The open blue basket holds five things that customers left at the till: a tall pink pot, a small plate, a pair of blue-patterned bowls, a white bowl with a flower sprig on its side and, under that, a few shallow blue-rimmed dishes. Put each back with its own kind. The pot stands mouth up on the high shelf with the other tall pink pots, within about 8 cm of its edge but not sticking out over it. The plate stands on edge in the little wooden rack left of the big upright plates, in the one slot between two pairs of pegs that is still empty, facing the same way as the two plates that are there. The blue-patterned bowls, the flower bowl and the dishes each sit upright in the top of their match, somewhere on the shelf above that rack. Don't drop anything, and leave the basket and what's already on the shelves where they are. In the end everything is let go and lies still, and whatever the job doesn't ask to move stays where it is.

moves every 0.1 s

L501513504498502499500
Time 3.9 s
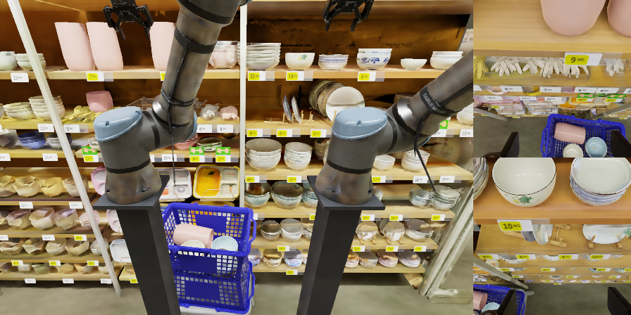C526 R592489482498586551600501502088 L410495483501589546600498502088

L507549514493509498500
L520601522485518496500
L542659523476529495500
L539641517479526495500
L533608510484520497500
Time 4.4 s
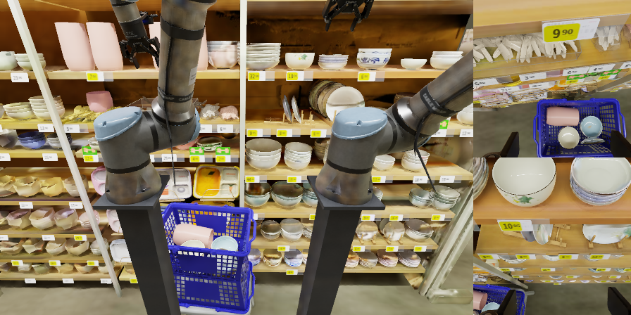C526 R592489482498586551600501502088 L416524489511594531599493485088

L551630494480525497500
L541598491485519498500
L564636471479527498500
L552607473483522498500
L566626451479527499500
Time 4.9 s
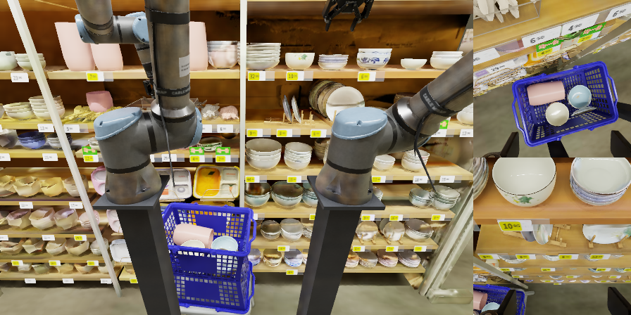C526 R592489482498586551600501502088 L430559485519598510592486464088

L551595458484521499500
L554598444483523500500
L545580446486520500500
L533558458489515500500
L521537471493510500500
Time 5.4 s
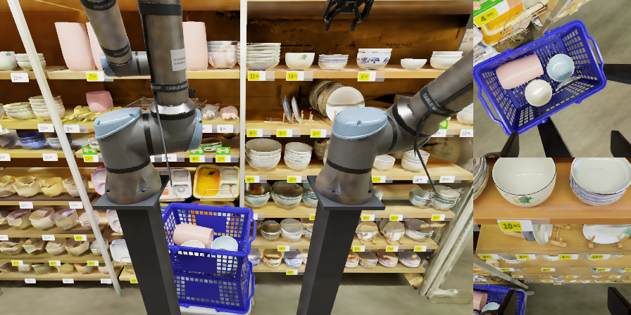C526 R592489482498586551600501502088 L445586471519598490583478448088

L511520483496505500500
L505510491498502500500
L503505496
L501503498
hold
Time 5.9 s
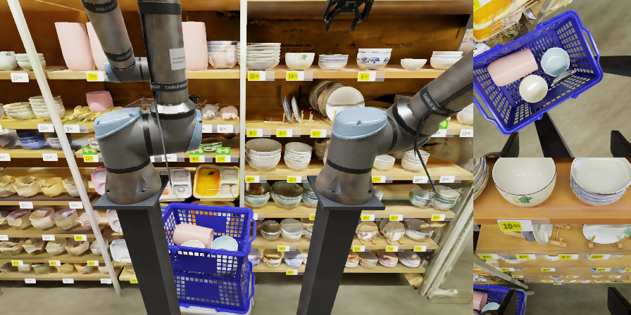C526 R592489482498586551600501502088 L447589468519597487581477446088

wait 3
L501501501500501500500
L502505504500503500500
L504512509500506500500
L507521516500509500500
L511531523501513500500
L515542528501517500500
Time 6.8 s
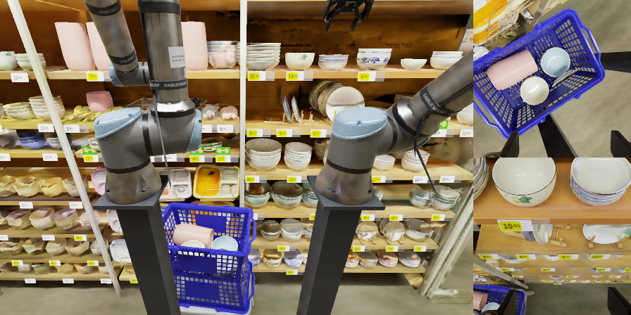C526 R592489482498586551600501502088 L449594471518597485577477441088

L520554531501520500500
L526566531501523500500
L532579529501526500500
L537591525501528500500
L542602518500530500500
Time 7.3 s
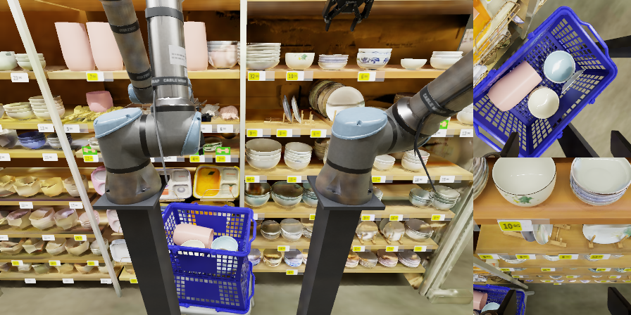C526 R592489482498586551600501502088 L456614480514597482561477424088

L546612509500531500500
L549619498500532500500
L538594495500525500500
L538597485500525500500
L537600475500525500500
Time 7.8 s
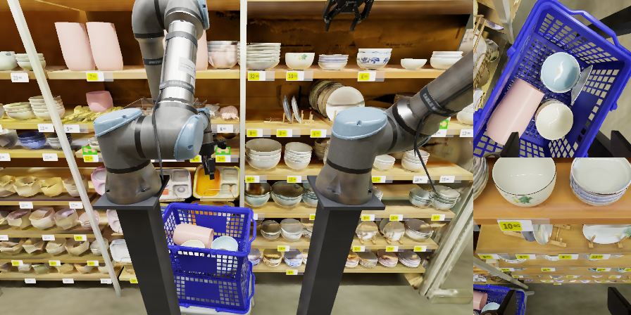C526 R592489482498586551600501502088 L469646480508597479536477410088

L538609464500527500500
L537615453500528500500
L528589460500522500500
L524586454500521500500
L520582449500521500500
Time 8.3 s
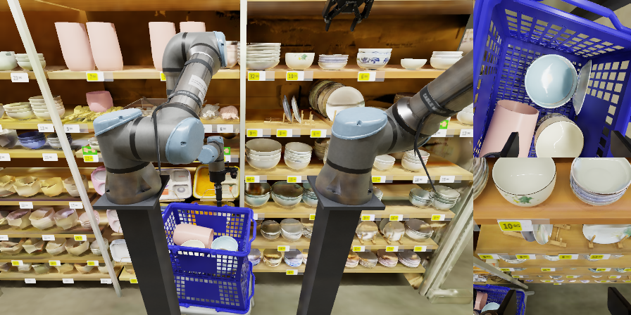C526 R592489482498586551600501502088 L479676469503597477512477403088

L517581444500521500500
L514578442500520500500
L510569445500518500500
L506556452500515500500
L503541464500511500500
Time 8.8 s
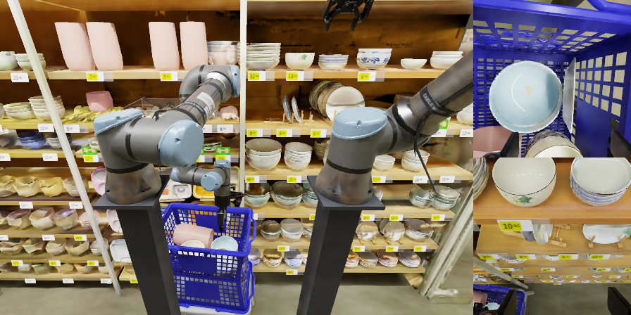C526 R592489482498586551600501502088 L483697453498597477493477403088

L502526476500507500500
L501515487500504500500
L501508493
L500504497
L500502499
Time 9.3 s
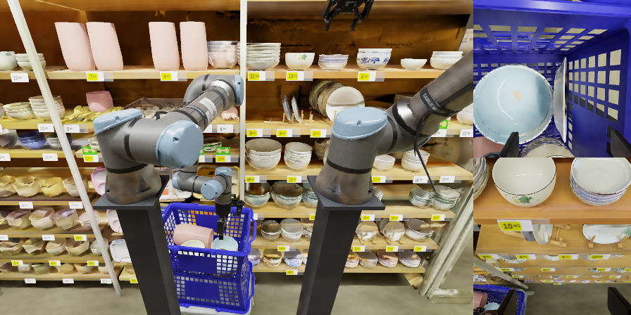C526 R592489482498586551600501502088 L483702448497597477489477403088

hold
hold
hold
L500503500500500500460
L500505499500500500460
L500510498500500500460
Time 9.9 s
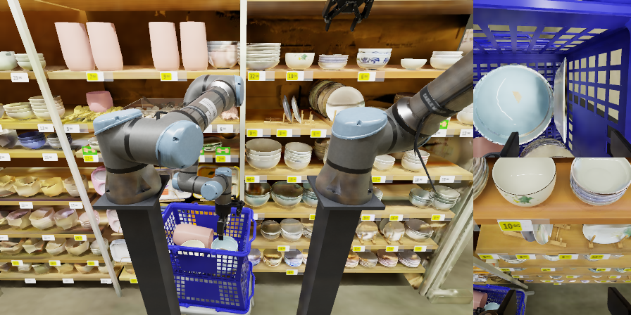C526 R592489482498586551600501502088 L483703448497597477489477403083

L500513496
L500517495500500500460
L500519494500499500460
L500520494500499500474
L499520493500499499475
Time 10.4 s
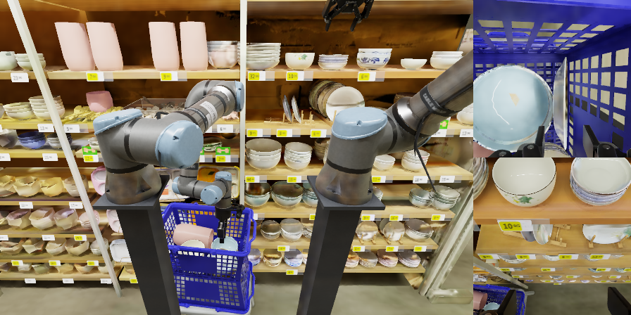C526 R592489482498586551600501502088 L483707447497597477489477403041

L500521493501499499482
L500521493501499499494
L499521495
L499521495
L500521496
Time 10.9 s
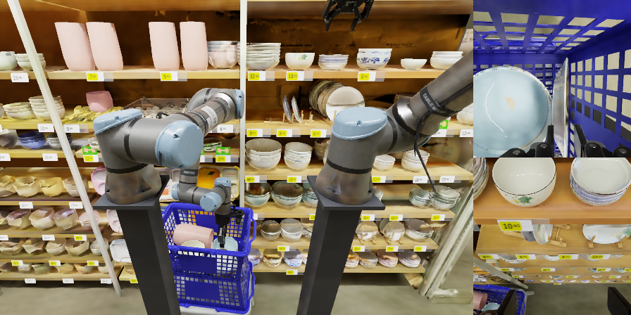C526 R592489482498586551600501502088 L483713445498597478489478403023

L500521497
L500520497
L500519498
L500514498500500500491
L500509499500500500491
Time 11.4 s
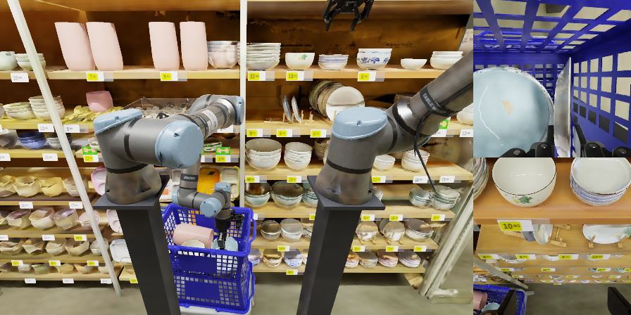C526 R592489482498586551600501502088 L483720444498597478489478403023

L501505499500500500478
L501503500500500500478
L501502500500500500483
L500501500500500500486
L500501499499500500491
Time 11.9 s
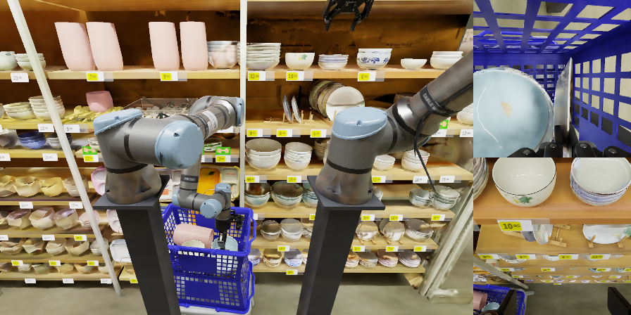C526 R592489482498586551600501502088 L483721444498598478489478403009

L500501499499500500491
L500495501504500500491
L500490502508500499491
L500485504513500499491
L500481504515500498491
L501479505515500498492
L501478505514500498493
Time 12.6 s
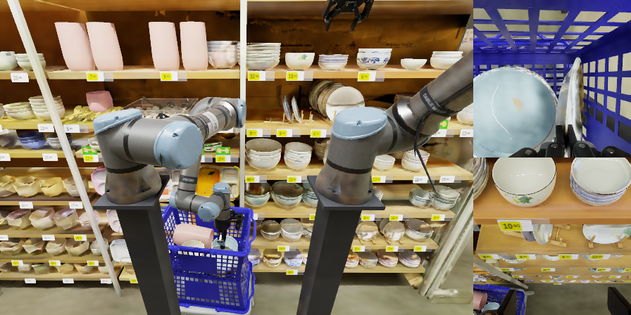C526 R592489482498586551600501502088 L483717445499599488489488401007

L501477505511500499493
L501477506509499499494
L500477506507499499495
L501476508506499499495
L501476508505500499495
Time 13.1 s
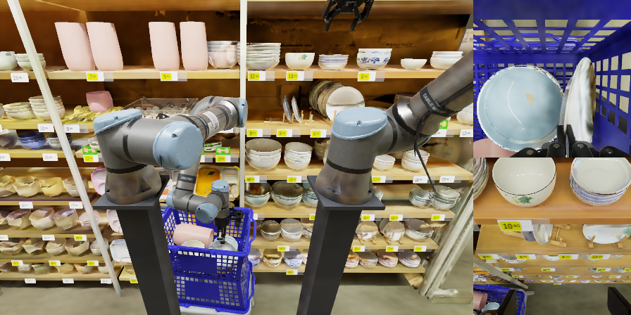C526 R592489482498586551600501502088 L483710447500600499489499401005

L501476508505500500495
L501476508505500500496
L502476508505500500496
L501481506504500500496
L501486504
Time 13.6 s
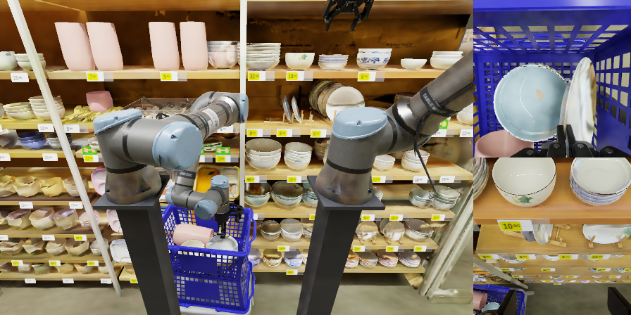C526 R592489482498586551600501502088 L483704449500600504489504401005

L501492503
L501495502
L501497502
L501498501
L501498501
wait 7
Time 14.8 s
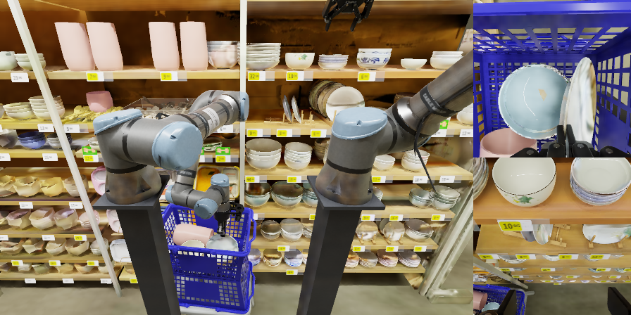C526 R592489482498586551600501502088 L484702449500600505489505401005

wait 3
L499499501
L500496503500498503496
L500491506500495506496
L501483510501492511496
L503474514503490515496
L505462517506487519496
L508450520509486522496
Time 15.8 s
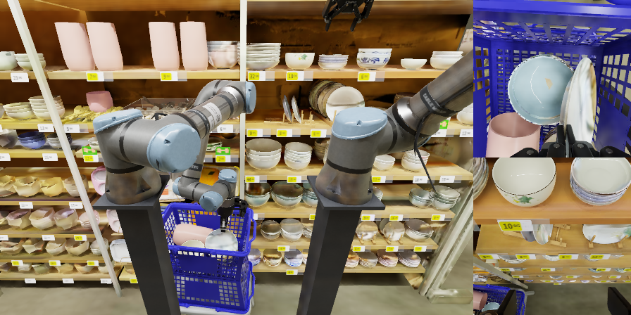C526 R592489482498586551600501502088 L484696453488599506497506400005

L512436521514485523496
L517423521518484524496
L522410520523485524496
L527399517527486522496
L531390514531488520496
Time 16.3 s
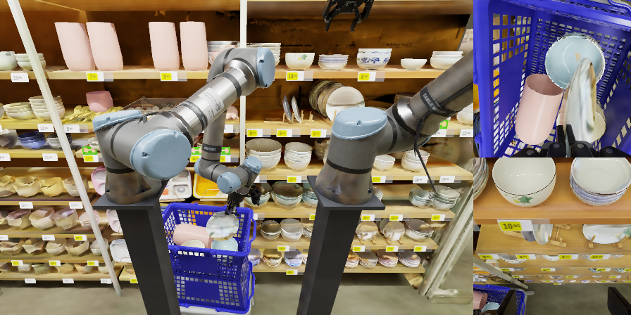C526 R592489482498586551600501502088 L489673459462590520509525404005

L534384509534490517496
L536381505535493513496
L536384501535496510496
L535390497533498507496
L531402495529500504496
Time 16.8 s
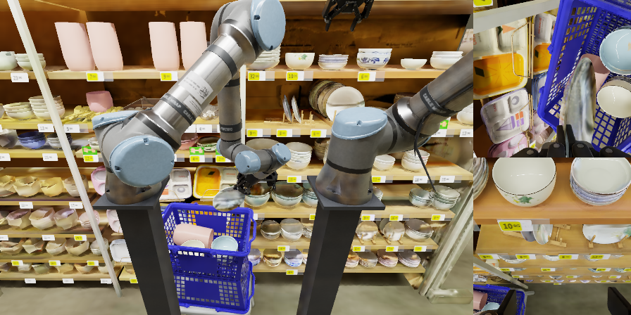C526 R592489482498586551600501502088 L499639461448572545510558419005

L526419494524500502496
L519440495518501501496
L512461496512501500496
L507477497507501500496
L504488499504500500496
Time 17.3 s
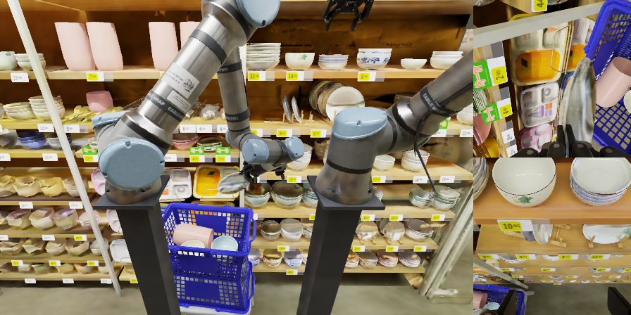C526 R592489482498586551600501502088 L505622459447562557509571430005

L502494499
L501498500
hold
hold
hold
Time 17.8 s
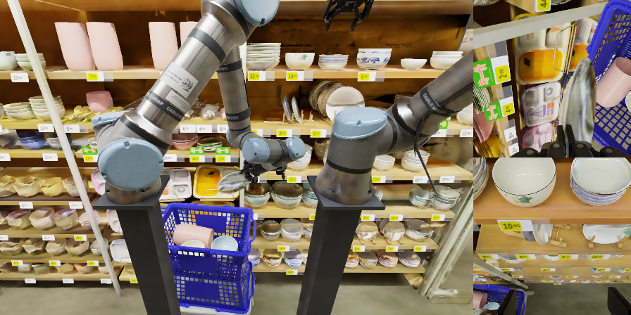C526 R592489482498586551600501502088 L505621459447561558509573432005

hold
L504498502501500499496
L515494508504497494496
L531488516509494487496
L550479526515489479496
L569468535521485470496
L585456543526481462496
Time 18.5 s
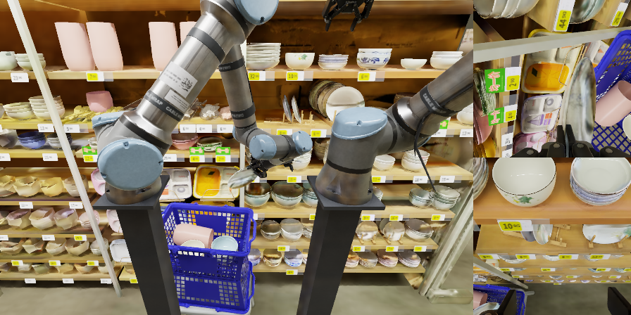C526 R592489482498586551600501502088 L513618464451562561521576439005

L598442548530478455496
L606429551531475449496
L583441540524480459496
L585433539524479456496
L585425538524479454496
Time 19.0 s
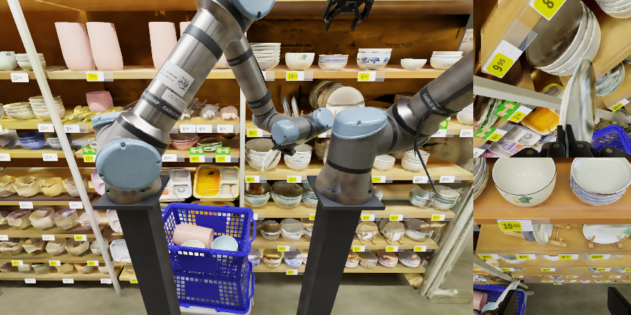C526 R592489482498586551600501502088 L543599479465562570569568474005

L588414538525477449496
L569429529519482459496
L566425527518482459496
L561425524516483460496
L557425522515484461496
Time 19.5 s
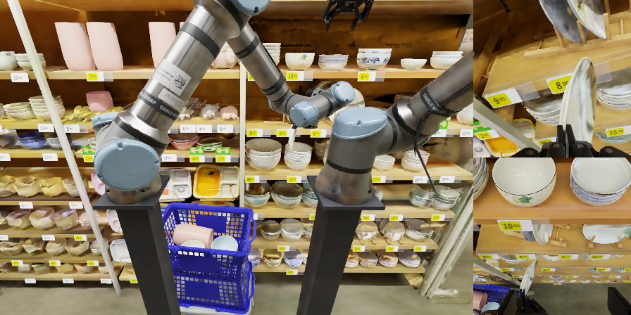C526 R592489482498586551600501502088 L564580488476559577593537500005

L550430519513486464496
L538444514510489472496
L525462509507493481496
L514477505504496489496
L507487503502498494496
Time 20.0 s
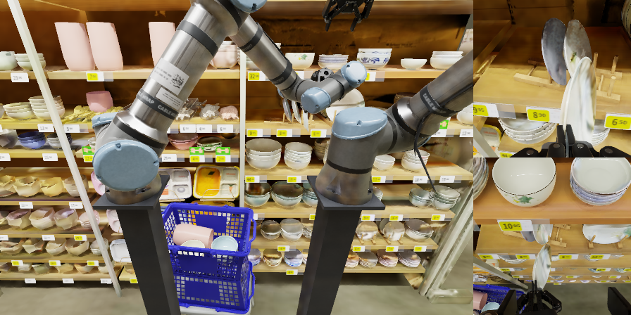C526 R592489482498586551600501502088 L576563492484556582599506515005

L504493501501499497496
L502496501
L501497500
L501498500
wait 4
L501499506
L502499511
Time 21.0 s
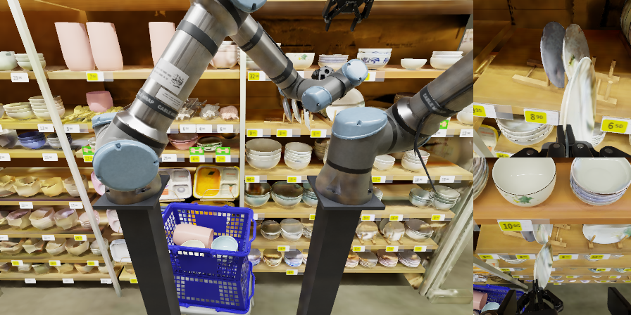C526 R592489482498586551600501502088 L577561493485555582599504516005

L503499516
L504501520
L505503522
L505503523500499501496
L505504523
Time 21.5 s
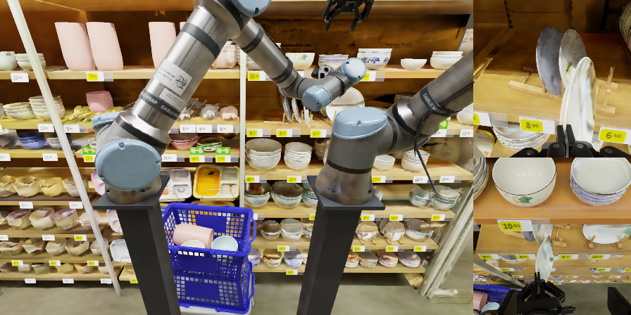C526 R592489482498586551600501502088 L578560498485555582599504516005

L505504524
L505504524
L505504524
L505504523
L505504523
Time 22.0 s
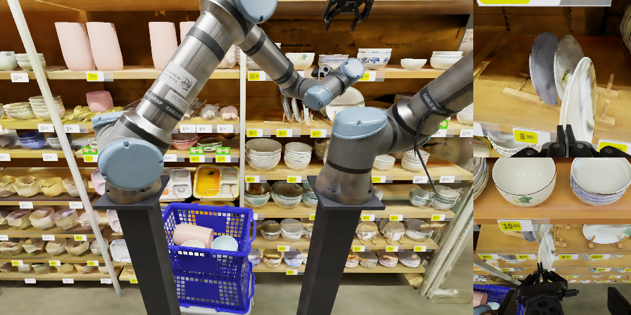C526 R592489482498586551600501502088 L580561505484555582599504516005

L505504523
L505504524
L505504524
L505504524
L505504524
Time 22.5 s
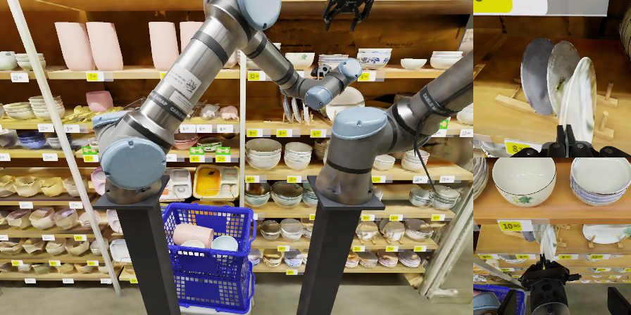C526 R592489482498586551600501502088 L581561512484555582599504517005

L505504523
L505504523
L505505523
L505505523
L505505523
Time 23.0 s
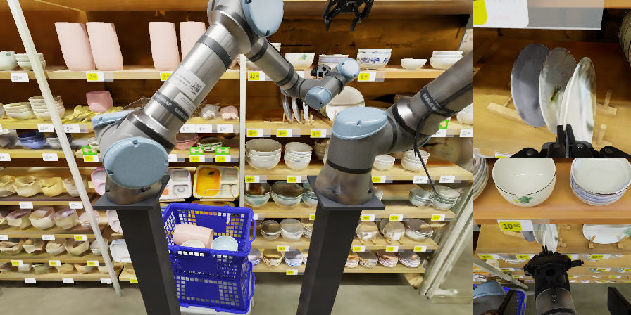C526 R592489482498586551600501502088 L583561519484555582599504517005

L504504518
L504504517
L503505516
L503505515
L503506515500500500496
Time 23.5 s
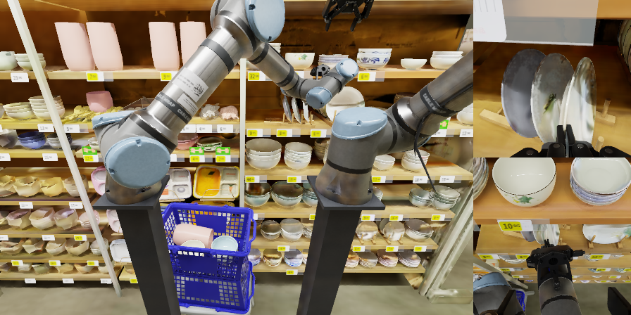C526 R592489482498586551600501502088 L584562524484555582599504517005

L503506514
L502506513
L502506512500500499496
L502506511
L501506510
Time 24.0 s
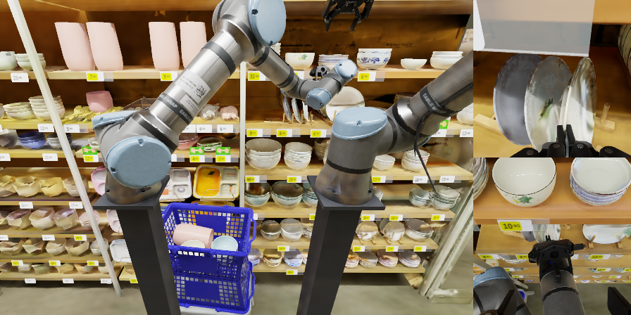C526 R592489482498586551600501502088 L585563528484555582599503517005

L501506509499500498496
L501506508
L501506507
L501506507
L501506506
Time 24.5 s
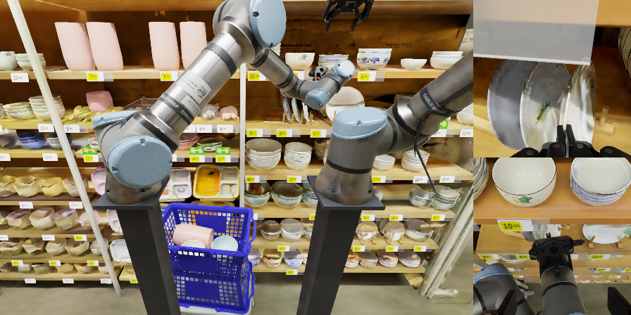C526 R592489482498586551600501502088 L585563530485555582599502517005

L500506505500500499496
L500506504
L499507503500500498496
L499507503
L499508502
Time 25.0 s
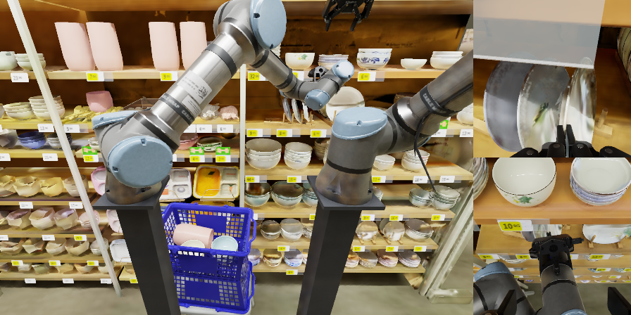C526 R592489482498586551600501502088 L586564531486555582599500517005

L498509502499500498496
L498509502
L498508502
L499508502499500498496
L499508502
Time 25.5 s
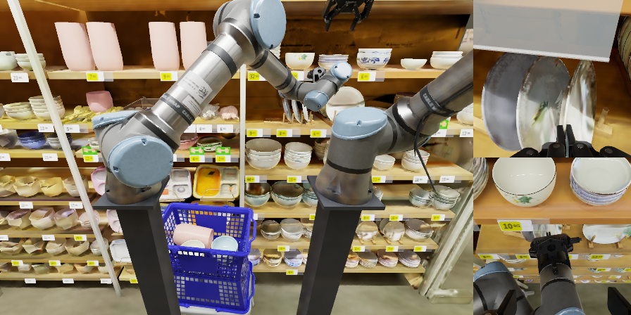C526 R592489482498586551600501502088 L585565531487556582599498517005

L499508502
L499507501
L499506501
L499506500
L499505500
L499505500
L499505500
L499505500
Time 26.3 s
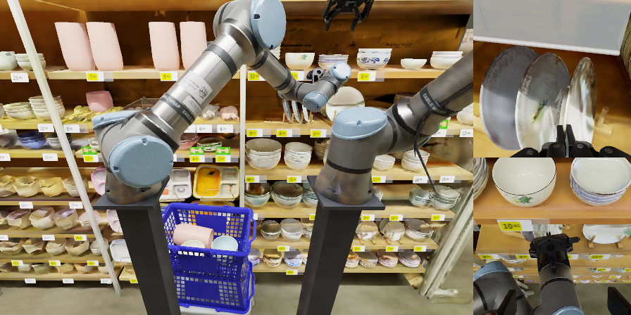C526 R592489482498586551600501502088 L585566532488556582599497517005

L499504500
L499503500
L499503500
L499503500
L499502500
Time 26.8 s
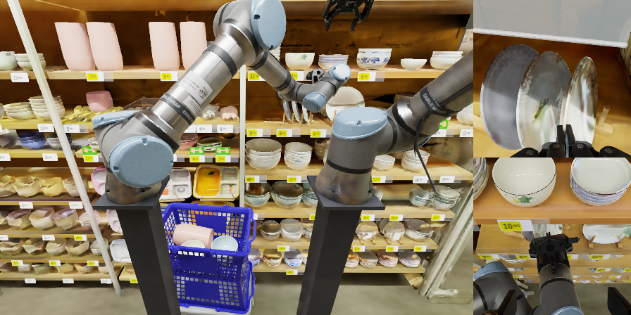C526 R592489482498586551600501502088 L585567532488556582599497517005

hold
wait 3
L500501500499500500514
L500501500499500500512
L500500500499500500512
L500500500499500500512
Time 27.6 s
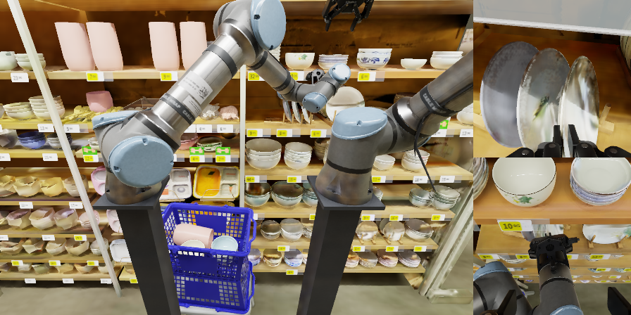C526 R592489482498586551600501502088 L585567532488557581599498517014

L501495496500500500505
L502491491
L503488487
L503484483
L503483482
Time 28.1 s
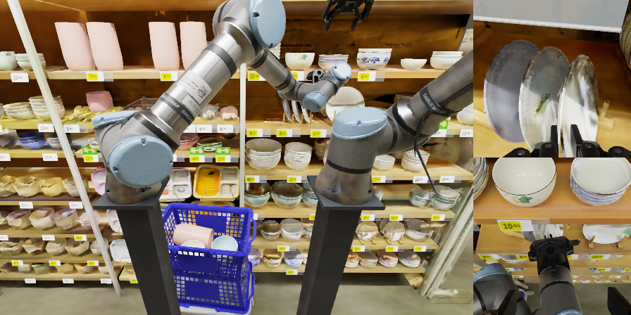C526 R592489482498586551600501502088 L585566529487557581599498517016

L503482481
L503485486
L503488490
L502491494
L501493497
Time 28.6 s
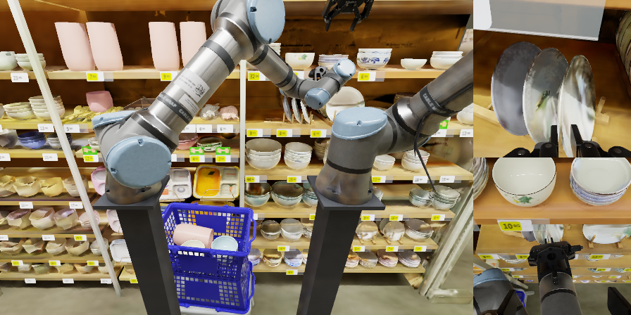C526 R592489482498586551600501502088 L586564525487557581599498517016

L501494498
L501494499
L501494499
L501494499
L501495499
L501496499
L501497500
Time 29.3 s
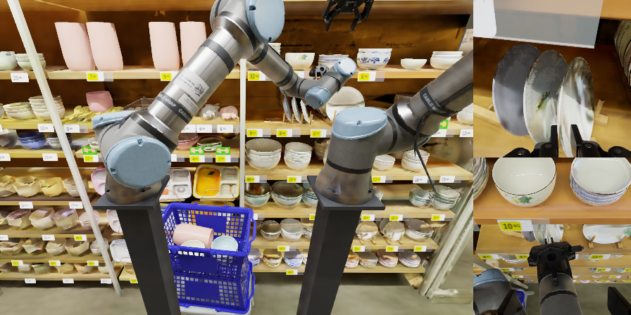C526 R592489482498586551600501502088 L586563525488557581599498517016

hold
hold
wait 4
L500500495
L503493481500502498500
L505484459499504497500
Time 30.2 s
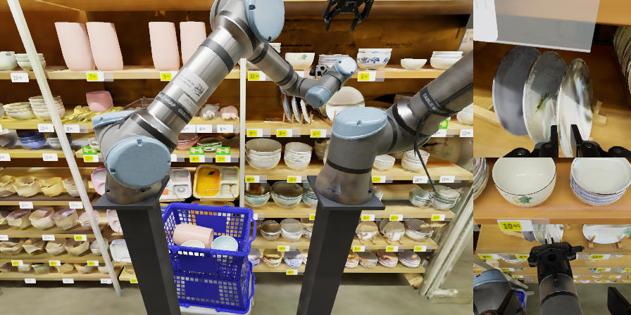C526 R592489482498586551600501502088 L586561524488557581599497516016

L507472430499507495500
L505461402498510493500
L500454375497513491500
L497463396497511493500
L488461380497513492500
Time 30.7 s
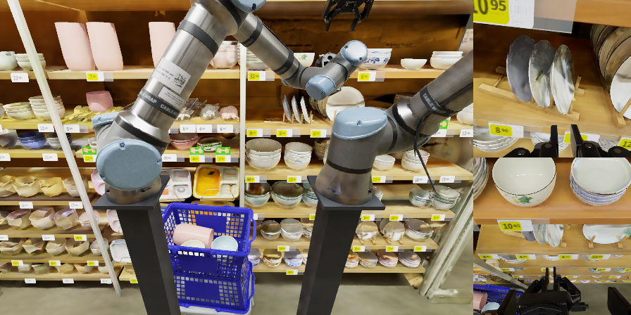C526 R592489482498586551600501502088 L588550496500559581599491507016

L476462366496514491500
L477470390497512493500
L464470373496514492500
L470480407497510494500
L455481389495512493500
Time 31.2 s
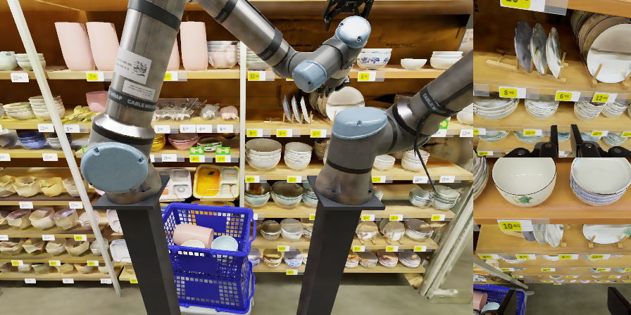C526 R592489482498586551600501502088 L581541461515561578598483494016

L439485376494514492500
L447489398495512494500
L432494389494514493500
L420501388493515493500
L433503412495512494500
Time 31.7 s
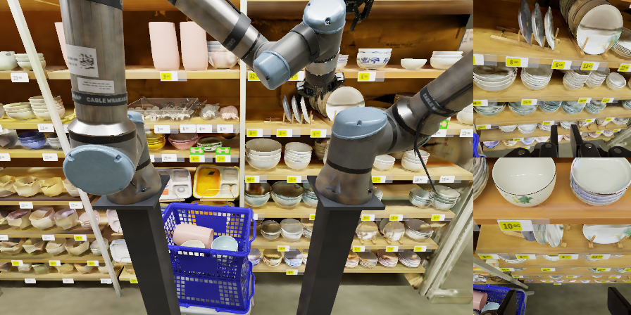C526 R592489482498586551600501502088 L566537431529563572596476483016

L423509411494513494500
L419515416494513494500
L414520419493513494500
L416523427493512495500
L426523440494511496500
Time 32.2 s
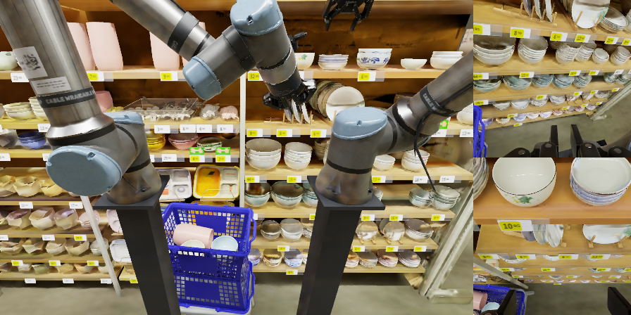C526 R592489482498586551600501502088 L540541403543565562590467472016

L443519457495508497500
L462514473497505498500
L478509485498503499500
L488505492
L494503496
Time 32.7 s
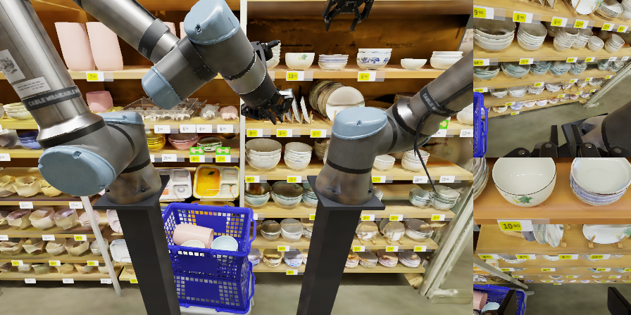C526 R592489482498586551600501502088 L529544394548566557588464468016

L497502498
L498502499
L499502499
L499502499
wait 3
R496506503498500500500
R484522511494501500500
R465548522487502500500
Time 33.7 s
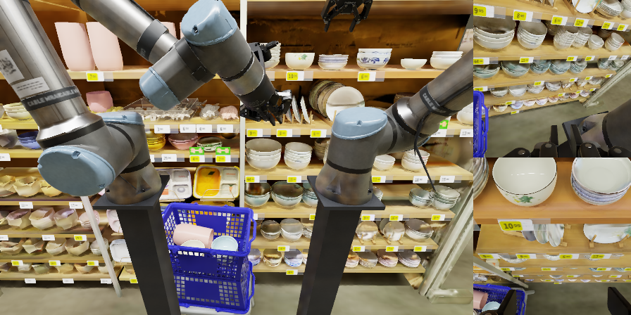C526 R591491483498587550600501502088 L529545394548567557588464468016

R443579530479503499500
R421611533471505497500
R433595525475504497500
R421615517472506493500
R441587508479504493500
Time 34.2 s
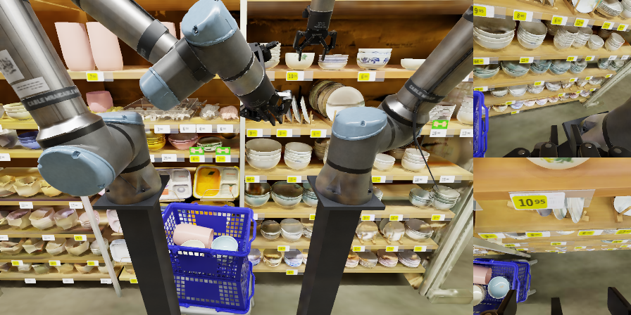C526 R571518492502596527600499498088 L529545394548567557588465468016

R430610497475506488500
R423630483473507482500
R438609482478506484500
R437624466476507478500
R456591471483506483500
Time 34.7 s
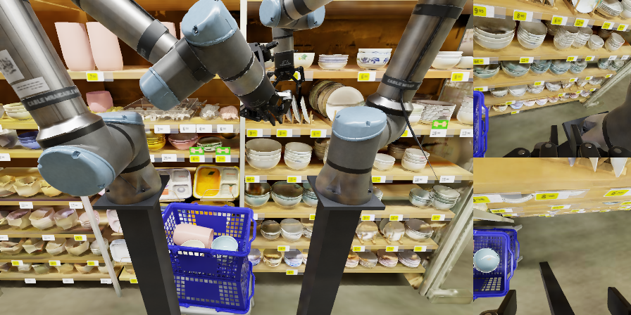C526 R551552488518598502598482494088 L529545394548567557588465468016

R457603457483506477500
R463609445484507473500
R473588453488505477500
R480589446489505474500
R488581446492504473500
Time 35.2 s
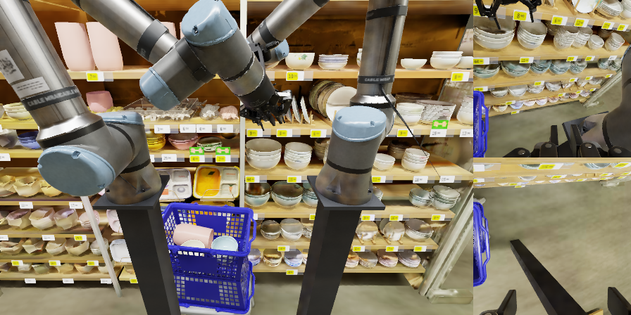C526 R541580475541590485590458492088 L529545394548567557588465468016

R494573448494503474500
R498558457496502478500
R501539470498501485500
R502523482499500491500
R502512490499500495500
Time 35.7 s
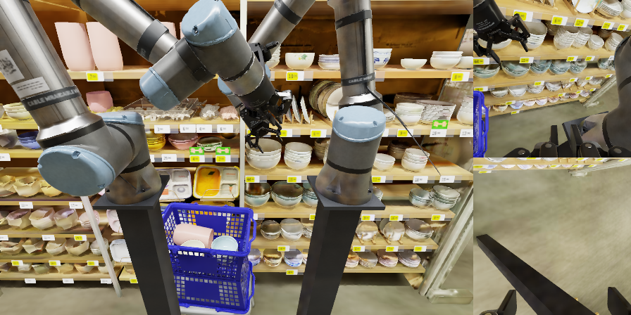C526 R540596463557580481580441493088 L529545394548567557588465468016

R501506495
R501503498
hold
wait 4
R496503500500501501500
R485511501500502503500
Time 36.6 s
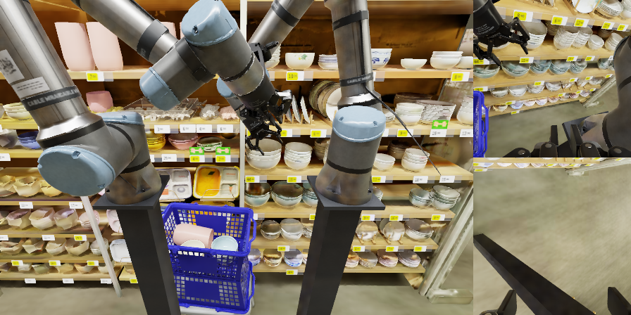C526 R540597462559579481579439493088 L529545394548567557588465468016

R468524503499504506500
R447540506499507510500
R427559508497509513500
R408577509496512517500
R393595509495513520500
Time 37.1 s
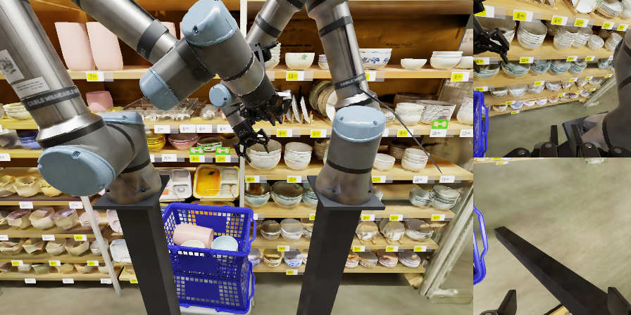C526 R526608464550583476583446489088 L529545394548567557588465468016

R413579506496511517500
R407591505495512519500
R402603502493512521500
R421584501494510517500
R414599498493511520500
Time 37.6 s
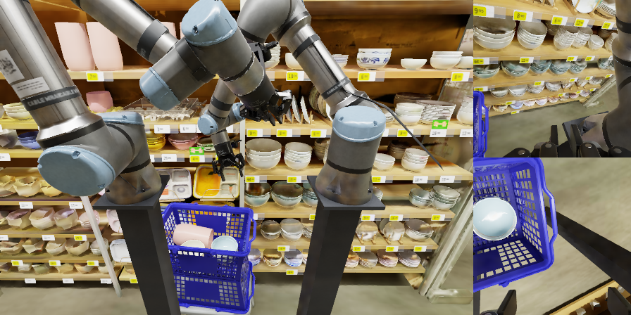C526 R497636465529589465591463481088 L529545394548567557588465468016

R412611494492511522500
R431590494493509518500
R429602489492510521500
R433609483491510522500
R448588485493508518500
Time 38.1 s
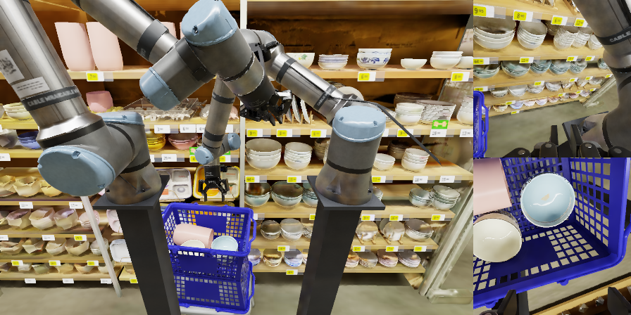C526 R473669462505589455594481472088 L529545394548567557588465468016

R451596479491508520500
R459598473491507521500
R465601466489507523500
R474600462489506523500
R484591460489506522500
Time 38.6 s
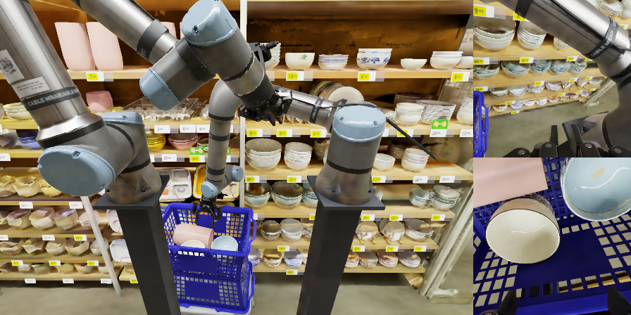C526 R460698454482583447594499466088 L529545394548567557588465468016

R493577461491504519500
R499561466492503516500
R502543474494502512500
R502527482496501508500
R501515490498501504500
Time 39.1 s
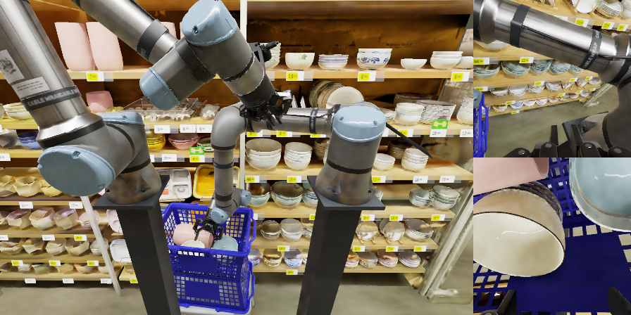C526 R459715445468575442592510463088 L529545394548567557588465468016

R501507495
R500503498
hold
hold
hold
hold
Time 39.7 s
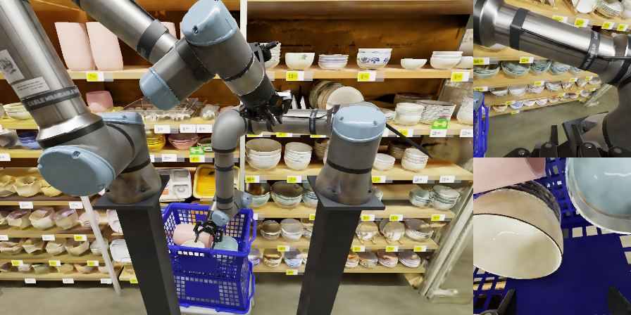C526 R460717444467574441592511462088 L529545394548567557588465468016

R499502499500500501460
R499505499500500501460
R498510498500500501460
R497514498
R496517497500500500460
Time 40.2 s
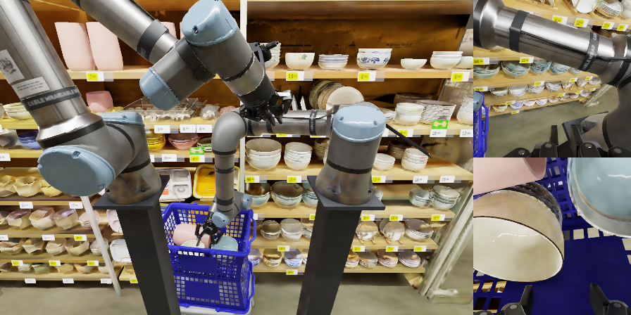C526 R459718444466574441592512462059 L529545394548567557588465468016

R496519497500500500470
R496520497500500500481
R496521497500500500481
R496521497500500500493
R496521497
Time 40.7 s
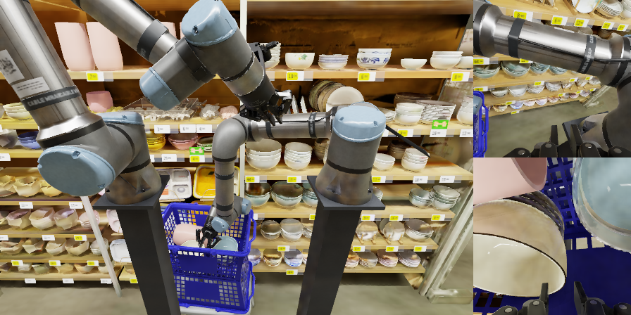C526 R458725443466574441592512462029 L529545394548567557588465468016

R496520497
R497519497
R498514498500500499491
R499509499500500499491
R500505499500500500472
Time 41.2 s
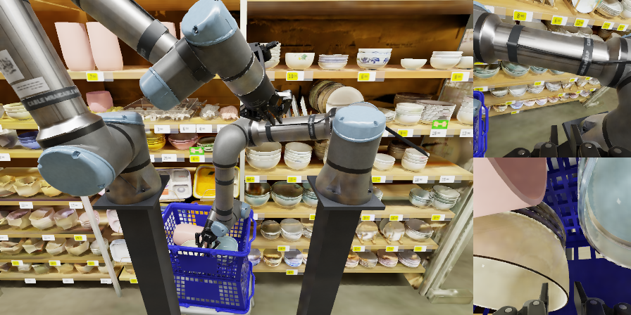C526 R457730442466574441592512462025 L529545394548567557588465468016

R500503500500500500472
R500502500500500500480
R500501500500500500481
R500501500500500500492
R500501500500500500492
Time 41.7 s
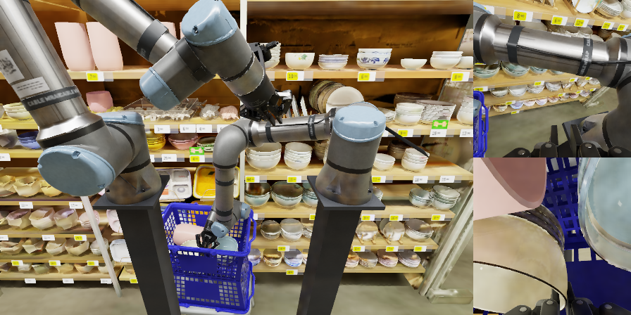C526 R457730442466574441592512462009 L529545394548567557588465468016

R500496500500500500492
R500491500
R501486501
R500481502
R499478504
R499477505
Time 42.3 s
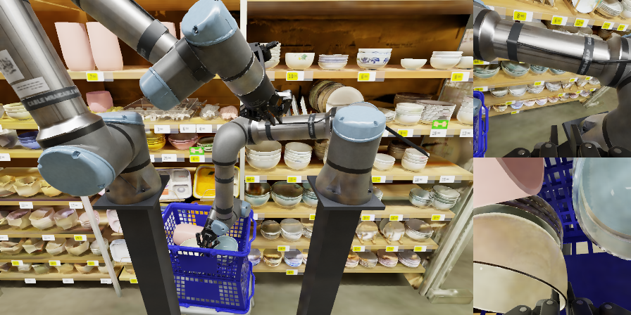C526 R457727442467574441592511462009 L529545394548567557588465468016

R500477507
R500478508
R501478509
R501478510
R501483508
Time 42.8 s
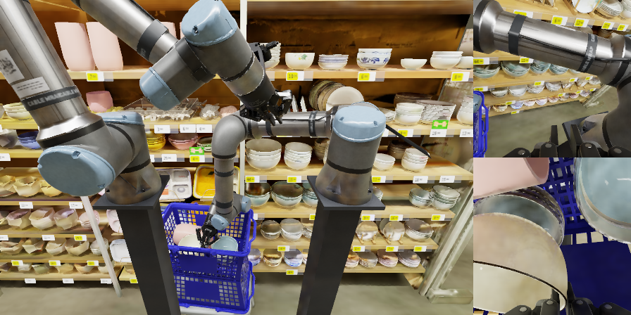C526 R458721443467574441592511462009 L529545394548567557588465468016

R500488506
R500492504
R499495503
R499496503
R499497502
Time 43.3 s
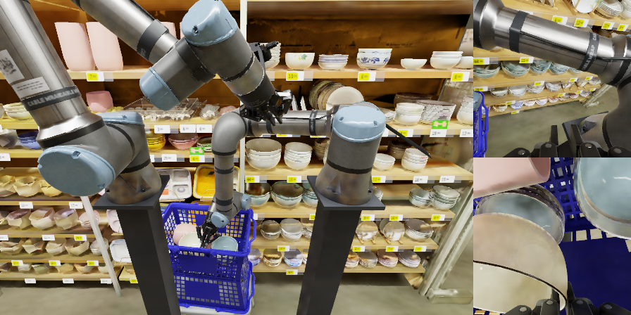C526 R458719444466574441592511462009 L529545394548567557588465468016

R499498502
R499498502
R499498502
R499498502
R498498502
R498498502
R499498501
R499499501
hold
R498496502
R494489505500501499492
R489476511500502499492
R483461517501504498492
R477443524501507498492
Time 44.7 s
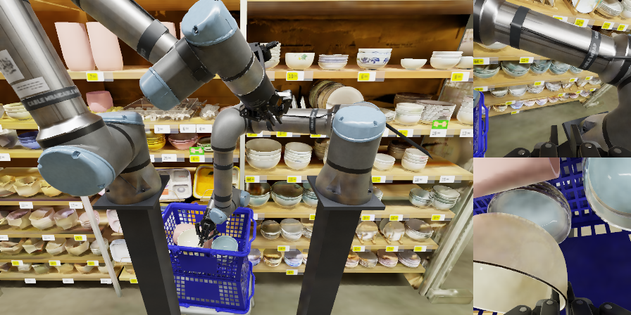C526 R456714447466574442591511461009 L529545394548567557588465468016

R472425530501509497492
R469408534501511497492
R469392537501512496492
R472377538501514496492
R480402529501511497492
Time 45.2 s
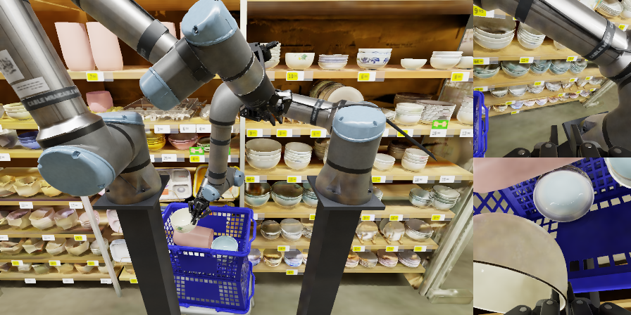C526 R447686457463576447587508451009 L529545394548567557588465468016

R484393528501512497492
R490383526501514497492
R496366526500516497492
R499390520500513497492
R507381517500514497492
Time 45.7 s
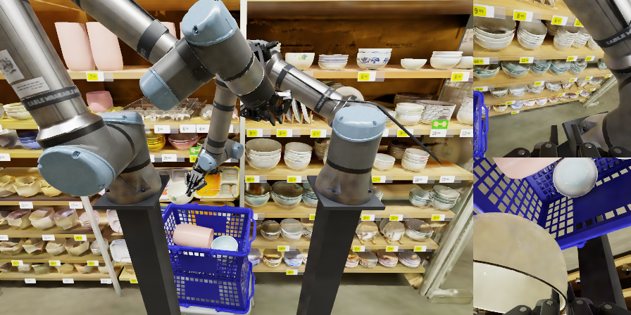C526 R443655464458577452580506440009 L529545394548567557588465468016

R515375513500516497492
R514401509500513498492
R523390505500515498492
R532384501500516498492
R544374496500519497492
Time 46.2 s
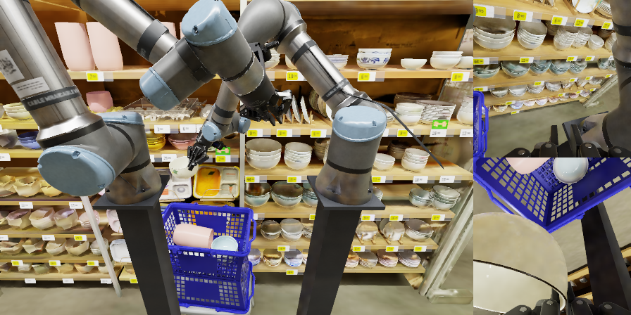C526 R449618467453579460569504428009 L529545394548567557588465468016

R537400495500515498492
R546400490499516498492
R553404484499517499492
R563402479499519499492
R571405474498520499492
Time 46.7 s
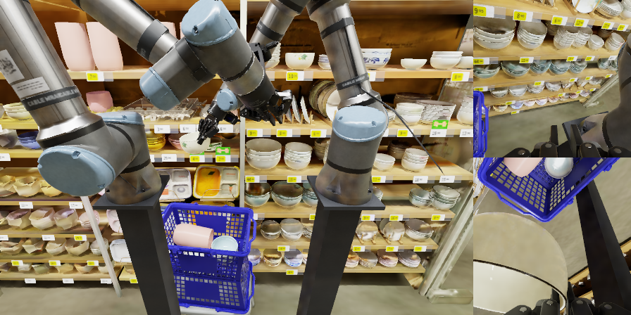C526 R463586464448579468556503417009 L529545394548567557588465468016

R576413470498520499492
R577424467498520500492
R576436466498519500492
R573449466498518500492
R568460467498517500492
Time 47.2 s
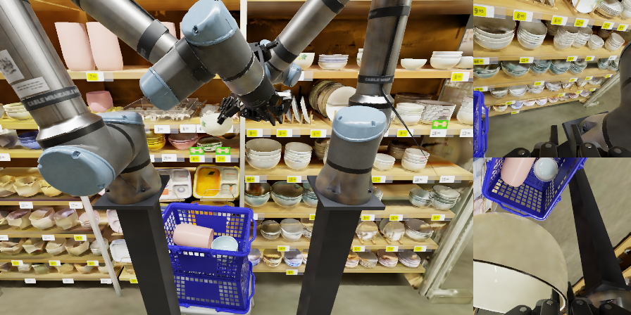C526 R486564455443579478538501407009 L529545394548567557588465468016

R561470470498515501492
R553478473498513501492
R545485477498511501492
R535490482499509501492
R525494487499507500492
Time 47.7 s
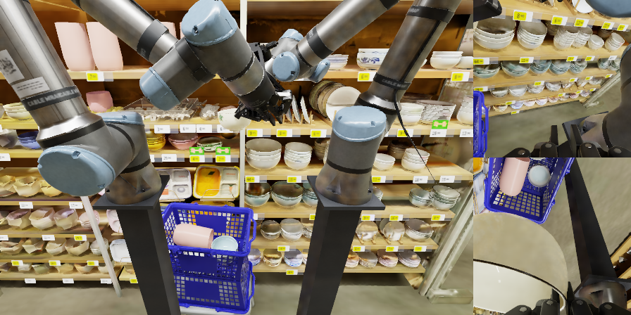C526 R501557448440578484525500403009 L529545394548567557588465468016

R516497492499504500492
R509499495
R505500497
R503500499
hold
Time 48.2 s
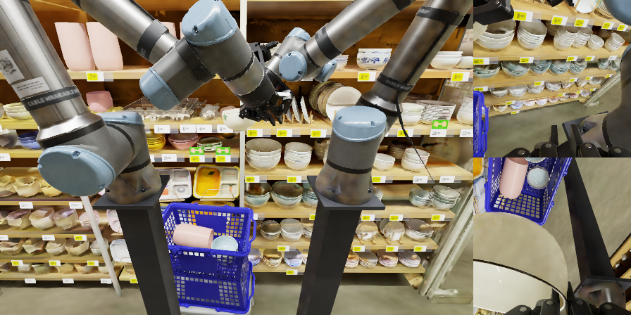C526 R504556446439578485523499403009 L529545394548567557588465468016

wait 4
R502494509501503500492
R509476533503511501492
R524449567506523502492
R547417601510536504492
R544426588509532503492
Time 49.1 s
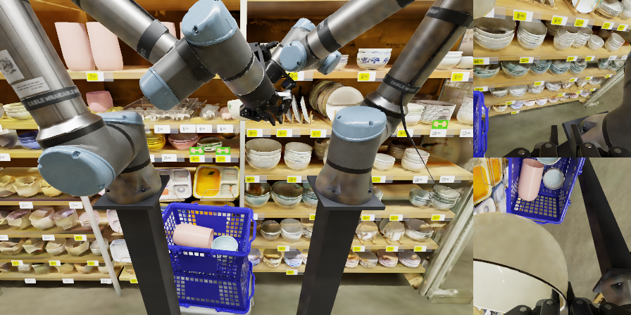C526 R509546459437577498507503400009 L529545394548567557588465468016

R571402602511541504492
R559424574508531503492
R587401581510539504492
R570423559508530503492
R596403561510537503492
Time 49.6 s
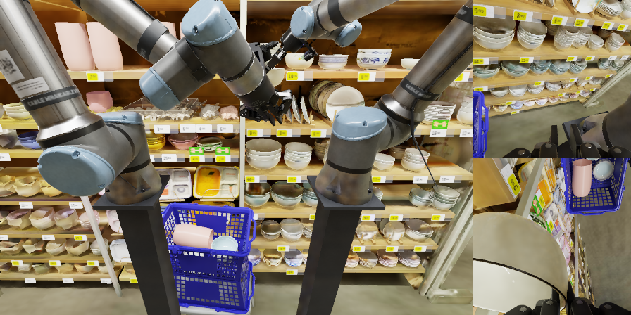C526 R529521484439574528471512405009 L529545394548567557588465468016

R576425543508528502492
R595411539509533502492
R573433526507525502492
R579428520508527502492
R568439512507523502492
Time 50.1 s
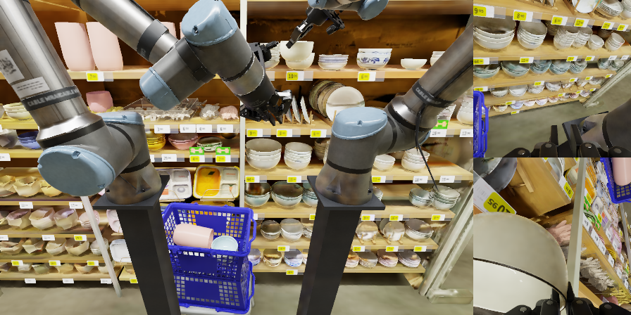C526 R553498496449569551444519419009 L529545394548567557588465468016

R550455507505517501492
R533470504503511501492
R518483502502506500492
R509491501
R504495501
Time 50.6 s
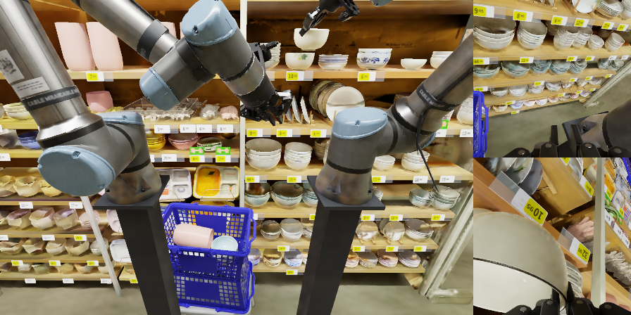C526 R563489497455567559435521427009 L529545394548567557588465468016

R502497501
R501498501
hold
hold
hold
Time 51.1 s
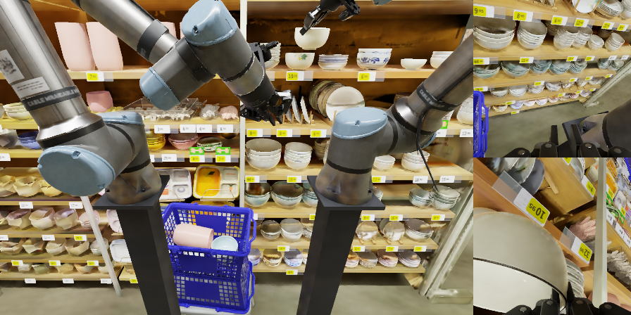C526 R564488497456567560434521428009 L529545394548567557588465468016

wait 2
R499500509
R498499531501500500492
R497500560502499499492
R497503586504499499492
R499507597504499498492
R500510588504499498492
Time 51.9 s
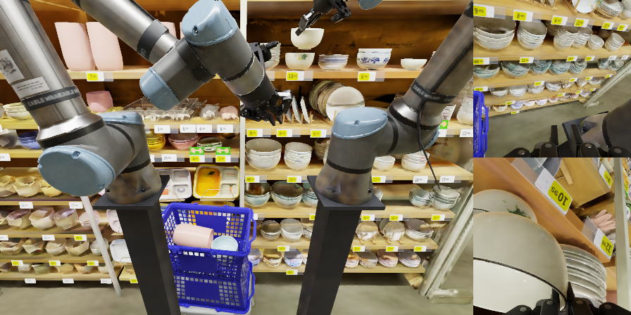C526 R563488515456566561435523428009 L529545394548567557588465468016

R501509564503500499492
R501507540
R501504521
R500502510
R500501504
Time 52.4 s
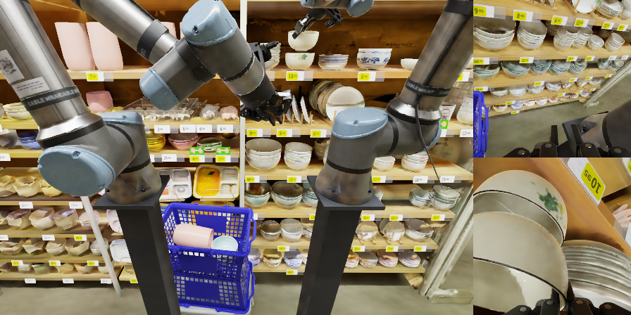C526 R563490528457565563435525429009 L529545394548567557588465468016

hold
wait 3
R500504504499499500492
R500508508
R500508508
R500510509498500500492
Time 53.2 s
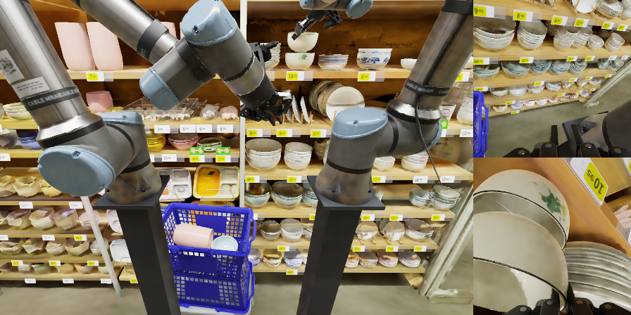C526 R563492529456565562435525428009 L529545394548567557588465468016

R500511510497500500492
R500511509497500500492
R500512508496500500492
R500513506496500500492
R500512504495500500492
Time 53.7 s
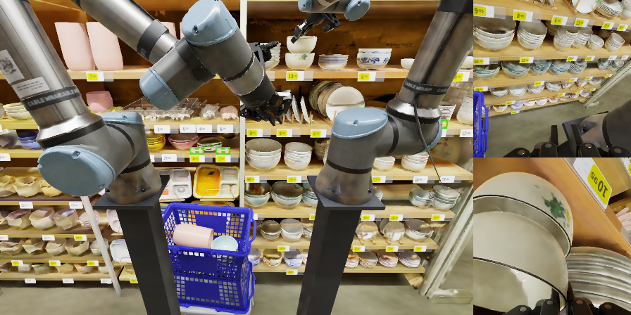C526 R563495532456567560435523427009 L529545394548567557588465468016

R500512503495500500492
R500511502495500500492
R500510502496500500492
R500510501496500500492
R500509501497500500492
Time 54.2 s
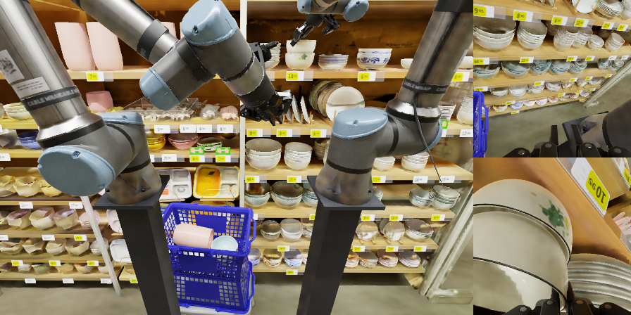C526 R563498532456570557435520426009 L529545394548567557588465468016

R500508501497500500492
R500507501497500500492
R500506500
R500506500497500500492
R500505500
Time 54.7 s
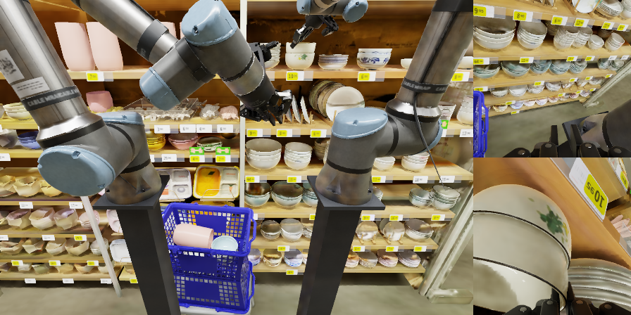C526 R563500533456571555435518426009 L529545394548567557588465468016

R500505500
R500505500498500500492
R500505500
R500505500498500500492
R500505500
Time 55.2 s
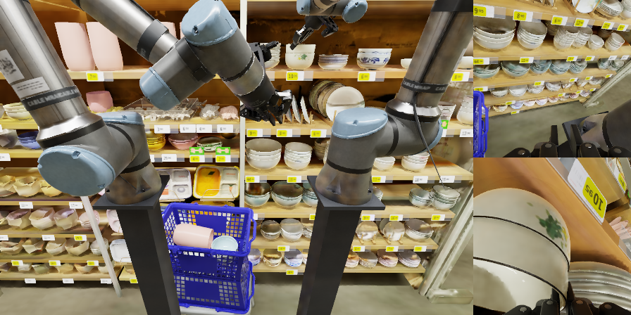C526 R563501533456572554435516425009 L529545394548567557588465468016

R501505500498501500492
R501504500497501500492
R501505500
R501505500
R500504500
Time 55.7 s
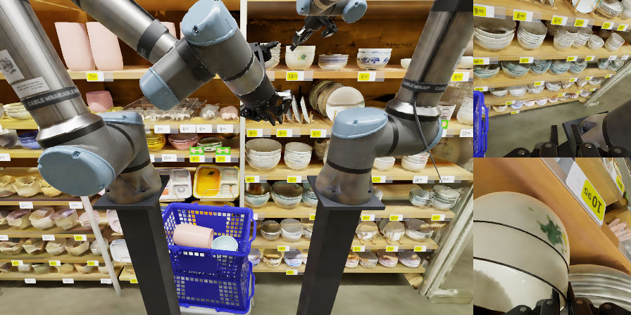C526 R563503533456573552435515425009 L529545394548567557588465468016

R500503500
R500502500
R500502500
R500502500
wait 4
R500501500499500500514
R500501500499500500513
R500501500499500500513
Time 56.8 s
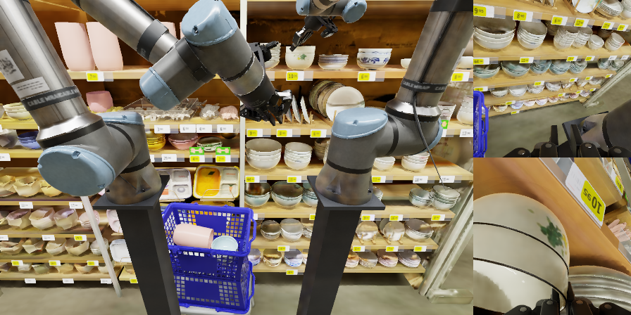C526 R563503533457574552435514425013 L529545394548567557588465468016

R500500500500500500513
R503495497
R505490494
R507486491
R509482489
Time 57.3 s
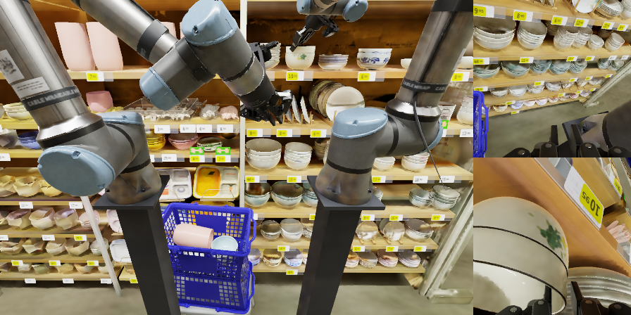C526 R564503532457574551435514426022 L529545394548567557588465468016

R509481488
R510480488
R510480488
R510480488
R507484491
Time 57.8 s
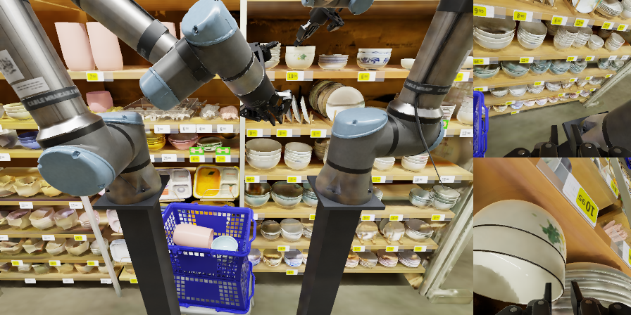C526 R567498529457574552435514426022 L529545394548567557588465468016

R505488493
R503492496
R502494498
R501495499
R500496499
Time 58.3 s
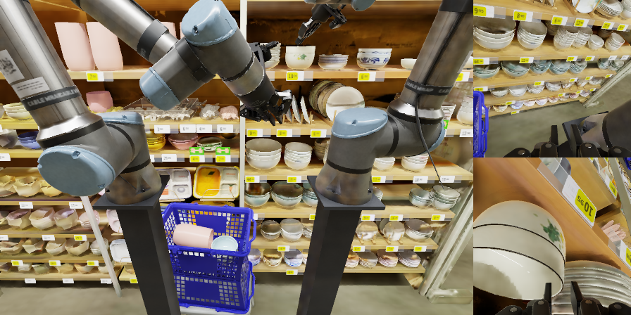C526 R568496527457574552435514426022 L529545394548567557588465468016

R500496499
R500497499
R500497499
R500497499
R500497499
R500497499
R500497500
R500498500
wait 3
R490500489502495495500
R469503463506485486500
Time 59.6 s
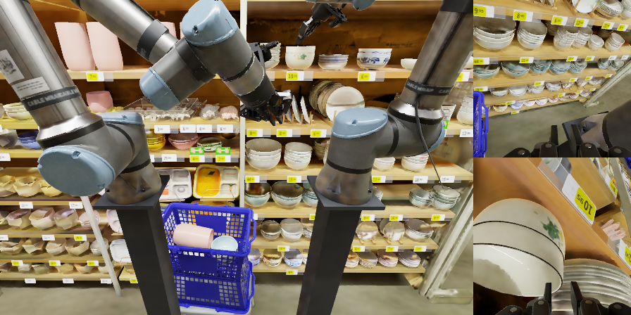C526 R567495526457574552436515425022 L529545394548567557588465468016

R453508438510476478500
R452511431511473476500
R463510444509479481500
R478508463506486487500
R489506480504492493500
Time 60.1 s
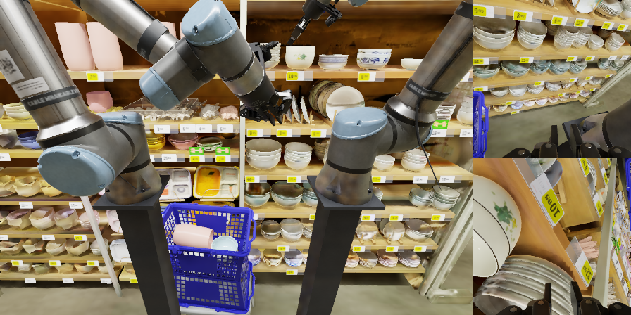C526 R556497510460577550458533416022 L529545394548567557588465468016

R495504490502496496500
R497503495
R499502498
R499502499
hold
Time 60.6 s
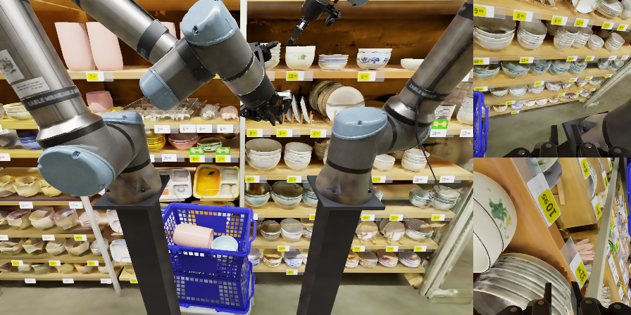C526 R555497509461577550461536415022 L529545394548567557588465468016

hold
R490515501498496498500
R466551502493487493500
R432603496487472486500
R436597496487474487500
R411643478482461481500
R431613478486469485500
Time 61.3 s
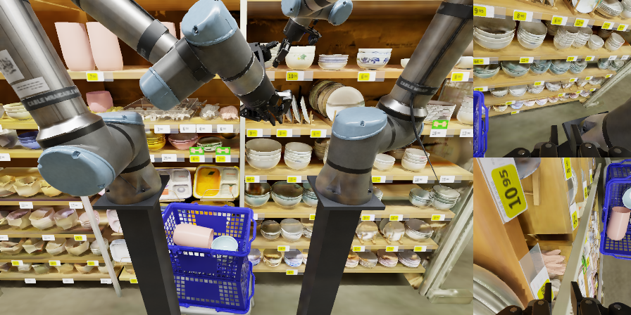C526 R541518508461585535482530407022 L529545394548567557588465468016

R449586480489476489500
R436620457485466484500
R451595463488473487500
R437641431482457481500
R452613441486466485500
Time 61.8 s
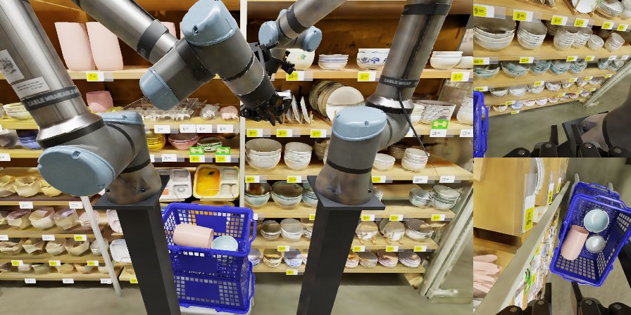C526 R520555496469595508521515403022 L529545394548567557588465468016

R466586452489473489500
R468607429486465486500
R478582443489473489500
R481606418485463485500
R488581434488471488500
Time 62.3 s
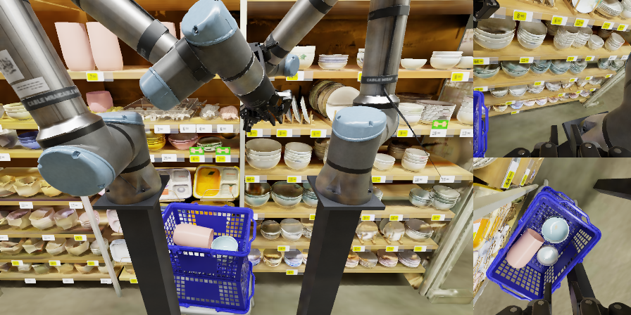C526 R511584477483598487553498415022 L529545394548567557588465468016

R495586425486468487500
R501571435488473489500
R503552451491480491500
R503534468494487494500
R502519482497493497500
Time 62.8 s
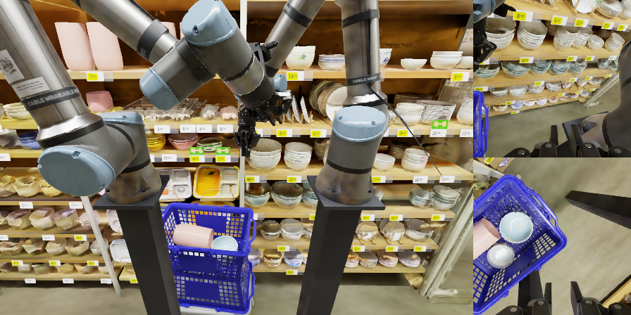C526 R510603461498597474571483431022 L529545394548567557588465468016

R502510491498497498500
R501505495
R501503497
R501502498
R501501498
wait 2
R498503500500498500500
R492507503500495500500
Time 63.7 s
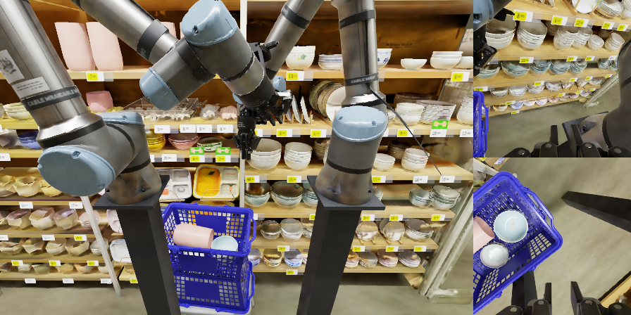C526 R510605459500596473573481434022 L529545394548567557588465468016

R481515507499489499500
R468525512498482499500
R456538515496474498500
R445552516494467497500
R436568515493461497500
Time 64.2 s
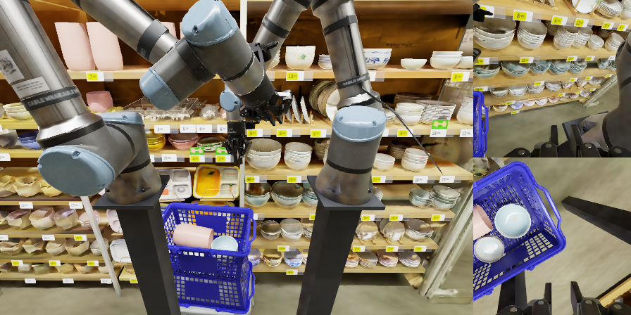C526 R502612461506596471582479447022 L529545394548567557588465468016

R430584513491456497500
R428600508489452497500
R430615502486448497500
R448593499489459498500
R453603493487458498500
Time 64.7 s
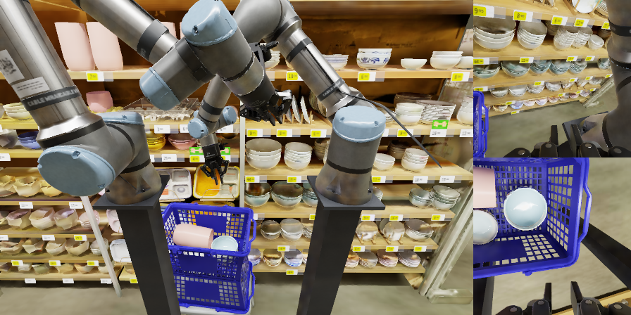C526 R480641464525591468596473497022 L529545394548567557588465468016

R459613487485457497500
R464628480483453497500
R474605482486463497500
R482611478484462497500
R490615474483462497500
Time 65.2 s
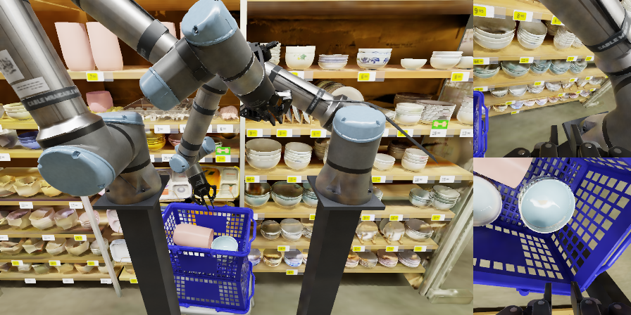C526 R470674459541585468587473541022 L529545394548567557588465468016

R498622470481461497500
R501597475485469498500
R508595474485470498500
R513588474485472497500
R516584475486474497500
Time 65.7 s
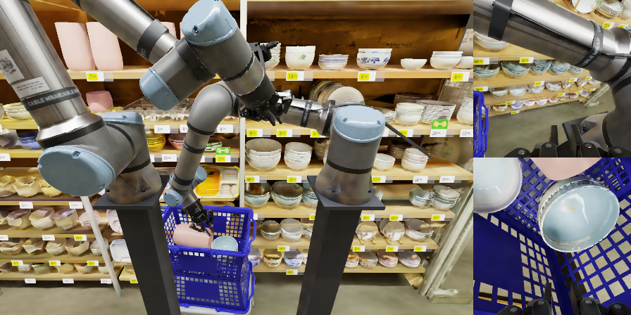C526 R471704451554579471567480572022 L529545394548567557588465468016

R517574477487477497500
R515557482490483498500
R511537488493489499500
R507522493496493499500
R504512497498496500500
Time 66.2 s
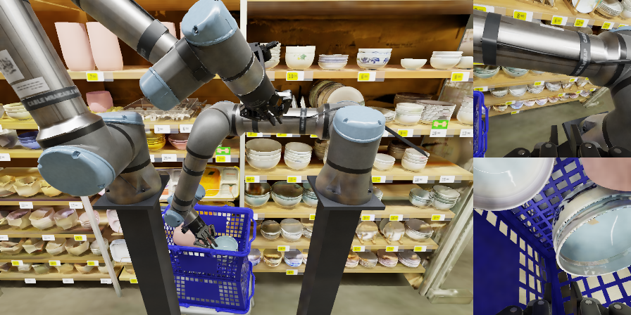C526 R475720446560575473554487583022 L529545394548567557588465468016

R502506499
R501503499
hold
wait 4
R502506501500500499507
R503510501500500499507
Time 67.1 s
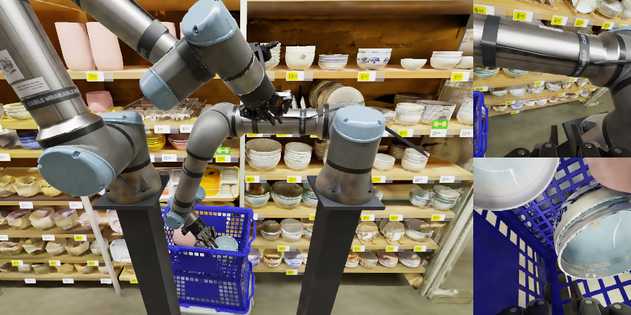C526 R475721446561575474552487584022 L529545394548567557588465468016

R503514501500500499507
R503517502501500499507
R504518502
R504519502
R504519502
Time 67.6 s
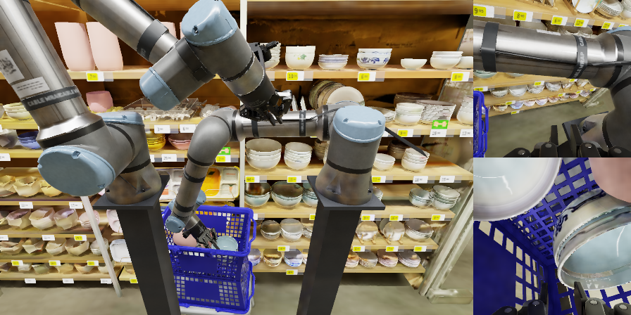C526 R476726446562575474552486584029 L529545394548567557588465468016

R504519502
R504519502
R504519501
R503518501
R503517501
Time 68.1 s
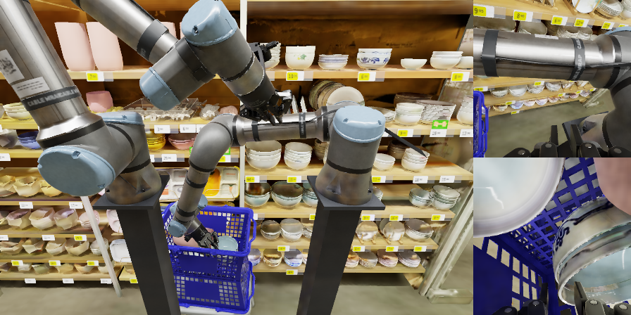C526 R478732446562574475552486584029 L529545394548567557588465468016

R502512501500501500491
R501508501500501500491
R500504501500501500472
R500502501500501500472
R500501501500501500479
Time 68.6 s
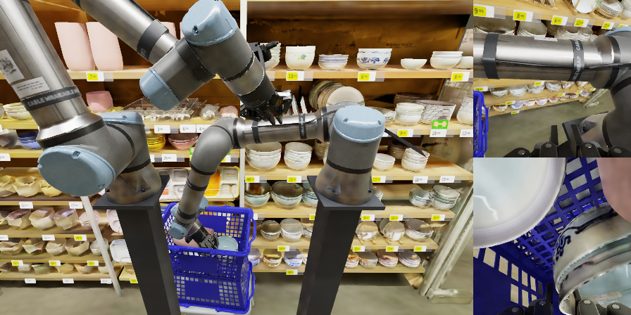C526 R478735446562575474552486584015 L529545394548567557588465468016

R500501501500500500481
R500500501500500500490
R499500501500500500490
R499495500500500500490
R499490500
R499485500
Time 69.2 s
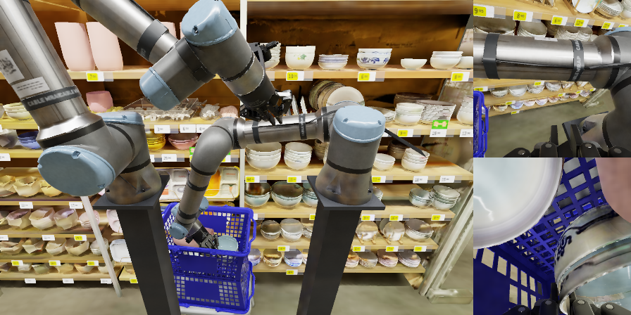C526 R479735446562574474552486584011 L529545394548567557588465468016

R498480501
R496478503
R497477504
R497477505
R498477506
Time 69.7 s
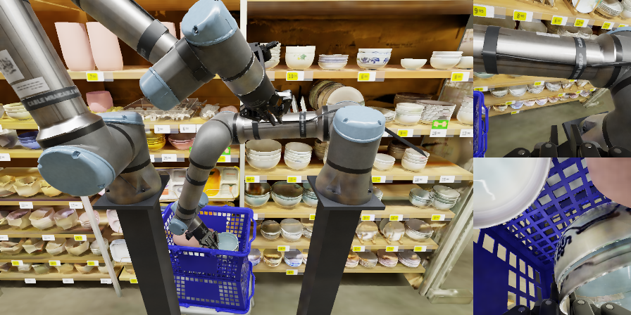C526 R479729447562574474553486584011 L529545394548567557588465468016

R498477507
R498477507
R497482506
R497487504
R497491503
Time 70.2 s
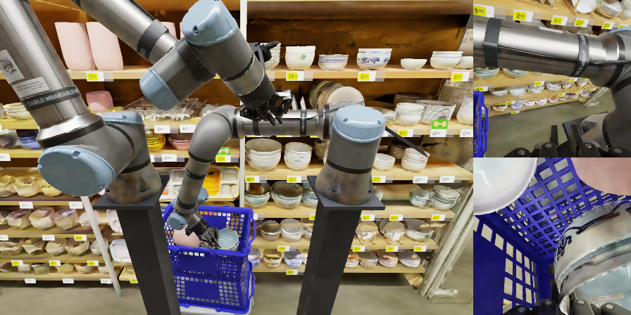C526 R479724448562574474553486584011 L529545394548567557588465468016

R497494502
R497495501
R497496501
R498497501
R498497501
R498497501
R497497501
R497497501
R497497501
R498497501
R498498501
R498498501
R498499500
R499499500
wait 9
R499496502
R499485506499499500490
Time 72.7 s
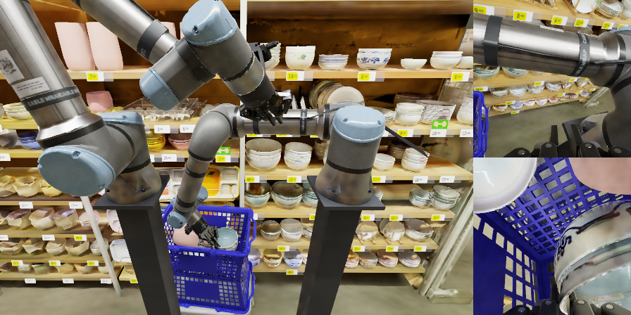C526 R478723449561574474552486584011 L529545394548567557588465468016

R498466512499498501490
R500444520498496501490
R503420527498495501490
R508398534497493502490
R517377538496492502490
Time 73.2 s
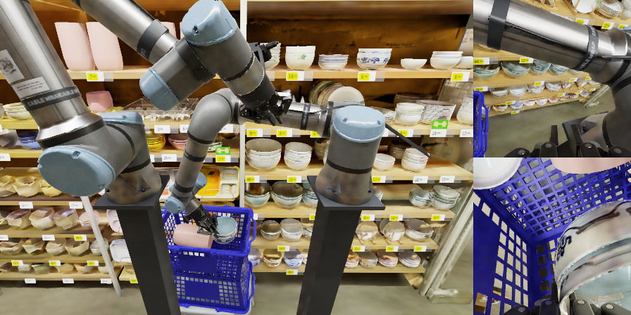C526 R478708454562575475549488586011 L529545394548567557588465468016

R517400530497493501490
R527389530496492501490
R539378529496492501490
R534402523497493501490
R548387523496492501490
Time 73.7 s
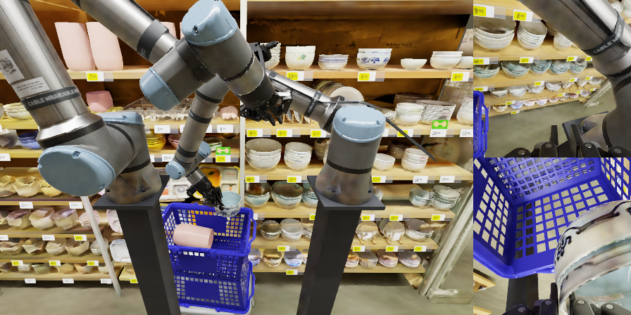C526 R486671464562575478542492591011 L529545394548567557588465468016

R563378520495491502490
R554402515496493501490
R569392511496492501490
R583389506495491501490
R570412503496493501490
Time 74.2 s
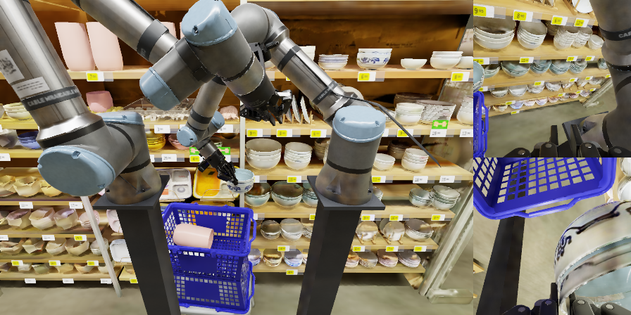C526 R504638469563575480534497594011 L529545394548567557588465468016

R583407498495492501490
R594409492495491501490
R577429492496493500490
R586430487496492500490
R591435482496492500490
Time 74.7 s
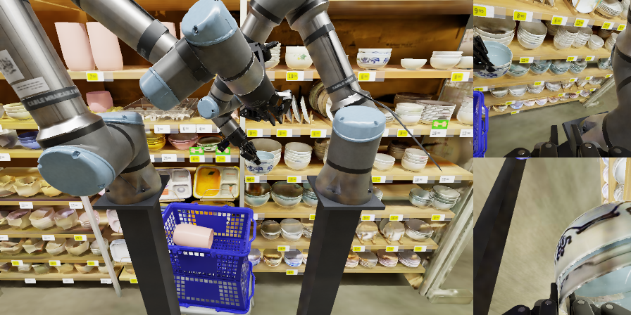C526 R528613468564575482526502597011 L529545394548567557588465468016

R597438478496492500490
R597444475495492500490
R589454475496493500490
R575465477496494500490
R556477482497496500490
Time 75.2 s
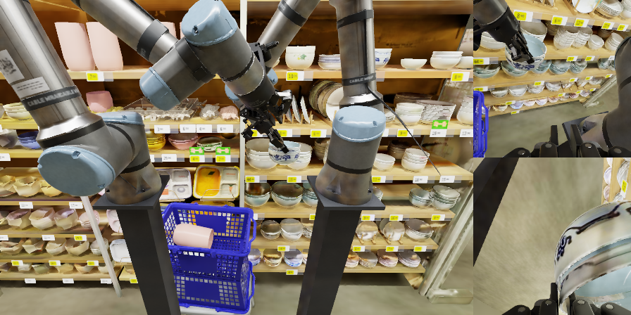C526 R553597462565574484519505598011 L529545394548567557588465468016

R536486488498497500490
R521493493
R511497496
R506499498
R503499499
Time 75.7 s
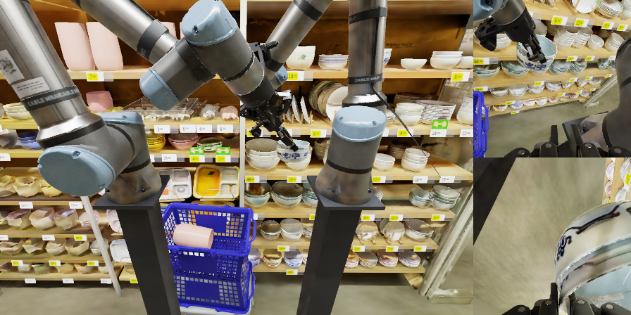C526 R561594459566574484516507598011 L529545394548567557588465468016

R502500499
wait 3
R502498502
R504492508500498501490
R508482518500496504490
R513469529500493507490
R521455539501489509490
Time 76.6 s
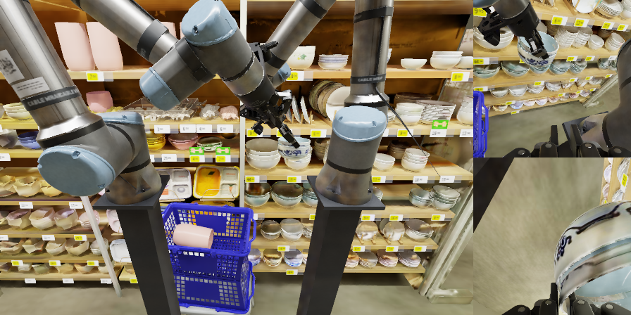C526 R563590462564575486513508599011 L529545394548567557588465468016

R531440547502486511490
R543426551503483511490
R556413552504481511490
R569401549506480509490
R557421536505484506490
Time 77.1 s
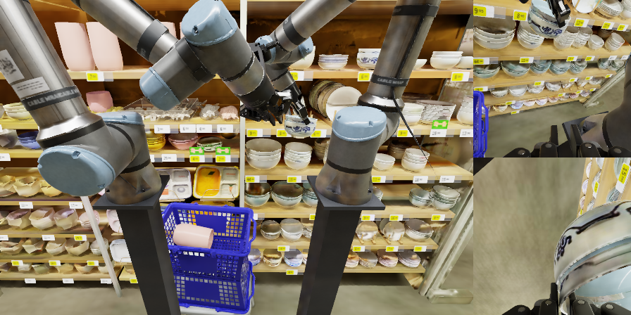C526 R574571476557582497497506600011 L529545394548567557588465468016

R567414529507484503490
R577409519507484501490
R590398511508483498490
R574418505507487498490
R579414495507487496490
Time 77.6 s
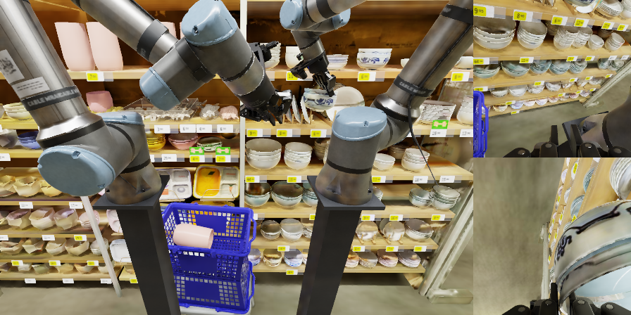C526 R596544483554583512479499598011 L529545394548567557588465468016

R582414485507488494490
R586411476507489492490
R568430478505492493490
R566434472505493492490
R559441470504494492490
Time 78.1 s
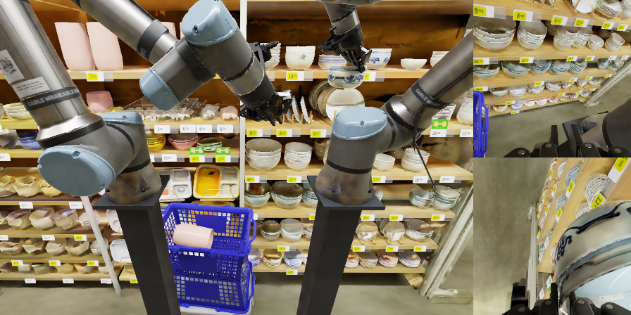C526 R619521478557579524468494595011 L529545394548567557588465468016

R552447470504495492490
R541458475503496494490
R528471482502498496490
R517482489501499498490
R509490495
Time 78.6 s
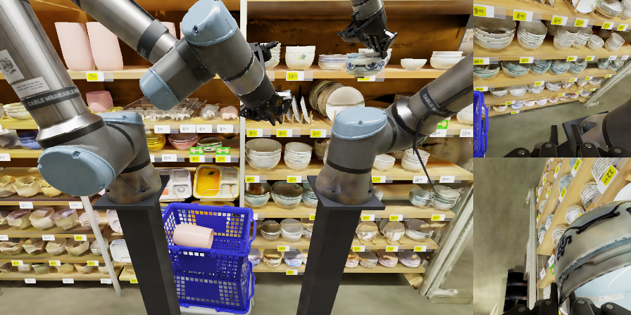C526 R632508471561574528464494593011 L529545394548567557588465468016

R504494498
R502496499
R501497500
R501498500
R500498501
R500498501
R500498501
R500498501
R500498501
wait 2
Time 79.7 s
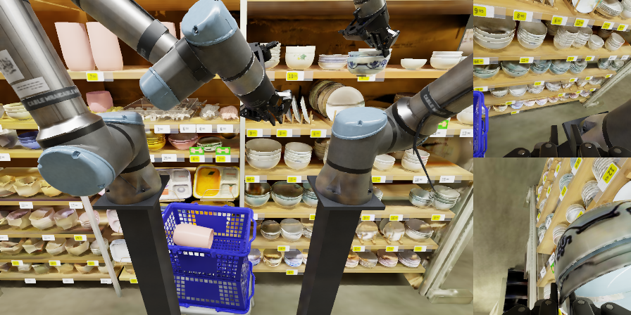C526 R633507470561574529464494593011 L529545394548567557588465468016

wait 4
R501501501499499501490
R501501503498498503490
R502500506496497506490
R503499510495496509490
R505497514495494511490
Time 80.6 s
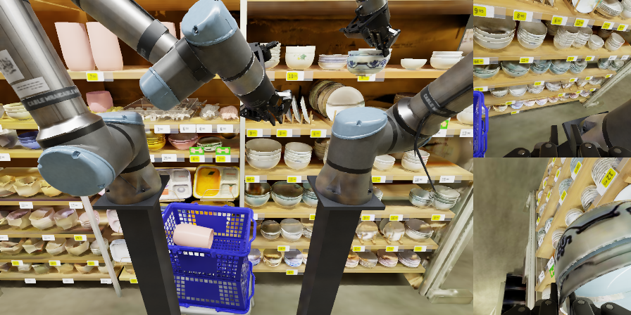C526 R634507472557577528462495593011 L529545394548567557588465468016

R508495519496492513490
R511492525497489513490
R516488531499486513490
R522483536501484512490
R530478541504482511490
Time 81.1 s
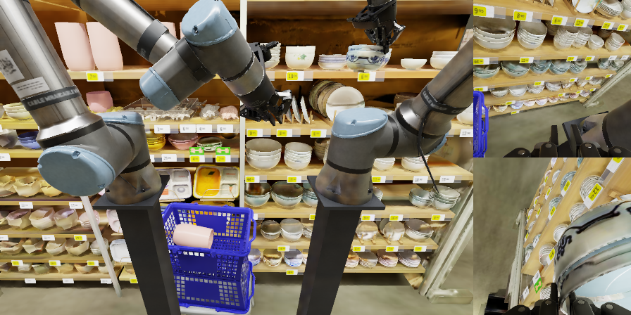C526 R637505479543585531453492588011 L529545394548567557588465468016

R538473543507480508490
R547469544510478505490
R554465542512477501490
R560462539514477497490
R565460534514478493490
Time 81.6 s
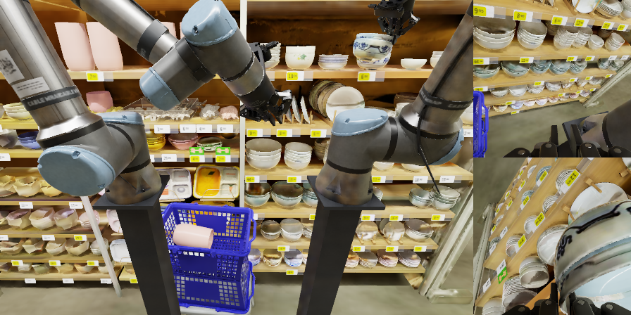C526 R651496492531583547436482574011 L529545394548567557588465468016

R567459528514479490490
R566460521514481488490
R562462515513483487490
R555467510511485487490
R546472506509488488490
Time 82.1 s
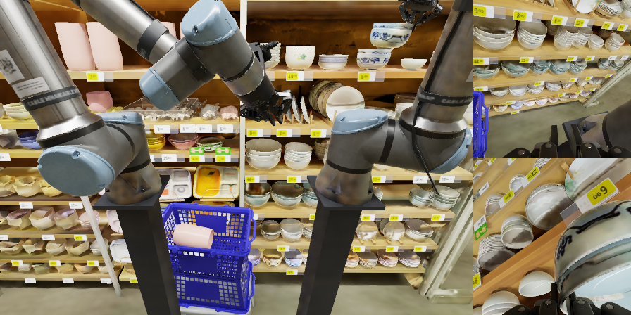C526 R670485499529572563421481558011 L529545394548567557588465468016

R533479503506491491490
R521486501504494494490
R512492500502497496490
R506495500501498498490
R502497500
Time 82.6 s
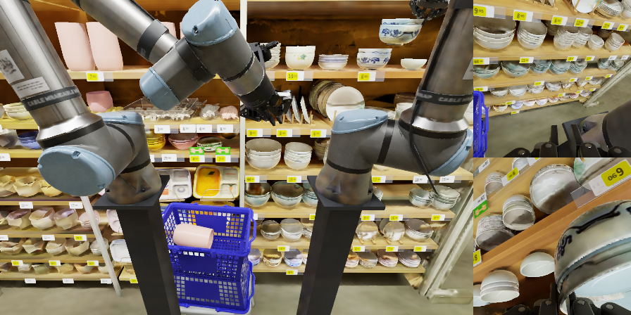C526 R676481499530568567417484553011 L529545394548567557588465468016

R501498500
hold
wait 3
R500499519502500500490
R502499561503500501490
R500502603505500502490
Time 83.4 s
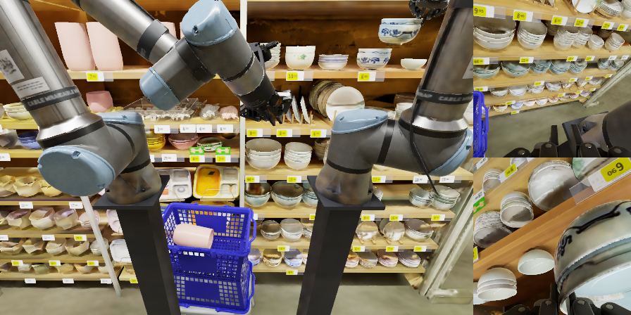C526 R677480502529567568416484552011 L529545394548567557588465468016

R498504614505500502490
R497505593504500502490
R496504563
R497503535
R498502518
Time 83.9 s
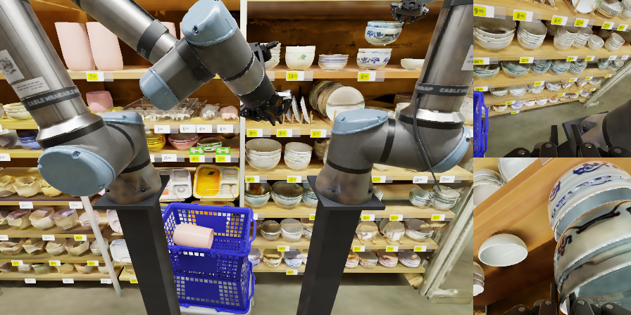C526 R676481529528565571417480551011 L529545394548567557588465468016

R499501508
R499500504
R499500502
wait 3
R500504504
R500507506499500500490
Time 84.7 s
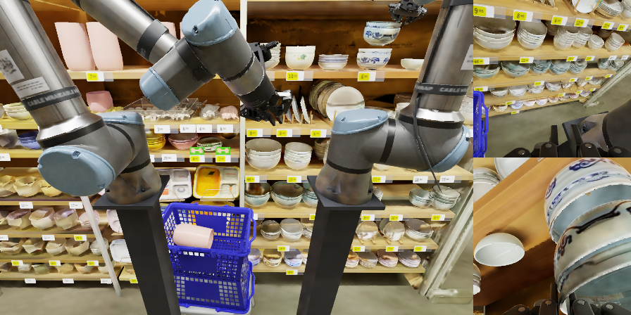C526 R676481530528565571417480551011 L529545394548567557588465468016

R500507506
R500509508
R500509508498500499490
R500509508
R500509507498500499490
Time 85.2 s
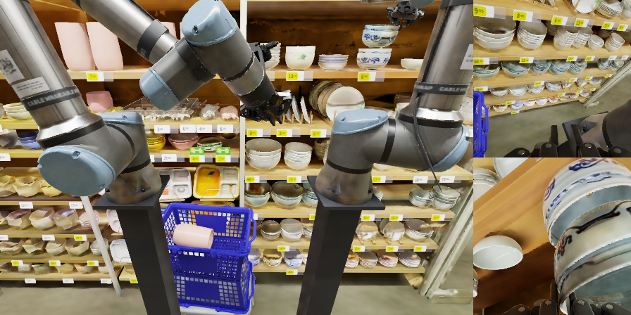C526 R676484533528566570417481552011 L529545394548567557588465468016

R501509507497500500490
R501509506
R501509505497500500490
R500509504497500500490
R500508503496500500490
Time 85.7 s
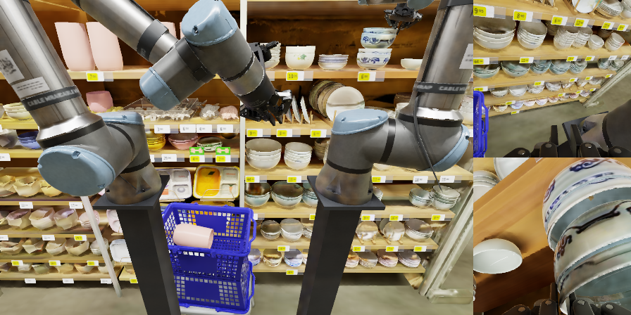C526 R676487534528567568417482552011 L529545394548567557588465468016

R500508502496499501490
R500507501496499501490
R500507501497499501490
R500506501497500501490
R500506500
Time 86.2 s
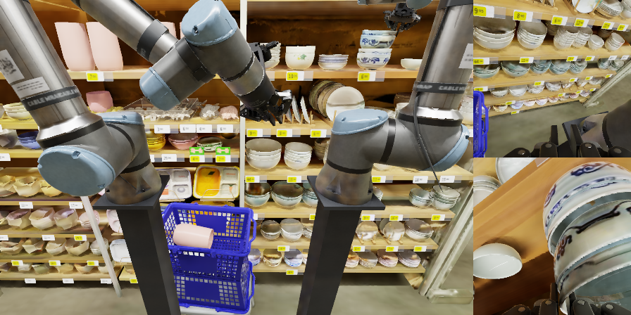C526 R676489535527570566417483552011 L529545394548567557588465468016

R500505500
R500505500498500500490
R500505500
R500505500497500500490
R500505500
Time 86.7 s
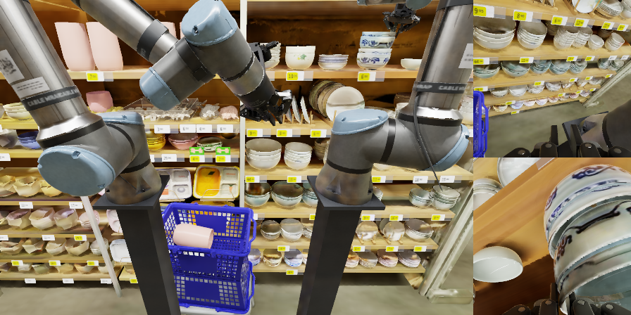C526 R676490535528571565417484553011 L529545394548567557588465468016

R500505500497500501490
R500505501
R500505501497500501490
R500505501
R500504500
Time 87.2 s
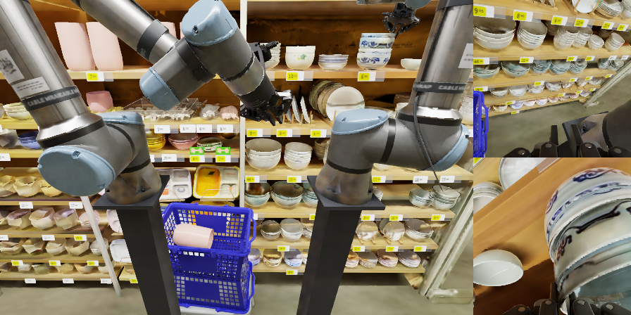C526 R676491536527573563417485553011 L529545394548567557588465468016

R500503500
R500503500
hold
hold
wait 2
R499501499499500500514
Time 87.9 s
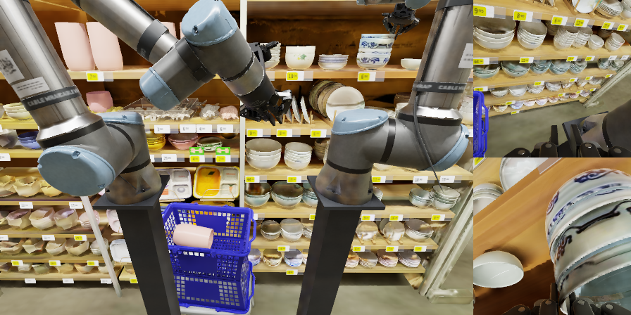C526 R676492536527573562417485554011 L529545394548567557588465468016

R499500499499500500510
R499500499499500500510
R500499499500500500511
R499496496
R497492492
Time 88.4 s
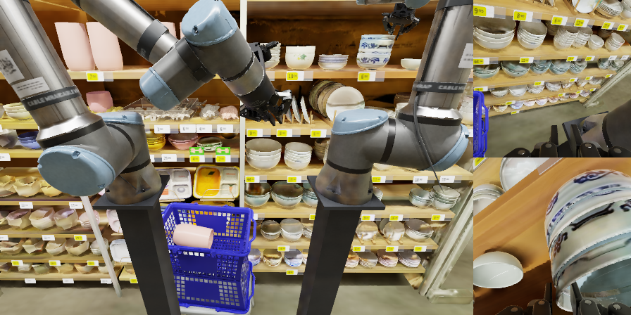C526 R676492536527574562417485554021 L529545394548567557588465468016

R496488489
R495485486
R494485485
R494484485
R494484485
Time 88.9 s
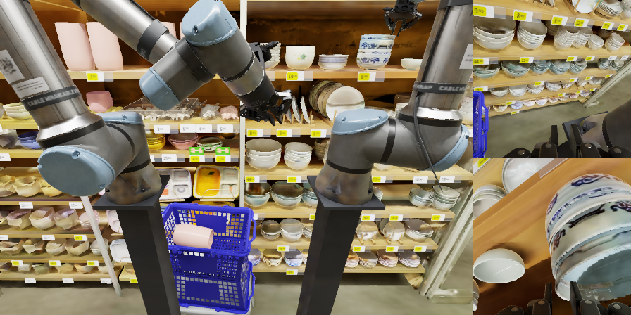C526 R674487532527574562417485554021 L529545394548567557588465468016

R494484485
R495487488
R497491491
R498494494
R499497497
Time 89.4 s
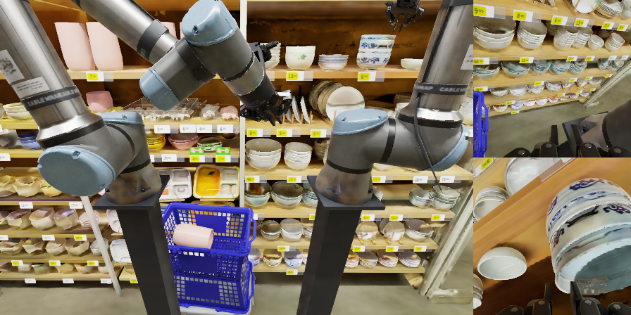C526 R673484529527574562417485554021 L529545394548567557588465468016

R499498498
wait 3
L501504503500499501500
L503515509500498504500
L507533519499495509500
L509555532498491514500
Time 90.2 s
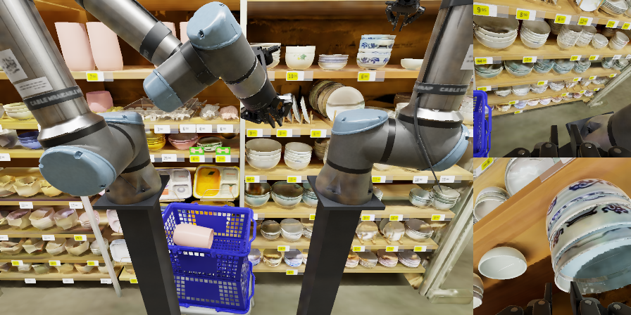C526 R673484529527574562417485554021 L529548396545568558589467469016

L508577544497488520500
L504599555495485525500
L495618564493482529500
L493596552494485523500
L482606554493484525500
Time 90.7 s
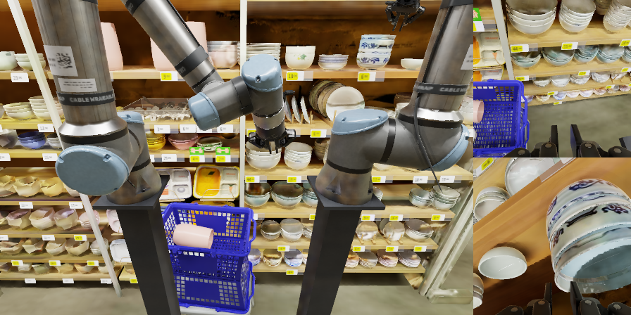C526 R673484529527574562417485554021 L530576411518579559598489484016

L470614555491483527500
L473592543492486521500
L461603544490484524500
L450608540488483524500
L457586531491486519500
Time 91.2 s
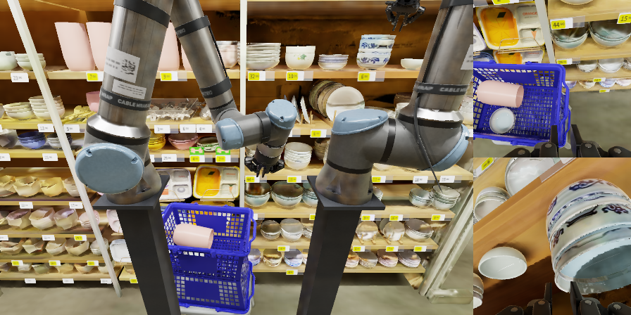C526 R673484529527574562417485554021 L520607425488585552599513501016

L448591528489485520500
L443589522489485520500
L440587517488485519500
L442578512489487517500
L453560507491490513500
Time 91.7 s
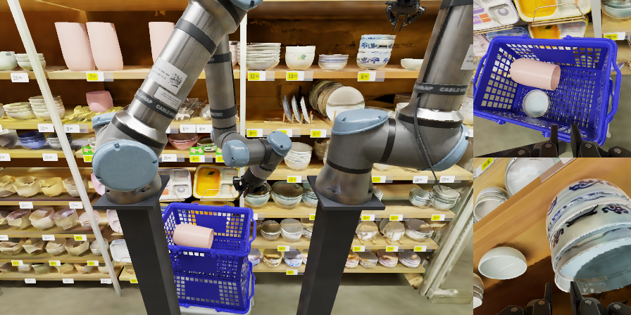C526 R673484529527574562417485554021 L504633432465585538593533512016

L468540503494493509500
L481523501496496505500
L490512501498498503500
L495506500
L498503500
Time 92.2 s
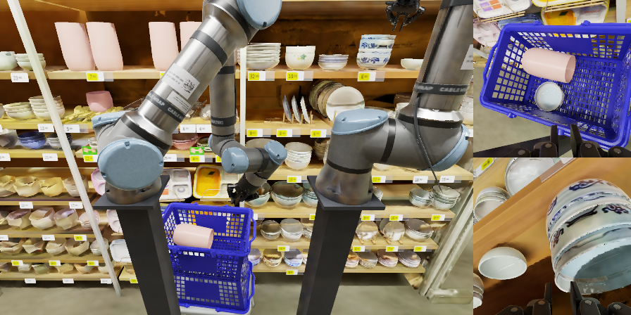C526 R673484529527574562417485554021 L498640432458585533591539515016

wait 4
L500504503500498500500
L502515511501493499500
L504531524502486498500
L504552538503477497500
L502575551505468497500
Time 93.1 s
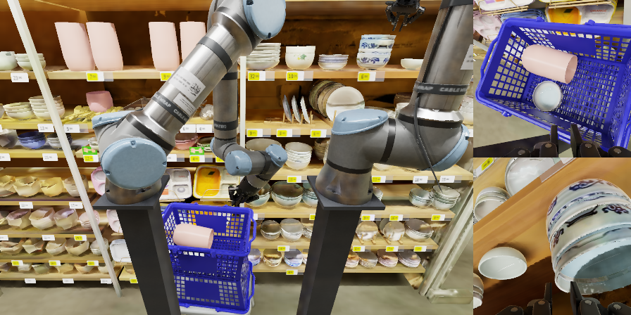C526 R673484529527574562417485554021 L498647437456585529589538525016

L495597562506460496500
L484617567508454497500
L484596553506463497500
L473606551507460498500
L463615546507457498500
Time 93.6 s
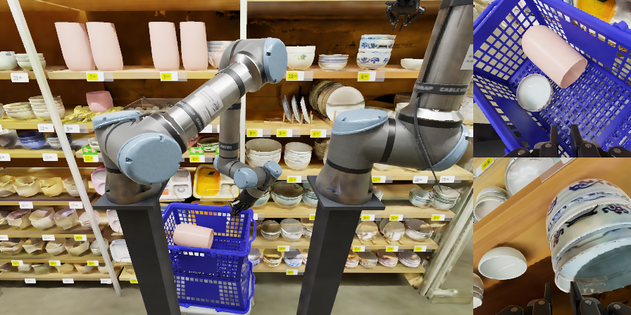C526 R673484529527574562417485554021 L495677454449585515572533561016

L468593535506466499500
L458604531507462499500
L451609524507461500500
L444615517507459501500
L455591511506468501500
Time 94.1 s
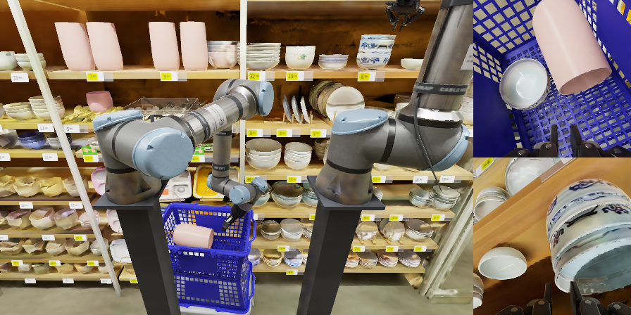C526 R673484529527574562417485554021 L482709464446584500542527587016

L456584504505471501500
L461571499505475501500
L468557497504480501500
L478539498503486501500
L486524498502491501500
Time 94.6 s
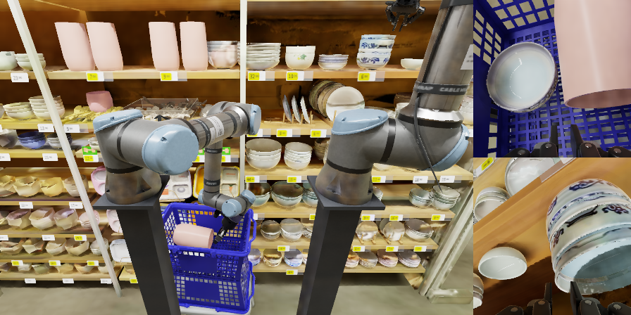C526 R673484529527574562417485554021 L471729464446584491519523595016

L493513499501496500500
L497506499
L499503499
hold
hold
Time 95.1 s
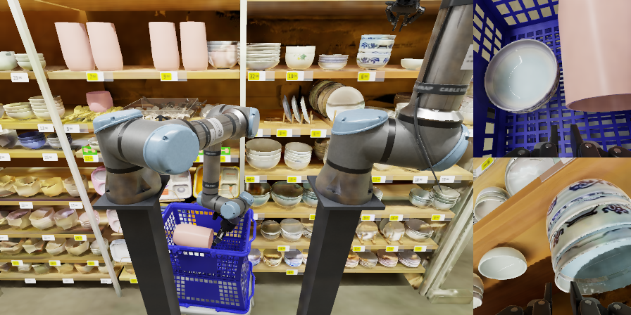C526 R673484529527574562417485554021 L470731464446584490517523596016

hold
hold
L497505501500500502512
L494509503500499503512
L491514504501499505512
L489517504501499506512
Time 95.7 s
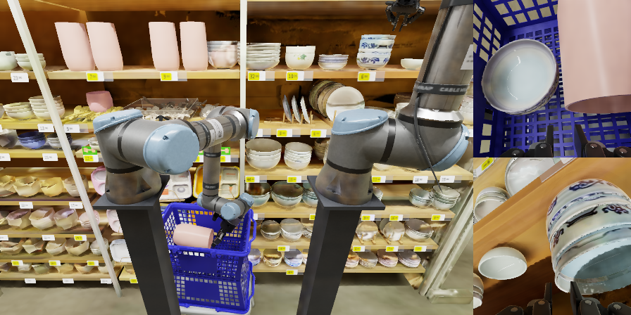C526 R673484529527574562417485554021 L469733464445583490516523596026

L487517504501500507505
L485517504501500508500
L483514504502500508500
L481512504502500509500
L480509503502500508500
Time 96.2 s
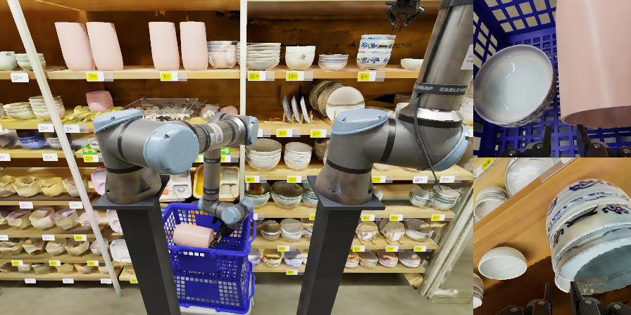C526 R673484529527574562417485554021 L464738465439578491514523596029

L480507503502500508500
L484505502501500506491
L489503502501500504491
L493501501500500503472
L496500501500500502471
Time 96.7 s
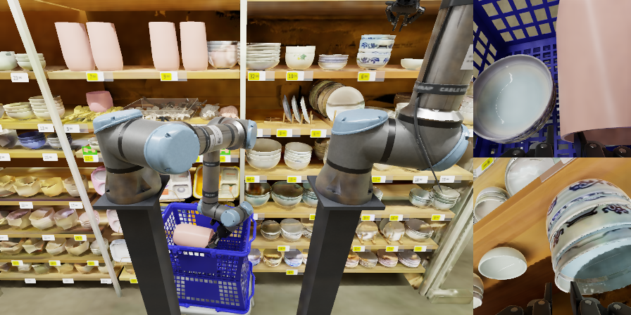C526 R673484529527574562417485554021 L460739466434575492513522597023

L498500500500500501477
L499500500500500500481
L499500500500500500491
L499500500500500500493
L499496500499500497493
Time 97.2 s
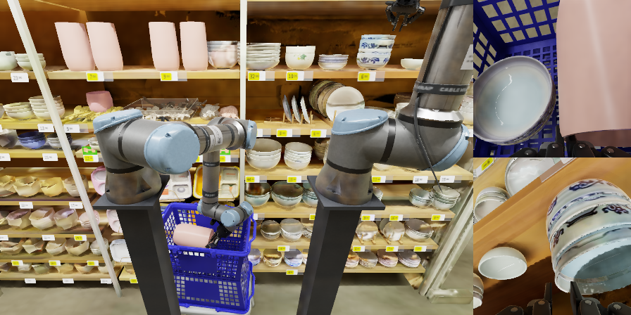C526 R673484529527574562417485554021 L460739466434575492513522597007

L500492499499500494493
L500487499498500490493
L501482500498500487493
L501479501497500485494
L501477501497500484494
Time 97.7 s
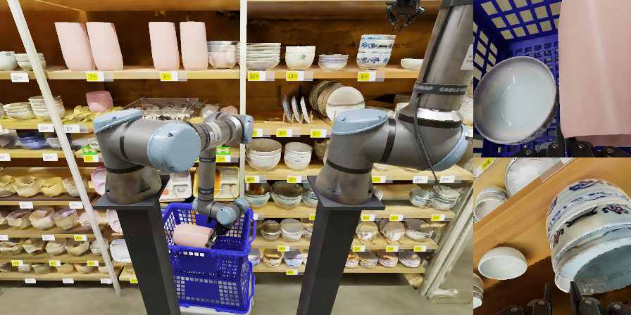C526 R673484529527574562417485554021 L459736465442581490515523596006

L501476502497500484494
L501476502497500484494
L501475502497500483494
L501475502497500483494
L502475502497500483494
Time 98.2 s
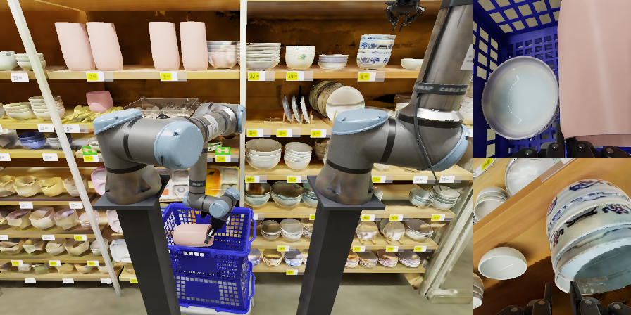C526 R673484529527574562417485554021 L460729465457589487519523595006

L502475501497500483494
L502475501497500482494
L501475501497500482494
L501475502497500482494
L501475502497500482494
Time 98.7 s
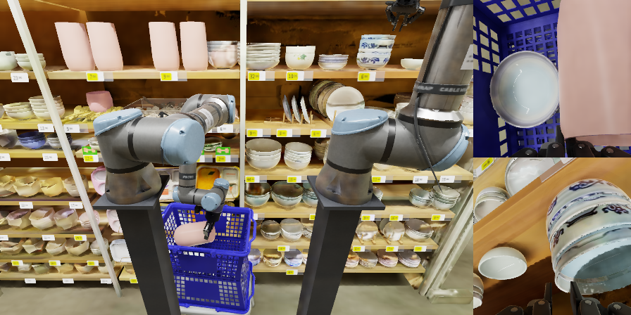C526 R673484529527574562417485554021 L460723465472595484523523595006

L501475503497500482494
L501475503497500482494
L501475503497500481494
L501475503497499480494
L502475503497499479494
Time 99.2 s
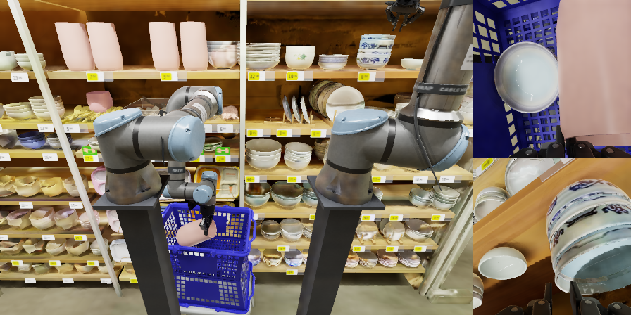C526 R673484529527574562417485554021 L460715465493598480528521594006

L502475502496499478494
L502475503496500476494
L502475502496500475494
L502477503496500474494
L502478503496500474494
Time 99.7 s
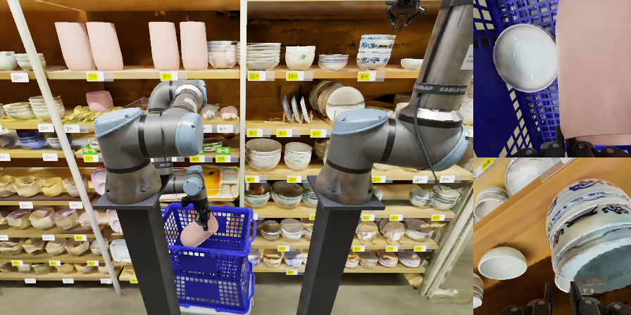C526 R673484529527574562417485554021 L461708466517596476532518593006

L502479503495500474494
L502479503495500474494
L501480503495500474494
L501481503495500473494
L501481501496499473494
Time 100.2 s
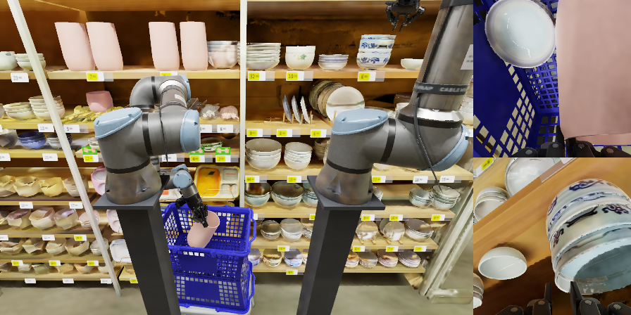C526 R673484529527574562417485554021 L462703466542586471537513592006

L501482499496499473494
L500482497496499473494
L500482496496499473494
L500483496496500475494
L500485495496500476494
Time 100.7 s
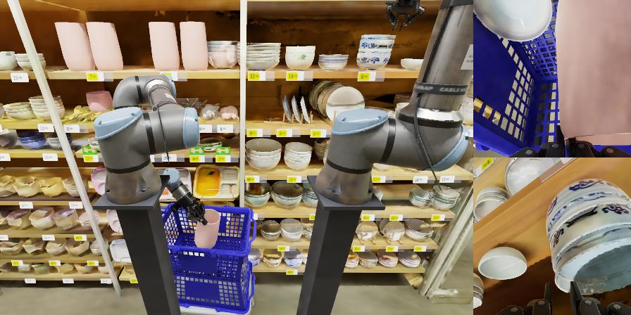C526 R673484529527574562417485554021 L462698465564570468539506592006

L500489496497500482494
L500492497498500488494
L500495498498500493494
L500497499499500497494
hold
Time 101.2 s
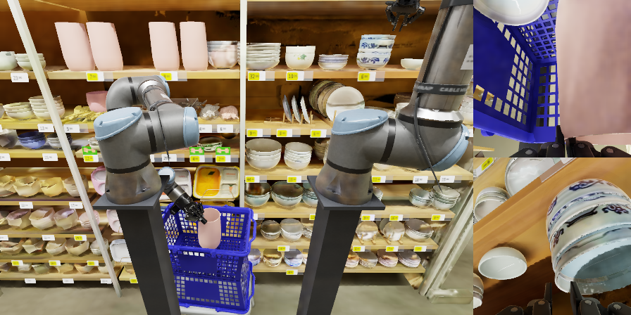C526 R673484529527574562417485554021 L462696464572561467540503592006

hold
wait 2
L497496502
L488484505
L475467509498500500494
L459444512497501500494
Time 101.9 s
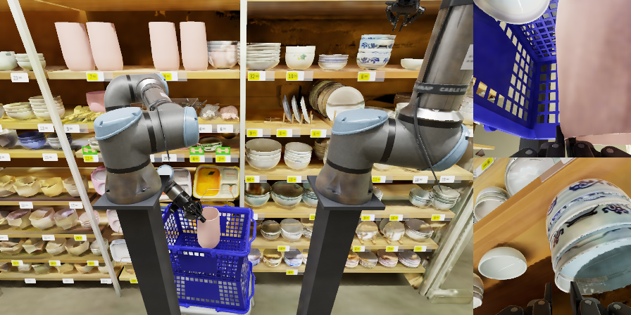C526 R673484529527574562417485554021 L461694464572560466539504592006

L445421512496501500494
L435400507495502500494
L428382499494502500494
L444404495495502500494
L445395486495502499494
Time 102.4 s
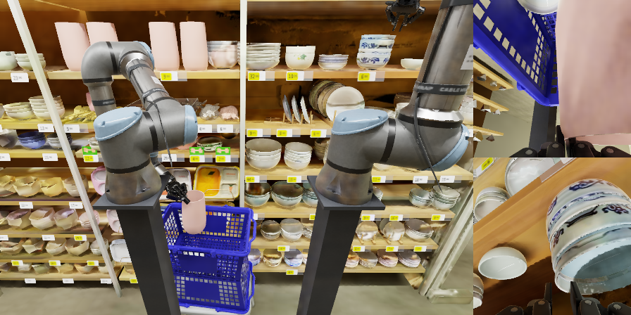C526 R673484529527574562417485554021 L441664467572558462541509591006

L448389475495502498494
L449378465495502497494
L461402469496502498494
L467402462496502497494
L474407459496502497494
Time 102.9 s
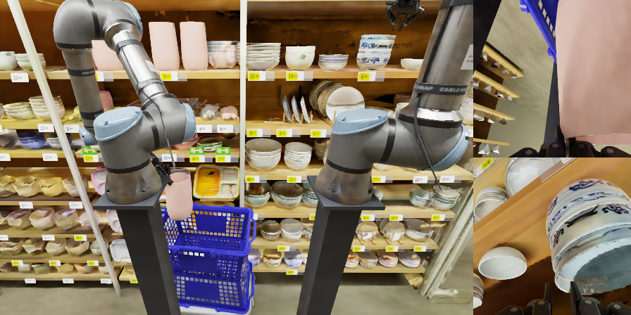C526 R673484529527574562417485554021 L428633458573554458543512590006

L479411456496502497494
L484420458497502497494
L490438466497502497494
L494459477498501498494
L497476486
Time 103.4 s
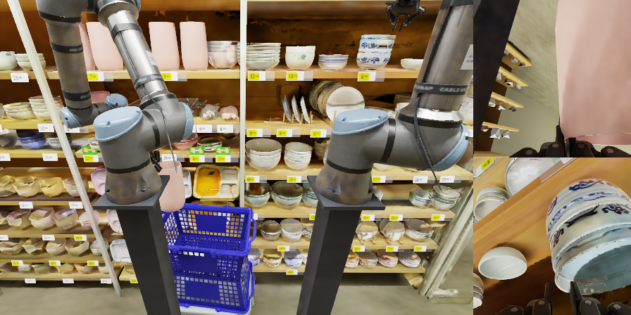C526 R673484529527574562417485554021 L423612447573551455545514588006

L499488493
L500494496
L500497498
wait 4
L497496505501498501494
L489484520501492503494
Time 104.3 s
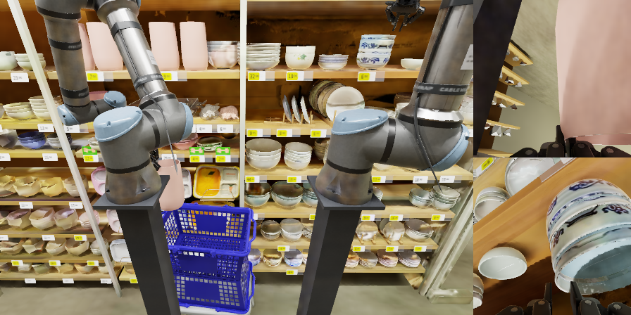C526 R673484529527574562417485554021 L423609446574550455545514588006

L476465543502482506494
L459438567503470508494
L443406588504458510494
L451418573504464508494
L442390580505456508494
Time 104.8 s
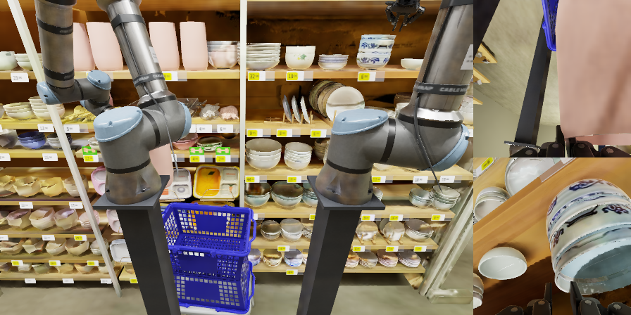C526 R673484529527574562417485554021 L411591465579557479516514598006

L457414557504467506494
L448381564505459506494
L461405547504468504494
L454368552506459503494
L466395538505468502494
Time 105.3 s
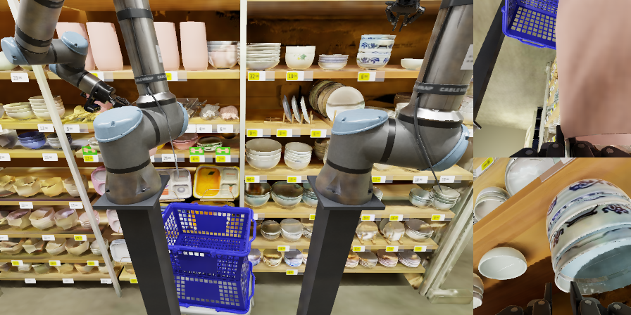C526 R673484529527574562417485554021 L397560482577562513477509597006

L464358539508460501494
L474389528506469500494
L477356527509462499494
L485389519507471499494
L490362517510466498494
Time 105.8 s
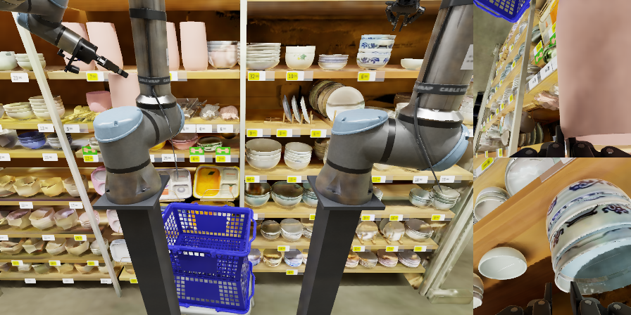C526 R673484529527574562417485554021 L390526490568561541447503585006

L495395511508475498494
L502376508510471497494
L510371505511471496494
L510396503509476497494
L514403501509478497494
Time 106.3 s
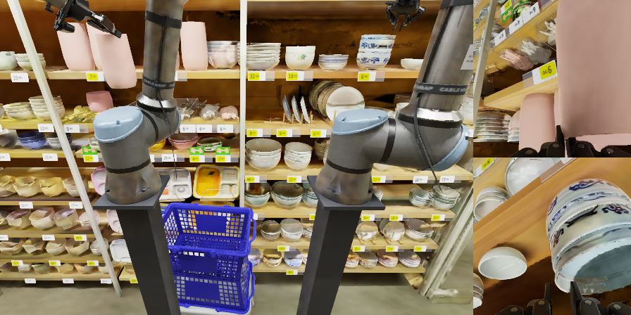C526 R673484529527574562417485554021 L390487493552553567423497563006

L513426500507484497494
L510449500505489498494
L506468500503493499494
L503483500502496499494
L501491500
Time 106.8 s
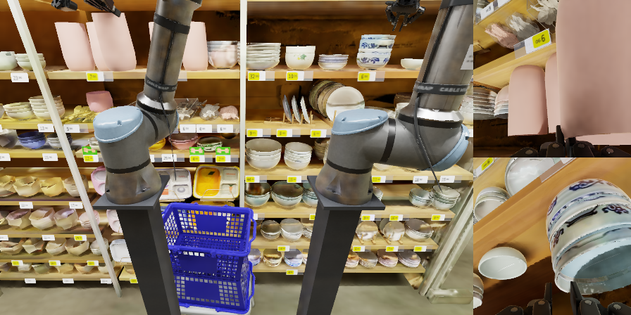C526 R673484529527574562417485554021 L393472493545549575416496554006

L500495501
L499497501
L499498501
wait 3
L498499502
L495501508499500501494
L492503517
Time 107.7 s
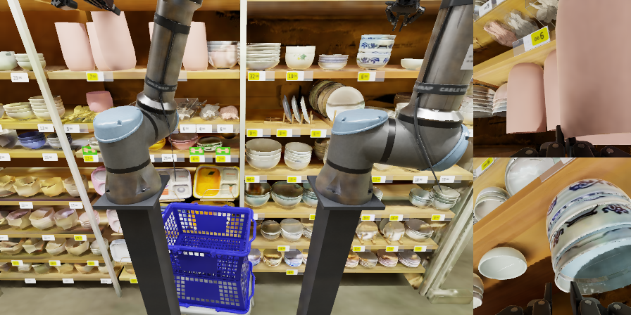C526 R673484529527574562417485554021 L392471493545548575415496553006

L489505528497500501494
L487507540497500501494
L488507550497500501494
L491507560
L497506566
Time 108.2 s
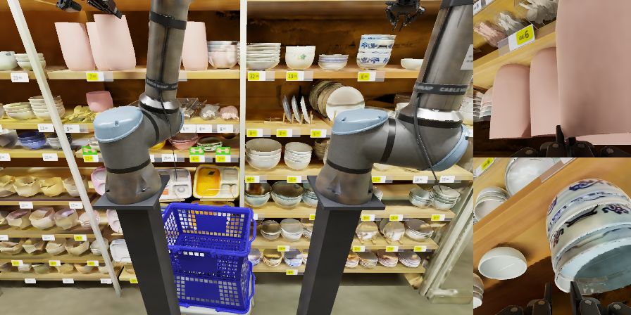C526 R673484529527574562417485554021 L389473503544551574415496553006

L503505569
L509503568
L514502563501501499494
L515501554
L514501541
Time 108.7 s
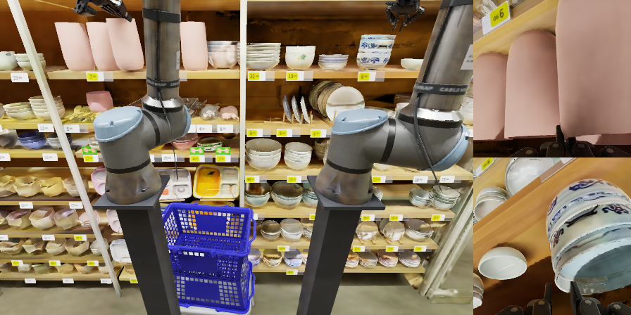C526 R673484529527574562417485554021 L390474524544551574416496553006

L510500527
L506500516
L504500508
L502500504
L501500502
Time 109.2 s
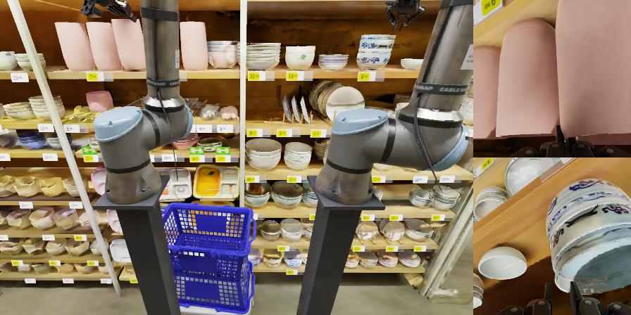C526 R673484529527574562417485554021 L392474529545551574416496554006

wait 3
L500502503
L500502505
L500503507
L500503507
L500503507499500500494
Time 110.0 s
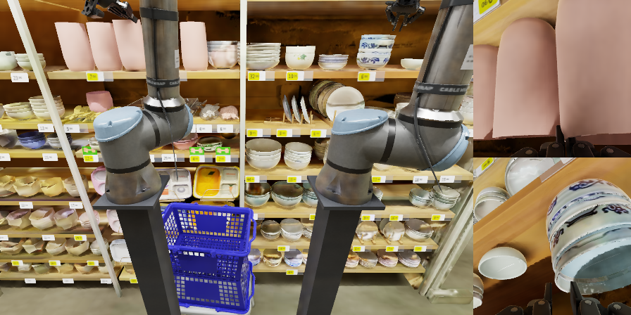C526 R673484529527574562417485554021 L392474531545550574416496554006

L500503506
L500503506
L500503505498500500494
L500503505
L500503504
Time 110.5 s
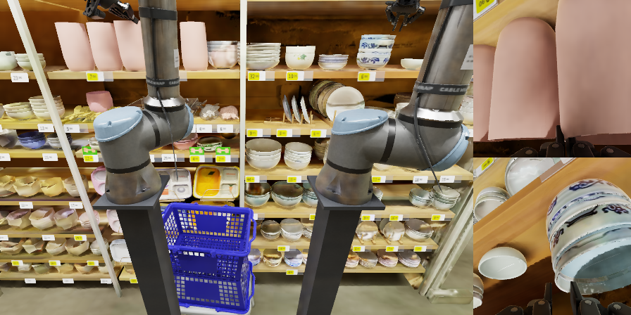C526 R673484529527574562417485554021 L392475533545551573416497554006

L500503504
L500503503
L500503503499500500494
L500503503
L500503503498500500494
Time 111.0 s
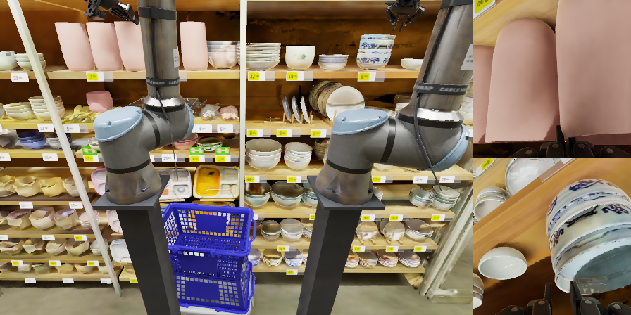C526 R673484529527574562417485554021 L392476534545552573416498554006

L500503503
L499503502
L499504502498499500494
L499504502
L499505502497500500494
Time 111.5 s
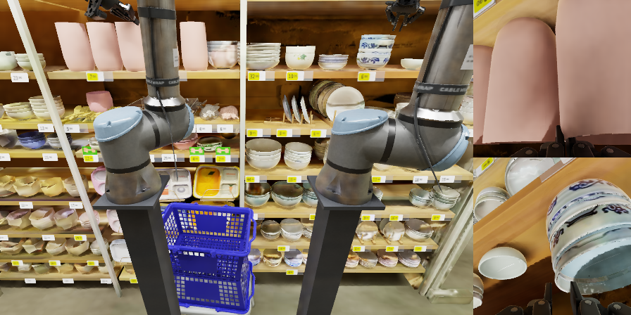C526 R673484529527574562417485554021 L392476535545553572416498554006

L499505502
L499505501
L499505500
L499504499
L499504499
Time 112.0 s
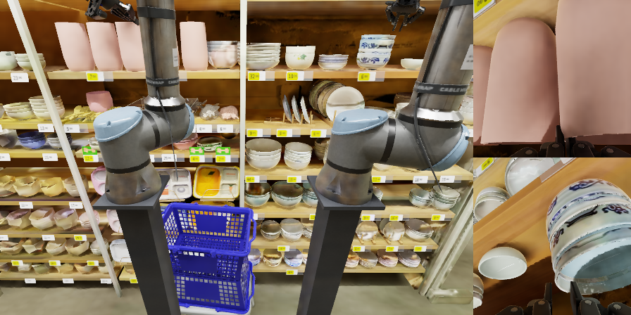C526 R673484529527574562417485554021 L392476536545554571416499554006

L499504499
L499504499
L499504499
L499504499
L499504499
L499504499
L499504499
L499504499
L499503499499499500516
L499501499499499500516
L499501499499499500516
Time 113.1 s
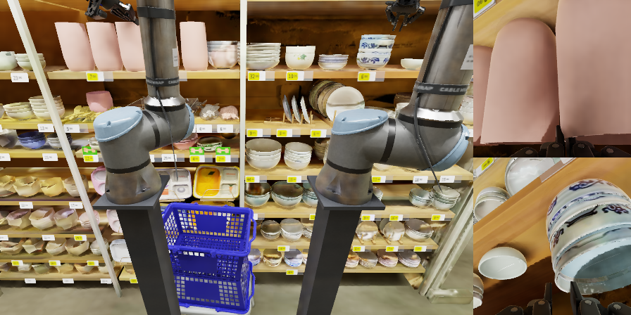C526 R673484529527574562417485554021 L392476536545554571416499554009

L499500499500500500516
L497498495500500500510
L495494492
L492491488
L491489486
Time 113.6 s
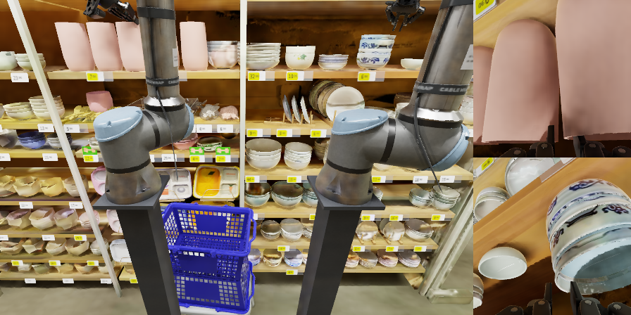C526 R673484529527574562417485554021 L391475534545554571416499554022

L490488485
L490488484
L490488484
L490487484
L492490487
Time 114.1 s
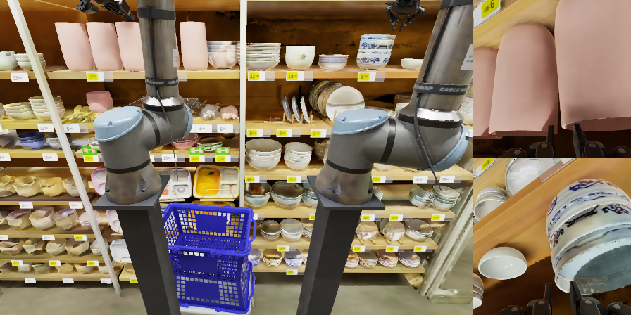C526 R673484529527574562417485554021 L388472530545554571416499554022

L495493491
L497496494
L499498497
L500499498
hold
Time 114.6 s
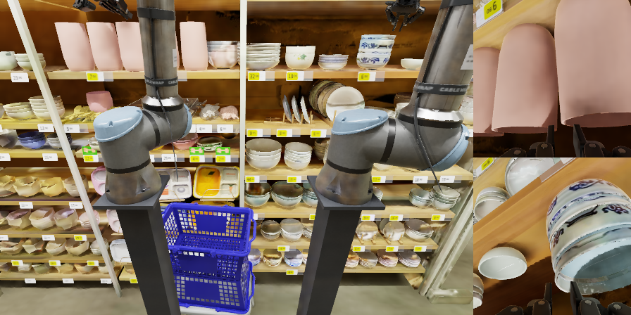C526 R673484529527574562417485554021 L387470528545554571416499554022

hold
L498499493
L494499478499500500500
L491498459
L491497441
L494496429
L498495429
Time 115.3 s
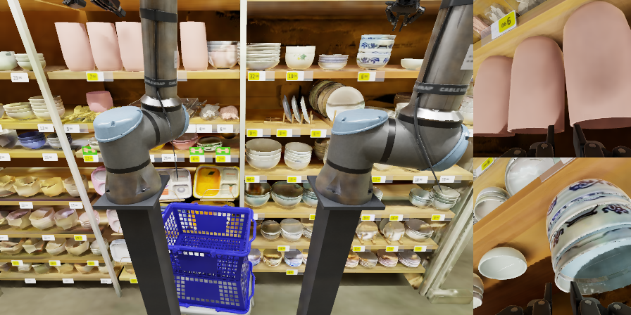C526 R673484529527574562417485554021 L385470516545555571416499554022

L502495441
L503497459
L503498476
L502500487
L501500494
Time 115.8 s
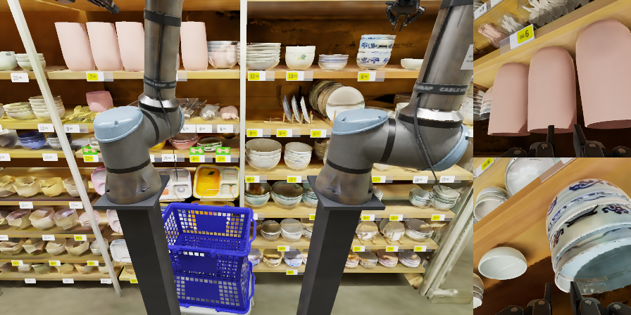C526 R673484529527574562417485554021 L386468504545554571416499554022

L501500497
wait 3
R498500499
R490500496501501503500
R479499492503504506500
R464499486505506510500
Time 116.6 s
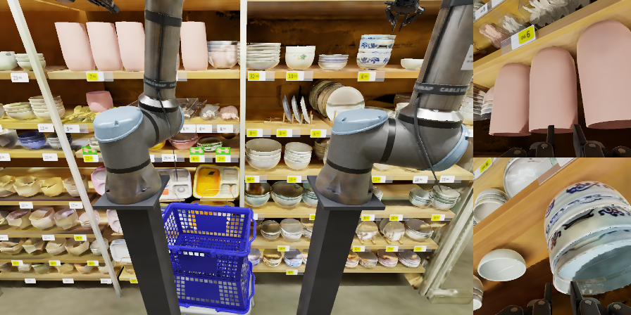C526 R671484528526574562418483555021 L386468503545555571416499554022

R450499480506509515500
R438501473508512519500
R429503467509514522500
R423507461509516525500
R420511455509517527500
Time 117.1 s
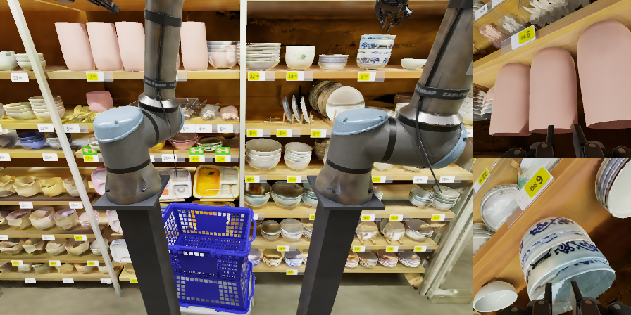C526 R653484519520573565430464562021 L386468503545555571416499554022

R420515452509518529500
R421519449508518530500
R425523448507518530500
R431526448506517530500
R438528451505516528500
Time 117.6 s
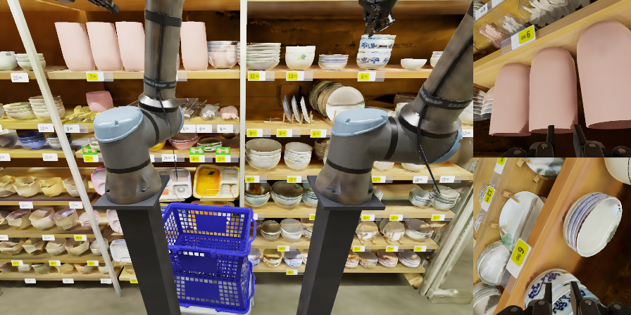C526 R630490504510573568457441569021 L386468503545555571416500554022

R446529455504515526500
R455527460503513523500
R465523468502511518500
R475518476501508514500
R484512485501505509500
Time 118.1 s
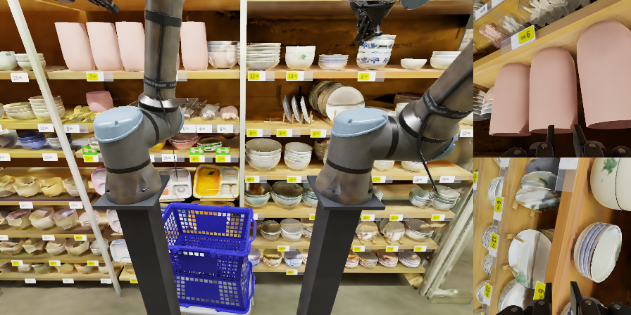C526 R617497493503572569481432571021 L386468503545555571416499554022

R491507491500503505500
R495504496
R497502498
R498501499
hold
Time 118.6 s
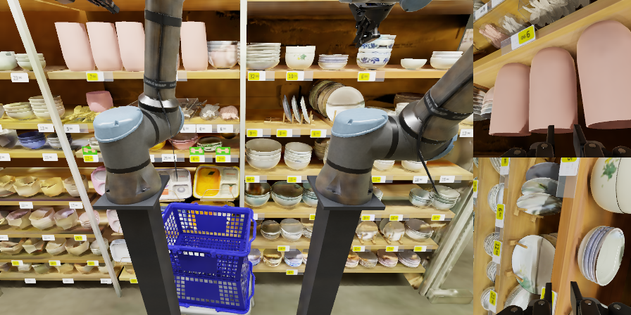C526 R616498491502572569484432571021 L386468503545555571416499554022

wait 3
R497505503499500501500
R486518511497499503500
R469537522494498506500
R446561534490497508500
R422586541485497511500
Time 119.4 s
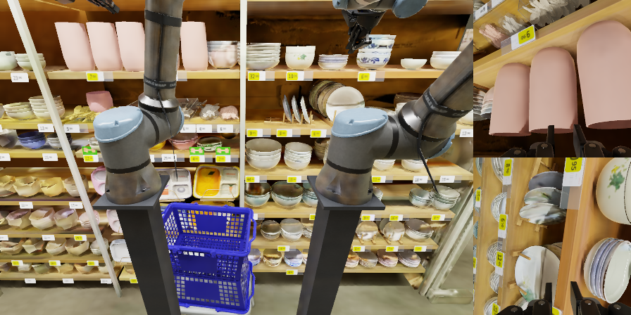C526 R609506496498575566486434574021 L386468503545555571416499554022

R433574533487497509500
R414591530484497509500
R397608522480497508500
R414590515484498506500
R397608503480498505500
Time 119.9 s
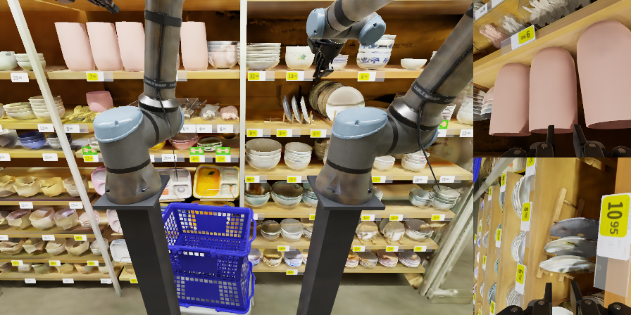C526 R583534504488585552489447584021 L386468503545555571416499554022

R423581498485499503500
R408599484482499502500
R431576484486499501500
R416596468483499499500
R437574472487499499500
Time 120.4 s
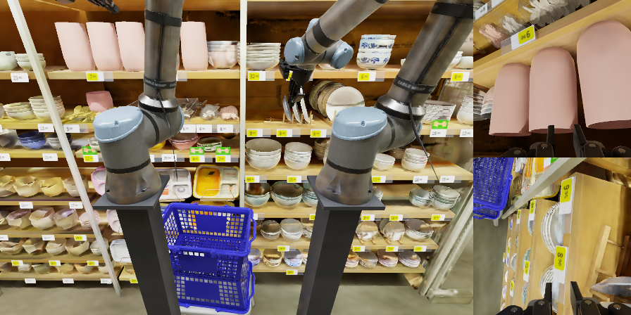C526 R558560501486592536489462592021 L386468503545555571416499554022

R426592454485500496500
R423604437483500493500
R439585445486500493500
R442592431486500491500
R452591422488500488500
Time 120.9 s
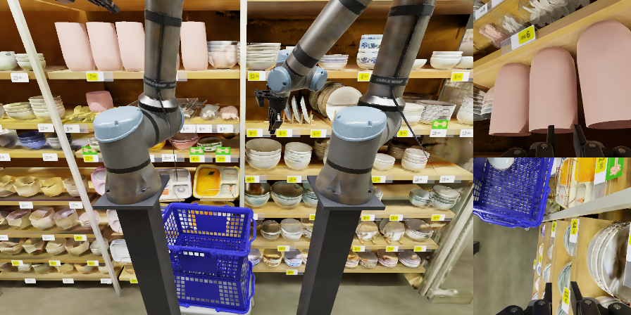C526 R537588484492597521487478597021 L386468503545555571416499554022

R466571437491500490500
R473570432492500489500
R483564433494500488500
R490559435495500488500
R495551442497500489500
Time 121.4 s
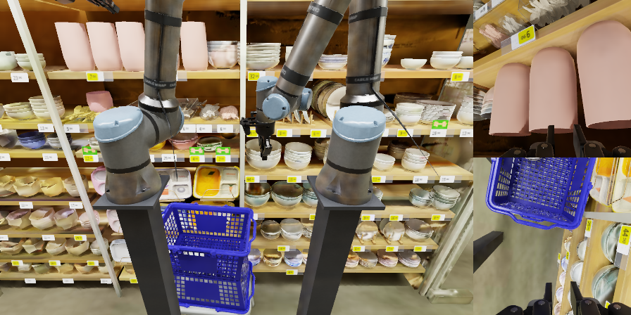C526 R529609464504599513485488598021 L386468503545555571416500554022

R499538456498500491500
R501524471499500494500
R501514484499500497500
R501507492
R500503496
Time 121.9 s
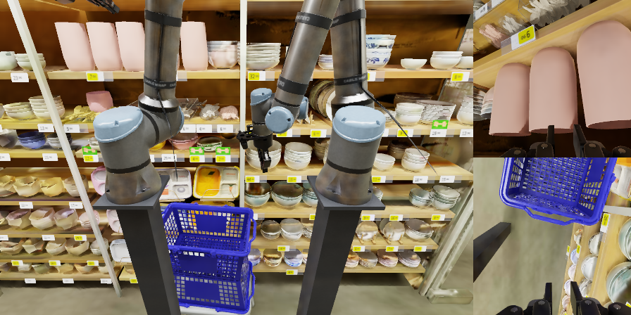C526 R529616455510599512484490598021 L386468503545555571416500554022

R500502498
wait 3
R496502500
R487505501499504501500
R473511503497509502500
R455519506495516504500
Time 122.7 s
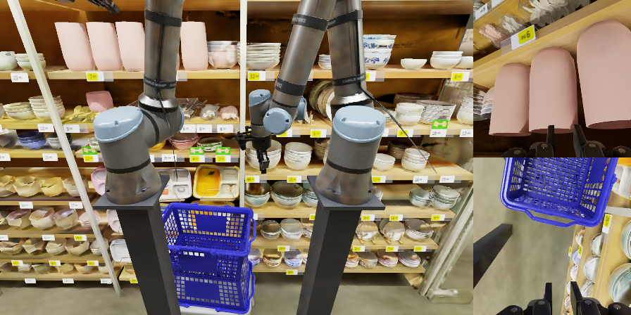C526 R527618455509599510487491599021 L386468503545555571416500554022

R437530508493522505500
R421542510491529506500
R408556511489535506500
R399571512487540506500
R395586512485544506500
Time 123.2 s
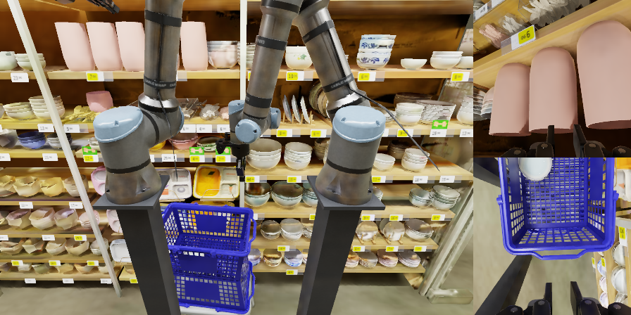C526 R503631457505600498518501598021 L386468503545555571416500554022

R419571510488535504500
R420583509486537504500
R423595507485539503500
R422612506482544502500
R440592504485535501500
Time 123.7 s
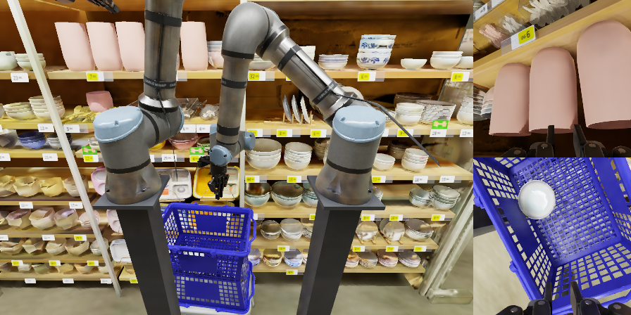C526 R478658459497598482555516582021 L386468503545555571416500554022

R445602501484537499500
R452610498482538498500
R457622494480541497500
R469598494484533497500
R476601491483533497500
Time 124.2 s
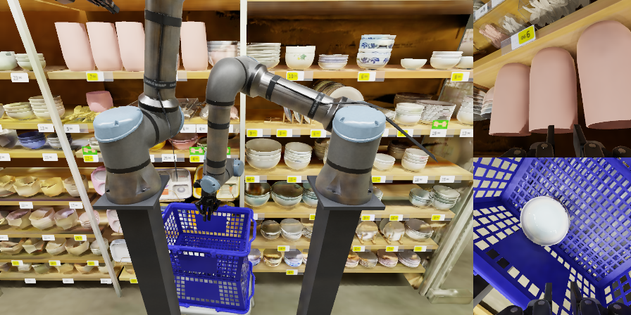C526 R463690458489594467582527550021 L386468503545555571416500554022

R484600487483532496500
R490602484482532495500
R496599482482531495500
R501589481484528495500
R504573483486523495500
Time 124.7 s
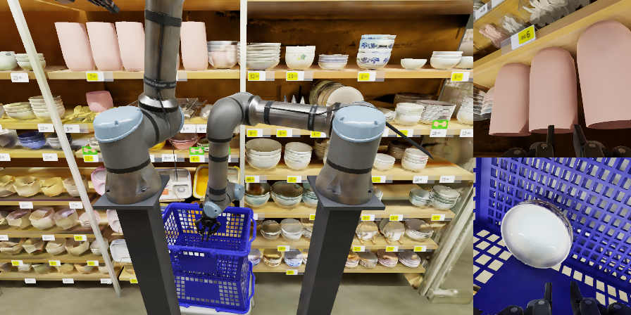C526 R460718454481588456594529517021 L386468503545555571416500554022

R505553487490517496500
R504534491493511497500
R503520495496506499500
R501510498498503499500
R501505500
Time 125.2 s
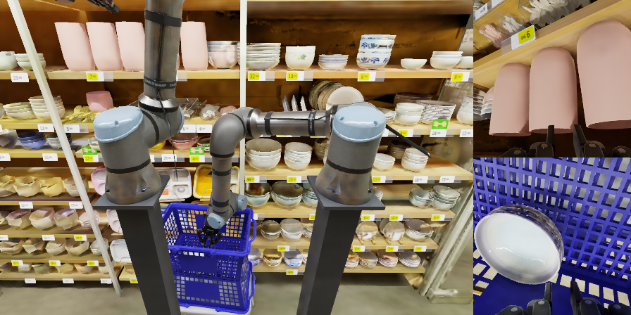C526 R462729451479585452596527504021 L386468503545555571416500554022

R500502500
hold
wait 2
R498506500500500500509
R497512500500500500509
R495517499501500500509
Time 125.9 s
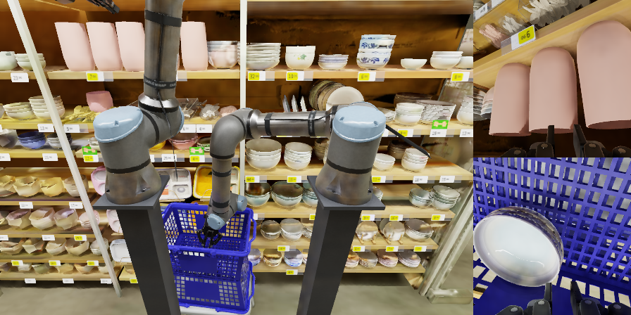C526 R461730451479585452596526504025 L386468503545555571416500554022

R494520498501500499509
R493521498
R493522498
R493522497
R493522497
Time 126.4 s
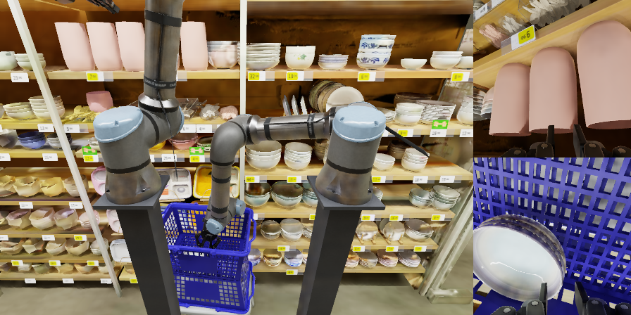C526 R459736450479586453597526504031 L386468503545555571416500554022

R494521497
R494521497
R496516498500500500492
R497511499500500500492
R499506499500500500470
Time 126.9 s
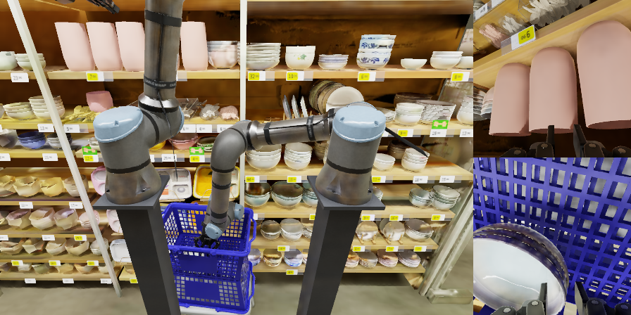C526 R458742450479586453597525504027 L386468503545555571416500554022

R499503500500500500470
R500502500500500500477
R500501500500500500478
R500501500500500500489
R500501500500500500489
R500496500500500500489
R500491500
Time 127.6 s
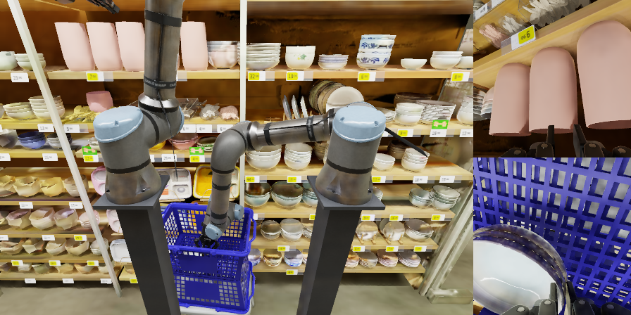C526 R458742449479586453597525504012 L386468503545555571416500554022

R500486500
R499481501
R497478504
R498477505
R499477507
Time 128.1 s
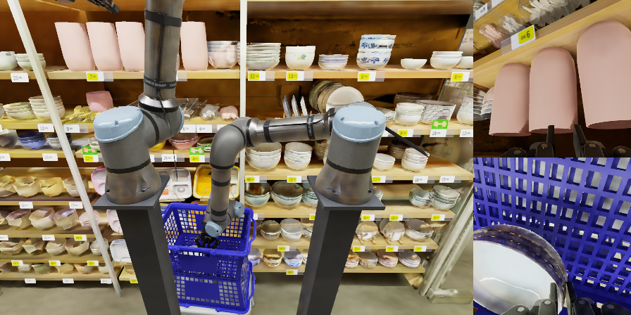C526 R459738449480586452597525503012 L386468503545555571416500554022

R500477509
R500478509
R500478510
R500483508
R499487506
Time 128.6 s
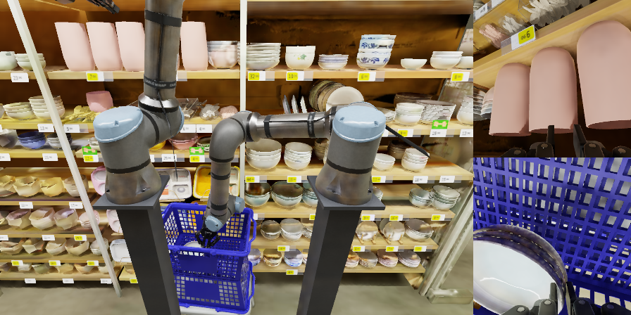C526 R459733451480586453597525503012 L386468503545555571416500554022

R499491505
R498494503
R498496503
R498497502
R498497502
R497497502
R497497502
R497497502
R497497502
R497497502
R498498502
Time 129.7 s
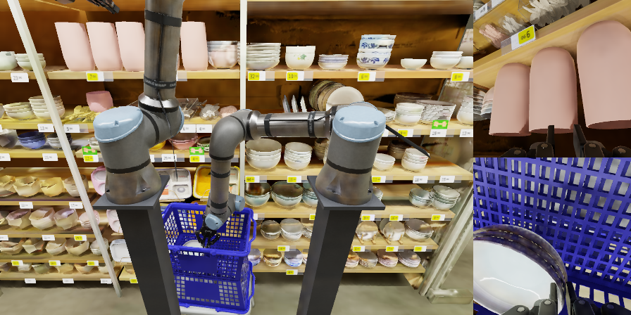C526 R459731452479586453597525503012 L386468503545555571416500554022

R498498502
hold
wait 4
R500496501
R497481503500502499490
R495459505500504499490
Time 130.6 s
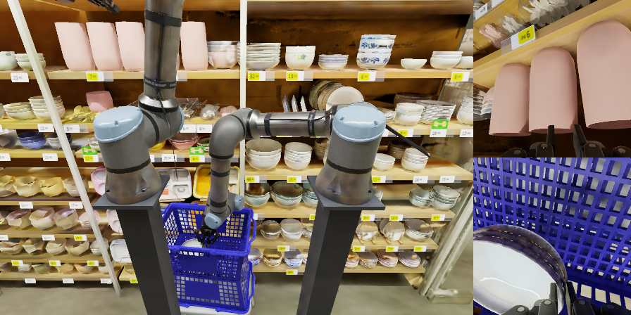C526 R458729453479586453597525503012 L386468503545555571416500554022

R494433506500506497490
R495405507501509497490
R500381505501511496490
R509362501501513495490
R510389499500510496490
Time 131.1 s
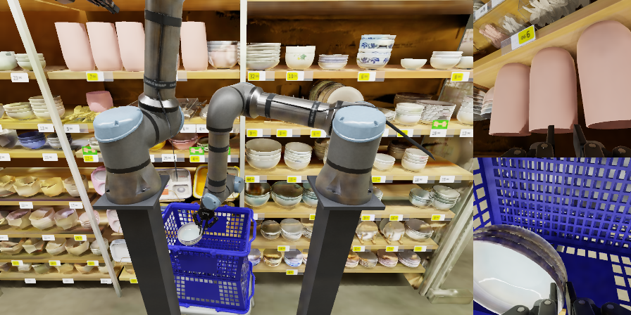C526 R457705454478587455597522496012 L386468503545555571416500554022

R520381493500511496490
R531375487500512496490
R528401488500510496490
R539392483500511496490
R549391477500512496490
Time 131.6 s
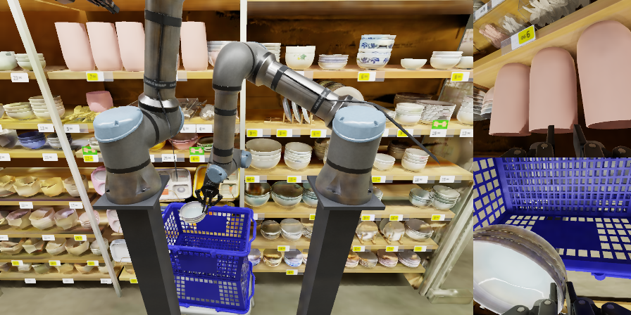C526 R465667452477588458597518484012 L386468503545555571416500554022

R560388471500513496490
R550413476500510497490
R554420474500510497490
R553431474500509497490
R550440475500508497490
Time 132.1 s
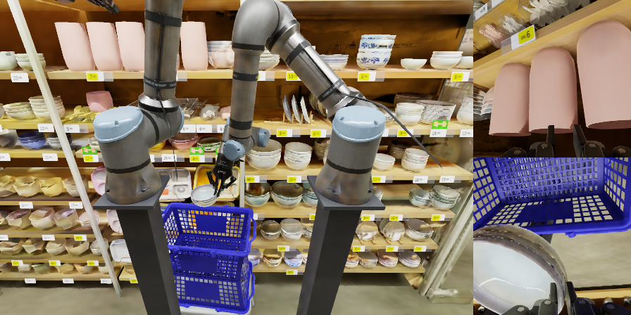C526 R479641445476588460595515474012 L386468503545555571416500554022

R541453479500507498490
R529469485500505499490
R517482491
R509491495
R504496498
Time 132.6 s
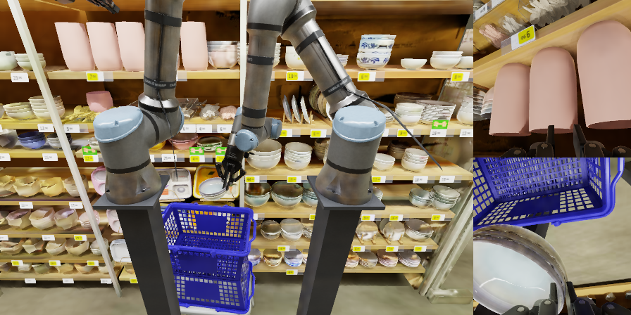C526 R489630440475589462594513469012 L386468503545555571416499554022

R502498499
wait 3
R501497503
R503487512501504500490
R507471526501509501490
R514453542501516502490
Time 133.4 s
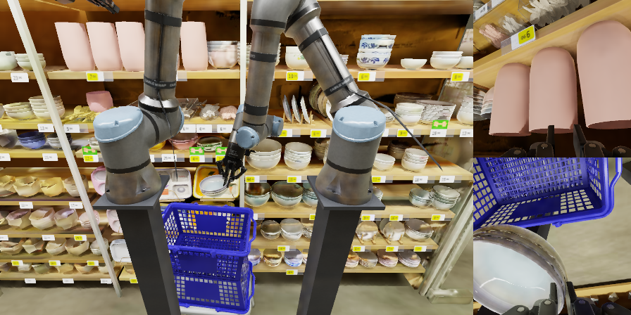C526 R490626443473589463593514466012 L386468503545555571416499554022

R523433558501523503490
R536415570502529504490
R552399577502534505490
R545418560502527504490
R559410559502530504490
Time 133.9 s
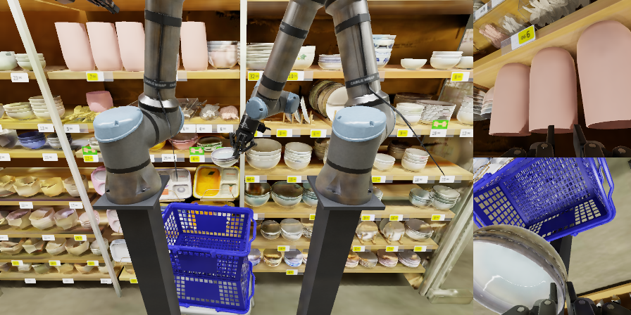C526 R500602463461588474579518441012 L386468503545555571416499554022

R572404554502532504490
R561423541502526503490
R575414537502530504490
R587410529503532504490
R571428520502526504490
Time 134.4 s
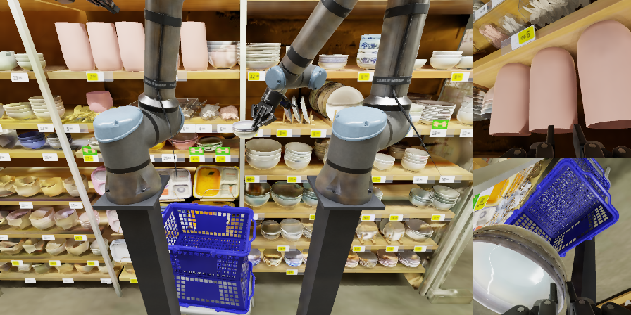C526 R521576476451587490557523421012 L386468503545555571416499554022

R581423513502529504490
R586424504503530504490
R592422495503532504490
R591425487503532504490
R583435480503530504490
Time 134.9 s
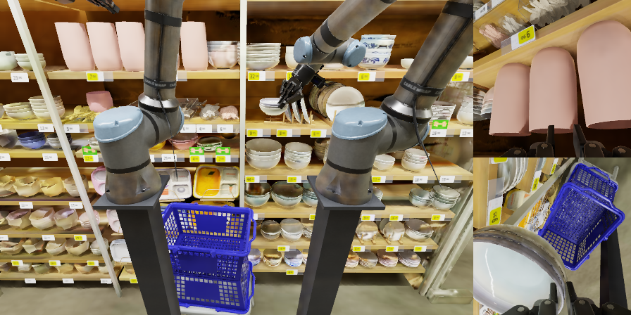C526 R547553478448585509529527408012 L386468503545555571416499554022

R568448478503525504490
R550463481502518503490
R531477486501512502490
R518487491500507501490
R509494495500503500490
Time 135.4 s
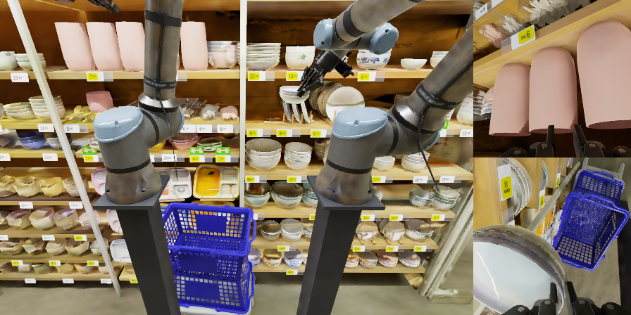C526 R561542474448583520511530405012 L386468503545555571416499554022

R504498498
hold
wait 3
R505494506500503500490
R518477520499512499490
R538454539499524499490
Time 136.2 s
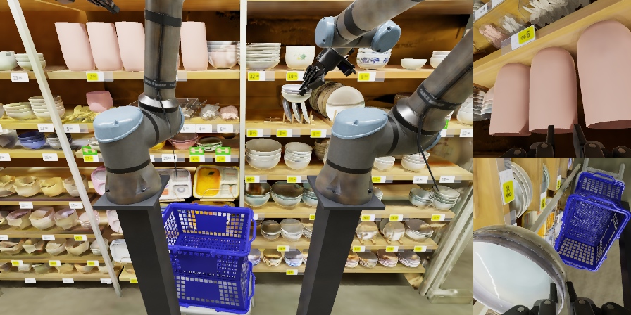C526 R563540475449583522507530405012 L386468503545555571416499554022

R562427556498538498490
R586405566498549498490
R574420553499542499490
R586410549499546500490
R590409541500546500490
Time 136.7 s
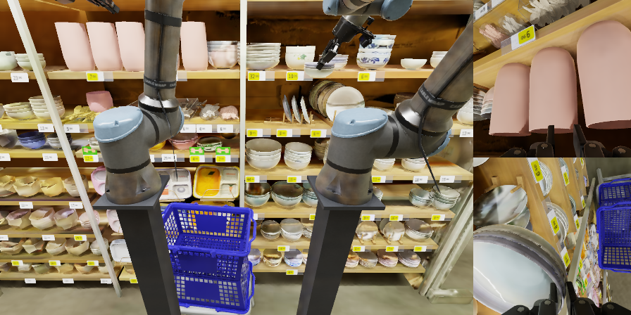C526 R582519490462584538472529408012 L386468503545555571416499554022

R572427529500536501490
R571430523501535501490
R556445515501527501490
R540461509501519501490
R526475505501512500490
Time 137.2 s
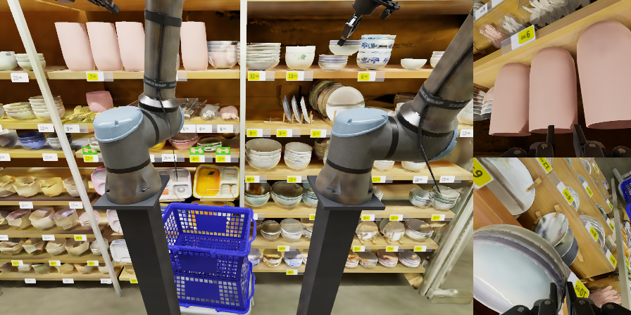C526 R602498498478584550441529425012 L386468503545555571416499554022

R514487503500507500490
R507493502500503500490
R503497501
R501499501
hold
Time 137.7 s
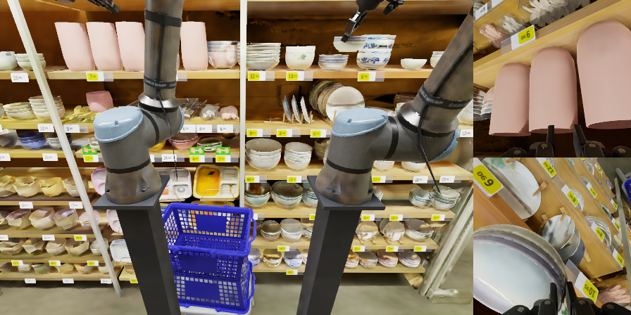C526 R606495499480584551437529428012 L386468503545555571416499554022

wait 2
R501499519501500500490
R501499562503500499490
R501503603505499498490
R499506615505499497490
R499507593504499497490
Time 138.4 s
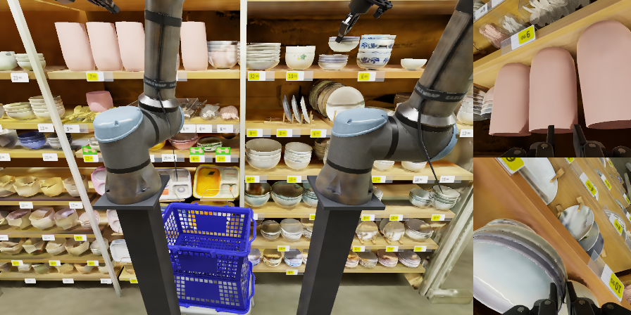C526 R606495518481583553438532429012 L386468503545555571416499554022

R498506563503500498490
R499504535
R499502517
R499501508
R499500504
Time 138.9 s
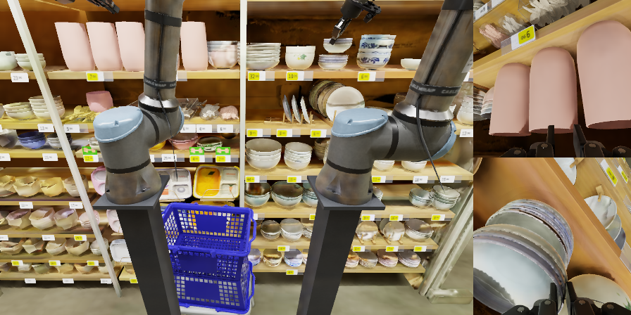C526 R606496529482582555438534429012 L386468503545555571416499554022

R499500502
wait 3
R500502503
R500505506
R500507507
R500509508
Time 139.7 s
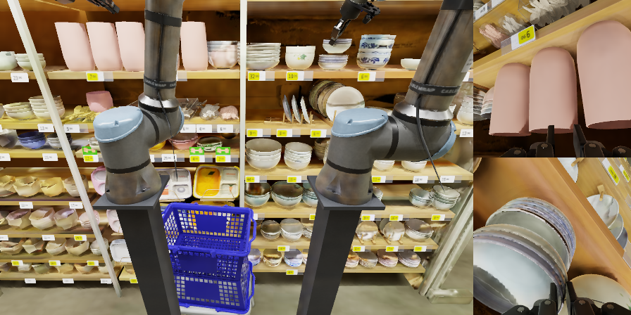C526 R606497531482582555438534429012 L386468503545555571416499554022

R500510508499500500490
R500510507
R500510507
R500509505
R500508504499500500490
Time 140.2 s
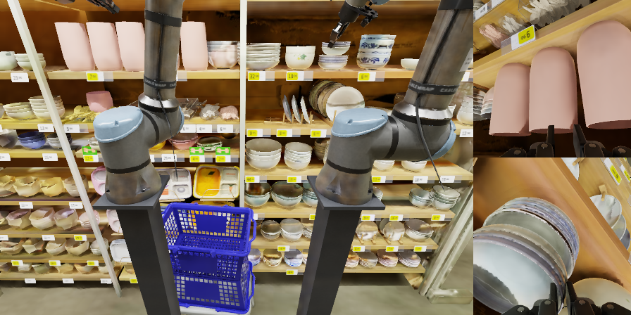C526 R606500533482582554438534429012 L386468503545555571416500554022

R500508503
R500508502498500500490
R500508502
R500507502
R500506501
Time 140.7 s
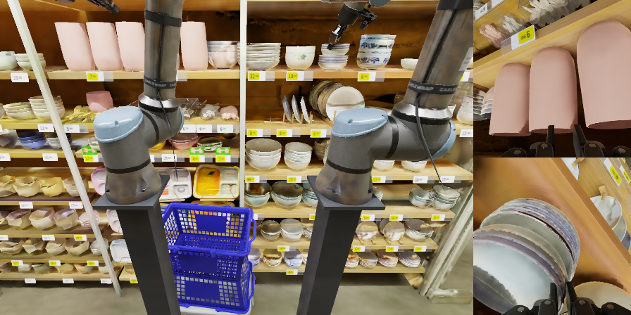C526 R606502534482583553438533429012 L386468503545555571416500554022

R500505501
R500505501498500500490
R500505500
R500505500
R500505500
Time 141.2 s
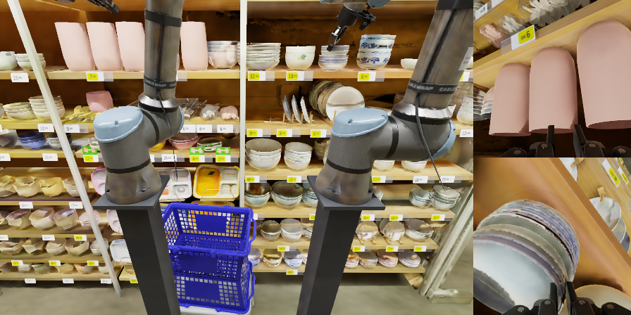C526 R606503534482583552438532428012 L386468503545555571416500554022

R500505500
R500505500498500500490
R500505500
R500506500
R500505500
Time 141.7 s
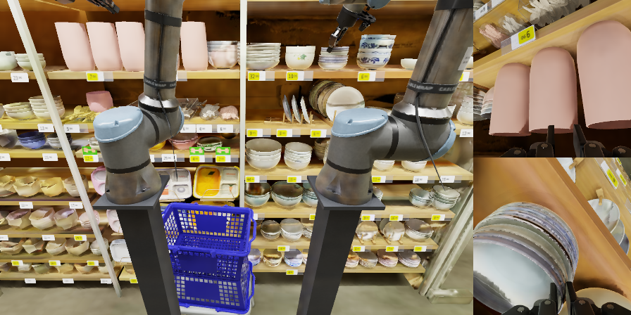C526 R606504534483584551438531428012 L386468503545555571416500554022

R500504500
R500503500
R500502500
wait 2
R500501499499500500514
R500501499499500500513
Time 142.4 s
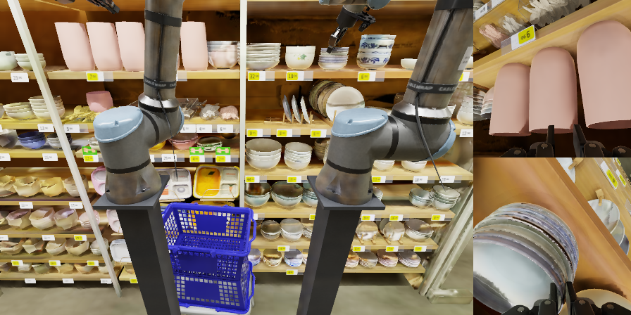C526 R606505534483584551438531428012 L386468503545555571416500554022

R500501499499500500513
R500500499500500500513
R501496496500500500506
R502491494
R502487491
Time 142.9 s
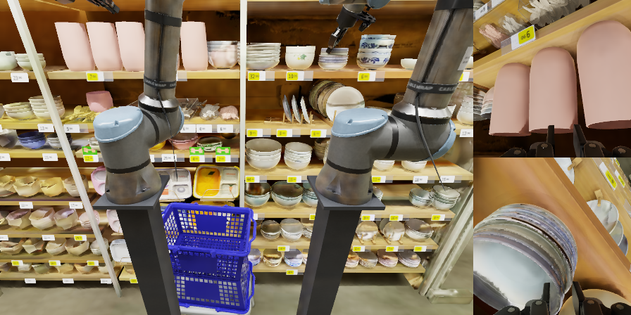C526 R606505534483585550438530428025 L386468503545555571416500554022

R503483489
R504481488
R504480488
R504480488
R504480488
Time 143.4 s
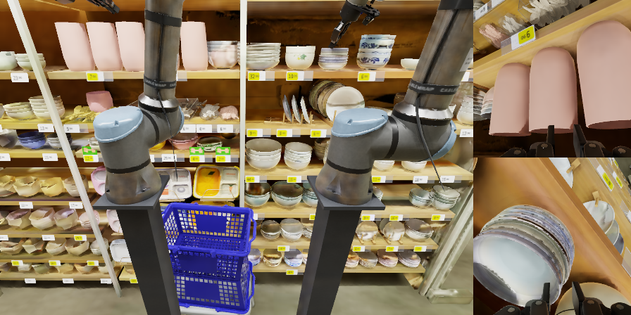C526 R607499531483585550438530428025 L386468503545555571416500554022

R503484491
R503489493
R502493496
R501496497
R501498498
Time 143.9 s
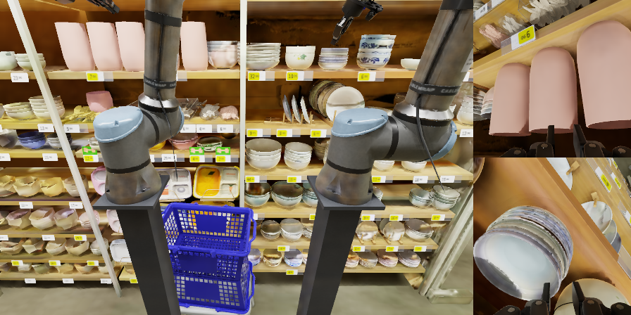C526 R607496529483585550438530428025 L386468503545555571416500554022

R500499499
R500499499
hold
R501496483
R502490447
R502488413
R502490404
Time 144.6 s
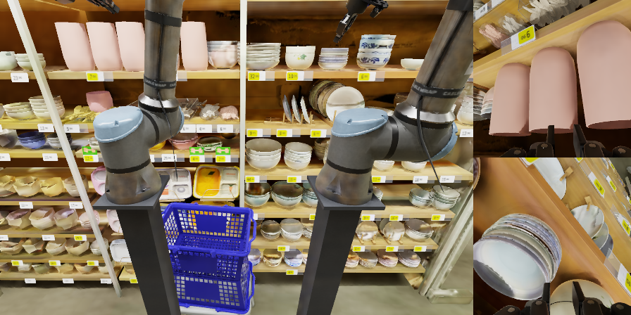C526 R608494519483584551438531428025 L386468503545555571416500554022

R501494423
R500498448
R500500471
R500501485
R500501493
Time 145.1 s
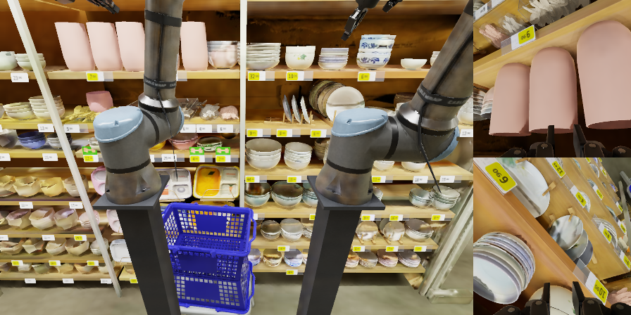C526 R608492504483584551438531428025 L386468503545555571416500554022

R500501496
R500502498
hold
hold
hold
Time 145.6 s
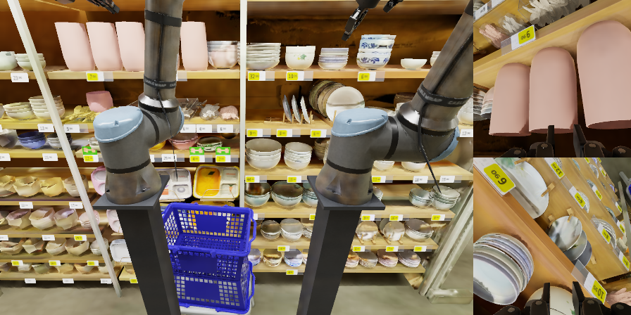C526 R608493503483584551438530428025 L386468503545555571416500554022

hold
hold
hold
hold
hold
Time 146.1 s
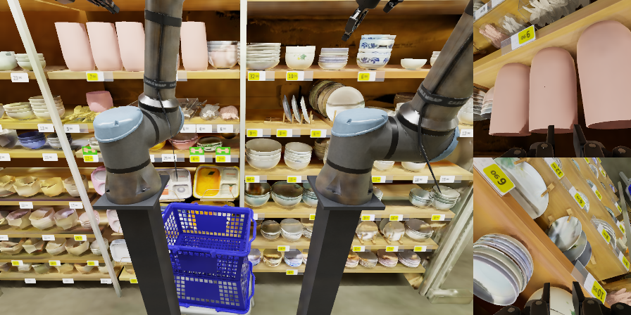C526 R608493503483584551438530428025 L386468503545555571416500554022

hold
hold
hold
hold
hold
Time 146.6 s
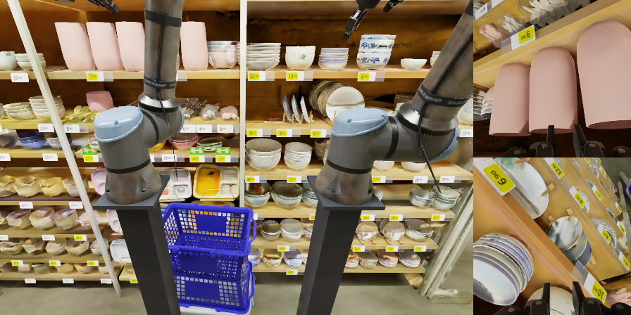C526 R608493503483584551438530428025 L386468503545555571416500554022

done
